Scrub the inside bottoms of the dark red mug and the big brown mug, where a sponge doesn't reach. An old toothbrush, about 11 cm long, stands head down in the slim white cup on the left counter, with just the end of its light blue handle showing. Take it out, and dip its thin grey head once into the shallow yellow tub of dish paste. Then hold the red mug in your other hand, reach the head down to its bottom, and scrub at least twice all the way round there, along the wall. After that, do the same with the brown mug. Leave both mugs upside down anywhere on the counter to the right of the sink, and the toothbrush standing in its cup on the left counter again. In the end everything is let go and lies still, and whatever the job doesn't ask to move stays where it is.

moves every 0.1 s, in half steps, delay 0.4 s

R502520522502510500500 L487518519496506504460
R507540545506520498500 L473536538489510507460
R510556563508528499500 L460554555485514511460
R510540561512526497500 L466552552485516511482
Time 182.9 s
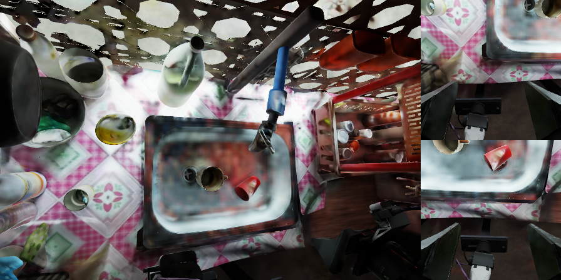C569 R612601211493587549600504506087 L511597203499589546600499506087

R508542557512530497500 L463548548487516509489
R506556553508534497500 L455540547489516509500
R503574548502538498500 L444544550487514511500
R503556540504532498500 L455538541489512509500
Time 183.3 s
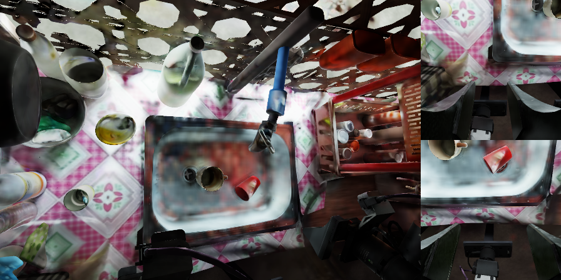C569 R612608215496587549600505499087 L506602208496591542600503504036

R505554540506532498500 L453536539489512511500
R505556536506534496500 L445532536489512513500
R503568536504538498500 L433540539485510515500
R504556532502532498500 L443534536487510515500
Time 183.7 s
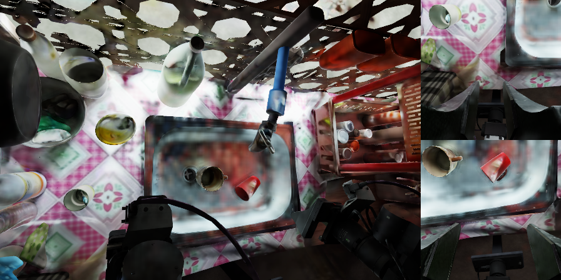C569 R611619220503587549599505485087 L499609215493594535600508500031

R506558532504532496500 L441536534487510515500
R506562530504532496500 L436536532487512517500
R504576528504534496500 L423540537485512517500
R504558524502528496500 L436532528487510515500
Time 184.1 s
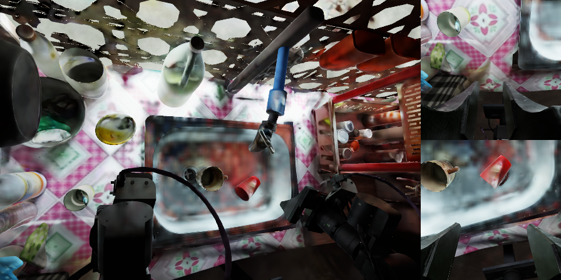C569 R611629224509587548596506471087 L492617220490596527599511495031

R504560526504530496500 L438536528487510515500
R506562528506532494500 L438538526487512515500
R504578524506534494500 L430546533485512515500
R507588521504536494500 L434560529485508513500
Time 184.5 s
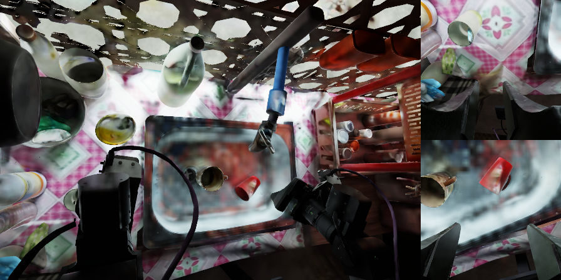C569 R610641226516588544590505457087 L483625226486597519598516490031

R506588523506538494500 L444568522485506511500
R508582525508538495500 L455568517489506509500
R508582523508538495500 L474546500490504505500
R509584519508538495500 L487528483486502501500
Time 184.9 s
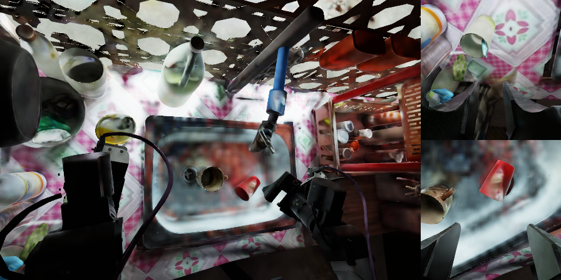C569 R609653228522588541583505445087 L475633230483598513597519485031

R511584517508538495500 L498510474486500499500
R511586513506536494500 L498506476486500499500
R511586513506534494500 L496506478488500499500
R511580511506532494500 L496506478488500499500
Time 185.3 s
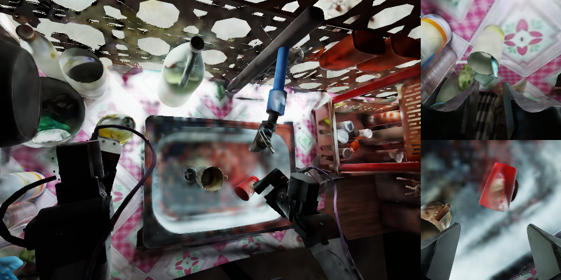C569 R609665230529588538574505433087 L473639233482598512597520483031

R511554509507524492500 L496506478488500499500
R516544507505518492500 L496506478488500499500
R520538507505512492500 L496506478488500499500
R520542501501510492500 L497506480488500499500
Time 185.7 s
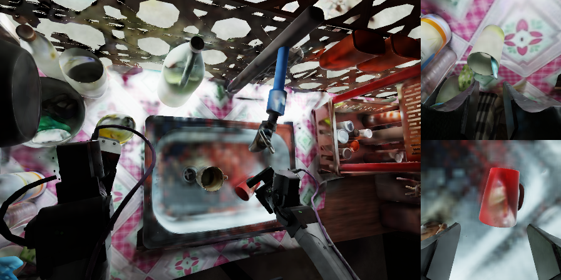C569 R609680230534588534563505423087 L472639233482598511597520483031

R520542495496508494500 L497506484490500499500
R521536493496506494500 L497506490494500500500
R521530493496506494500 L496504496
R520522495498506494500 L496502496
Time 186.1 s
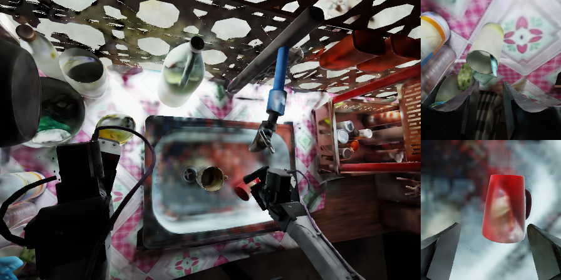C569 R609687232537587534557507418087 L473639231482598509597519483031

R513518489494504496500 L496502498
R507512484492502497500 L496502498
R503510480490500499500 L496502498
R500508474486498499500 L498502498
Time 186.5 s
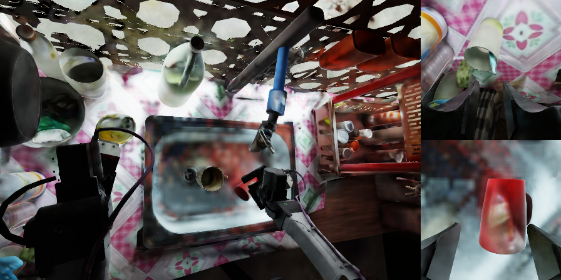C569 R610691232538587532556506418087 L473640231483598507597518483031

R500508474486498499500 L498502498
R500508476488500499500
R502508478488500499500
R502508478488500499500
R502508478488500499500
R501508480488500499500
R501508480488500499500
R501506484490500499500
R501506488492500499500
R501504490494500500500
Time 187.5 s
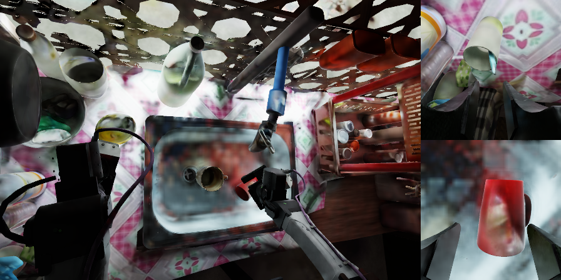C569 R610691232538587532556505418087 L472640230483598506597518482031

R501504490
R501504490
R503504490494500500500
R503504490
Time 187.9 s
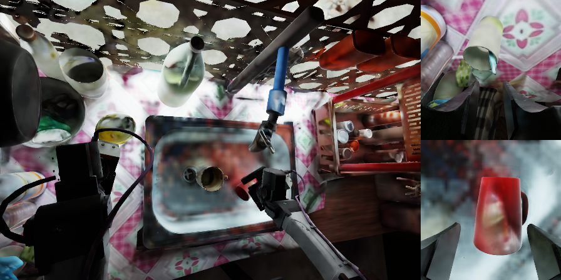C569 R610691230538588530556504418087 L472640230483598506597518482031

R501504490494500500500
R501504490494500500500
R501504490494500500500
R501504490494500500500
R501504490494500500500
R501504492
R500504494
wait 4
R512514527508502501500 L497510512506506500500
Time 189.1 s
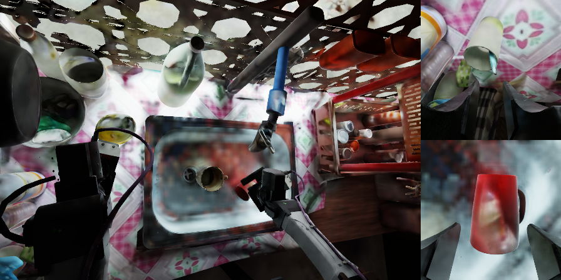C569 R610692229538588528556502417087 L472640230483598506597518482031

R523526550514504499500 L494518524512510499500
R523524550514504499500 L496518524512510499500
R527526546514504499500 L497526518510512497500
R525524542514504501500 L501526514508512497500
R521520538514502501500 L503522510508510495500
R515512517506500500500 L505518512508508495500
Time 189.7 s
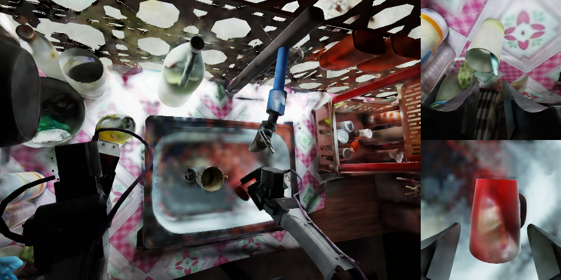C569 R611695230538589527555501417087 L472641231483598507596519480031

R506500502502498498500 L505514512510508495500
R502496496500498498500 L507514511508508495500
R503496490498498498500 L509514509508508495500
R503496488 L509508509508506495500
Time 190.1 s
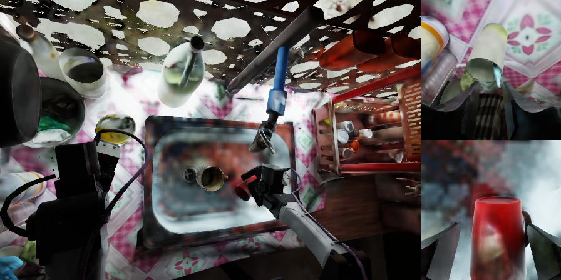C569 R614700233539588527553503415087 L470645231482598507595519476031

R503496490 L510506503504504494500
R503496490 L512502495502502494500
R503496490 L513504489498500494500
R503496490 L513504487496498496500
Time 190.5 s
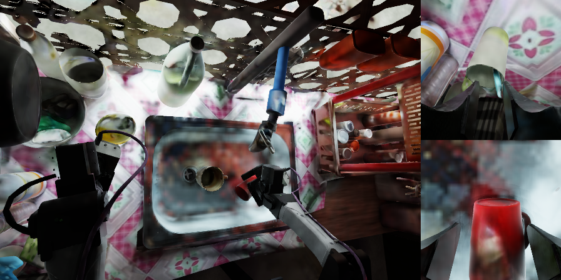C569 R614701232539588527552503415087 L469648232482598508594519473031

R503496490 L513504487496498496500
R503496492 L513504487496498494500
R502492498 L513504489498498494500
R502490504 L513504491
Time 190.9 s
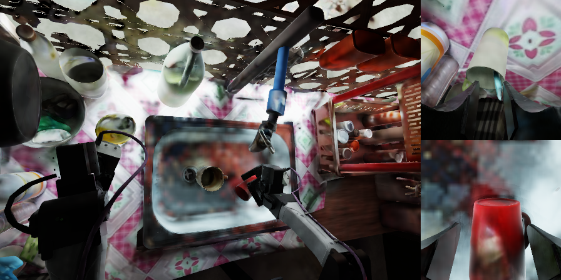C569 R614701232539588526552503415087 L469648232482598508594519473031

R503488508 L515504493
R503488508 L513504493
R503488508 L513504493
R501488508 L515504493
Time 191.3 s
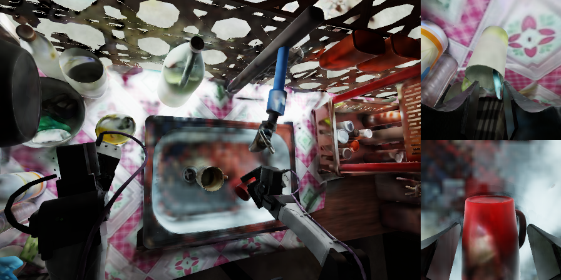C569 R614702230538589525553501415087 L469648231482598507594519472031

R501488510 L513504493
R503488508 L513504493
R503488508 L513504493
R503488508 L513504493
R501488510 L513504493
R503488508 L513504493
R503488508 L511504493
R503488508 L510502495
R501488510 L508500497
R501488508 L508500497
R501488510 L508500495
R503488508504500498460 L508500495500500498469
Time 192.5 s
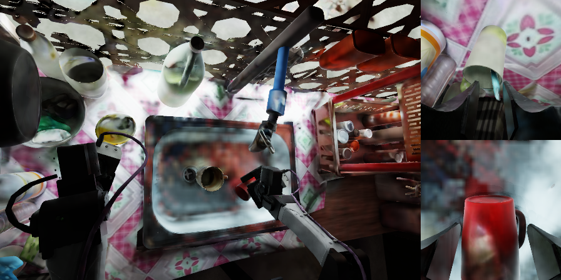C569 R614702230538589525553500415087 L470649231483598506594518472031

R503488510504500498460 L508498497500500498469
R503488508504500498460 L508496499502500498486
R503488508504500498460 L506496498502500498492
R503488508504500498460 L506496498502500498492
R503488510504500498460 L508496499502500498492
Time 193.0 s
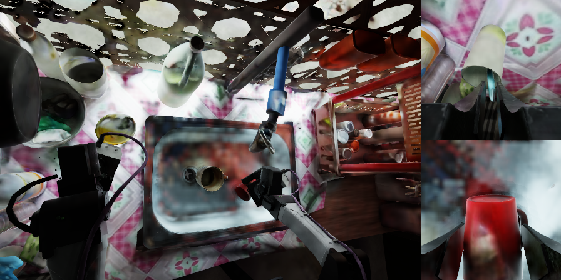C569 R614702230538589525553501415070 L470649230483598506594518472012

R505444514504502496490 L521464479504500494492
R509400519506502494490 L537432460509498493492
R507368509506508500490 L541394459519498493492
R508350505506512504490 L538362467528498496492
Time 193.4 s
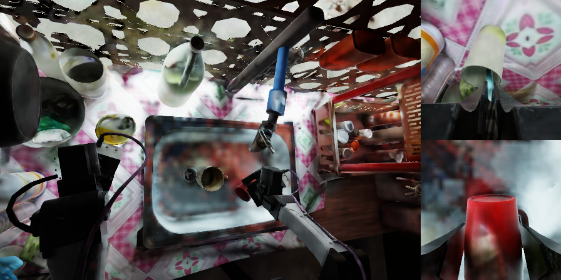C569 R614702230538589525553500415069 L470649230483598506594518472009

R517352485503520508490 L536362478530504498492
R527360460497526512490 L537376485528512500492
R538382449493528512490 L534414506520522501492
R539398453495528510490 L531444520514530503492
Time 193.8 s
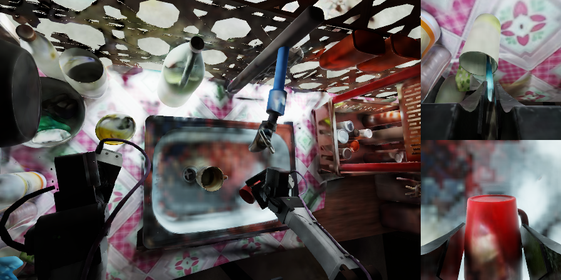C569 R614691229538589524553500415069 L472642226485599508595517474009

R539408463497526508490 L526462536510536505492
R524434478500518506490 L520474529508530505492
R533438480502518502490 L517480547512530505492
R544436479504522498490 L515488565514532507492
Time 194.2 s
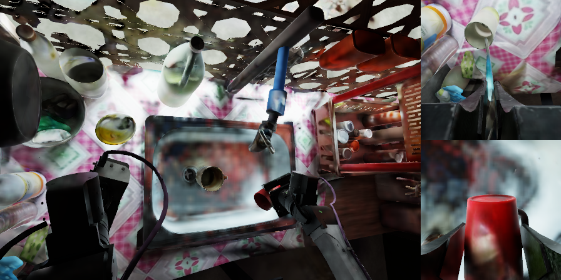C569 R620669224538590520542502409069 L476626224485597520593520471009

R560428474504526496490 L516486585520536507492
R553432486506522494490 L515488577518530505492
R559438484507522490490 L515490577520532505492
R568446477503524488490 L515492579520534505492
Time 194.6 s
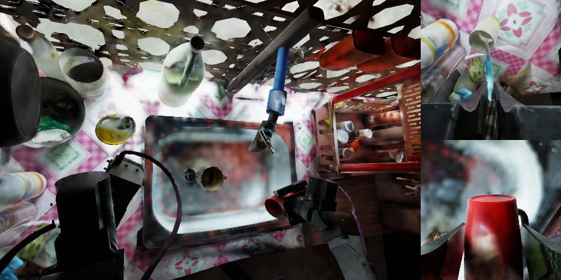C569 R625663218538591513535499406069 L477624228485596524589523460009

R582448468501528486490 L518496585520540507492
R574450475503524486490 L518496579520534505492
R574460475501524484490 L518498581520536505492
R576472473497524486490 L518498585520538507492
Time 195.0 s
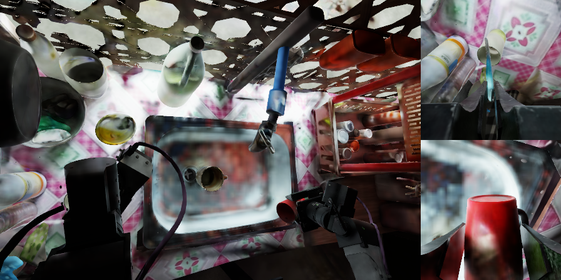C569 R632657215540591510526499403069 L478624234486595527583526451009

R588480468495528486490 L518500593520542507492
R574482477495522488490 L518498579518534505492
R574492477493524487490 L520500580518536505492
R578502475491526487490 L520500580520538507492
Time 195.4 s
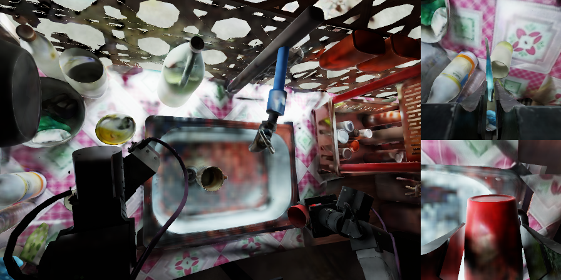C569 R642655209544590502513496401069 L478626241488594531575529440009

R588508470489530487490 L524502590520544507492
R574504475491526489490 L523500576518534505492
R577504485493526487490 L524502580518538505492
R583508492495526486490 L526504582518540507492
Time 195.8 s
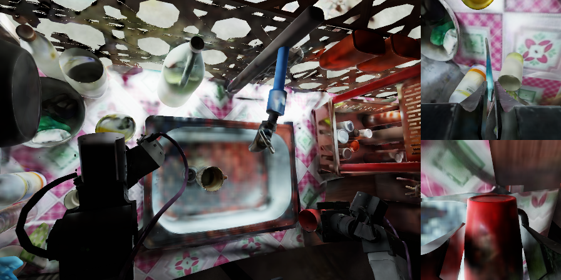C569 R652654205547588495501494400069 L479629248490594533565531430009

R583510494497526486490 L526502584520540507492
R571530495499522486490 L530512590520546507492
R556540508503516486490 L532516590518550507492
R543538517507510486490 L528508584520544505492
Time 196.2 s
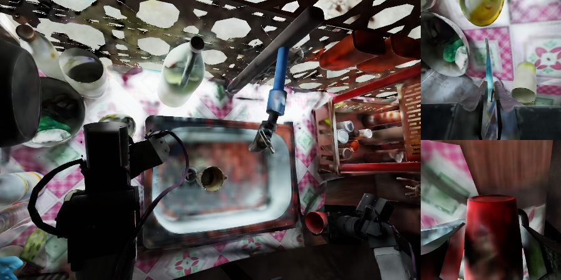C569 R663656201548586485488490401069 L479633256494593536551534421009

R533544514505508488490 L518500553514526503492
R526546506503508490490 L512490525508512501492
R524544506501508492490 L507484513506502500492
R522534504501506492490 L505486512
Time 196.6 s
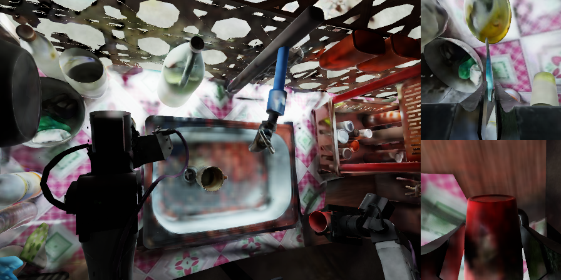C569 R670661200549585481480490403069 L481638264498592538535537414009

R514522501500506494490 L507490511
R506516498500506498490 L509490513506502500492
R502512496498506502490 L509490515506502500492
R498512496498504504490 L509490515506502500492
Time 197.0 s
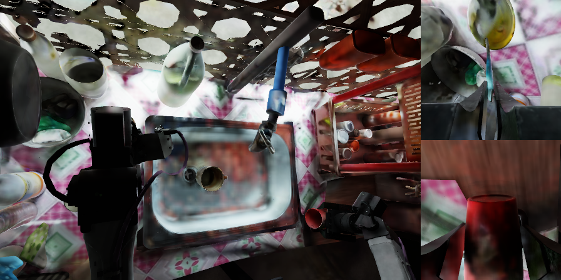C569 R670666200549585481480490403069 L481638265498592538532537413009

R492512495498504506490 L509488515506502500492
R486514495497504508490 L509488517508502501492
R488514493497504508490 L509488517508502501492
R490512493495504508490 L509490517508502501492
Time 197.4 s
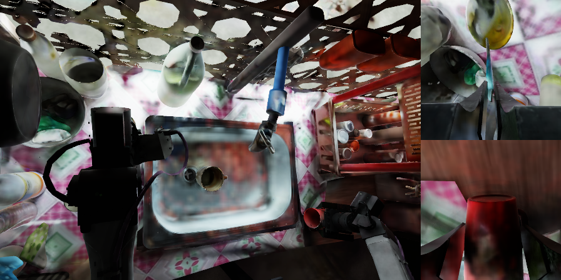C569 R670667200549585481480490403069 L481638265498593538532536412009

R492512493496504506490 L509490517508502501492
R492512493496504506490 L509490517508502501492
R494512494496504504490 L507490517508502501492
R494512496496504504490 L507490517508502501492
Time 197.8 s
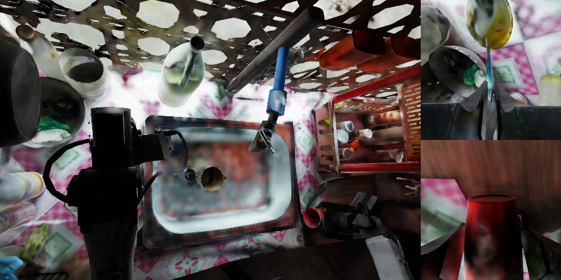C569 R669668200548586482480490403069 L481638264498593537532536412009

R496512494496504504490 L507490517508502501492
R496510494496504504490 L507490517508502501492
R496512494496504504490 L505490516508502501492
R496512496496504504490 L505490516508502501492
R496512496496504504490 L505490516508502501492
R496512494498504504490 L507490517508502501492
R496510496498504504490 L507490517508502501492
R496512496496504504519 L512502533512502501492
R496510494496504504519 L519516549514502501492
R496510494496504504517 L519524549514502503492
R496510494496504504500 L515534543510502503492
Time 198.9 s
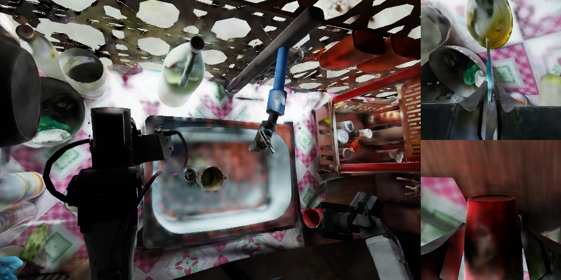C569 R669668200547586481480490403069 L481638264498593537532536412009

R488482495494506502500 L508534535506500502492
R478454494492506499500 L504534528
R480444497494506498500 L502530524
R476432506500504500500 L502516522510498503492
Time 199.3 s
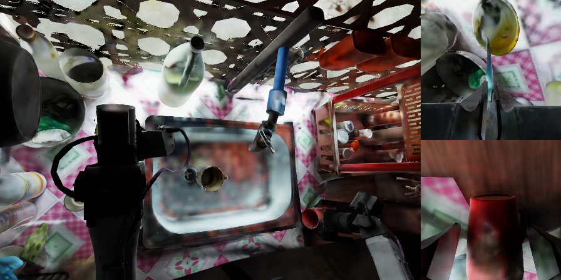C569 R669668200547586481480490403087 L483639268499591541530540413009

R471422510504502502500 L503502518514498503492
R477420506511502515500 L501506508514498503492
R480424503516498527500 L500492500516498503492
R488450499517500543500 L500474498518498501492
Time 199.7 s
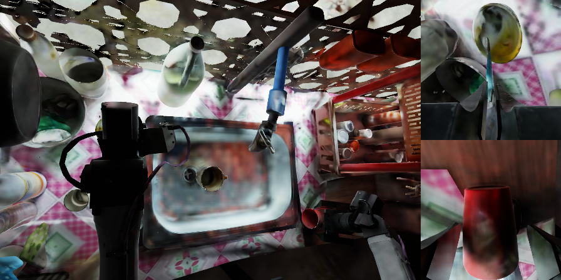C569 R666664199544587478479486403087 L483643271499591542530540413009

R498474496514498553500 L500480494514498501492
R504486500512498559500 L499484492512498501492
R502502506509496565500 L499486488508498501492
R494504504509496567500 L499486488
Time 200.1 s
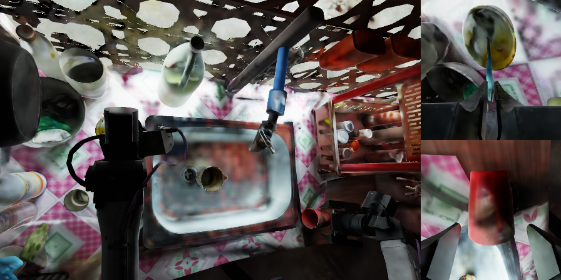C569 R664654201537591483480490403087 L483650269498591542530540413009

R492498501511498565500 L503486488
R484504497508500555500 L503490486496500500492
R480514497503500544500 L503492484492500499492
R472522496498498534500 L503492484490500501492
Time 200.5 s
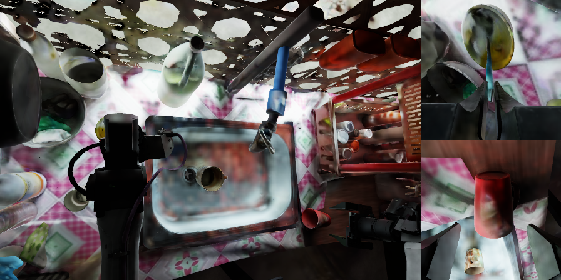C569 R670652201517598489479492403087 L483650268498590544530543415009

R478520498496498528500 L505494486490500501492
R486518499496500522500 L505498490490498501492
R490514499499502518500 L502502494492498501492
R496514498497502512500 L498504500496498500492
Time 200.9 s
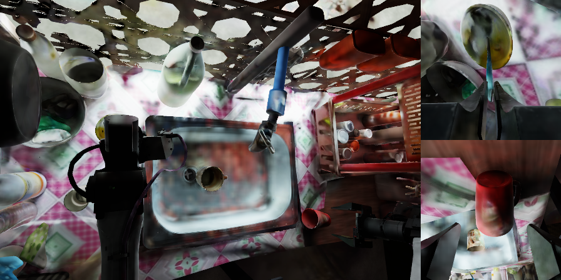C569 R672653201497600492479491403087 L483650267498590543530542414009

R500514498498502506500 L496502502500498498492
R502514500 L496498506
R500512502 L500500506
R500512502 L502498506
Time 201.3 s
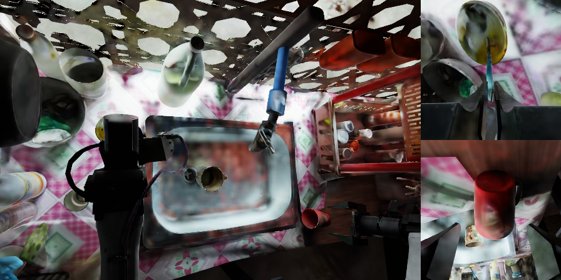C569 R671655201491599491480489403087 L483649265498592540530538413009

R500512502 L502498506
R500512502 L502498506
R500512502 L502500506
R500510500 L502500506
R500506500 L502498506
R500504500 L502498506
L502500506
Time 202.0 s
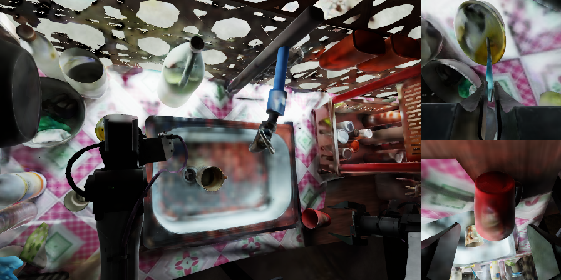C569 R672656201490599490480488403087 L483649265498592539530538413009

L502498506
L502498506
L502498506
L502500506
R496502500 L502498506
R494500500 L502498506
R494498500 L502498506
R494498500 L502500506
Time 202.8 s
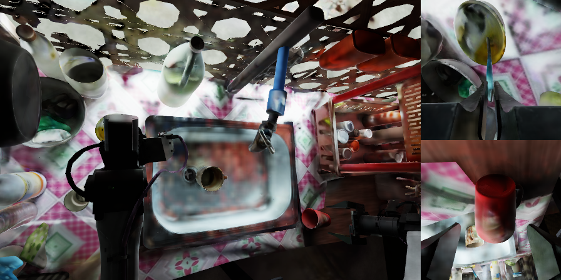C569 R672657201490599490480488403087 L483649265498592539530538413009

R496512504504500500500 L504482494496500498492
R495528510508498497500 L507466482488498497492
R493542508506498498500 L505448480488498497492
R493542508506498498500 L506448476488500497492
R501530510508498495500 L506466472486500497492
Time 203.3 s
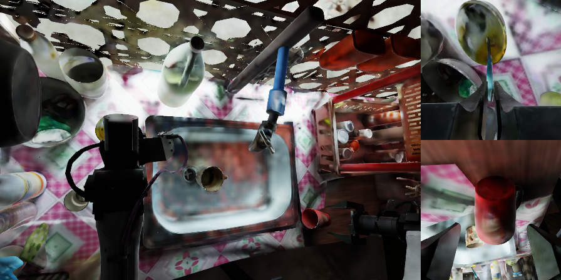C569 R672657201489599490480488403087 L483648265498592540530538413009

R499530510508498497500 L505486480490500499492
R495530508506496498500 L503502490494500500492
R498528506506496498500 L502508498498500500492
R496528506 L502504506502502500492
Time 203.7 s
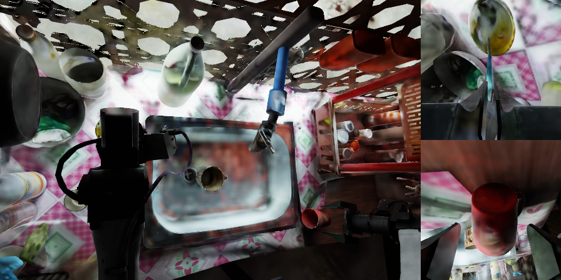C569 R670663201487599490480487403087 L483637266498592540531539413009

R496528504 L501502510504502500492
R496518500500498500500 L501502510
R498506496498498500500 L501502510
R499500492496498500500 L501502510
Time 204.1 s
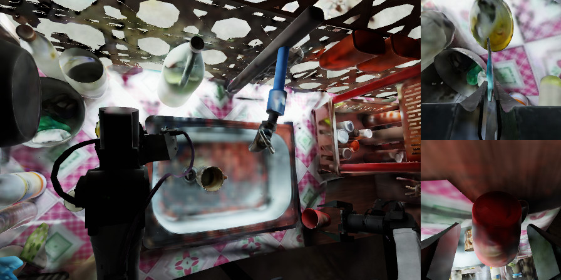C569 R670667201486599491481488403087 L484636265498592539531538413009

R499500492 L501502508
R496500494 L501502510
R496500494 L501504508
R496500494 L502504506
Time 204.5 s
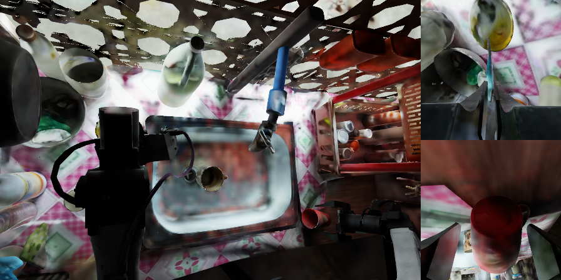C569 R669668200486599491481488403087 L484636265498592539531538413009

R496500494 L502504506
R496500494 L502504504
R496500494 L502504504
R496500494 L502504504
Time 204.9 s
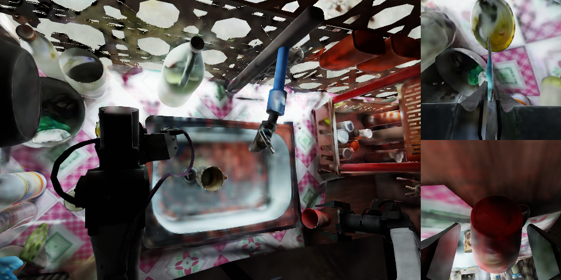C569 R669668200486599490481488403087 L483636266498592540531539413009

R498500494 L502504504
R498500494 L502504504
R498500496 L502506502
L502506502
L502506502
L502506500
L502506500
R498500498498500500460 L502506500
R498500498498500500460 L500506500
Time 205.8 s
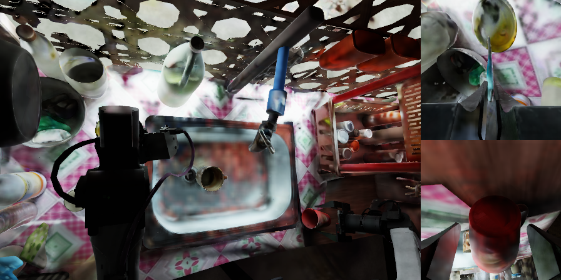C569 R669668200486598490481487403087 L483636266498591541531539413009

R498500498498500500460 L502506500
R498500500500500500460 L502506500
R498500500500500500460 L502506500
R498500500500500500460 L502506500
R488472497500500502490 L529498488503502490492
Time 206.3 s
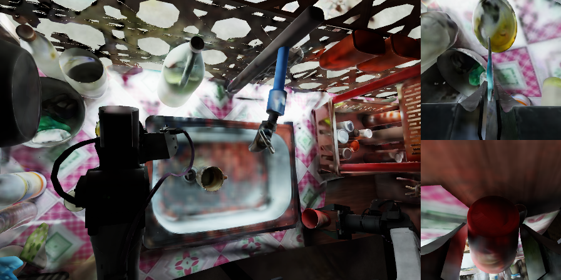C569 R669668199486598489482487403068 L483636266498591541531539413009

R480444497500500506490 L558494478503502480492
R470416492497500508490 L580480468508502470492
R474410496500500506490 L576446477516502473492
R464416503506500504490 L578422473524500468492
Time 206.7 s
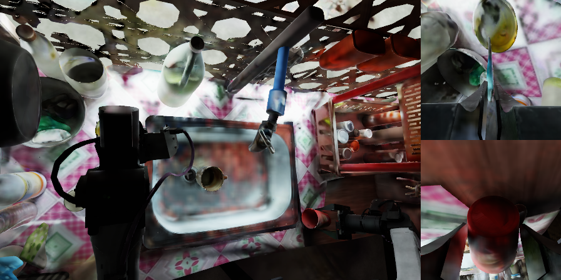C569 R669668199486598489482487403068 L484636266499591541531539413009

R447424510508500507490 L576422467525500464492
R435424515512500507490 L580438451519500459492
R422434529516498505490 L582442448519500457492
R415444540522500502490 L586446448519500455492
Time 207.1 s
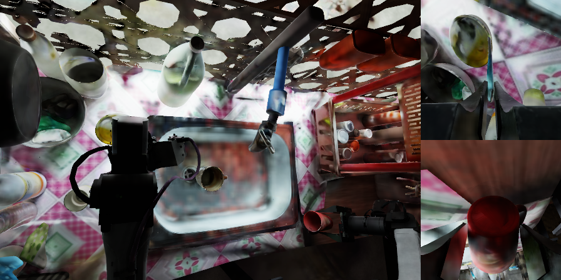C569 R667662198481597485482482403068 L493640261510592538534533412009

R423454547524500500490 L580446449519502457492
R422456549524502498490 L577444453519502455492
R423458547524502500490 L576444451521502455492
R415458540522502502490 L576448447519504455492
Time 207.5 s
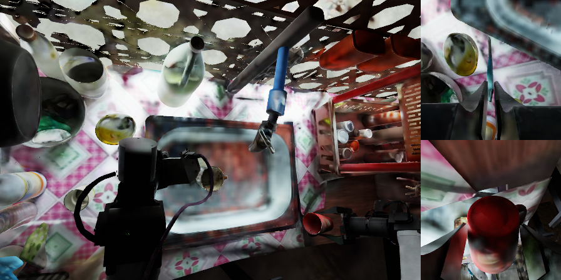C569 R657657199479597486487483402068 L503638251525588541541529414009

R411456540522504504490 L576446443519506455492
R409456540522504504490 L576444443519506453492
R409458540522504504490 L572446441519506453492
R407458540522504504490 L570448439519508453492
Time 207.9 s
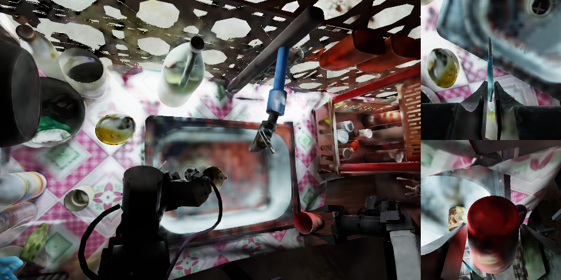C569 R645654202478597488491486401068 L512636241540580545546524415009

R405460539522504506490 L569448437519510453492
R405460539524506508490 L569448437519512453492
R405462539524504508490 L567448434517512455492
R405462539523504510490 L563448432517512455492
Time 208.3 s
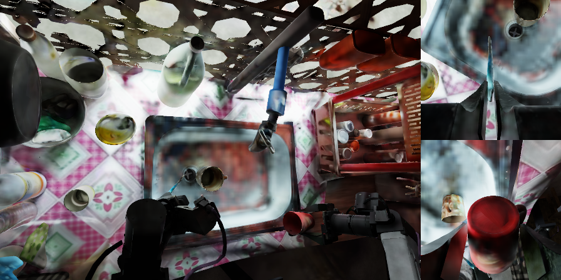C569 R631651204477597490495488401068 L521634230555569547550518415009

R403462541525504510490 L561450430517514455492
R401462539525504512490 L555452426515514455492
R399460537527504514490 L553454424515514457492
R399460537527502516490 L549454423515516457492
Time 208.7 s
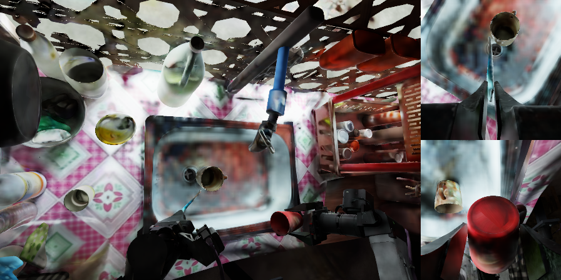C569 R617649206475597492499491400068 L529633219568555548551512415009

R397458535529502516490 L546454421515516459492
R397456535529500518490 L542456421513516459492
R397454533529500518490 L540458421513514461492
R426458533527504518490 L530460444512512471492
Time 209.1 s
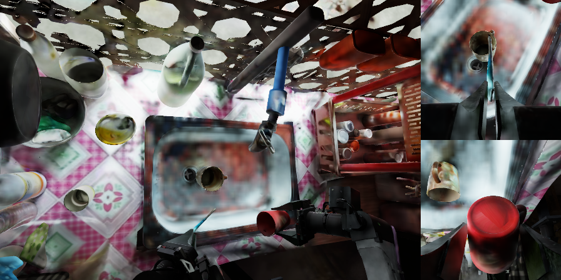C569 R604648208473596494503495400068 L535632209578542547550506413009

R463474519515504509490 L535472482503516484492
R493484510508502503490 L539482515496518496492
R504490504504500498490 L541490523494518502492
R504490506 L536484525498514502492
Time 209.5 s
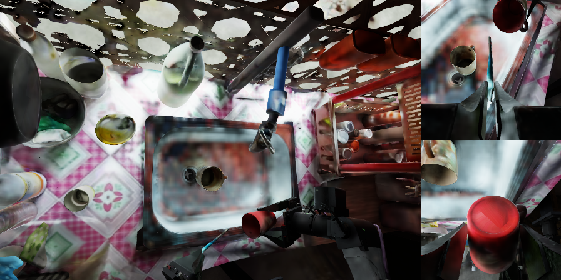C569 R589646209470595498509501400068 L540630196586525544546499411009

R500488506506502500490 L533476516504512500492
R497486508506502504490 L529474514506512500492
R495484508506502504490 L525478514504510500492
R493484508508502505490 L521480514506508500492
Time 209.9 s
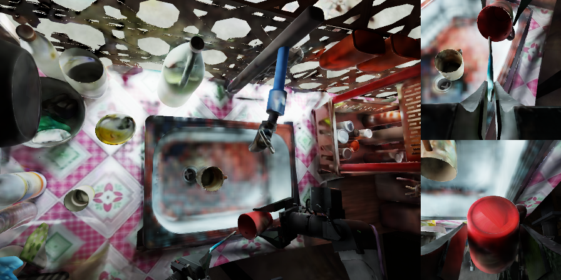C569 R589646209471596498509501400068 L545633198589528536540491409009

R493484510508502505490 L519480509506508500492
R493484510508502507490 L515478509506508500492
R493484510508502507490 L507482509506502502492
R493484510508502507490 L502488506504500502492
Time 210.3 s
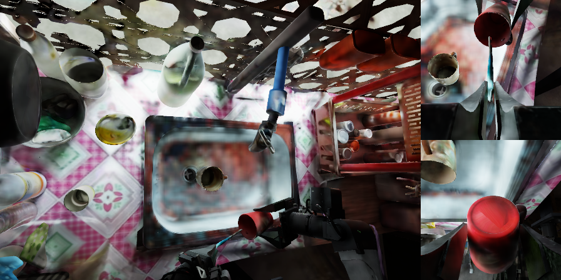C569 R589647208472596498509500400068 L549633200591529530535489407009

R493484510508502507490 L502490504
R493484510508502507490 L502488504506498502492
R493484510508502507490 L502488506506498502492
R491484509508502507490 L500486504506500502492
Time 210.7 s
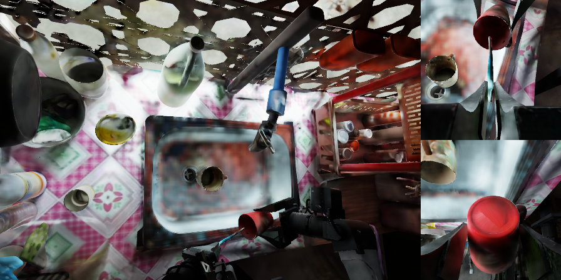C569 R589647208473596498509500400068 L551633201591530529533488407009

R493484508506500504490 L500486504506500502492
R495486508506500502490 L500484504506500500492
R495488508506500502490 L502482506508500501492
R495488508506500502490 L502482506508500501492
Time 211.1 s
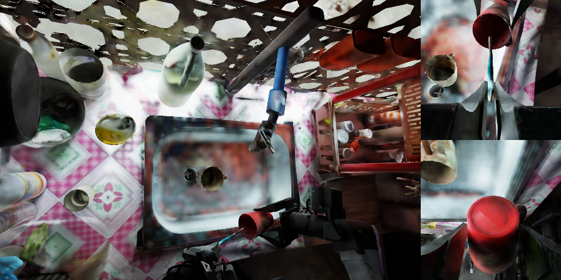C569 R589646209472596498508500400068 L551633201591531529534487407009

R495488508506500502490 L502482506508500501492
R495488508506500502490 L502482506508500501492
R497488508506500502490 L502482506508500501492
R498488506 L502482506508500501492
R498490506 L502484506508500501492
R500490506 L500486504506500500492
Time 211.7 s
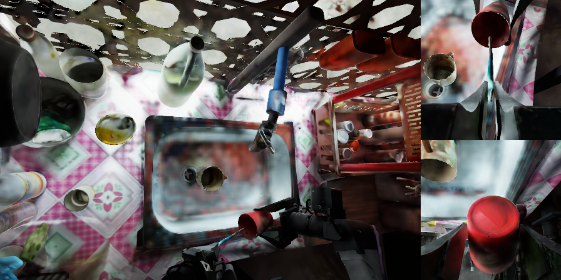C569 R589646209471596498508500400068 L551633200591531528534487407009

R500490506 L500492502
R500490506 L500492500
R500490506 L500492500
R500490506 L500492500
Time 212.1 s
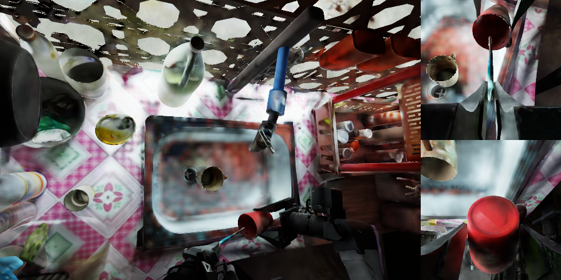C569 R589646209470595498508501400068 L551632201591531529534489407009

R500490506 L500492500
R500492506 L500492500
R500496504 L500492500
L500494500
L500494500
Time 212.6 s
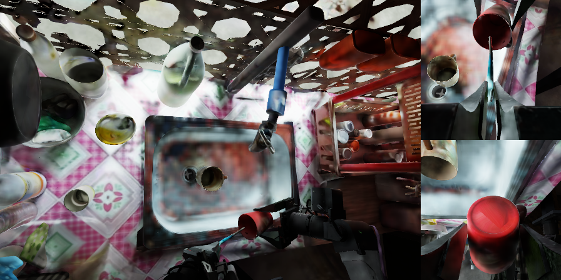C569 R588645209470595499508502400068 L551632201591531529534489407009

L500496500
L500496500
L500496498
L500496498
L500496498
L500496500
L500496500
L500496500
L527500510498508500492
L555504520494516502492
L566510525492520501492
L568530529488518503492
L566540527486518505492
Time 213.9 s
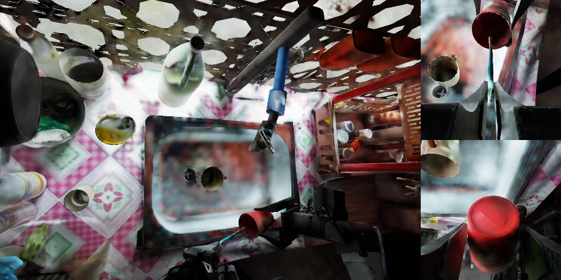C569 R588645209470595500508503400068 L552632201591531529533490406009

L564538525488516503492
L559536510490516503492
L553538492490516503492
L539508483498514500492
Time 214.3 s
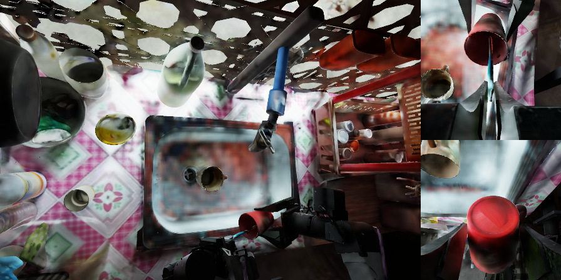C569 R588645209470595500508503400068 L562633205593533518523486404009

L525478482506510494492
L514462499511506493492
L514450507513504491492
L510460527511502493492
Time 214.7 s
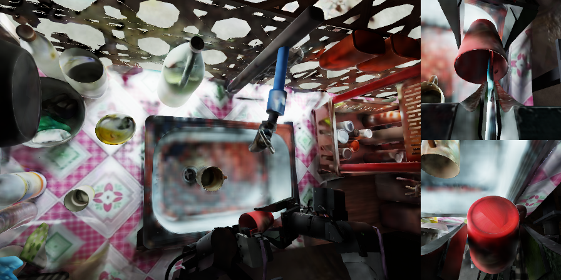C569 R588645209470595500508503400068 L572637205593536506514481403009

L505476538506498494492
L499496544500496496492
L497512548496496496493
R500502496 L487534541492496499493
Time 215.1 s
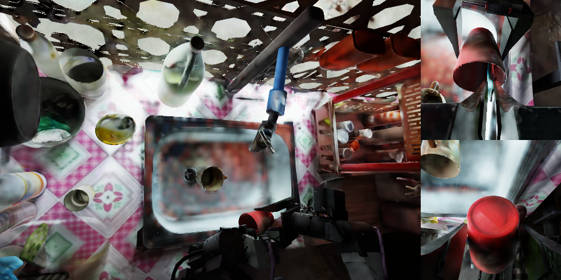C569 R588645209470595500508503400068 L574633207594535508514485402009

R500502494 L480552529488496501493
R498502494 L482562503484498503493
R498500494 L483568483482500503493
R500502494 L491552461486506501493
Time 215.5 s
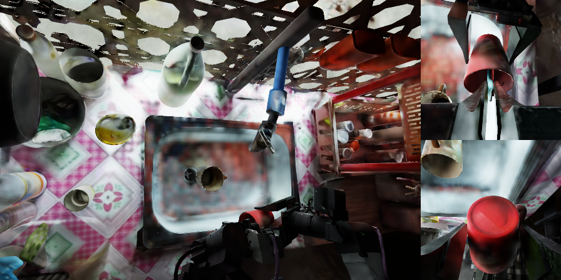C569 R589645210470595502508504400068 L574633212593535510516485402008

R500500494 L494538445488508501493
R500500494 L502514442494510498493
R498500494 L504498438498512496493
R498500494 L512476449505512492493
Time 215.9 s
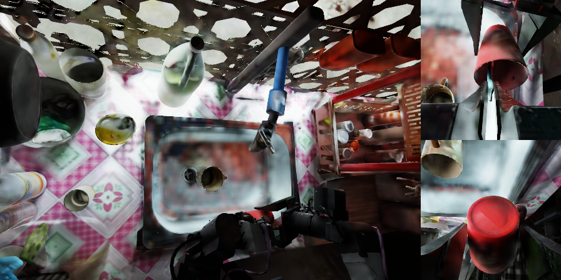C569 R589645210470595502508504400068 L572639212592538510518481404008

R498500494 L514460465509512491493
R500500494 L513454487511508491493
R500500496 L512452501511506489493
R500500496 L508466523507502492493
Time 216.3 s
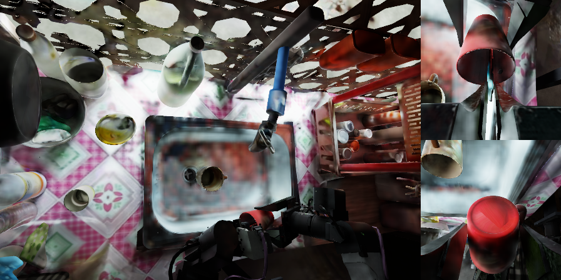C569 R589645210470595502508504400068 L572638206593537507515482403008

R500500496 L505478538503500492493
R498500496 L497498544498498496493
R500500496 L495516548494498498493
R500500496 L485538537488496499493
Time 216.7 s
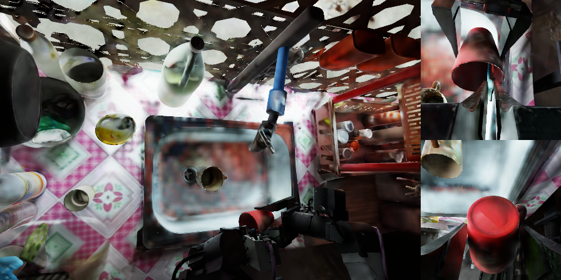C569 R589645210470595502508504400068 L573634206593535508514486402008

R498500496 L481558521484496503493
R498500494 L480568497482498505493
R498502494 L481572481480500505493
R500502494 L487558459482504503493
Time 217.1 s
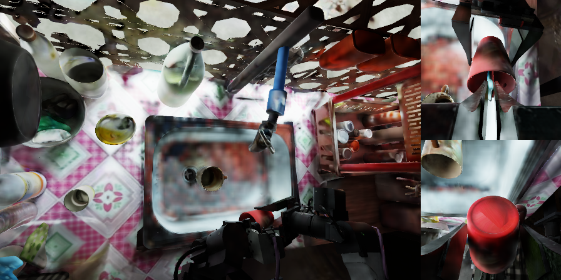C569 R589645210470595502508504400068 L574632212593534510516487402008

R498502494 L492542445486508501493
R498500494 L500518442494510498493
R498500494 L502504436496512498493
R498500496 L510482449502512494493
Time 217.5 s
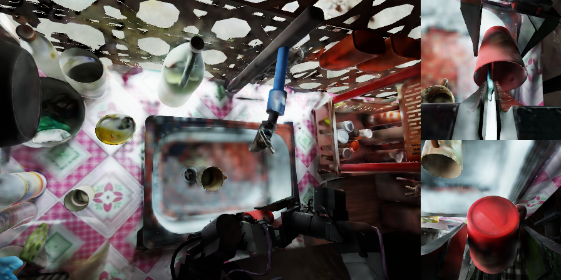C569 R589645210470595502508504400068 L572638212592538510518481403008

R500500496 L515464463507512492493
R500500496 L511458485509508491493
R498500496 L510454501511506491493
R498500496 L506468523507502492493
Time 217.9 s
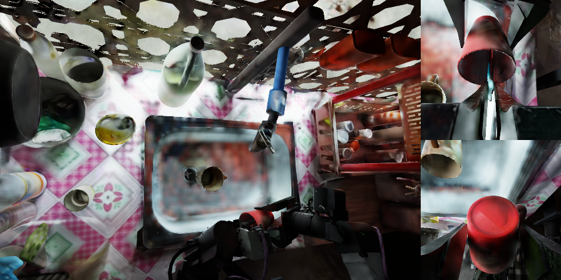C569 R589645210470595502508504400068 L572638207593537508516482403008

L504480534502500494493
R500500496 L500496528
L498512526494500498493
R498500496 L494520526494498498493
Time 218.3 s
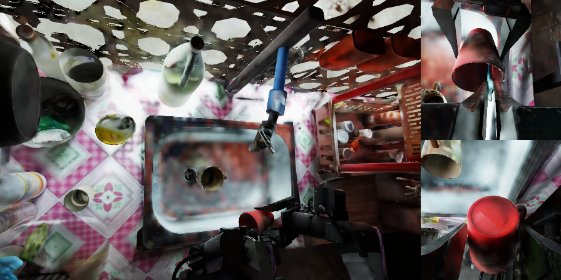C569 R589645210470595501508504400068 L574632207594534508513487402008

L490524527492498497493
L492522522494498498493
L493520514494500498493
R500500496 L496518506494500498493
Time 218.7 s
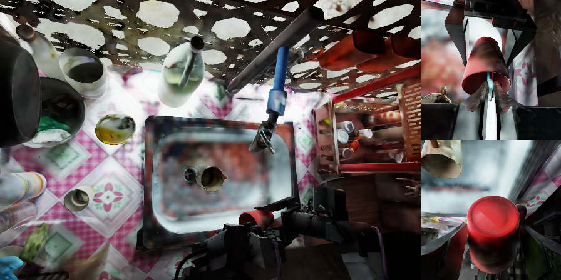C569 R589645210470595501508504400068 L574632210594534509514487402008

L494522504492500499493
L492528501490500499493
L490530501490500501493
R500502496 L490530501490500501493
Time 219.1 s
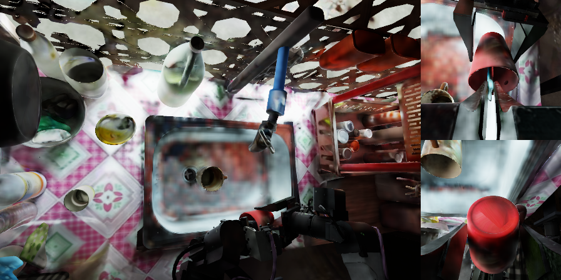C569 R589645210470595501508504400068 L573633211593535510516486402008

L492530499490500501493
L492530499490500501493
L492530499490500501493
L492530499490500501493
L492530499490500501493
L494526498492500499493
L496518494494502500493
L499510492
L500506494
L500506494
L500506494
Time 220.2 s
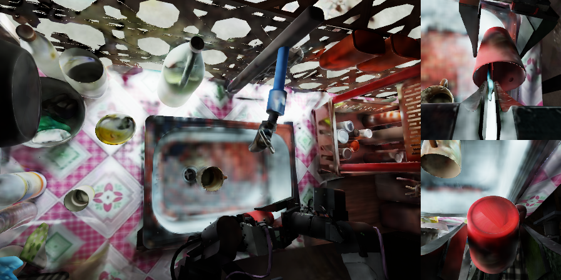C569 R589645210470595501508504400068 L572636212593536510517483403008

L498506494
L498506494
L498506494
L500506494
L500506494
L500506494
L500506496
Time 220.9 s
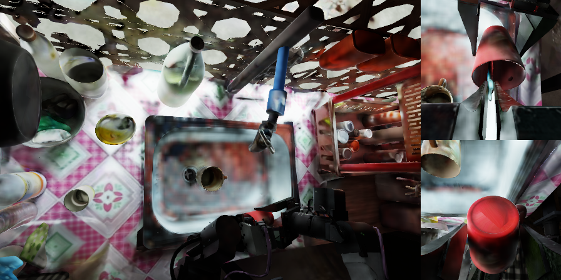C569 R589645210470595501508504400068 L572636212593536510517483403008

L503510508496502496493
L506512523496502496493
L502520500494502498493
L500520478494502500493
R494500500 L503512458496504500493
R494500500 L504510442494506502493
R494498500 L506492440498508502493
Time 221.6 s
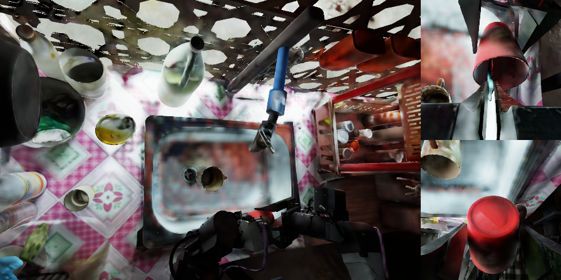C569 R589645210471596501508503400068 L572639213593536507515480403008

R496498506 L512482437498510500493
R497500512 L491466455502500498493
R497500512 L465452480508490497493
R527506522512498495490 L441452486508482497493
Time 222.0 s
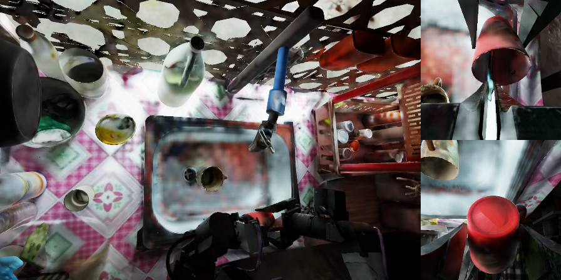C569 R589645208471596499508501400068 L572641210594534507514481403008

R556512532519494489490 L426458491508478497493
R575516539523492486490 L423472489506476496493
R593514541528492478490 L427480479506478496493
R602508539532492470490 L430480469508478497493
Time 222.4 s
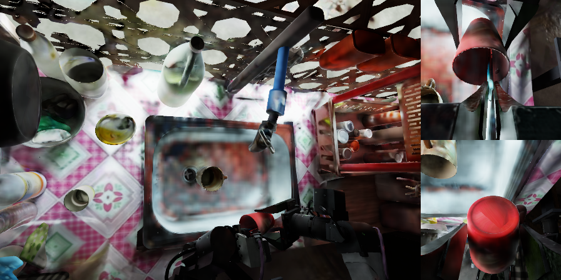C569 R589644208469595499508501400068 L570637205594533507513483402008

R608500538535492464490 L430472467512478497493
R584498534530492468490 L452474477510484497493
R586494532531492464490 L462472475502494498493
R594492533533492460490 L464476469494504502493
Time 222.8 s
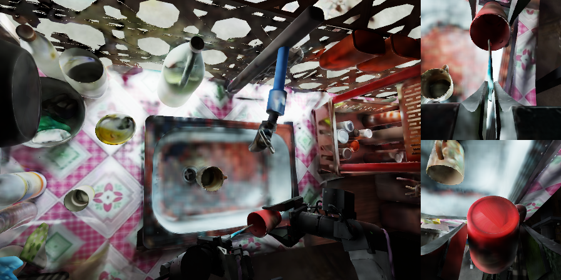C569 R599646210472596506509509401068 L557634203593531522526488404008

R608490532537496458490 L458474463490510501493
R618488532537496452490 L458460469496512500493
R618488530536496450490 L459450477502512496493
R614488532534496450490 L461456479504510496493
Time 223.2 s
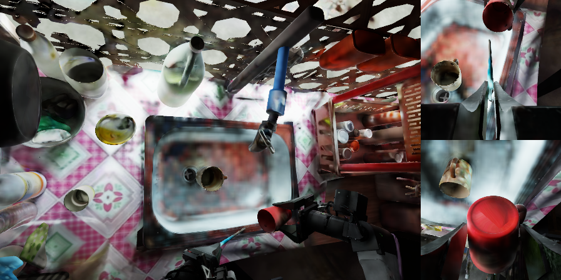C569 R608648212479597512513515402068 L550631201591528529533491406008

R618486532532496448490 L461460479502508494493
R624482531532496446490 L463462481502508494493
R624478533532498446490 L465464482500506494493
R626472533532498444490 L477476490500502498493
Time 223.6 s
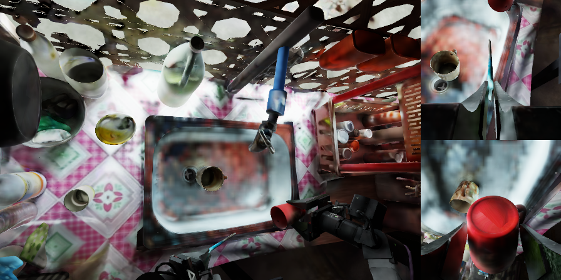C569 R622648214492597524516525405068 L542628199592530527532487406008

R630468533532500442490 L488490497500498504493
R628464535530500442490 L494496504502496506493
R632462535530500438490 L496494506502496506493
R636460536531502436490 L496494506504496506493
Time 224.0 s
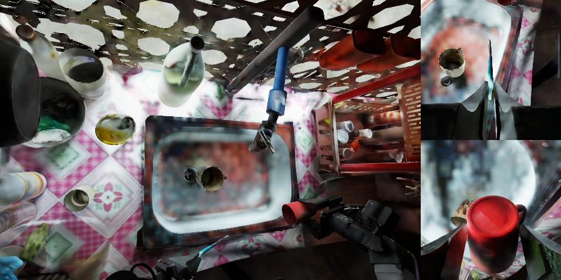C569 R637650215507594534523532408068 L534624200592528528533488406008

R634458533529502436490 L498492504502498504493
R638456534529504436490 L498492504
R644454536529504432490 L498490504
R640456534529504434490 L498490504
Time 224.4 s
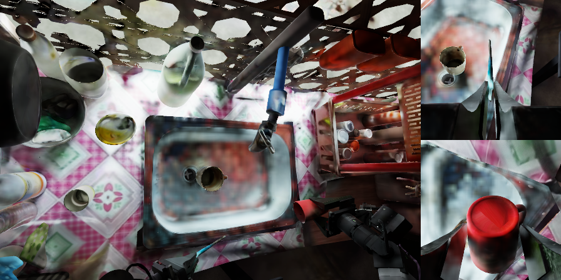C569 R648650216519589541529535411068 L533624199591529529533488406008

R644450534527506432490 L498490504
R648444534527506432490 L498488504504498504493
R644442534527508434490 L498488502504498504493
R646446530527508434490 L498488504504498504493
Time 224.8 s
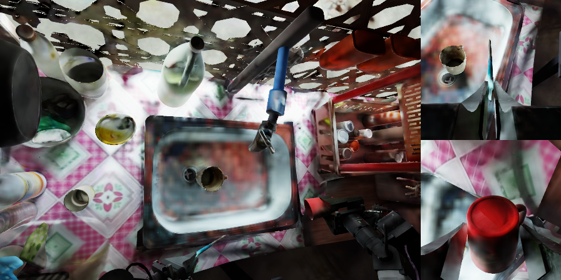C569 R663651217535580549538535414068 L533624200591529529533488406008

R647446526525508432490 L498488504504498504493
R639442526525508434490 L498488504
R642432530527508430490 L498488504504498504493
R644422532531506426490 L498488504504498504493
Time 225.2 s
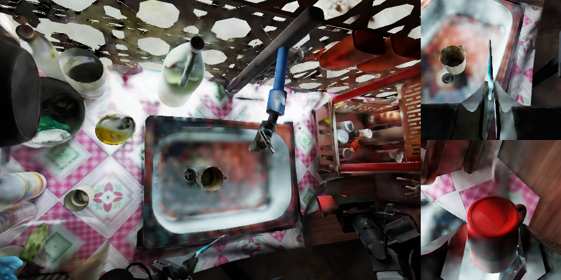C569 R677650218548568555545534418068 L533624200591529529533488406008

R620422528529506436490 L498490502
R598422525526508444490 L500494498
R602412525526506440490 L500498496
R618406526529506432490 L502498494
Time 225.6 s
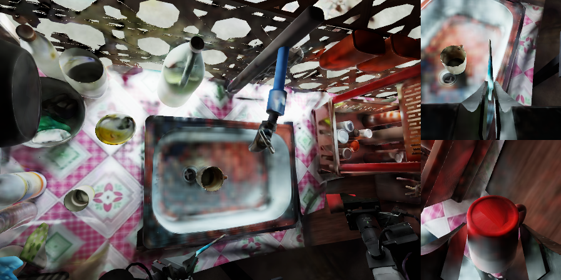C569 R691651220559556558552529420068 L533624200591530529534489407008

R617410522529506436490 L502496494
R621398516529508432490 L502496494
R597388521528506440490 L502496494
R607372522531508432490 L502496494
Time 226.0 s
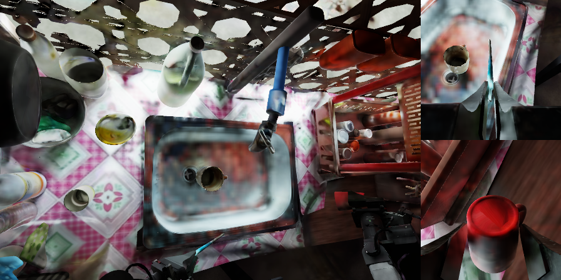C569 R699650221565546561556526421068 L533624201590530530534490407008

R591372522530508440490 L502496494
R579376522530508446490 L502496494
R573376517528508448490 L500496496
R593376511529510434490 L500496498
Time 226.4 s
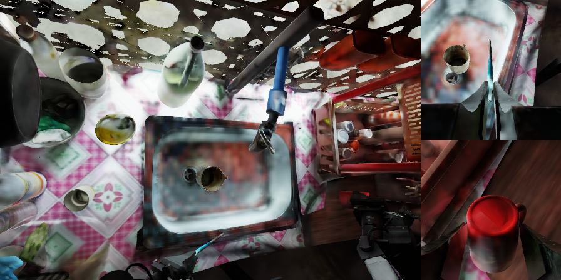C569 R709652220570536562559520422068 L533624201590530530535490407008

R590382508528510438490 L500496498
R604384499529514428490 L502496498
R584380502529512436490 L500496498
R590374500531514424490 L500496498
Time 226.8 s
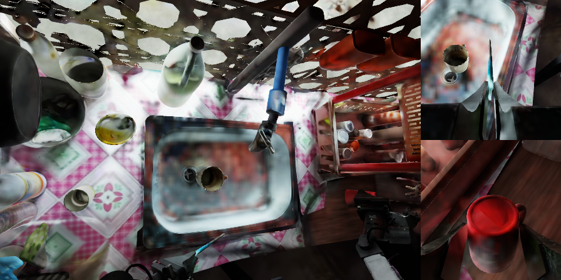C569 R714649222573527563561517423068 L533624200590531530535489407008

R570372501529512434490 L500496500
R581372496531516424490 L502496498
R571396493529516434490 L502496498
R565418494528516442490 L500496500
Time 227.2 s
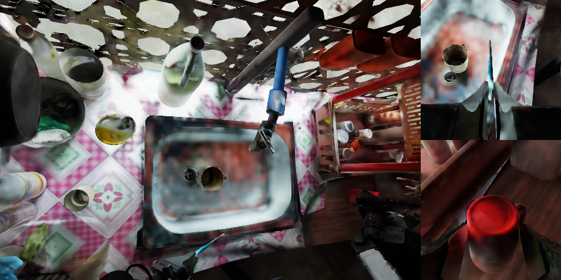C569 R723651221576517562561511422068 L533624200590531530535489407008

R545440491525514454490 L500496500
R537446493525512458490 L500496500
R531444492521512463490 L502496498
R527442492518512469490 L502496498
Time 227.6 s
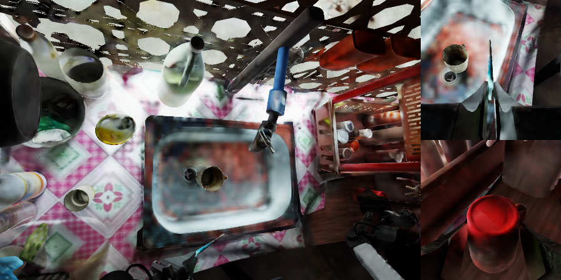C569 R730654221578504562562504421068 L533624200590531530535489407008

R523456490514512477490 L500496500
R521466489511510481490 L500496500
R519474487509510485490 L500496500
R517482487509510487490 L502496498
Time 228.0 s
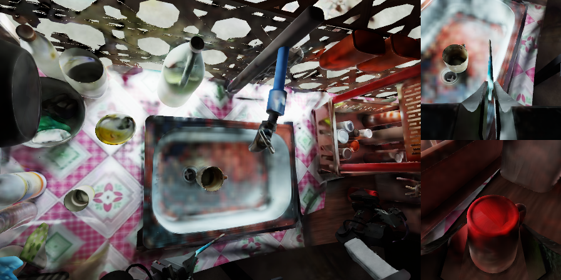C569 R731660221579501562562504421068 L533624200590531530535489407008

R517488487507512488490 L502496498
R517492485507512490490 L500496500
R515498485505512492490 L500496500
R515500485505512492490 L500496500
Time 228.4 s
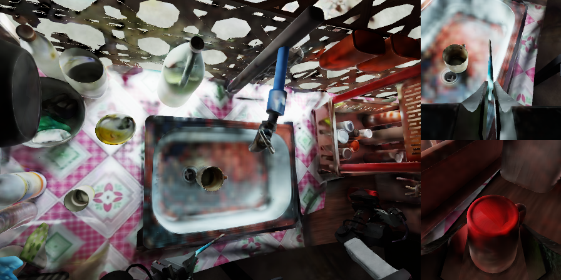C569 R731660221579501562562504421068 L533624200590531530535489407008

R515504485502512496490 L502496498
R513510485500510500490 L502496498
R513510485500510500490 L500496500
R513510485500510500490 L500496500
R513510485500512500490 L500496500
R513510485500512500490 L502496498
R513510485500512500490 L502496498
R513510485500510500490 L500496500
R513510485500510500490 L500496500
R513508487500510500490 L500496500
R513508487500510500490 L502496498
R513508487500510500490 L502496500
R513508487500510500490 L500496500
R513510487500510500490 L500496500
R513508487500510500490 L500496500
R511508487500510498490 L502496498
R511508487500508498490 L502496498
R511508487500508498490 L500496500
R511508487500508498490 L500496500
R511508487500508498520 L500496500
R511508487500508498520 L502496498
R509508489500508500518 L502496498
R506484496504504494500 L500496500
R506462504507500490500 L500496500
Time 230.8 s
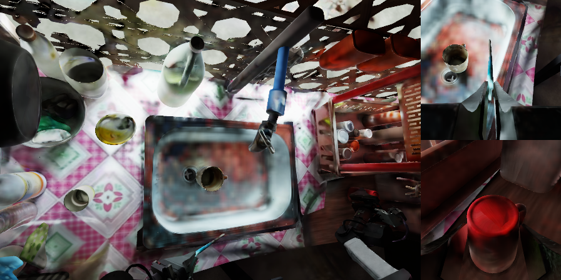C569 R731660221579501562561504421068 L533624200590531530535489407008

R506462506507500490500 L500496500
R504462506507500490500 L502496498
R506462506507500488500 L502496500
R506462506507500488500 L500496500
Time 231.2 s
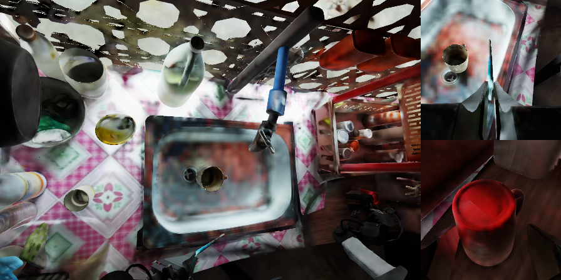C569 R732666219581506559558504419087 L533624200590531530535489407008

R477438490509498487500 L500496500
R450416476511496483500 L500496500
R426428473509494493500 L502496498
R427414483510492495500 L502496500
R442410498512490495500 L500496500
R433432509510488505500 L500496500
R421456518509486515500 L500496500
R406470522506486523500 L502496498
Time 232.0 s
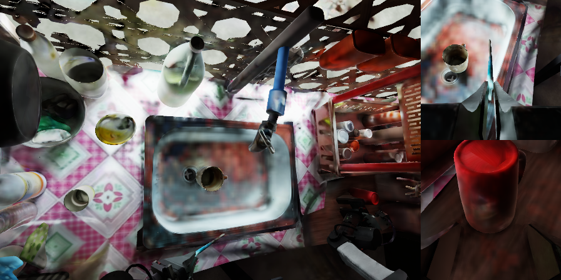C569 R723670213580514558558504419087 L533624200590531530535489407008

R426464527509486515500 L502496500
R424460527511486517500 L500496500
R418460524511488521500 L500496500
R402462523510486525500 L500496500
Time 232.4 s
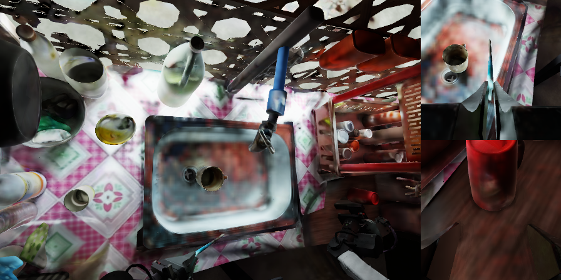C569 R714668210579521558558507419087 L533624200590531530535489407008

R394460529510486529500 L502496498
R392464525508488531500 L502496498
R390468522508488533500 L502496498
R417470518508490523500 L500496500
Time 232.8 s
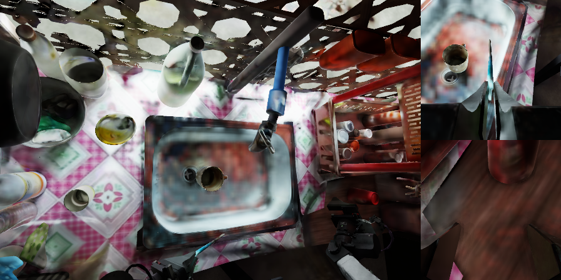C569 R701670210573534560559514420087 L533624200590531530535489407008

R417472516506494526500 L500496500
R409472514504498530500
R401466515502498530500
R400458523504498530500
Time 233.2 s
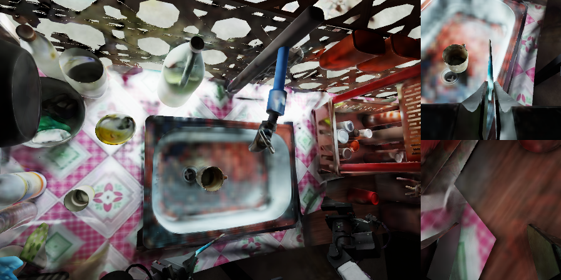C569 R689669212565544561559521422087 L533624200590531530535489407008

R408452530504500528500
R411442536504500528500
R413434544506500524500
R415432544506502523500
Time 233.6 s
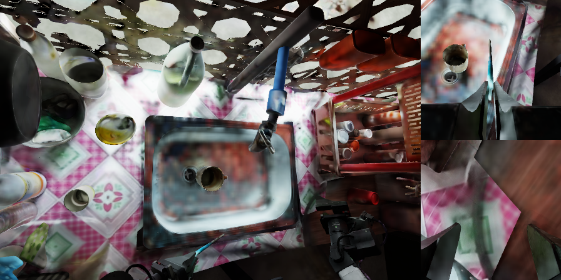C569 R676668213557555561557528422087 L533624200590531530535489407008

R409440540504502524500
R436450528505504518500
R436458526501504518500
R428462527497504520500
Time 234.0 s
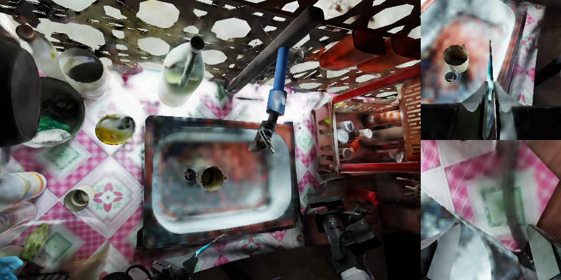C569 R660665218545567559553533422087 L533623200590531530535490407008

R415464536494502522500
R403470537492502522500
R404484527488504523500
R402494519484504525500
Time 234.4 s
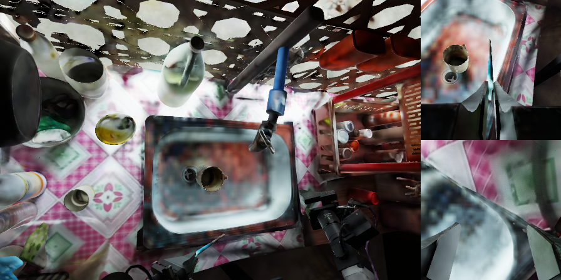C569 R650664221538575554549533419087 L533623200590531530535490407008

R405496515482506525500
R403496513482506523500
R403498511480506523500
R400502503478506523500
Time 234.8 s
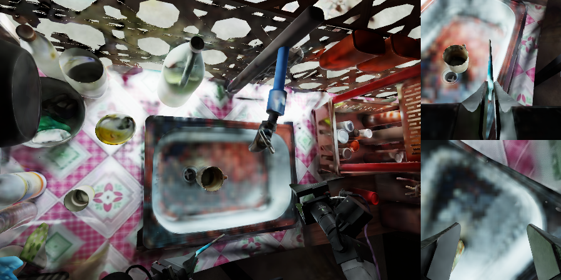C569 R637662226530581550548533418087 L533623200590531530535490407008

R402504499478506523500
R400506495478506523500
R420500496484506521500
R416500494483508521500
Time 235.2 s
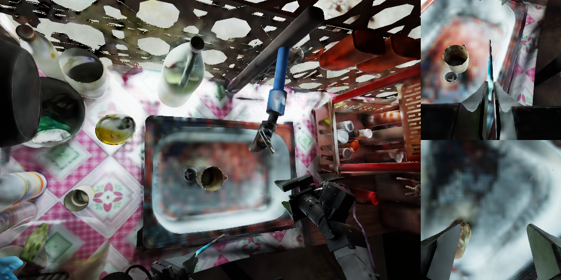C569 R621664229520590538545526415087 L533623200590531530535490407008

R408500492480508525500
R392502490478506527500
R407498487482506525500
R407496483480508525500
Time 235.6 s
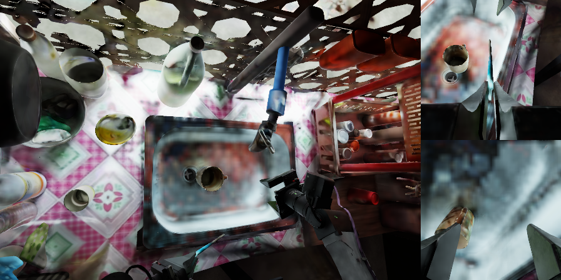C569 R611666229515595528543520412087 L533623200590531530535490407008

R405496483476512524500
R393498484472512524500
R411494482479510521500
R411492480478512523500
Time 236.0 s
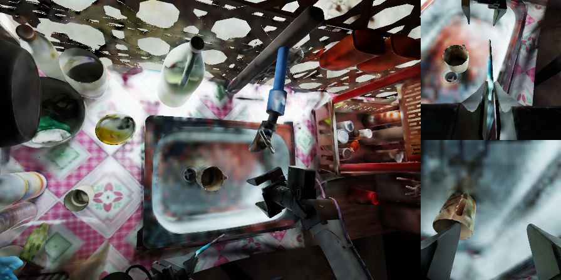C569 R599669228508598518541513410087 L533623200590531530535490407008

R407488479476516524500
R399488487476516524500
R413488482479512521500
R426494491489508519500
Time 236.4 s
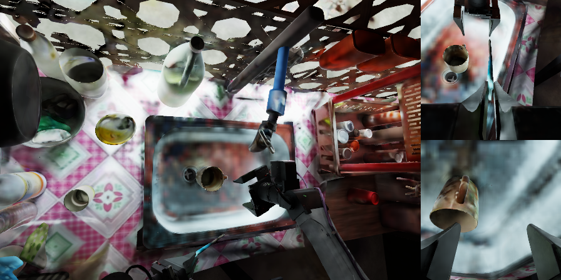C569 R587671228502600507538506408087 L533623200590531530535490407008

R444498502497508518500
R449502512501506516500
R452504523505504514500
R450500525509502515500
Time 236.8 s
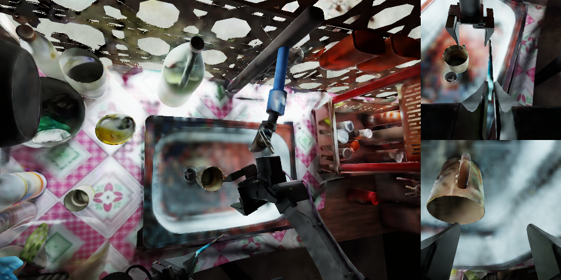C569 R575673228495600499533501406087 L533623200590531530535490407008

R452494525509502515500
R459490519509502515500
R471488512505502510500
R480486505503500508500
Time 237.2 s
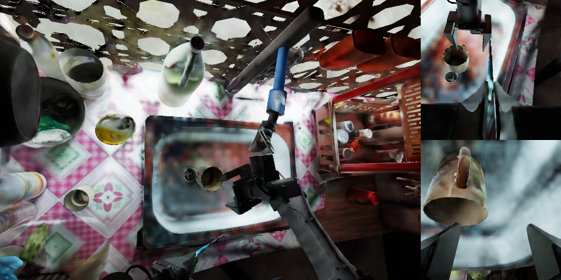C569 R573676229493600498531500405087 L533623200590531530535490407008

R486486497502500504500
R490488495500498502500
R490488493
R488486493
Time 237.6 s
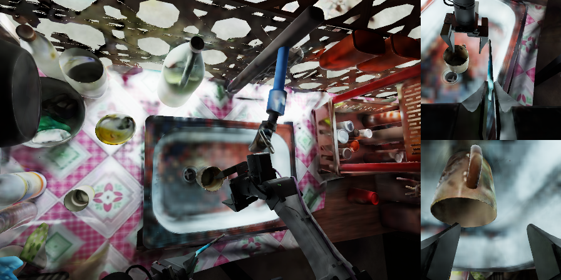C569 R571677231492600501531503405087 L533623200590531530535490407008

R488486493
R488486493
R488486493
R488486493
R488488495
R490486495
R490488495
R492488495
R492488495
R492488495
R492488495
R492488495
R492488495
R494488498
R494488500
R494488500
R496488500
R496488500
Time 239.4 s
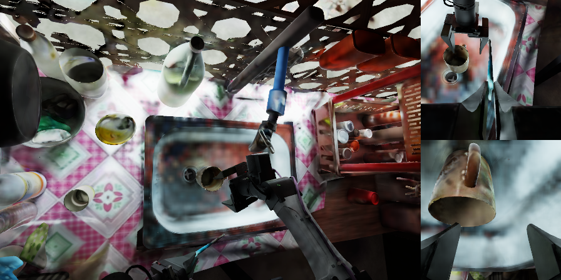C569 R571677230492600500532502405087 L533623200590531530535490407008

R496488502
R496488502
R496488502
R496488502
R496488502
R483502511516504501460
R470514522528506500460
R473530514524506500469
R481532515518506499493
R495530520514506499500
R501528516508506499500
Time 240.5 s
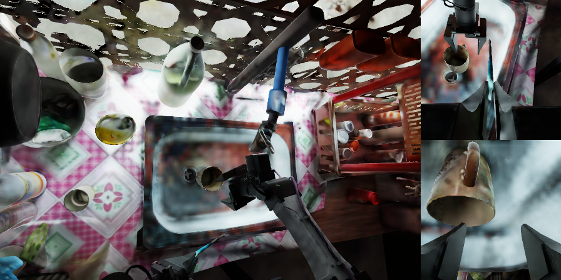C569 R570678229492600500532503405060 L533623200590531530535490407008

R503532510506506498500
R504538506504504498500
R504542502
R504544502
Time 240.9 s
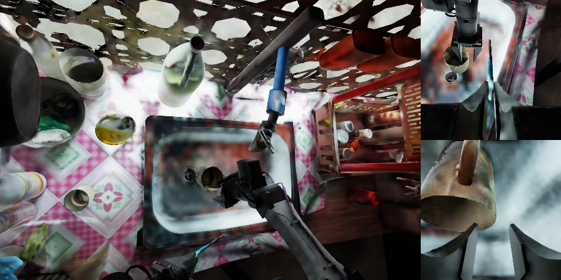C569 R566682229491599506533508406041 L533623200590531530535490407008

R504542500
R506532496496504498500
R509524493494504498500
R508520495494504498500
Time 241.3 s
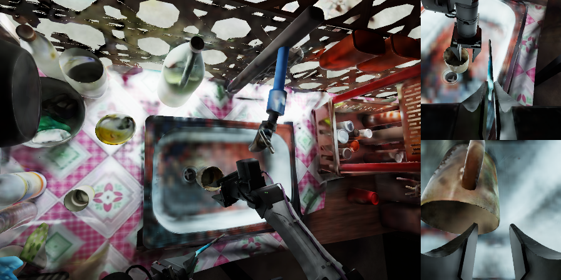C569 R566684229491599508532510406041 L533623200590531530535490407008

R508520495494504498500
R506520494494504498500
R506520494494504498500
R506520494494504498500
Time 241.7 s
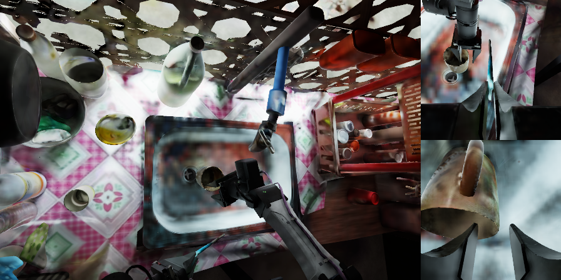C569 R566685229491599507532509406041 L533623200590531530535490407008

R506518496494504498500
R506518496496504498500
R506518496
R506518496
R506518498
R506518498
R506518498
R506518498
R506518498
R506516498
R504512498
R504506500
R502504502
R502504502
R502504502500500500460
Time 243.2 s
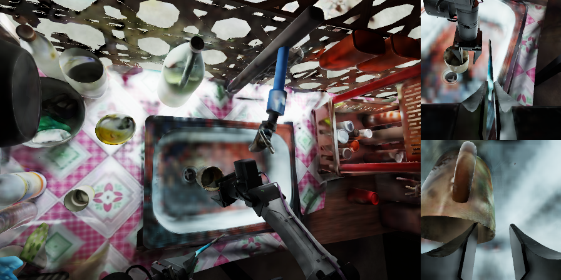C569 R566687228492600505532507405041 L533623200590531530535490407008

R502504502500500500460
R502504500500500500480
R502504496498498498493
R502504496498498498493
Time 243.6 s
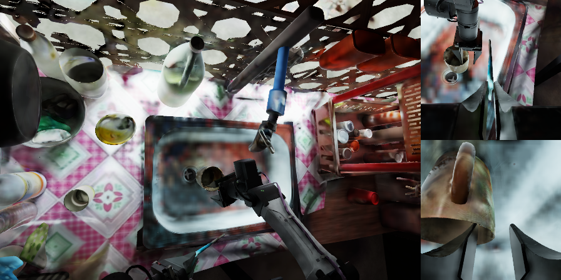C569 R566687228492600505531507405031 L533623200590531530535490407008

R502504496498498498493
R504458502502498498493
R506410504506496498493
R534400502511494491493
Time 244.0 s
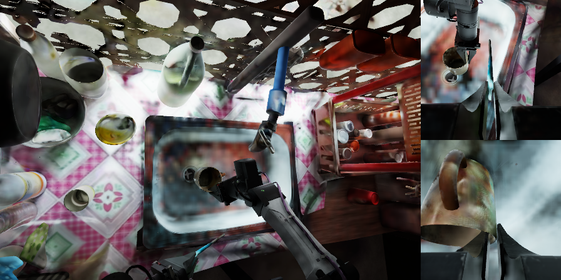C569 R566687229491599505531508405009 L533623200590531530535490407008

R558396500517492483493
R558406508523492486493
R569416523529494484493
R574428527529492482493
R580430534533492480493
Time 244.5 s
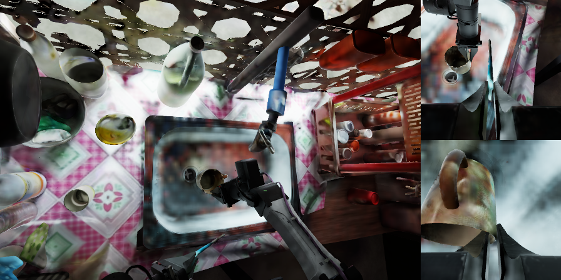C569 R569681227496600503532504405008 L533623200590531530535490407008

R568432535531492484493
R568424531535492482493
R570418531538492479493
R580412526542492475493
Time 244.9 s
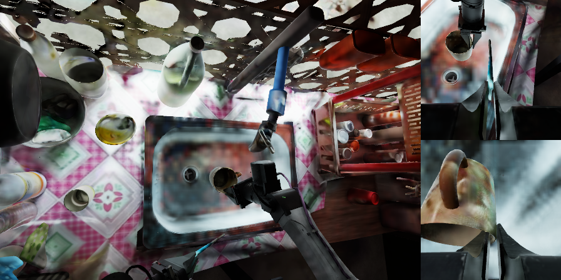C569 R578676229504599511534509406008 L533623200590531530535490407008

R566418531540494479493
R582410532544496471493
R600400531547496463493
R619388524551498455493
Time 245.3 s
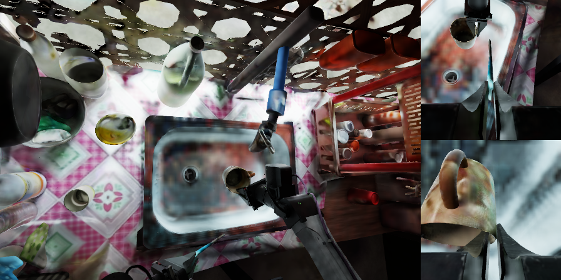C569 R589671229512598517536512408008 L533623200590531530535490407008

R631376525554500448493
R621380524552502447493
R609388524550502449493
R593402523545504455493
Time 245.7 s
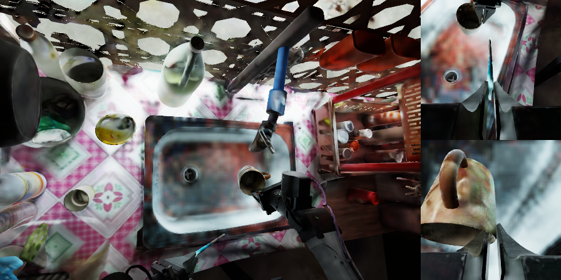C569 R603663227526592528540516410008 L533623200590531530535490407008

R593404517543506453493
R597400515544510451493
R589402518543510455493
R593400513546514451493
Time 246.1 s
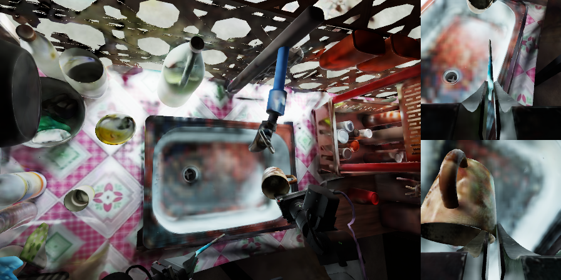C569 R618654224544581539543519412008 L533623200590531530535490407008

R596402507546516447493
R586406508543516453493
R590408502542520449493
R592408496544524445493
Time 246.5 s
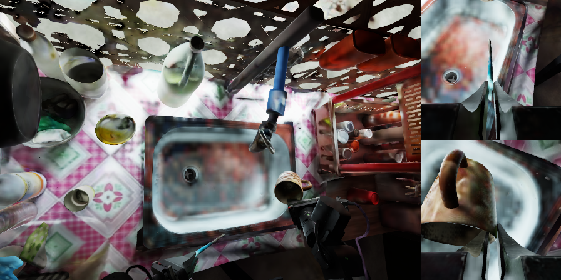C569 R627651221556572541544516412008 L533623200590531530535490407008

R580412498541522453493
R583414488540526451493
R585412484542530447493
R575416487541528453493
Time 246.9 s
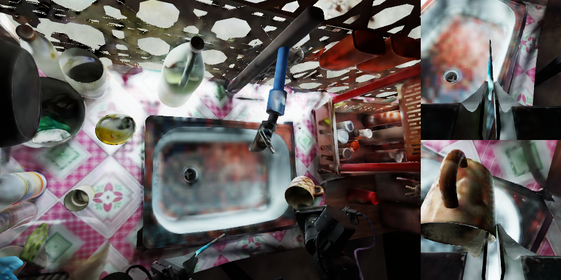C569 R637650216569559541544511411008 L533623200590531530535490407008

R574424477535532452493
R572430473536534450493
R566434473533534454493
R567436459531538454493
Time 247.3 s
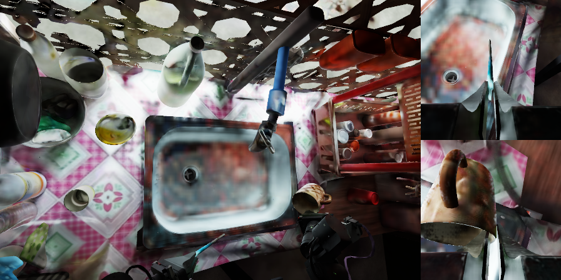C569 R646651209581546536539505408008 L533623200590531530535490407008

R567432453529542452493
R557434460529538458493
R551442453527542460493
R550444451529544458493
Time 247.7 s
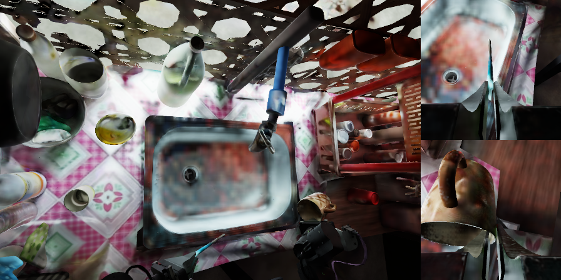C569 R654653201591532526529497404008 L533623200590531530535490407008

R541466461530536466494
R530482474532528472493
R520486495536518478494
R518484507539512481494
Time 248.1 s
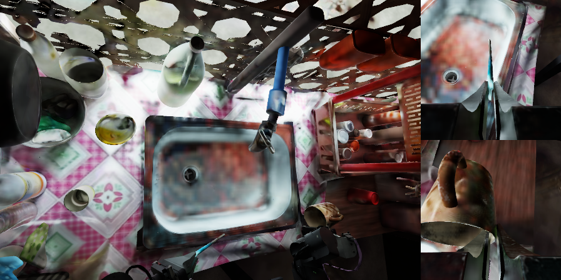C569 R659654194597520515517492402008 L533623200590531530535490407008

R515476509539512481494
R514472507533510484494
R508476503521506489494
R504480498515504493494
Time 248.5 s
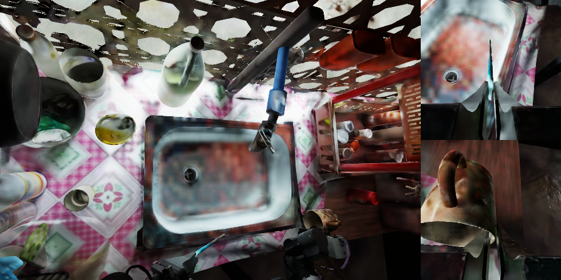C569 R661662189599515507508489401008 L533623200590531530535490407008

R502486496508502497494
R502492496506500498494
R500496494502500498494
R498502494498498500494
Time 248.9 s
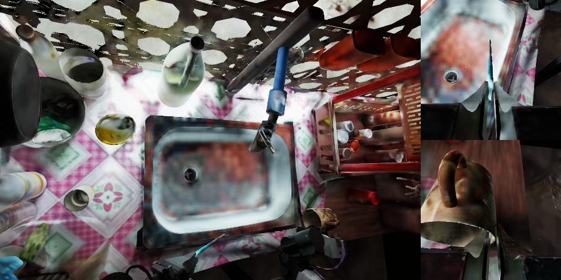C569 R662662189599512506507494400008 L533623200590531530535490407008

R498504494
R498504494496498502494
R498504494492496503494
R498504494492496503494
R498502494494496504494
R498502494494496504494
R498502494494496504494
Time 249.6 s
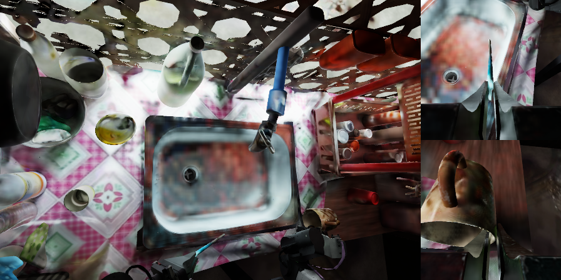C569 R662662189599512506507494400008 L533623200590531530535490407008

R498502494494496504494
R498502494494496504494
R498502494494496504494
R498502496494498502494
R498502496
R498502496
R498502496
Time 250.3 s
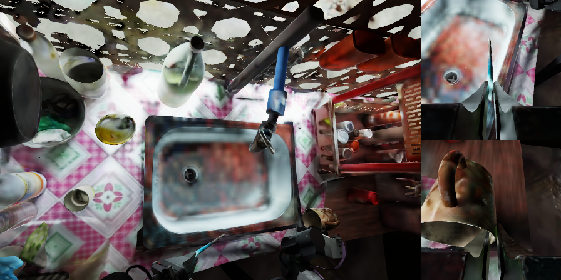C569 R662662189599513507507493400008 L533623200590531530535490407008

R498502496
R498502496
R498502496496498500534
R498502496496498500534
R498500498500500500525
R502490506508502497500
R503486510512502495500
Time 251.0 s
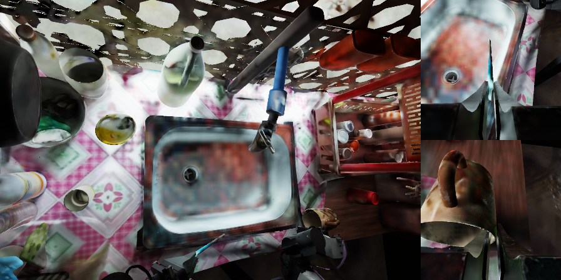C569 R662663189599514507508491401015 L533623200590531530535490407008

R505484512516502495500
R505484512516502495500
R505484512516502495500
R505482512516504495500
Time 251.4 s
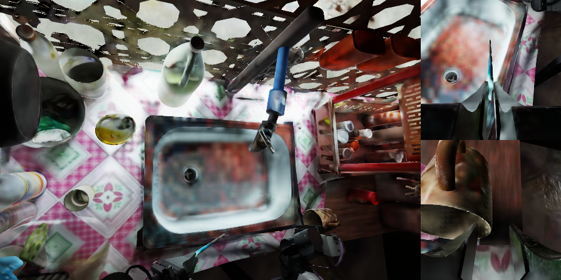C569 R661665187598516507510484402041 L533623200590531530535490407008

R484476501513508493500
R463470489509514491500
R453464491511512493500
R456462495515510493500
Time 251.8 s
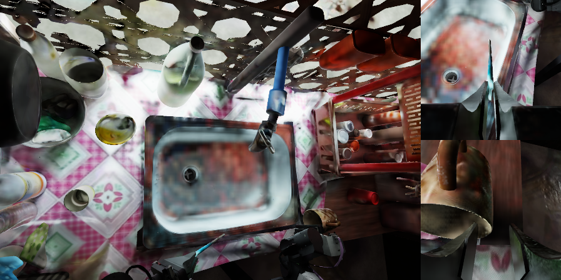C569 R661665187598517508510484402041 L533623200590531530535490407008

R460474503516502507500
R457486513513494521500
R462478521514492535500
R468472528513492545500
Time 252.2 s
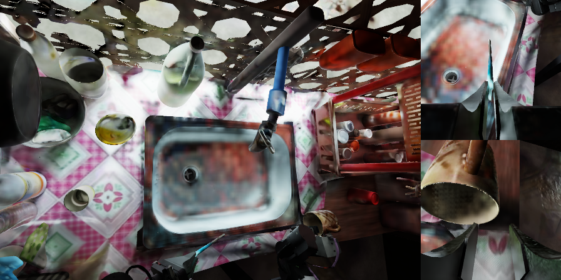C569 R655664186598518508512480403041 L533623200590531530535490407008

R474460530512494551500
R480454531508498555500
R488454531504502556500
R492454533502502558500
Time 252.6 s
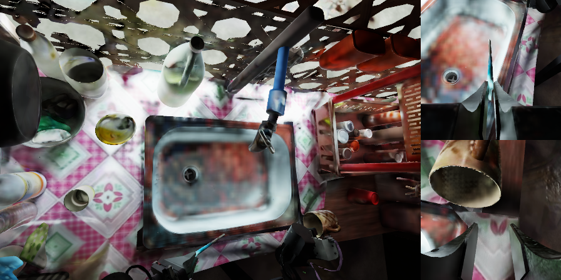C569 R648661187593533514521483404041 L533623200590531530535490407008

R500450532502504558500
R504448532500506558500
R512442533500506558500
R516440533502506558500
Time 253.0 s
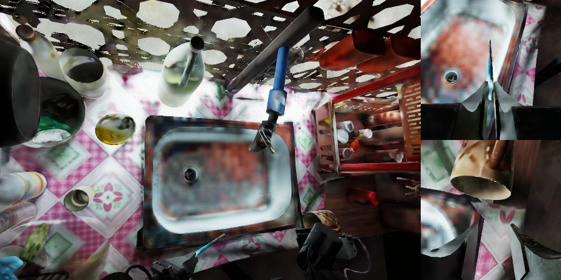C569 R647654191583554514524488404041 L533623200590530530535490407008

R520442527506506557500
R522446524508506557500
R525452520510506557500
R531456520512508557500
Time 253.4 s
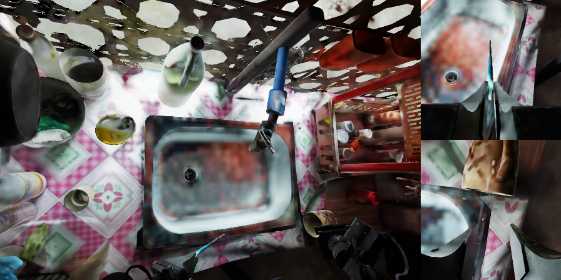C569 R650644194564577509521494403041 L533623200590531530535490407008

R533464520514508557500
R533472520516508555500
R535486520516510553500
R537498521514510551500
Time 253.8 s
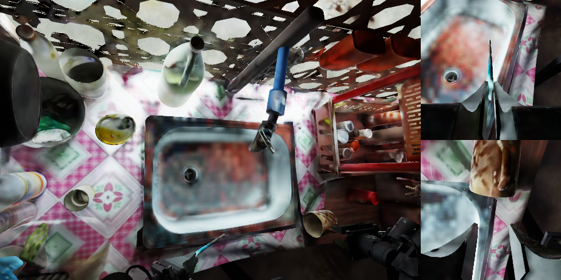C569 R657634197537593508515502401041 L533623200590530530535490407008

R523502520512508535500
R513514519506506526500
R507518519503504518500
R517520521503506512500
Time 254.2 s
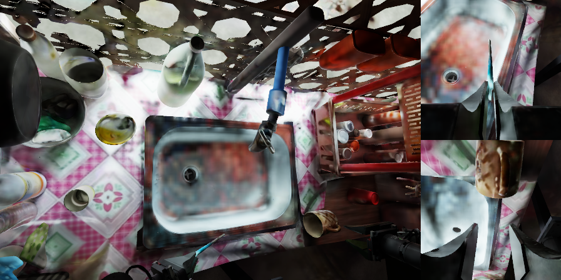C569 R664631197514598510507509401041 L533623200590530530535490407008

R523526522501506510500
R523522518502506506500
R523516516502506502500
R525510514502506496500
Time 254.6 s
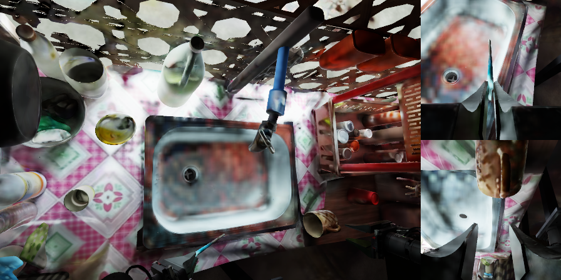C569 R665634198498599511503511401041 L533623200590530530535490407008

R531508514503506492500
R537510515503506488500
R539510515503506486500
R537510515503506486500
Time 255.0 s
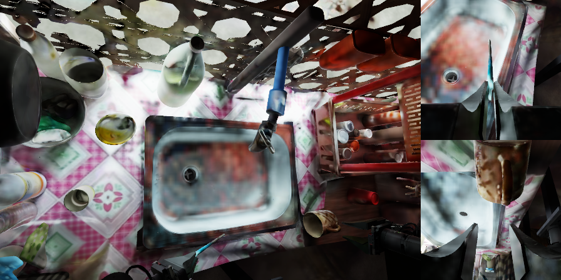C569 R666637198494599509502509400041 L533623200590530530535490407008

R537510517503506486500
R537510517503506486500
R537510515503506488500
R535510514503506488500
R535510514503506488500
R535510514503506488500
R535510516503506488500
R535510516503506488500
R533510514503506488500
R529508512503506490500
R529506512503506490500
R527506512501506492500
R525506512501506492500
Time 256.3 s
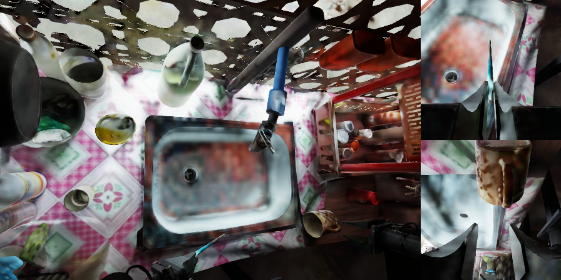C569 R667637199496599510502510401041 L533623200590530530535490407008

R525506512501506492500
R523506510501506492500
R523506510501506492500
R523506512503506492500
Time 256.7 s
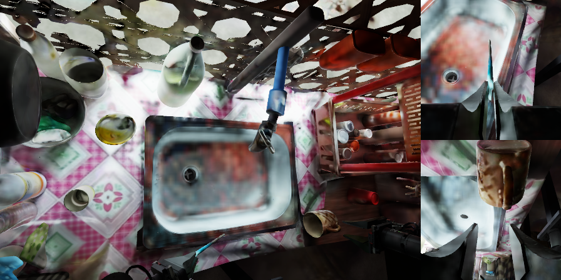C569 R668637199497599510502510401041 L533623200590530530535490407008

R523506512503506492500
R523506512503506492500
R523506512503506492500
R523506512503506492500
R521506510500504494500
R516504507500504494500
R510502505
R506500502
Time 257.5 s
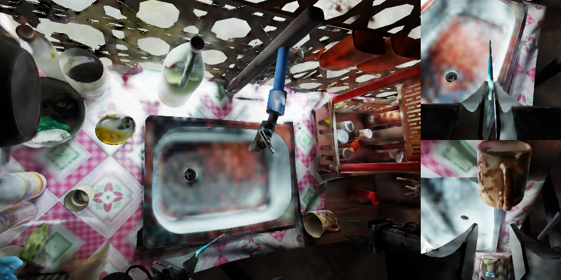C569 R669637199498599510502510401041 L533623200590530530535490407008

hold
hold
hold
R486494477511494511500
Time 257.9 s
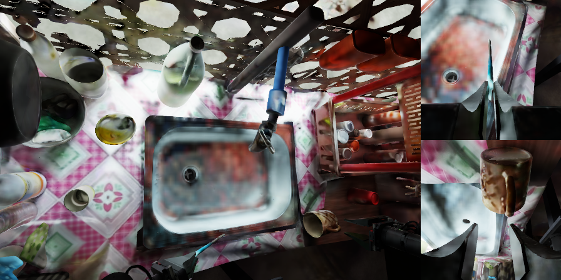C569 R671638200500599511501511401041 L533623200590530530535490407008

R471486452521486521500
R485512461524484524500
R499524484525484520500
R503524512523484512500
R492538526515488511500
R482550527507492513500
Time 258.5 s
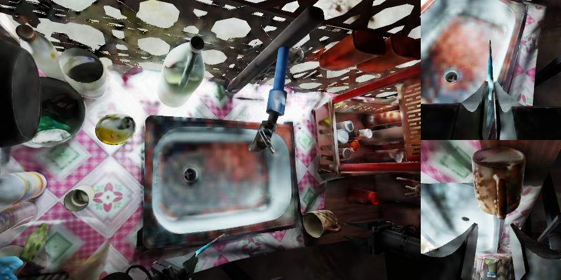C569 R671640196495599512500512401041 L533623200590530530535490407008

R479542521505494512500
R477536520503496510500
R477532518503496510500
R475530516503496512500
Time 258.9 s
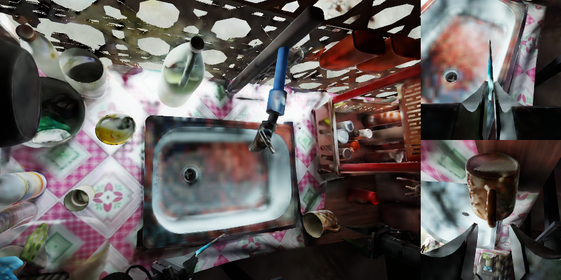C569 R674644194490598519502519402041 L533623200590530530535490407008

R475530516503496512500
R477524514503498512500
R478510504499498510500
R480498495497496508500
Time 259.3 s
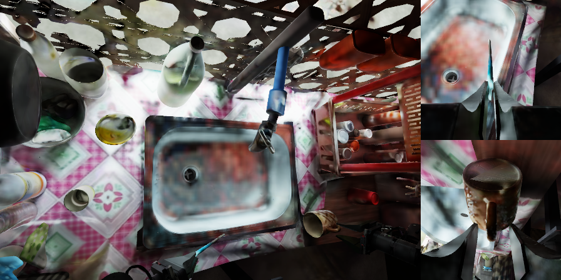C569 R673649195488598518502519402041 L533623200590530530535490407008

R478496494497496508500
R478496496497496508500
R478496496497496508500
R478496496497498508500
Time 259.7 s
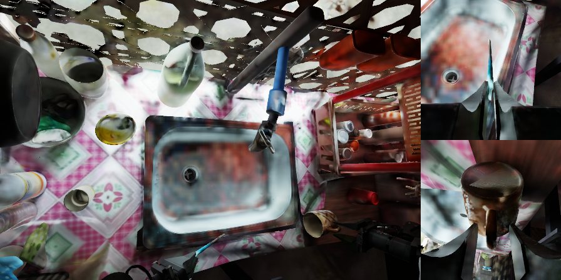C569 R672651195487598518502518402041 L533623200590530530535490407008

R478496496497498508500
R478496496497498508500
R478496496497496508500
R478496496497496508500
R478496496497496508500
R480496497497498508500
R480496499497498508500
R482496499500498506500
R484498499
R486498499
R486498499
R486498499
R486498499
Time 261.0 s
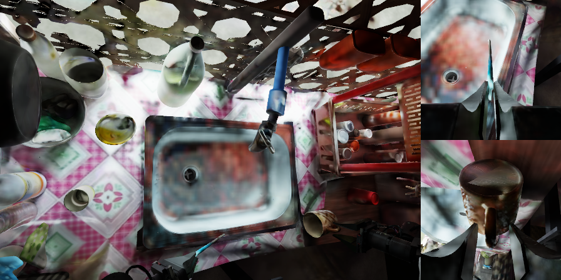C569 R672651195486597517502518402041 L533623200590530530535490407008

R486498499
R486498497
R488498497
R492496499
R494496500
R494496500
R494496500
R496496500
R496494502
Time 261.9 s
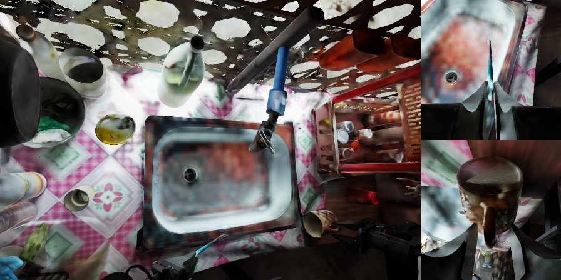C569 R670651195484597516503517401041 L533623200590530530535490407008

R496494502
R496494502
R496494502
R496494500
R496494500
R498496500500498500460
R498496500502498500460
R498496500502498500481
R498496500500500500489
R498496500500500500489
R500496500500500500489
R490468501504500500490
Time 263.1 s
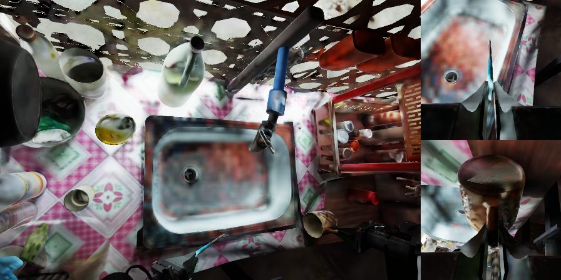C569 R670651195484597516503517401013 L533623200590530530535490407008

R480438503508500501490
R470412504512500501490
R470404506514500499490
R453400517518502501490
R432406523518504505490
R430422523515506509490
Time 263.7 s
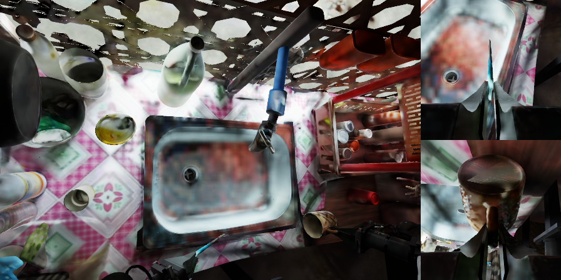C569 R668650194481597515503515401013 L533623200590530530535490407008

R420440532517508511490
R415454538519510511490
R425460539520510507490
R427458543522510506490 L514502503502496500493
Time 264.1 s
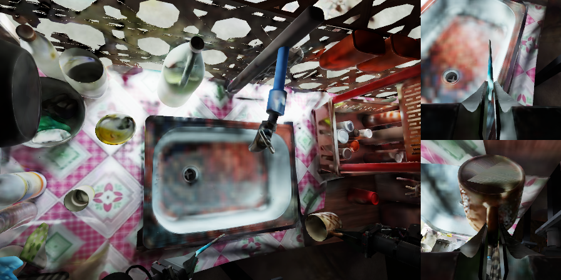C569 R664642195482597518504519402013 L533623200590530530535490407008

R429456541524512506490 L526502506504492500493
R421458539522512508490 L535506510506488500493
R444460532520510507490 L521508516504486500493
R441462534520510507490 L519508517504484498493
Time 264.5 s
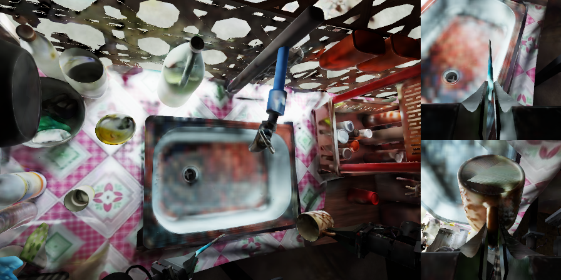C569 R650638198475595520502521402013 L533623200590530530535490407008

R435462534519510509490 L523508516504484498493
R418462532519510511490 L532510508504486498493
R436460532521508510490 L523504512504488498493
R438458532523508510490 L521502516506484496493
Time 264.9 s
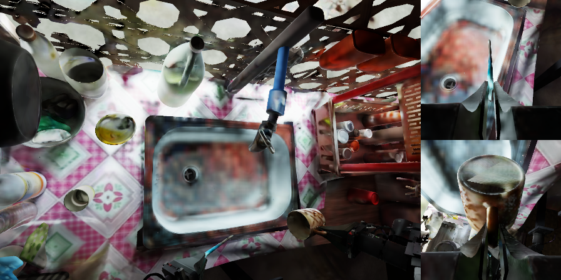C569 R639636201472593523500524403013 L538623199591529531535492407008

R434460533523510512490 L525504514508484495493
R420460532523510514490 L533506508509484493493
R434460533521508514490 L521500514508484495493
R435456534523508516490 L519496519511482493493
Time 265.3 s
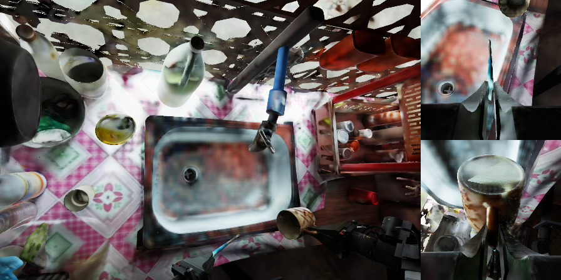C569 R627634202468592524498525403013 L544624199590527533536493407008

R432456533525508518490 L523496520513482491493
R418456530525508520490 L533500512513482489493
R432454527525506516490 L523496516511484491493
R473472516516504505490 L528500524502492496493
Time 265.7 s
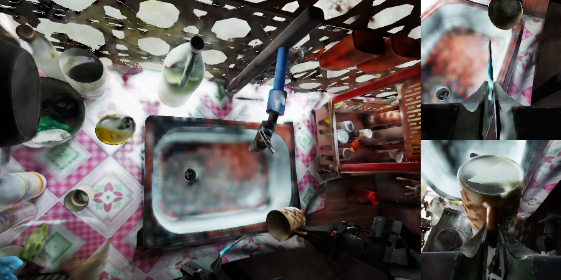C569 R615632204463589526496527404013 L549625198590524536538494408008

R506494506506504496490 L532506528496500502493
R518508499501502492490 L538518531489506507493
R518506501501502492490 L538506531494506506493
R514500505 L532496530498504504493
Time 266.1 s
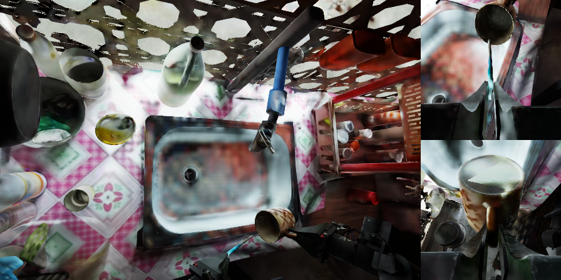C569 R605630204459587528495528404013 L555627196591520536538495407008

R509494509 L526498524
R505492510508502503490 L523502522500500504493
R505490510508502503490 L521504519500500502493
R505490510508502503490 L518502523500500502493
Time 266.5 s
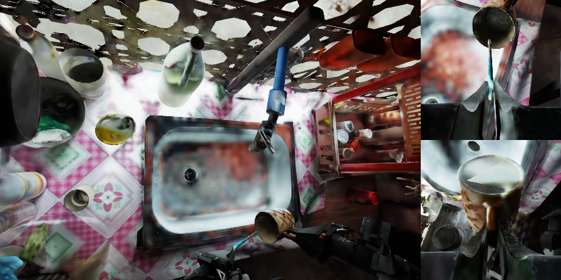C569 R606632203462589525496526403013 L560630198592524530533489406008

R505490510508502503490 L516500523
R505490510508502503490 L513498517500500502493
R505490510508502503490 L507500509
R503490510508500503490 L505500508
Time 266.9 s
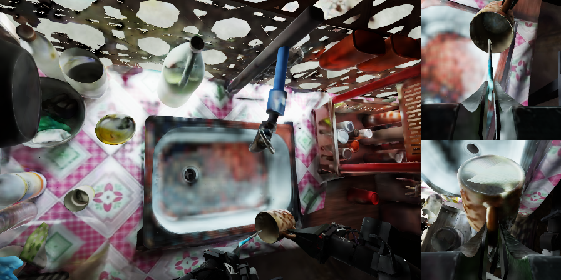C569 R607632203463590525497525403013 L564631199593526526530487406008

R499490510508500503490 L503502508
R499490512508500503490 L503502508
R497490512506500502490 L503502508
R497490512506500502490 L503502508
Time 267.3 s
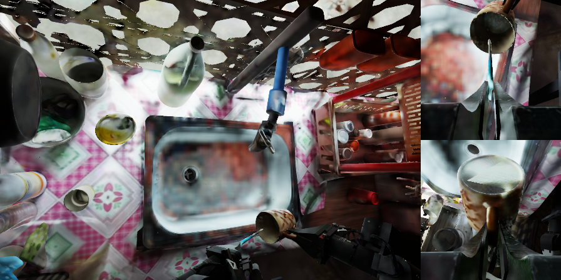C569 R607632202464590525496526403013 L565631200593526525530487405008

R497490512506500502490 L503502508
R497490512506500502490 L503502508
R497490512506500502490 L501502510
R499490512506500502490 L499500508
R499492510506500502490 L499498508
R501494510 L499498508
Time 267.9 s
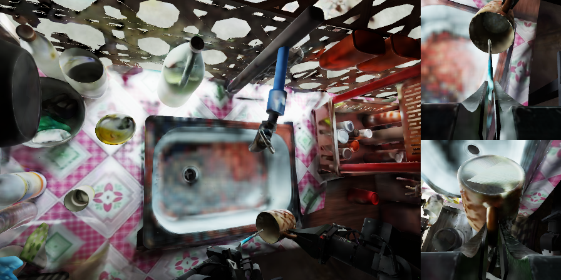C569 R607632202464590525496526403013 L565631200593527525529487405008

R501494508 L499498508
R501494508 L499498508
R501496508 L499498508
R501496508 L499498508
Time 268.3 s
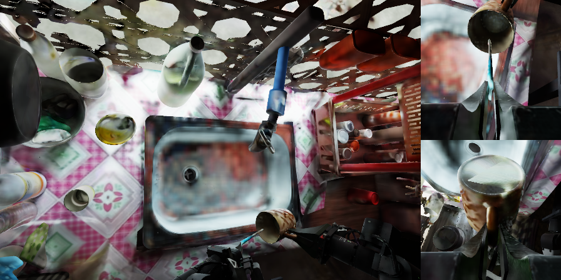C569 R607632203462589526495526404013 L566631200593527525529486405008

R501496508 L499500508
R503496508 L498502506
R501496508 L500502504
R503496508
R503496508
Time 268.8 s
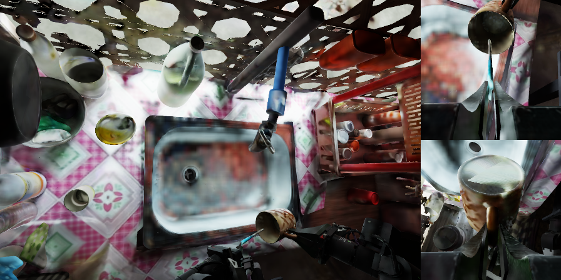C569 R607632203462589526495527404013 L566631200593527525529487405008

R503496508
R504496506 L527504514498506502493
R504496506 L554508524498512504493
R502496506 L566508529498514504493
R502498506 L571510517498514504493
R502498506 L574512507498516502493
R502498506 L572512503498516502493
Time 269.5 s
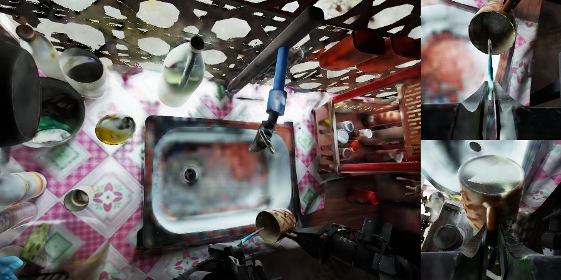C569 R607631203462589527495527404013 L570632202593528522527486405008

R502498504 L570494507502514498493
R502498504 L567470513508514495493
R502498504 L541464539509504493493
R502498504 L514474563506494494493
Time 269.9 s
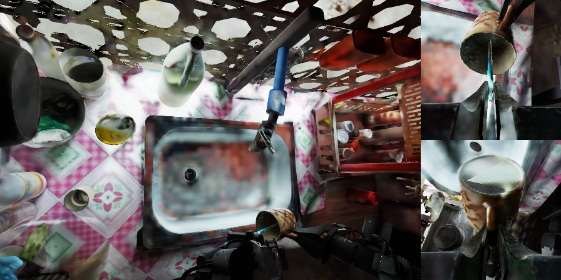C569 R607631203462589527495527404013 L581633205594530514519485403008

L489512565498488500493
R496500496 L477532567494486504493
R494500494 L469560544487488507493
R494500494 L467576518483490511493
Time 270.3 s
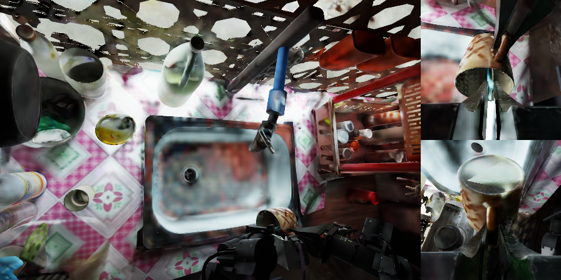C569 R608631204463588529495529404013 L591630208596528509513487402008

R496500494 L470572500483494509493
R496500494 L474564470485500509493
R497500492 L478558448485502509493
R495498492 L485542429489508507493
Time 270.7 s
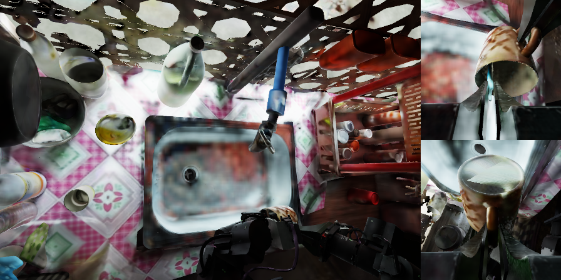C569 R608631205464588529496530405013 L589635215594530513518485403008

R494498494 L492520417494510504493
R494496496 L500494414498514500493
R496496498 L506472416504514496493
R496496498 L516432449513512489493
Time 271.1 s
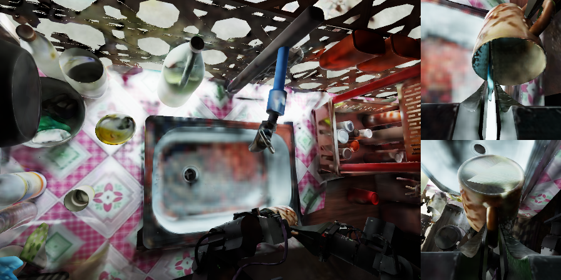C569 R608632205463589529495529404013 L587642213593535511519480404008

R496496498 L518406475519510483493
R496496498 L513420515515502485493
R496498496 L507434545513496489493
R498498496 L500456562509492491493
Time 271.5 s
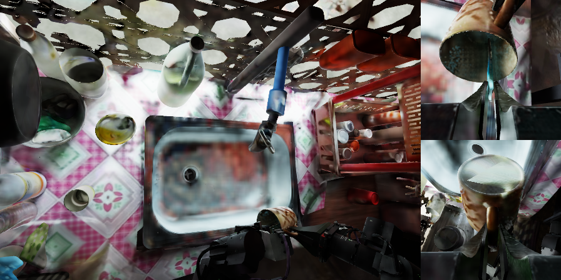C569 R608632204463589528495528404013 L589640202594534506513482403008

R498498496 L491484572502490496493
R496498494 L483514575498488500493
R495500492 L477530571494488502493
R497500492 L471558536488490505493
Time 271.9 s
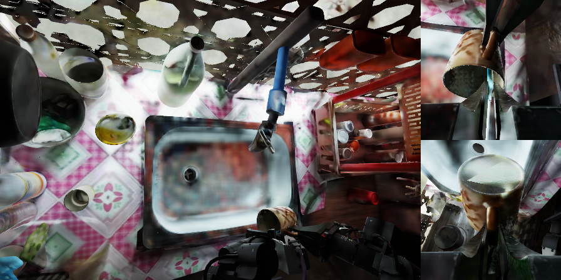C569 R608631204463588529495529404013 L591631204595529508512488401008

R497500492 L469574510483494509493
R497500492 L472568496483496507493
R497500492 L474564470485500507493
R497500492 L480556448485504507493
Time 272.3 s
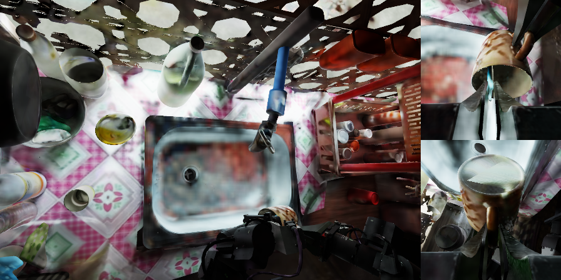C569 R608631205463588529495530405013 L589634215594531513519485403008

R497500492 L487538429490508505493
R497500492 L494518417494512504493
R496500494 L500494412498514500493
L506474416502516496493
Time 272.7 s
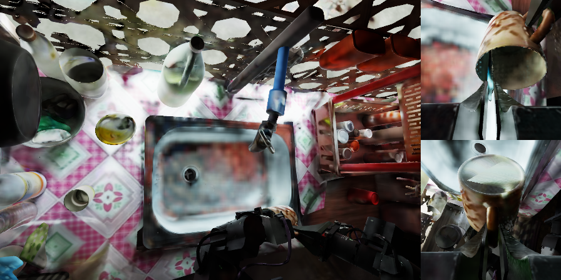C569 R608631205463588529495530405013 L587642213593535512519480404008

L514436445511512489493
R496498500 L518408471517510483493
L513420509515504485493
L509434543511498487493
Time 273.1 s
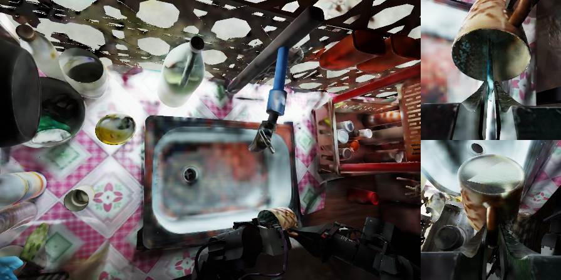C569 R608631204463589527495528404013 L588642204593535507515481403008

L500454564509492491493
L491484572502490496493
R498500496 L483514575498488500493
R498500496 L477530571494488502493
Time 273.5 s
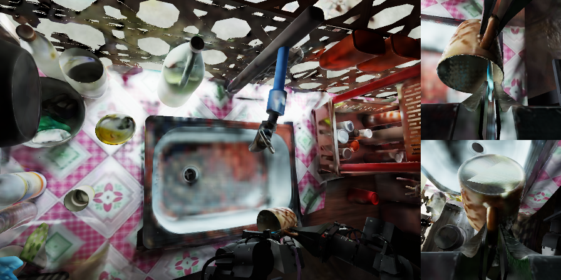C569 R608631204463588528495528404013 L591631204595529507511488401008

R498500496 L471558538488490505493
R498500496 L471568514485492507493
R498500496 L474566498485496507493
L476558494487496507493
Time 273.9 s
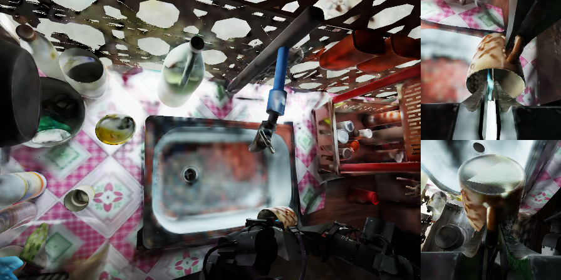C569 R608631204463588528495529404013 L590631213595529512516487402008

L479548483490498505493
L482542473490500505493
L482540465490500505493
L487530463492502505493
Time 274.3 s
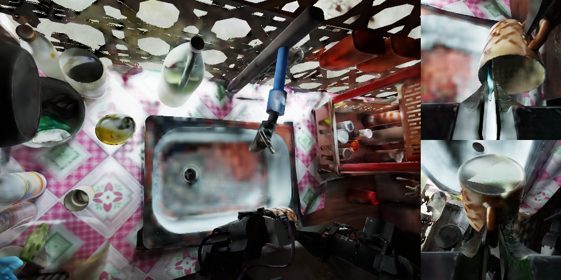C569 R608631204462588528495528404013 L588637215594532512519483403008

L488516465494502504493
L488510471
L488508465
L490506465496502502493
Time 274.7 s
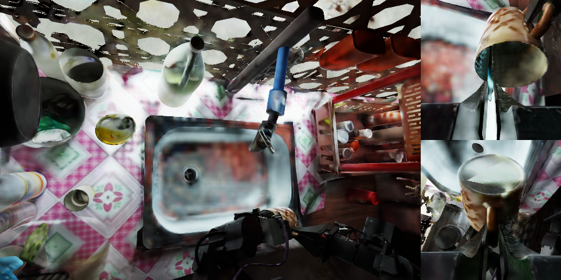C569 R608631204463589528495528404013 L587641213593534511519481404008

L491504461494504502493
L493504463494504502493
L490504467494504500493
L490504469494504500493
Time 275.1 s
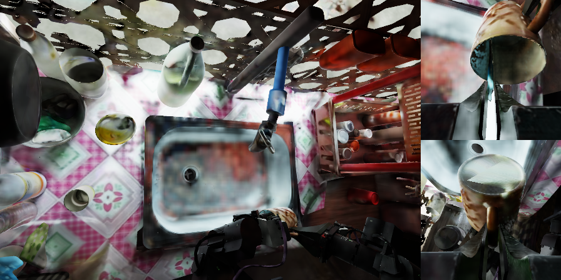C569 R608631204463589527495527404013 L587642211593535511518480404008

L492504469494504500493
L492502471494504500493
L492502471494504500493
L492502471494504500493
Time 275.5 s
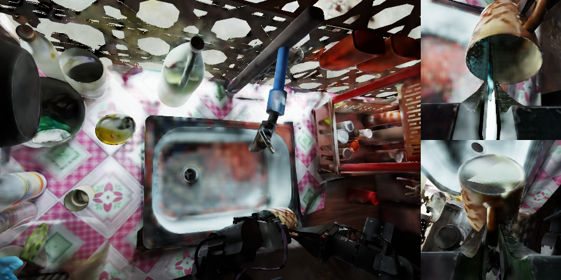C569 R607631204463589527495528404013 L587642210593535510518480404008

L492502471494504500493
L492502471494504500493
L494502476494504500493
L497500484
L499498490
L499498492
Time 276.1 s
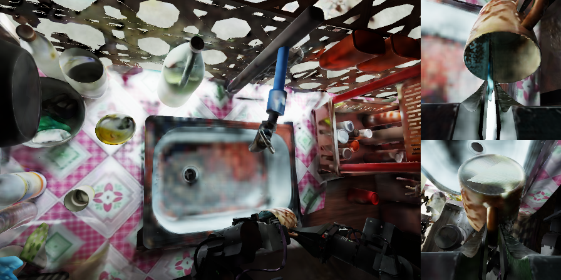C569 R607631204462588528495528404013 L586643209593536510518480404008

L499498492
L499498492
L499498492
L499498492
L498498494
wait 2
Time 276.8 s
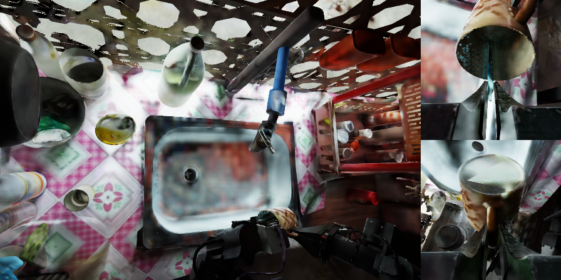C569 R607631204462588528495528404013 L586643207593536509517479404008

hold
hold
hold
L505498484504502498493
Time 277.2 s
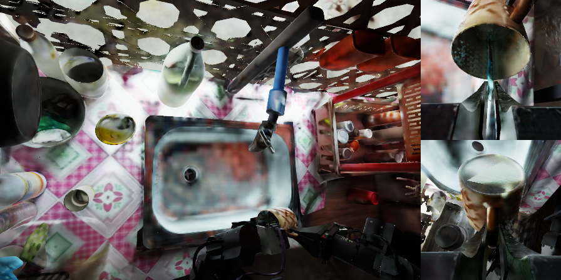C569 R607631204462588528495528404013 L586643206593536507516477404008

L512496467506506498493
L521472459510510495493
L527452464515510491493
L527434492519506487493
L525422514521502485493
L522428526519500487493
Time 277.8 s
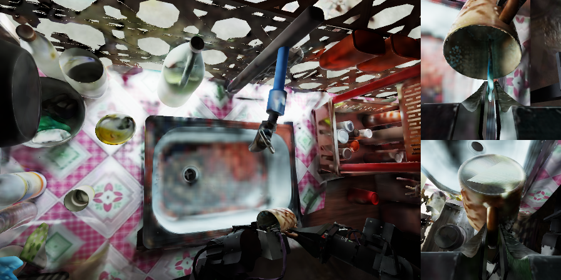C569 R607631204462588528495528404013 L587641202594534505513479403008

L497448540515494491493
L468472550508486495493
L454490549504484498493
R526510506504498494490 L434498533504480498493
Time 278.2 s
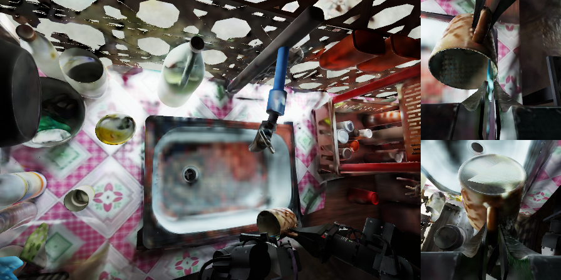C569 R607631204463589528495528404013 L589635199595531504510483402008

R551520510507496486490 L421508509502480500493
R565526513509494483490 L420508494502482500493
R573530515514494475490 L422486497508480497493
R575528517520492467490 L422478497512480495493
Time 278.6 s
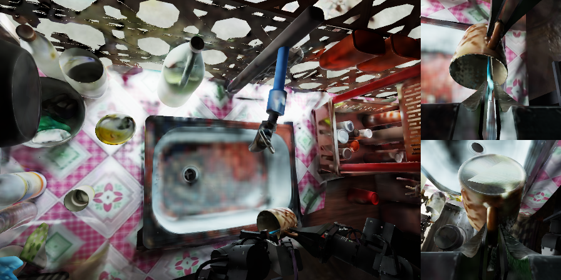C569 R608631204463589528496528404013 L586631204595529510514486402008

R565524515520494467490 L432482497510482495493
R561522514518494465490 L433498515506482506493
R559518510518494465490 L428514533499482516493
R563510512523496461490 L419530540494480526493
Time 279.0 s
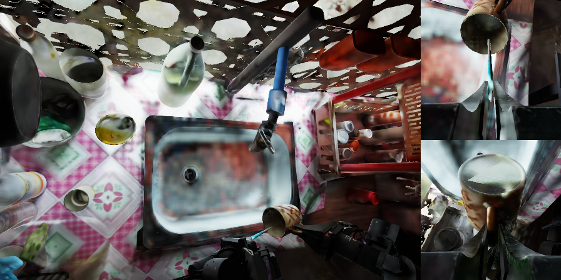C569 R616634206469588535498536407013 L571632201594528520525487404008

R555506510518498467490 L435524534496486524493
R561504512521498463490 L435506536502486526493
R565502515521496461490 L427494543504484528493
R571502513523498459490 L414490550506480530493
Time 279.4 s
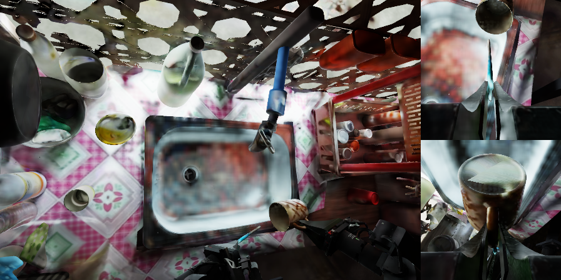C569 R622637207478588542504544410013 L560633202590533529535486407008

R577500513525498456490 L406498550504478534493
R579498516525498454490 L403508543497478538493
R583494516525498452490 L401514541495478540493
R583490518527498452490 L397510539493478540493
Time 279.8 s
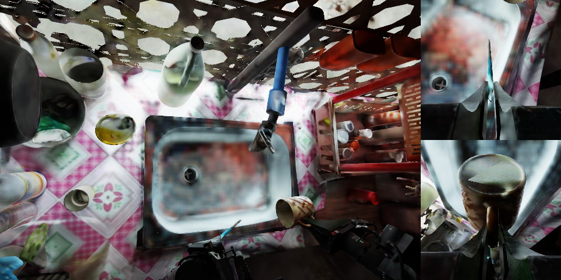C569 R628637209487586550510551415013 L550634206584543534543488410008

R585486518530498450490 L393512535491480541493
R585482520530498450490 L391512533489480541493
R569480521525498458490 L418512522492486533493
R569476521525498458490 L419510518490488533493
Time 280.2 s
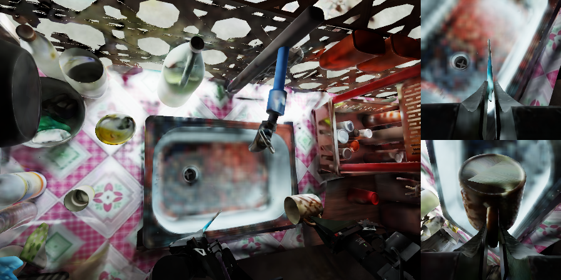C569 R635638209496582558518557420013 L539632210574553541552493415008

R569474521527498456490 L411508518488486535493
R575472519531496454490 L394500525489484539493
R565470521527496458490 L414502520492488533493
R569466521527496456490 L413504512490488533493
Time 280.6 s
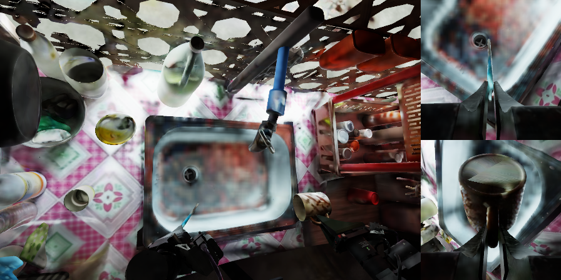C569 R642639210506576565526561425013 L526631213562564546560498420008

R573464519527496452490 L407504510486488533493
R581464516530498448490 L391498514485486537493
R571464515525500454490 L411500514488490531493
R573460517526498450490 L411500508488492531493
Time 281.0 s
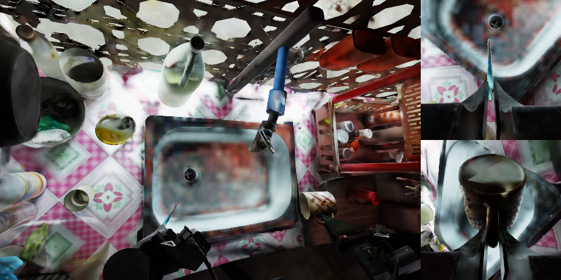C569 R648640210513570570533564430013 L515629215550572548566504425008

R575456515528498446490 L406500503486492533493
R583456512528498442490 L391494506483488537493
R573454511526500448490 L411498506486492531493
R575458513524498448490 L410500502484492531493
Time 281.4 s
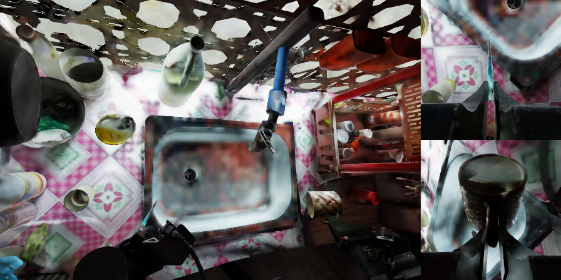C569 R654640209520563575541564435013 L503627217538579548570509429008

R577462513524498446490 L402500499482492531493
R584468508522498443490 L388494502482488535493
R576468509520500449490 L408498502484492529493
R578466509520500447490 L410498498484492531493
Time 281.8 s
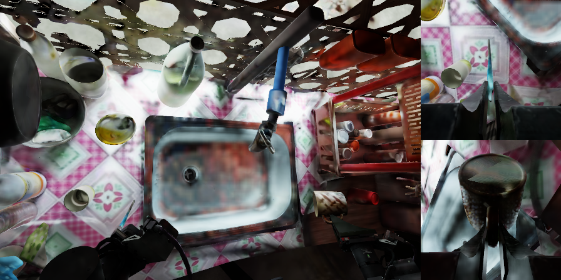C569 R660641209527555579550562440013 L491624218525585546572516432008

R580468508520498443490 L402500497482492531493
R582474502520500441490 L392496500484490533493
R589474494519500433490 L398518519492490530493
R593470492519500425490 L413538534500492526493
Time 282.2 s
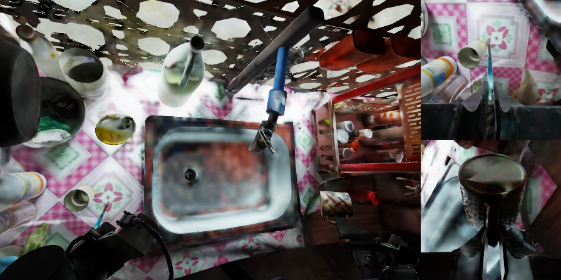C569 R666641208532547582558559444013 L481621218514588545573521435008

R595464489520498417490 L452536523499496514493
R595460487518498413490 L482528505494500504493
R589456484516500409490 L490520499492500501493
R585452482515500407490 L488516499492500501493
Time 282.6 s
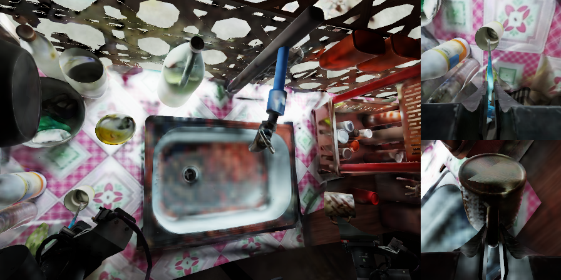C569 R672644206537537585567552447013 L470620219503590543574527439008

R580448480513502407490 L488516499492500501493
R578446475511504407490 L488516499492500501493
R570448475510506410490 L488516499492500501493
R564452474508508414490 L488516499492500501493
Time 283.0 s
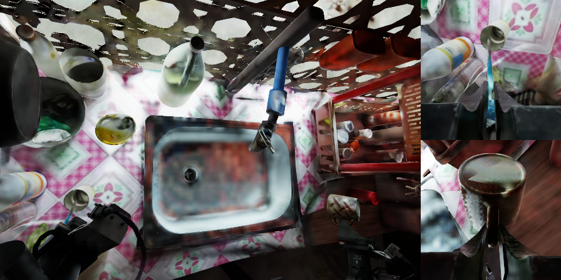C569 R681648202543524587579537451013 L468622220501590544574529439008

R552468480507510432490 L488516501494500502493
R541482483506510446490 L488512501494500504493
R533492488507510456490 L490504499
R529498490507510462490 L492500499
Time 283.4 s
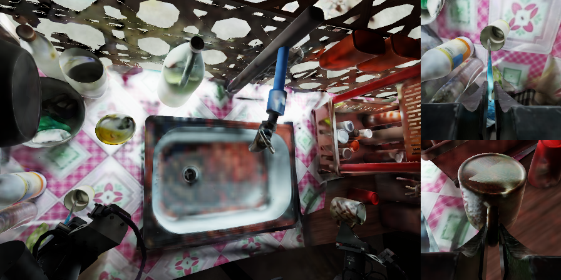C569 R688651199546511588586517453013 L468622220501590543574528439008

R529486490507512464490 L492500499
R527478492506510470490 L490500499
R525472492504508474490 L490500501
R523476494503508480490 L492500501
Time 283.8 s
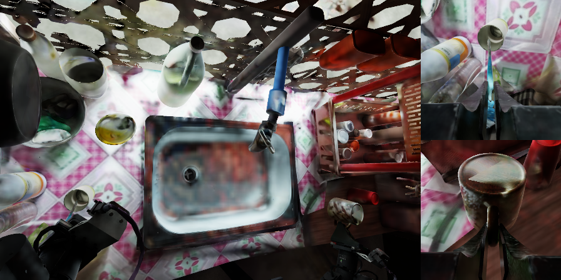C569 R690659198546506588588509453013 L468624220502591541574527439008

R521484493501506484490 L492500499
R521490493501508488490 L492500499
R519496493501508490490 L490500499
R519500493501508492490 L492500501
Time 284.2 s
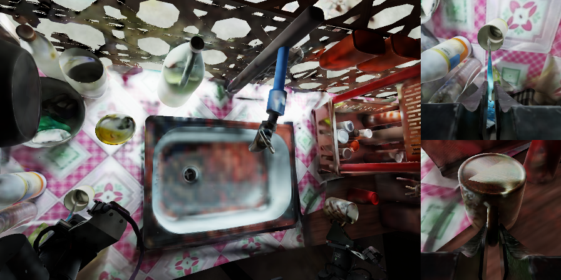C569 R689661198546505589588508454013 L468624220502591541574527439008

R518502495500506494490 L492500499
R520500495501508492490 L492500499
R520500495498506494490 L492500501
R521498493498506496490 L492500499
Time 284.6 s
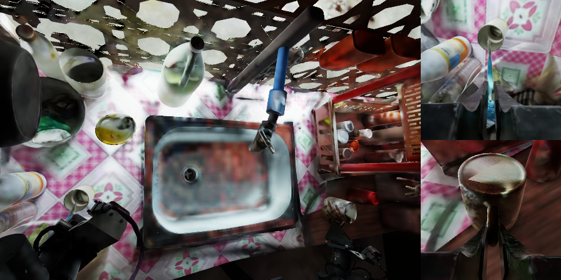C569 R688662198545507589589510455013 L468624220502591541574527439008

R521500493498508496490 L490500499
R521500493500508496490 L490500499
R521500491500510496490 L492500499
R521500493500510496490 L492500501
R521498491500510494490 L492500499
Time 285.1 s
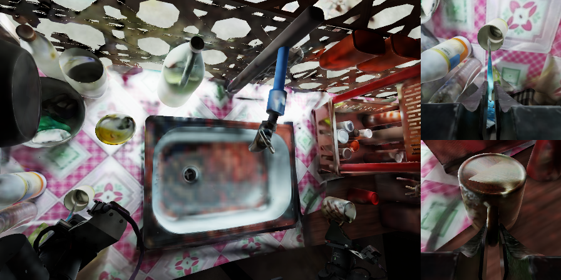C569 R688662198544507590589510456013 L468624220502591541574527439008

R521498491500510494490 L490500499
R521500493500510496490 L492500499
R521500491500510496490 L492500499
R521500491500510496490 L492500499
R521500491500510496490 L492500499
R521500491500510494490 L492500499
R521498491500510494490 L492500501
R521500493500510496490 L492500501
R521500493500510496490 L494498502
R521498491500510496490 L496496502
R521500491500510496490 L496496502
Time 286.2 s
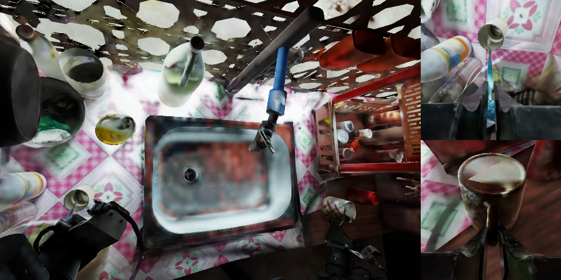C569 R688662198543507590589510456013 L467624220501591541574527439008

R521500493500510496490 L496496502
R521500493498510496490 L496496502
R521498491500510496490 L496496502
R521498491500510494490 L496496502
R521500493500510496490 L496496502
R521500493500510496490 L496496502
R521500493500510496529 L487510515510498505493
R521500491500510496529 L476526528517498509493
R521500493500508496523 L480556525501498508493
R519500491498508496500 L489576515486498505493
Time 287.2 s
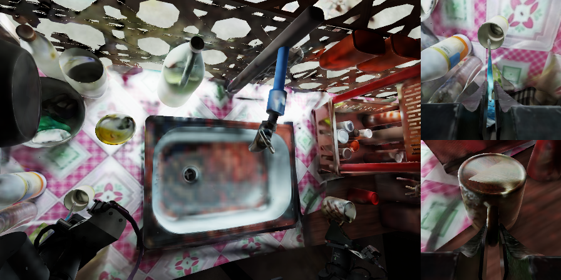C569 R688662198543507590589510456013 L467625220500592540574527438008

R517502491498508496500 L495566514482498503493
R492504471498506502500 L501572518476498500493
R469504454497504508500 L502564524474498500493
R452504444495502512500 L506552526476498500493
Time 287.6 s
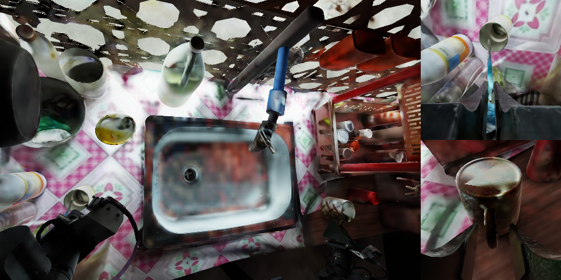C569 R689661198544506590589509456041 L465631221498592539574527439008

R446482444497500512500 L506550530490498501493
R450466446497498510500 L504552528502498502493
R461456453497500510500 L511534515504498500493
R470460466495500510500 L516526503500498496493
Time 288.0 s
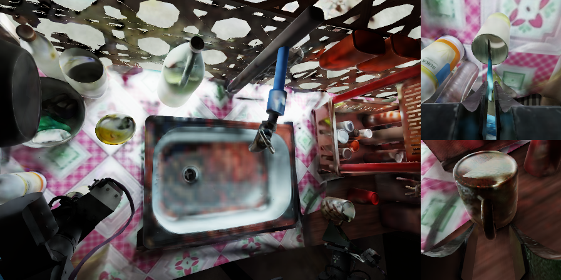C569 R687662194545508589588512455041 L463641224498596527574520436008

R475474478495498514500 L521516493496500494493
R481486483495500516500 L523512490497500492493
R491492483497502514500 L523512488495500492493
R503490488498502502500 L523512490496500494493
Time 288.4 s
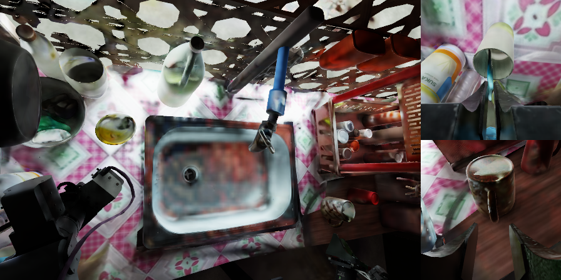C569 R682653186545507589588513454041 L463646227497597525573519435008

R511490493496504494500 L523512492496500494493
R514486495497504490500 L521512491496498494493
R520480495497504486500 L521512491496498494493
R522476496497506482500 L523512492496500494493
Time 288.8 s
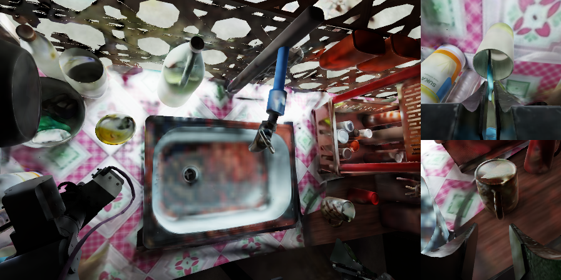C569 R680649184544510589588517455041 L463646227497597525573519435008

R524474494497506480500 L521512491496500494493
R524474494498506478500 L521512491496498494493
R524476494497506480500 L521512491496498494493
R523480494497506482500 L521512491496500494493
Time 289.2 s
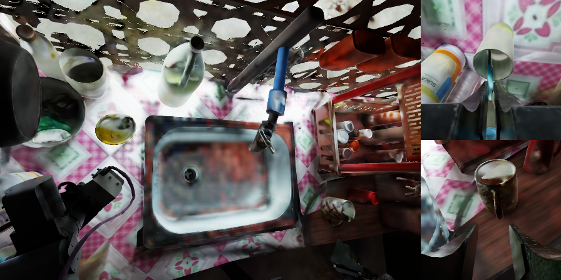C569 R680648184544509589588517455041 L463646227497597525573519435008

R521484493497506486500 L521512491496500494493
R521484493497506486500 L521512491496500494493
R519486493499506488500 L521512491496498494493
R519486493499506488500 L523512492496500494493
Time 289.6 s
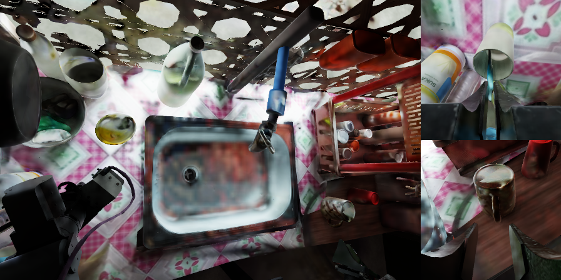C569 R681646184544508589588514455041 L463646227497597525573519435008

R519488493497506488500 L521512491496498494493
R517490493497506490500 L519512489496498494493
R517490493499506490500 L517510489496498494493
R517490493499506490500 L517510489496498494493
R517490493499506490500 L517510491496498494493
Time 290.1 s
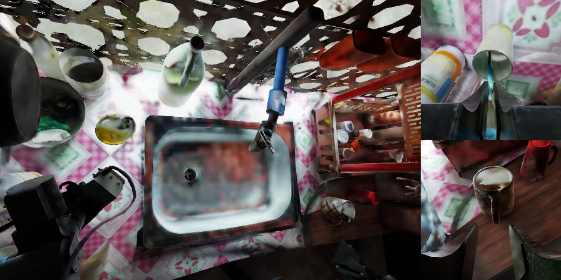C569 R681646184544507589589512455041 L463646228498597525573519435008

R517492493499506492500 L517510491496498494493
R517494493499506492500 L517510491496500494493
R515494493498506494500 L517510491496500494493
R512496495498506494500 L517510491496500494493
R512498495498506496500 L517510491496500494493
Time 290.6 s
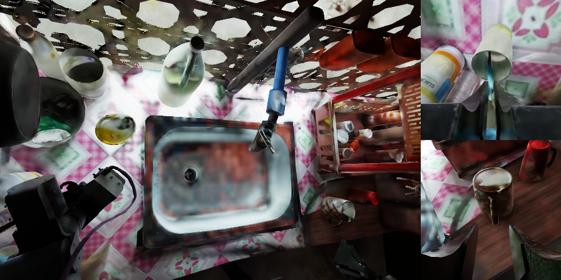C569 R681645184544506589589511455041 L463646227498597525573519435008

R512498495498506496500 L517510491496500494493
R512498495498506496500 L515510491496500494493
R512498495498506496500 L513506493
R513498493498506496500 L508502495
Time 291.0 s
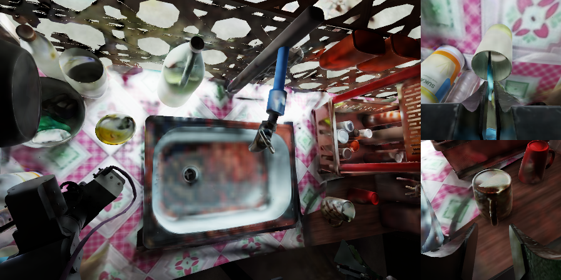C569 R682645184544505589589510455041 L463646227498597525574519435008

R513498493498506496500 L506502496
R512498495498506496500 L504500496
R512498495498506496500 L504500498
R512498495498506496500 L504500498
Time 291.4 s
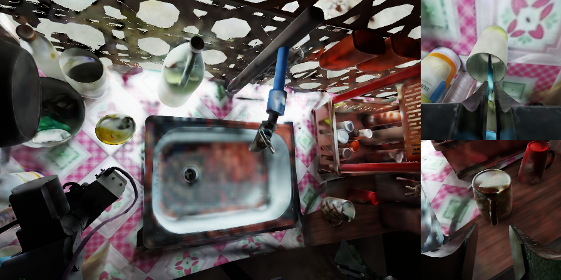C569 R682645184544505589589510455041 L465647227499597524574517434008

R512498495498506496500 L504500498
R513498493498506496500 L504500498
R512498495498506496500 L504500498
R510500495498506496500 L504500498
R510500495498504498500 L504500498
R508500497
R508502497
R506502496
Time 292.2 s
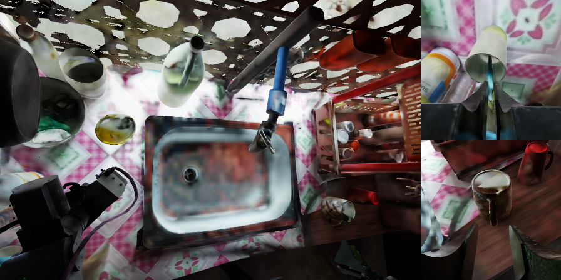C569 R682644184545505589589510455041 L465648227500597524574516435008

R506502496
R506502496
R506502496
R506502496
R506502496
R504504496
R502504498
R500506498
R500504498
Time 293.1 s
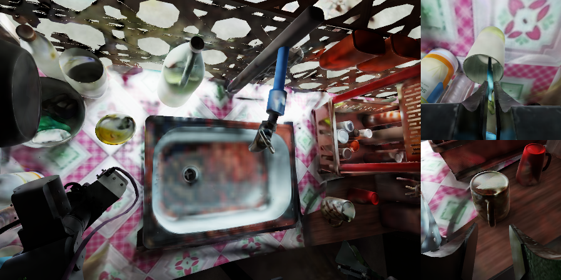C569 R683644184546505589588508454041 L465648226500597523574516435008

R500504500
R500504500 L498498500502500500523
R498506500 L498498500502500500523
R498506500 L498498500502500500519
R498506500 L498494502
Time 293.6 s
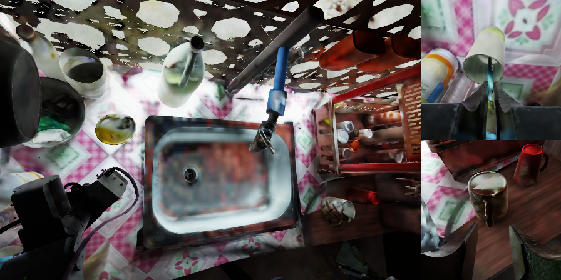C569 R683644184546505589588507454041 L465648226500597523574516435008

R498506500 L498494504
R498506500 L498494504
R498506500 L498494504
R498506500 L498494504
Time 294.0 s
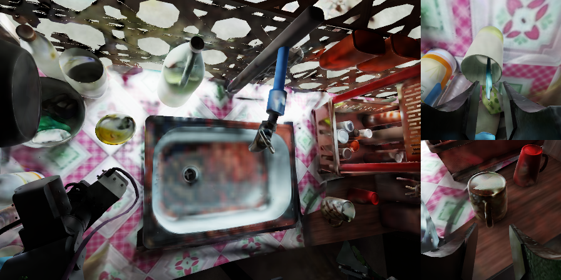C569 R683644183546505588588507453041 L466648226501597523574515434030

R498504500 L498494504
R498504500 L497460490500498500500
R498504500 L496428474
R498504500 L496400470
R498504500 L498382476504500500500
R498504500 L498378476
L498388468498500498500
L496426474498500498500
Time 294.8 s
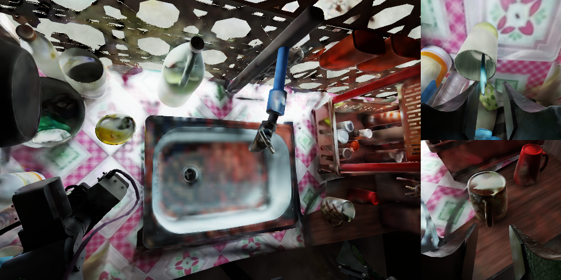C569 R683644183546505588588508453041 L466646223502598520574512434030

L493456485
L492486495500500502500
L489490509504502504500
L487490517508502505500
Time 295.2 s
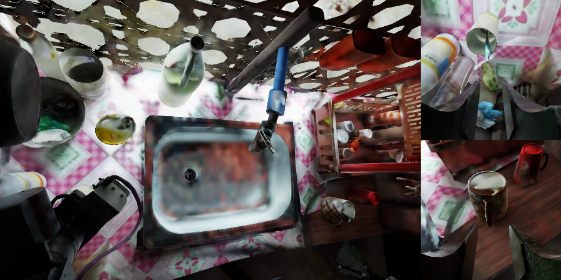C569 R683644183546505588588508453041 L467628222502597523574514435030

L487490517508502505500
L487490517508500505500
L487490515508500505500
L487490515508502505500
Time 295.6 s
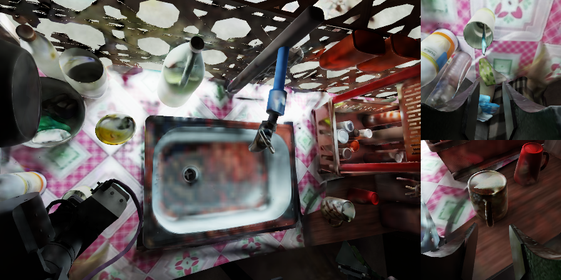C569 R683644183546505588588508453041 L467628220503598521575512434030

L487490515506502504500
L487490513506500504500
L487490515508500505500
L487490515508502505500
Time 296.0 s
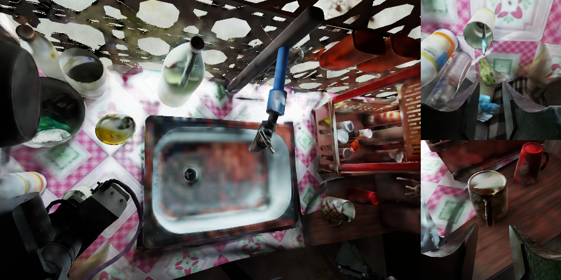C569 R683644183546505588588508453041 L467628220503598521575512434030

L487490515508502505500
L487490515506500504500
L487492515506500504500
L487490515508502505500
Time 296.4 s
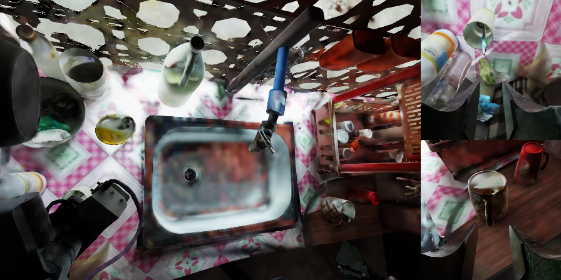C569 R683644183546505588588508453041 L467628220503598521575512434030

L487490515508502505500
L487490515508500505500
L487490515506500504500
L487490513506500504500
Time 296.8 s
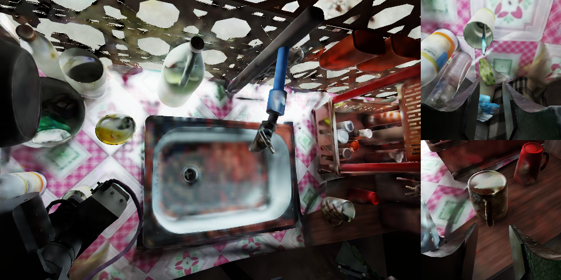C569 R683644183546505588588508453041 L467628220503598521575512434030

L487490515508502505500
L487490515508500505500
L487490515508502505500
L487492515506502504500
L487492513506500504500
L487490513508500505500
L487490515508500505500
done
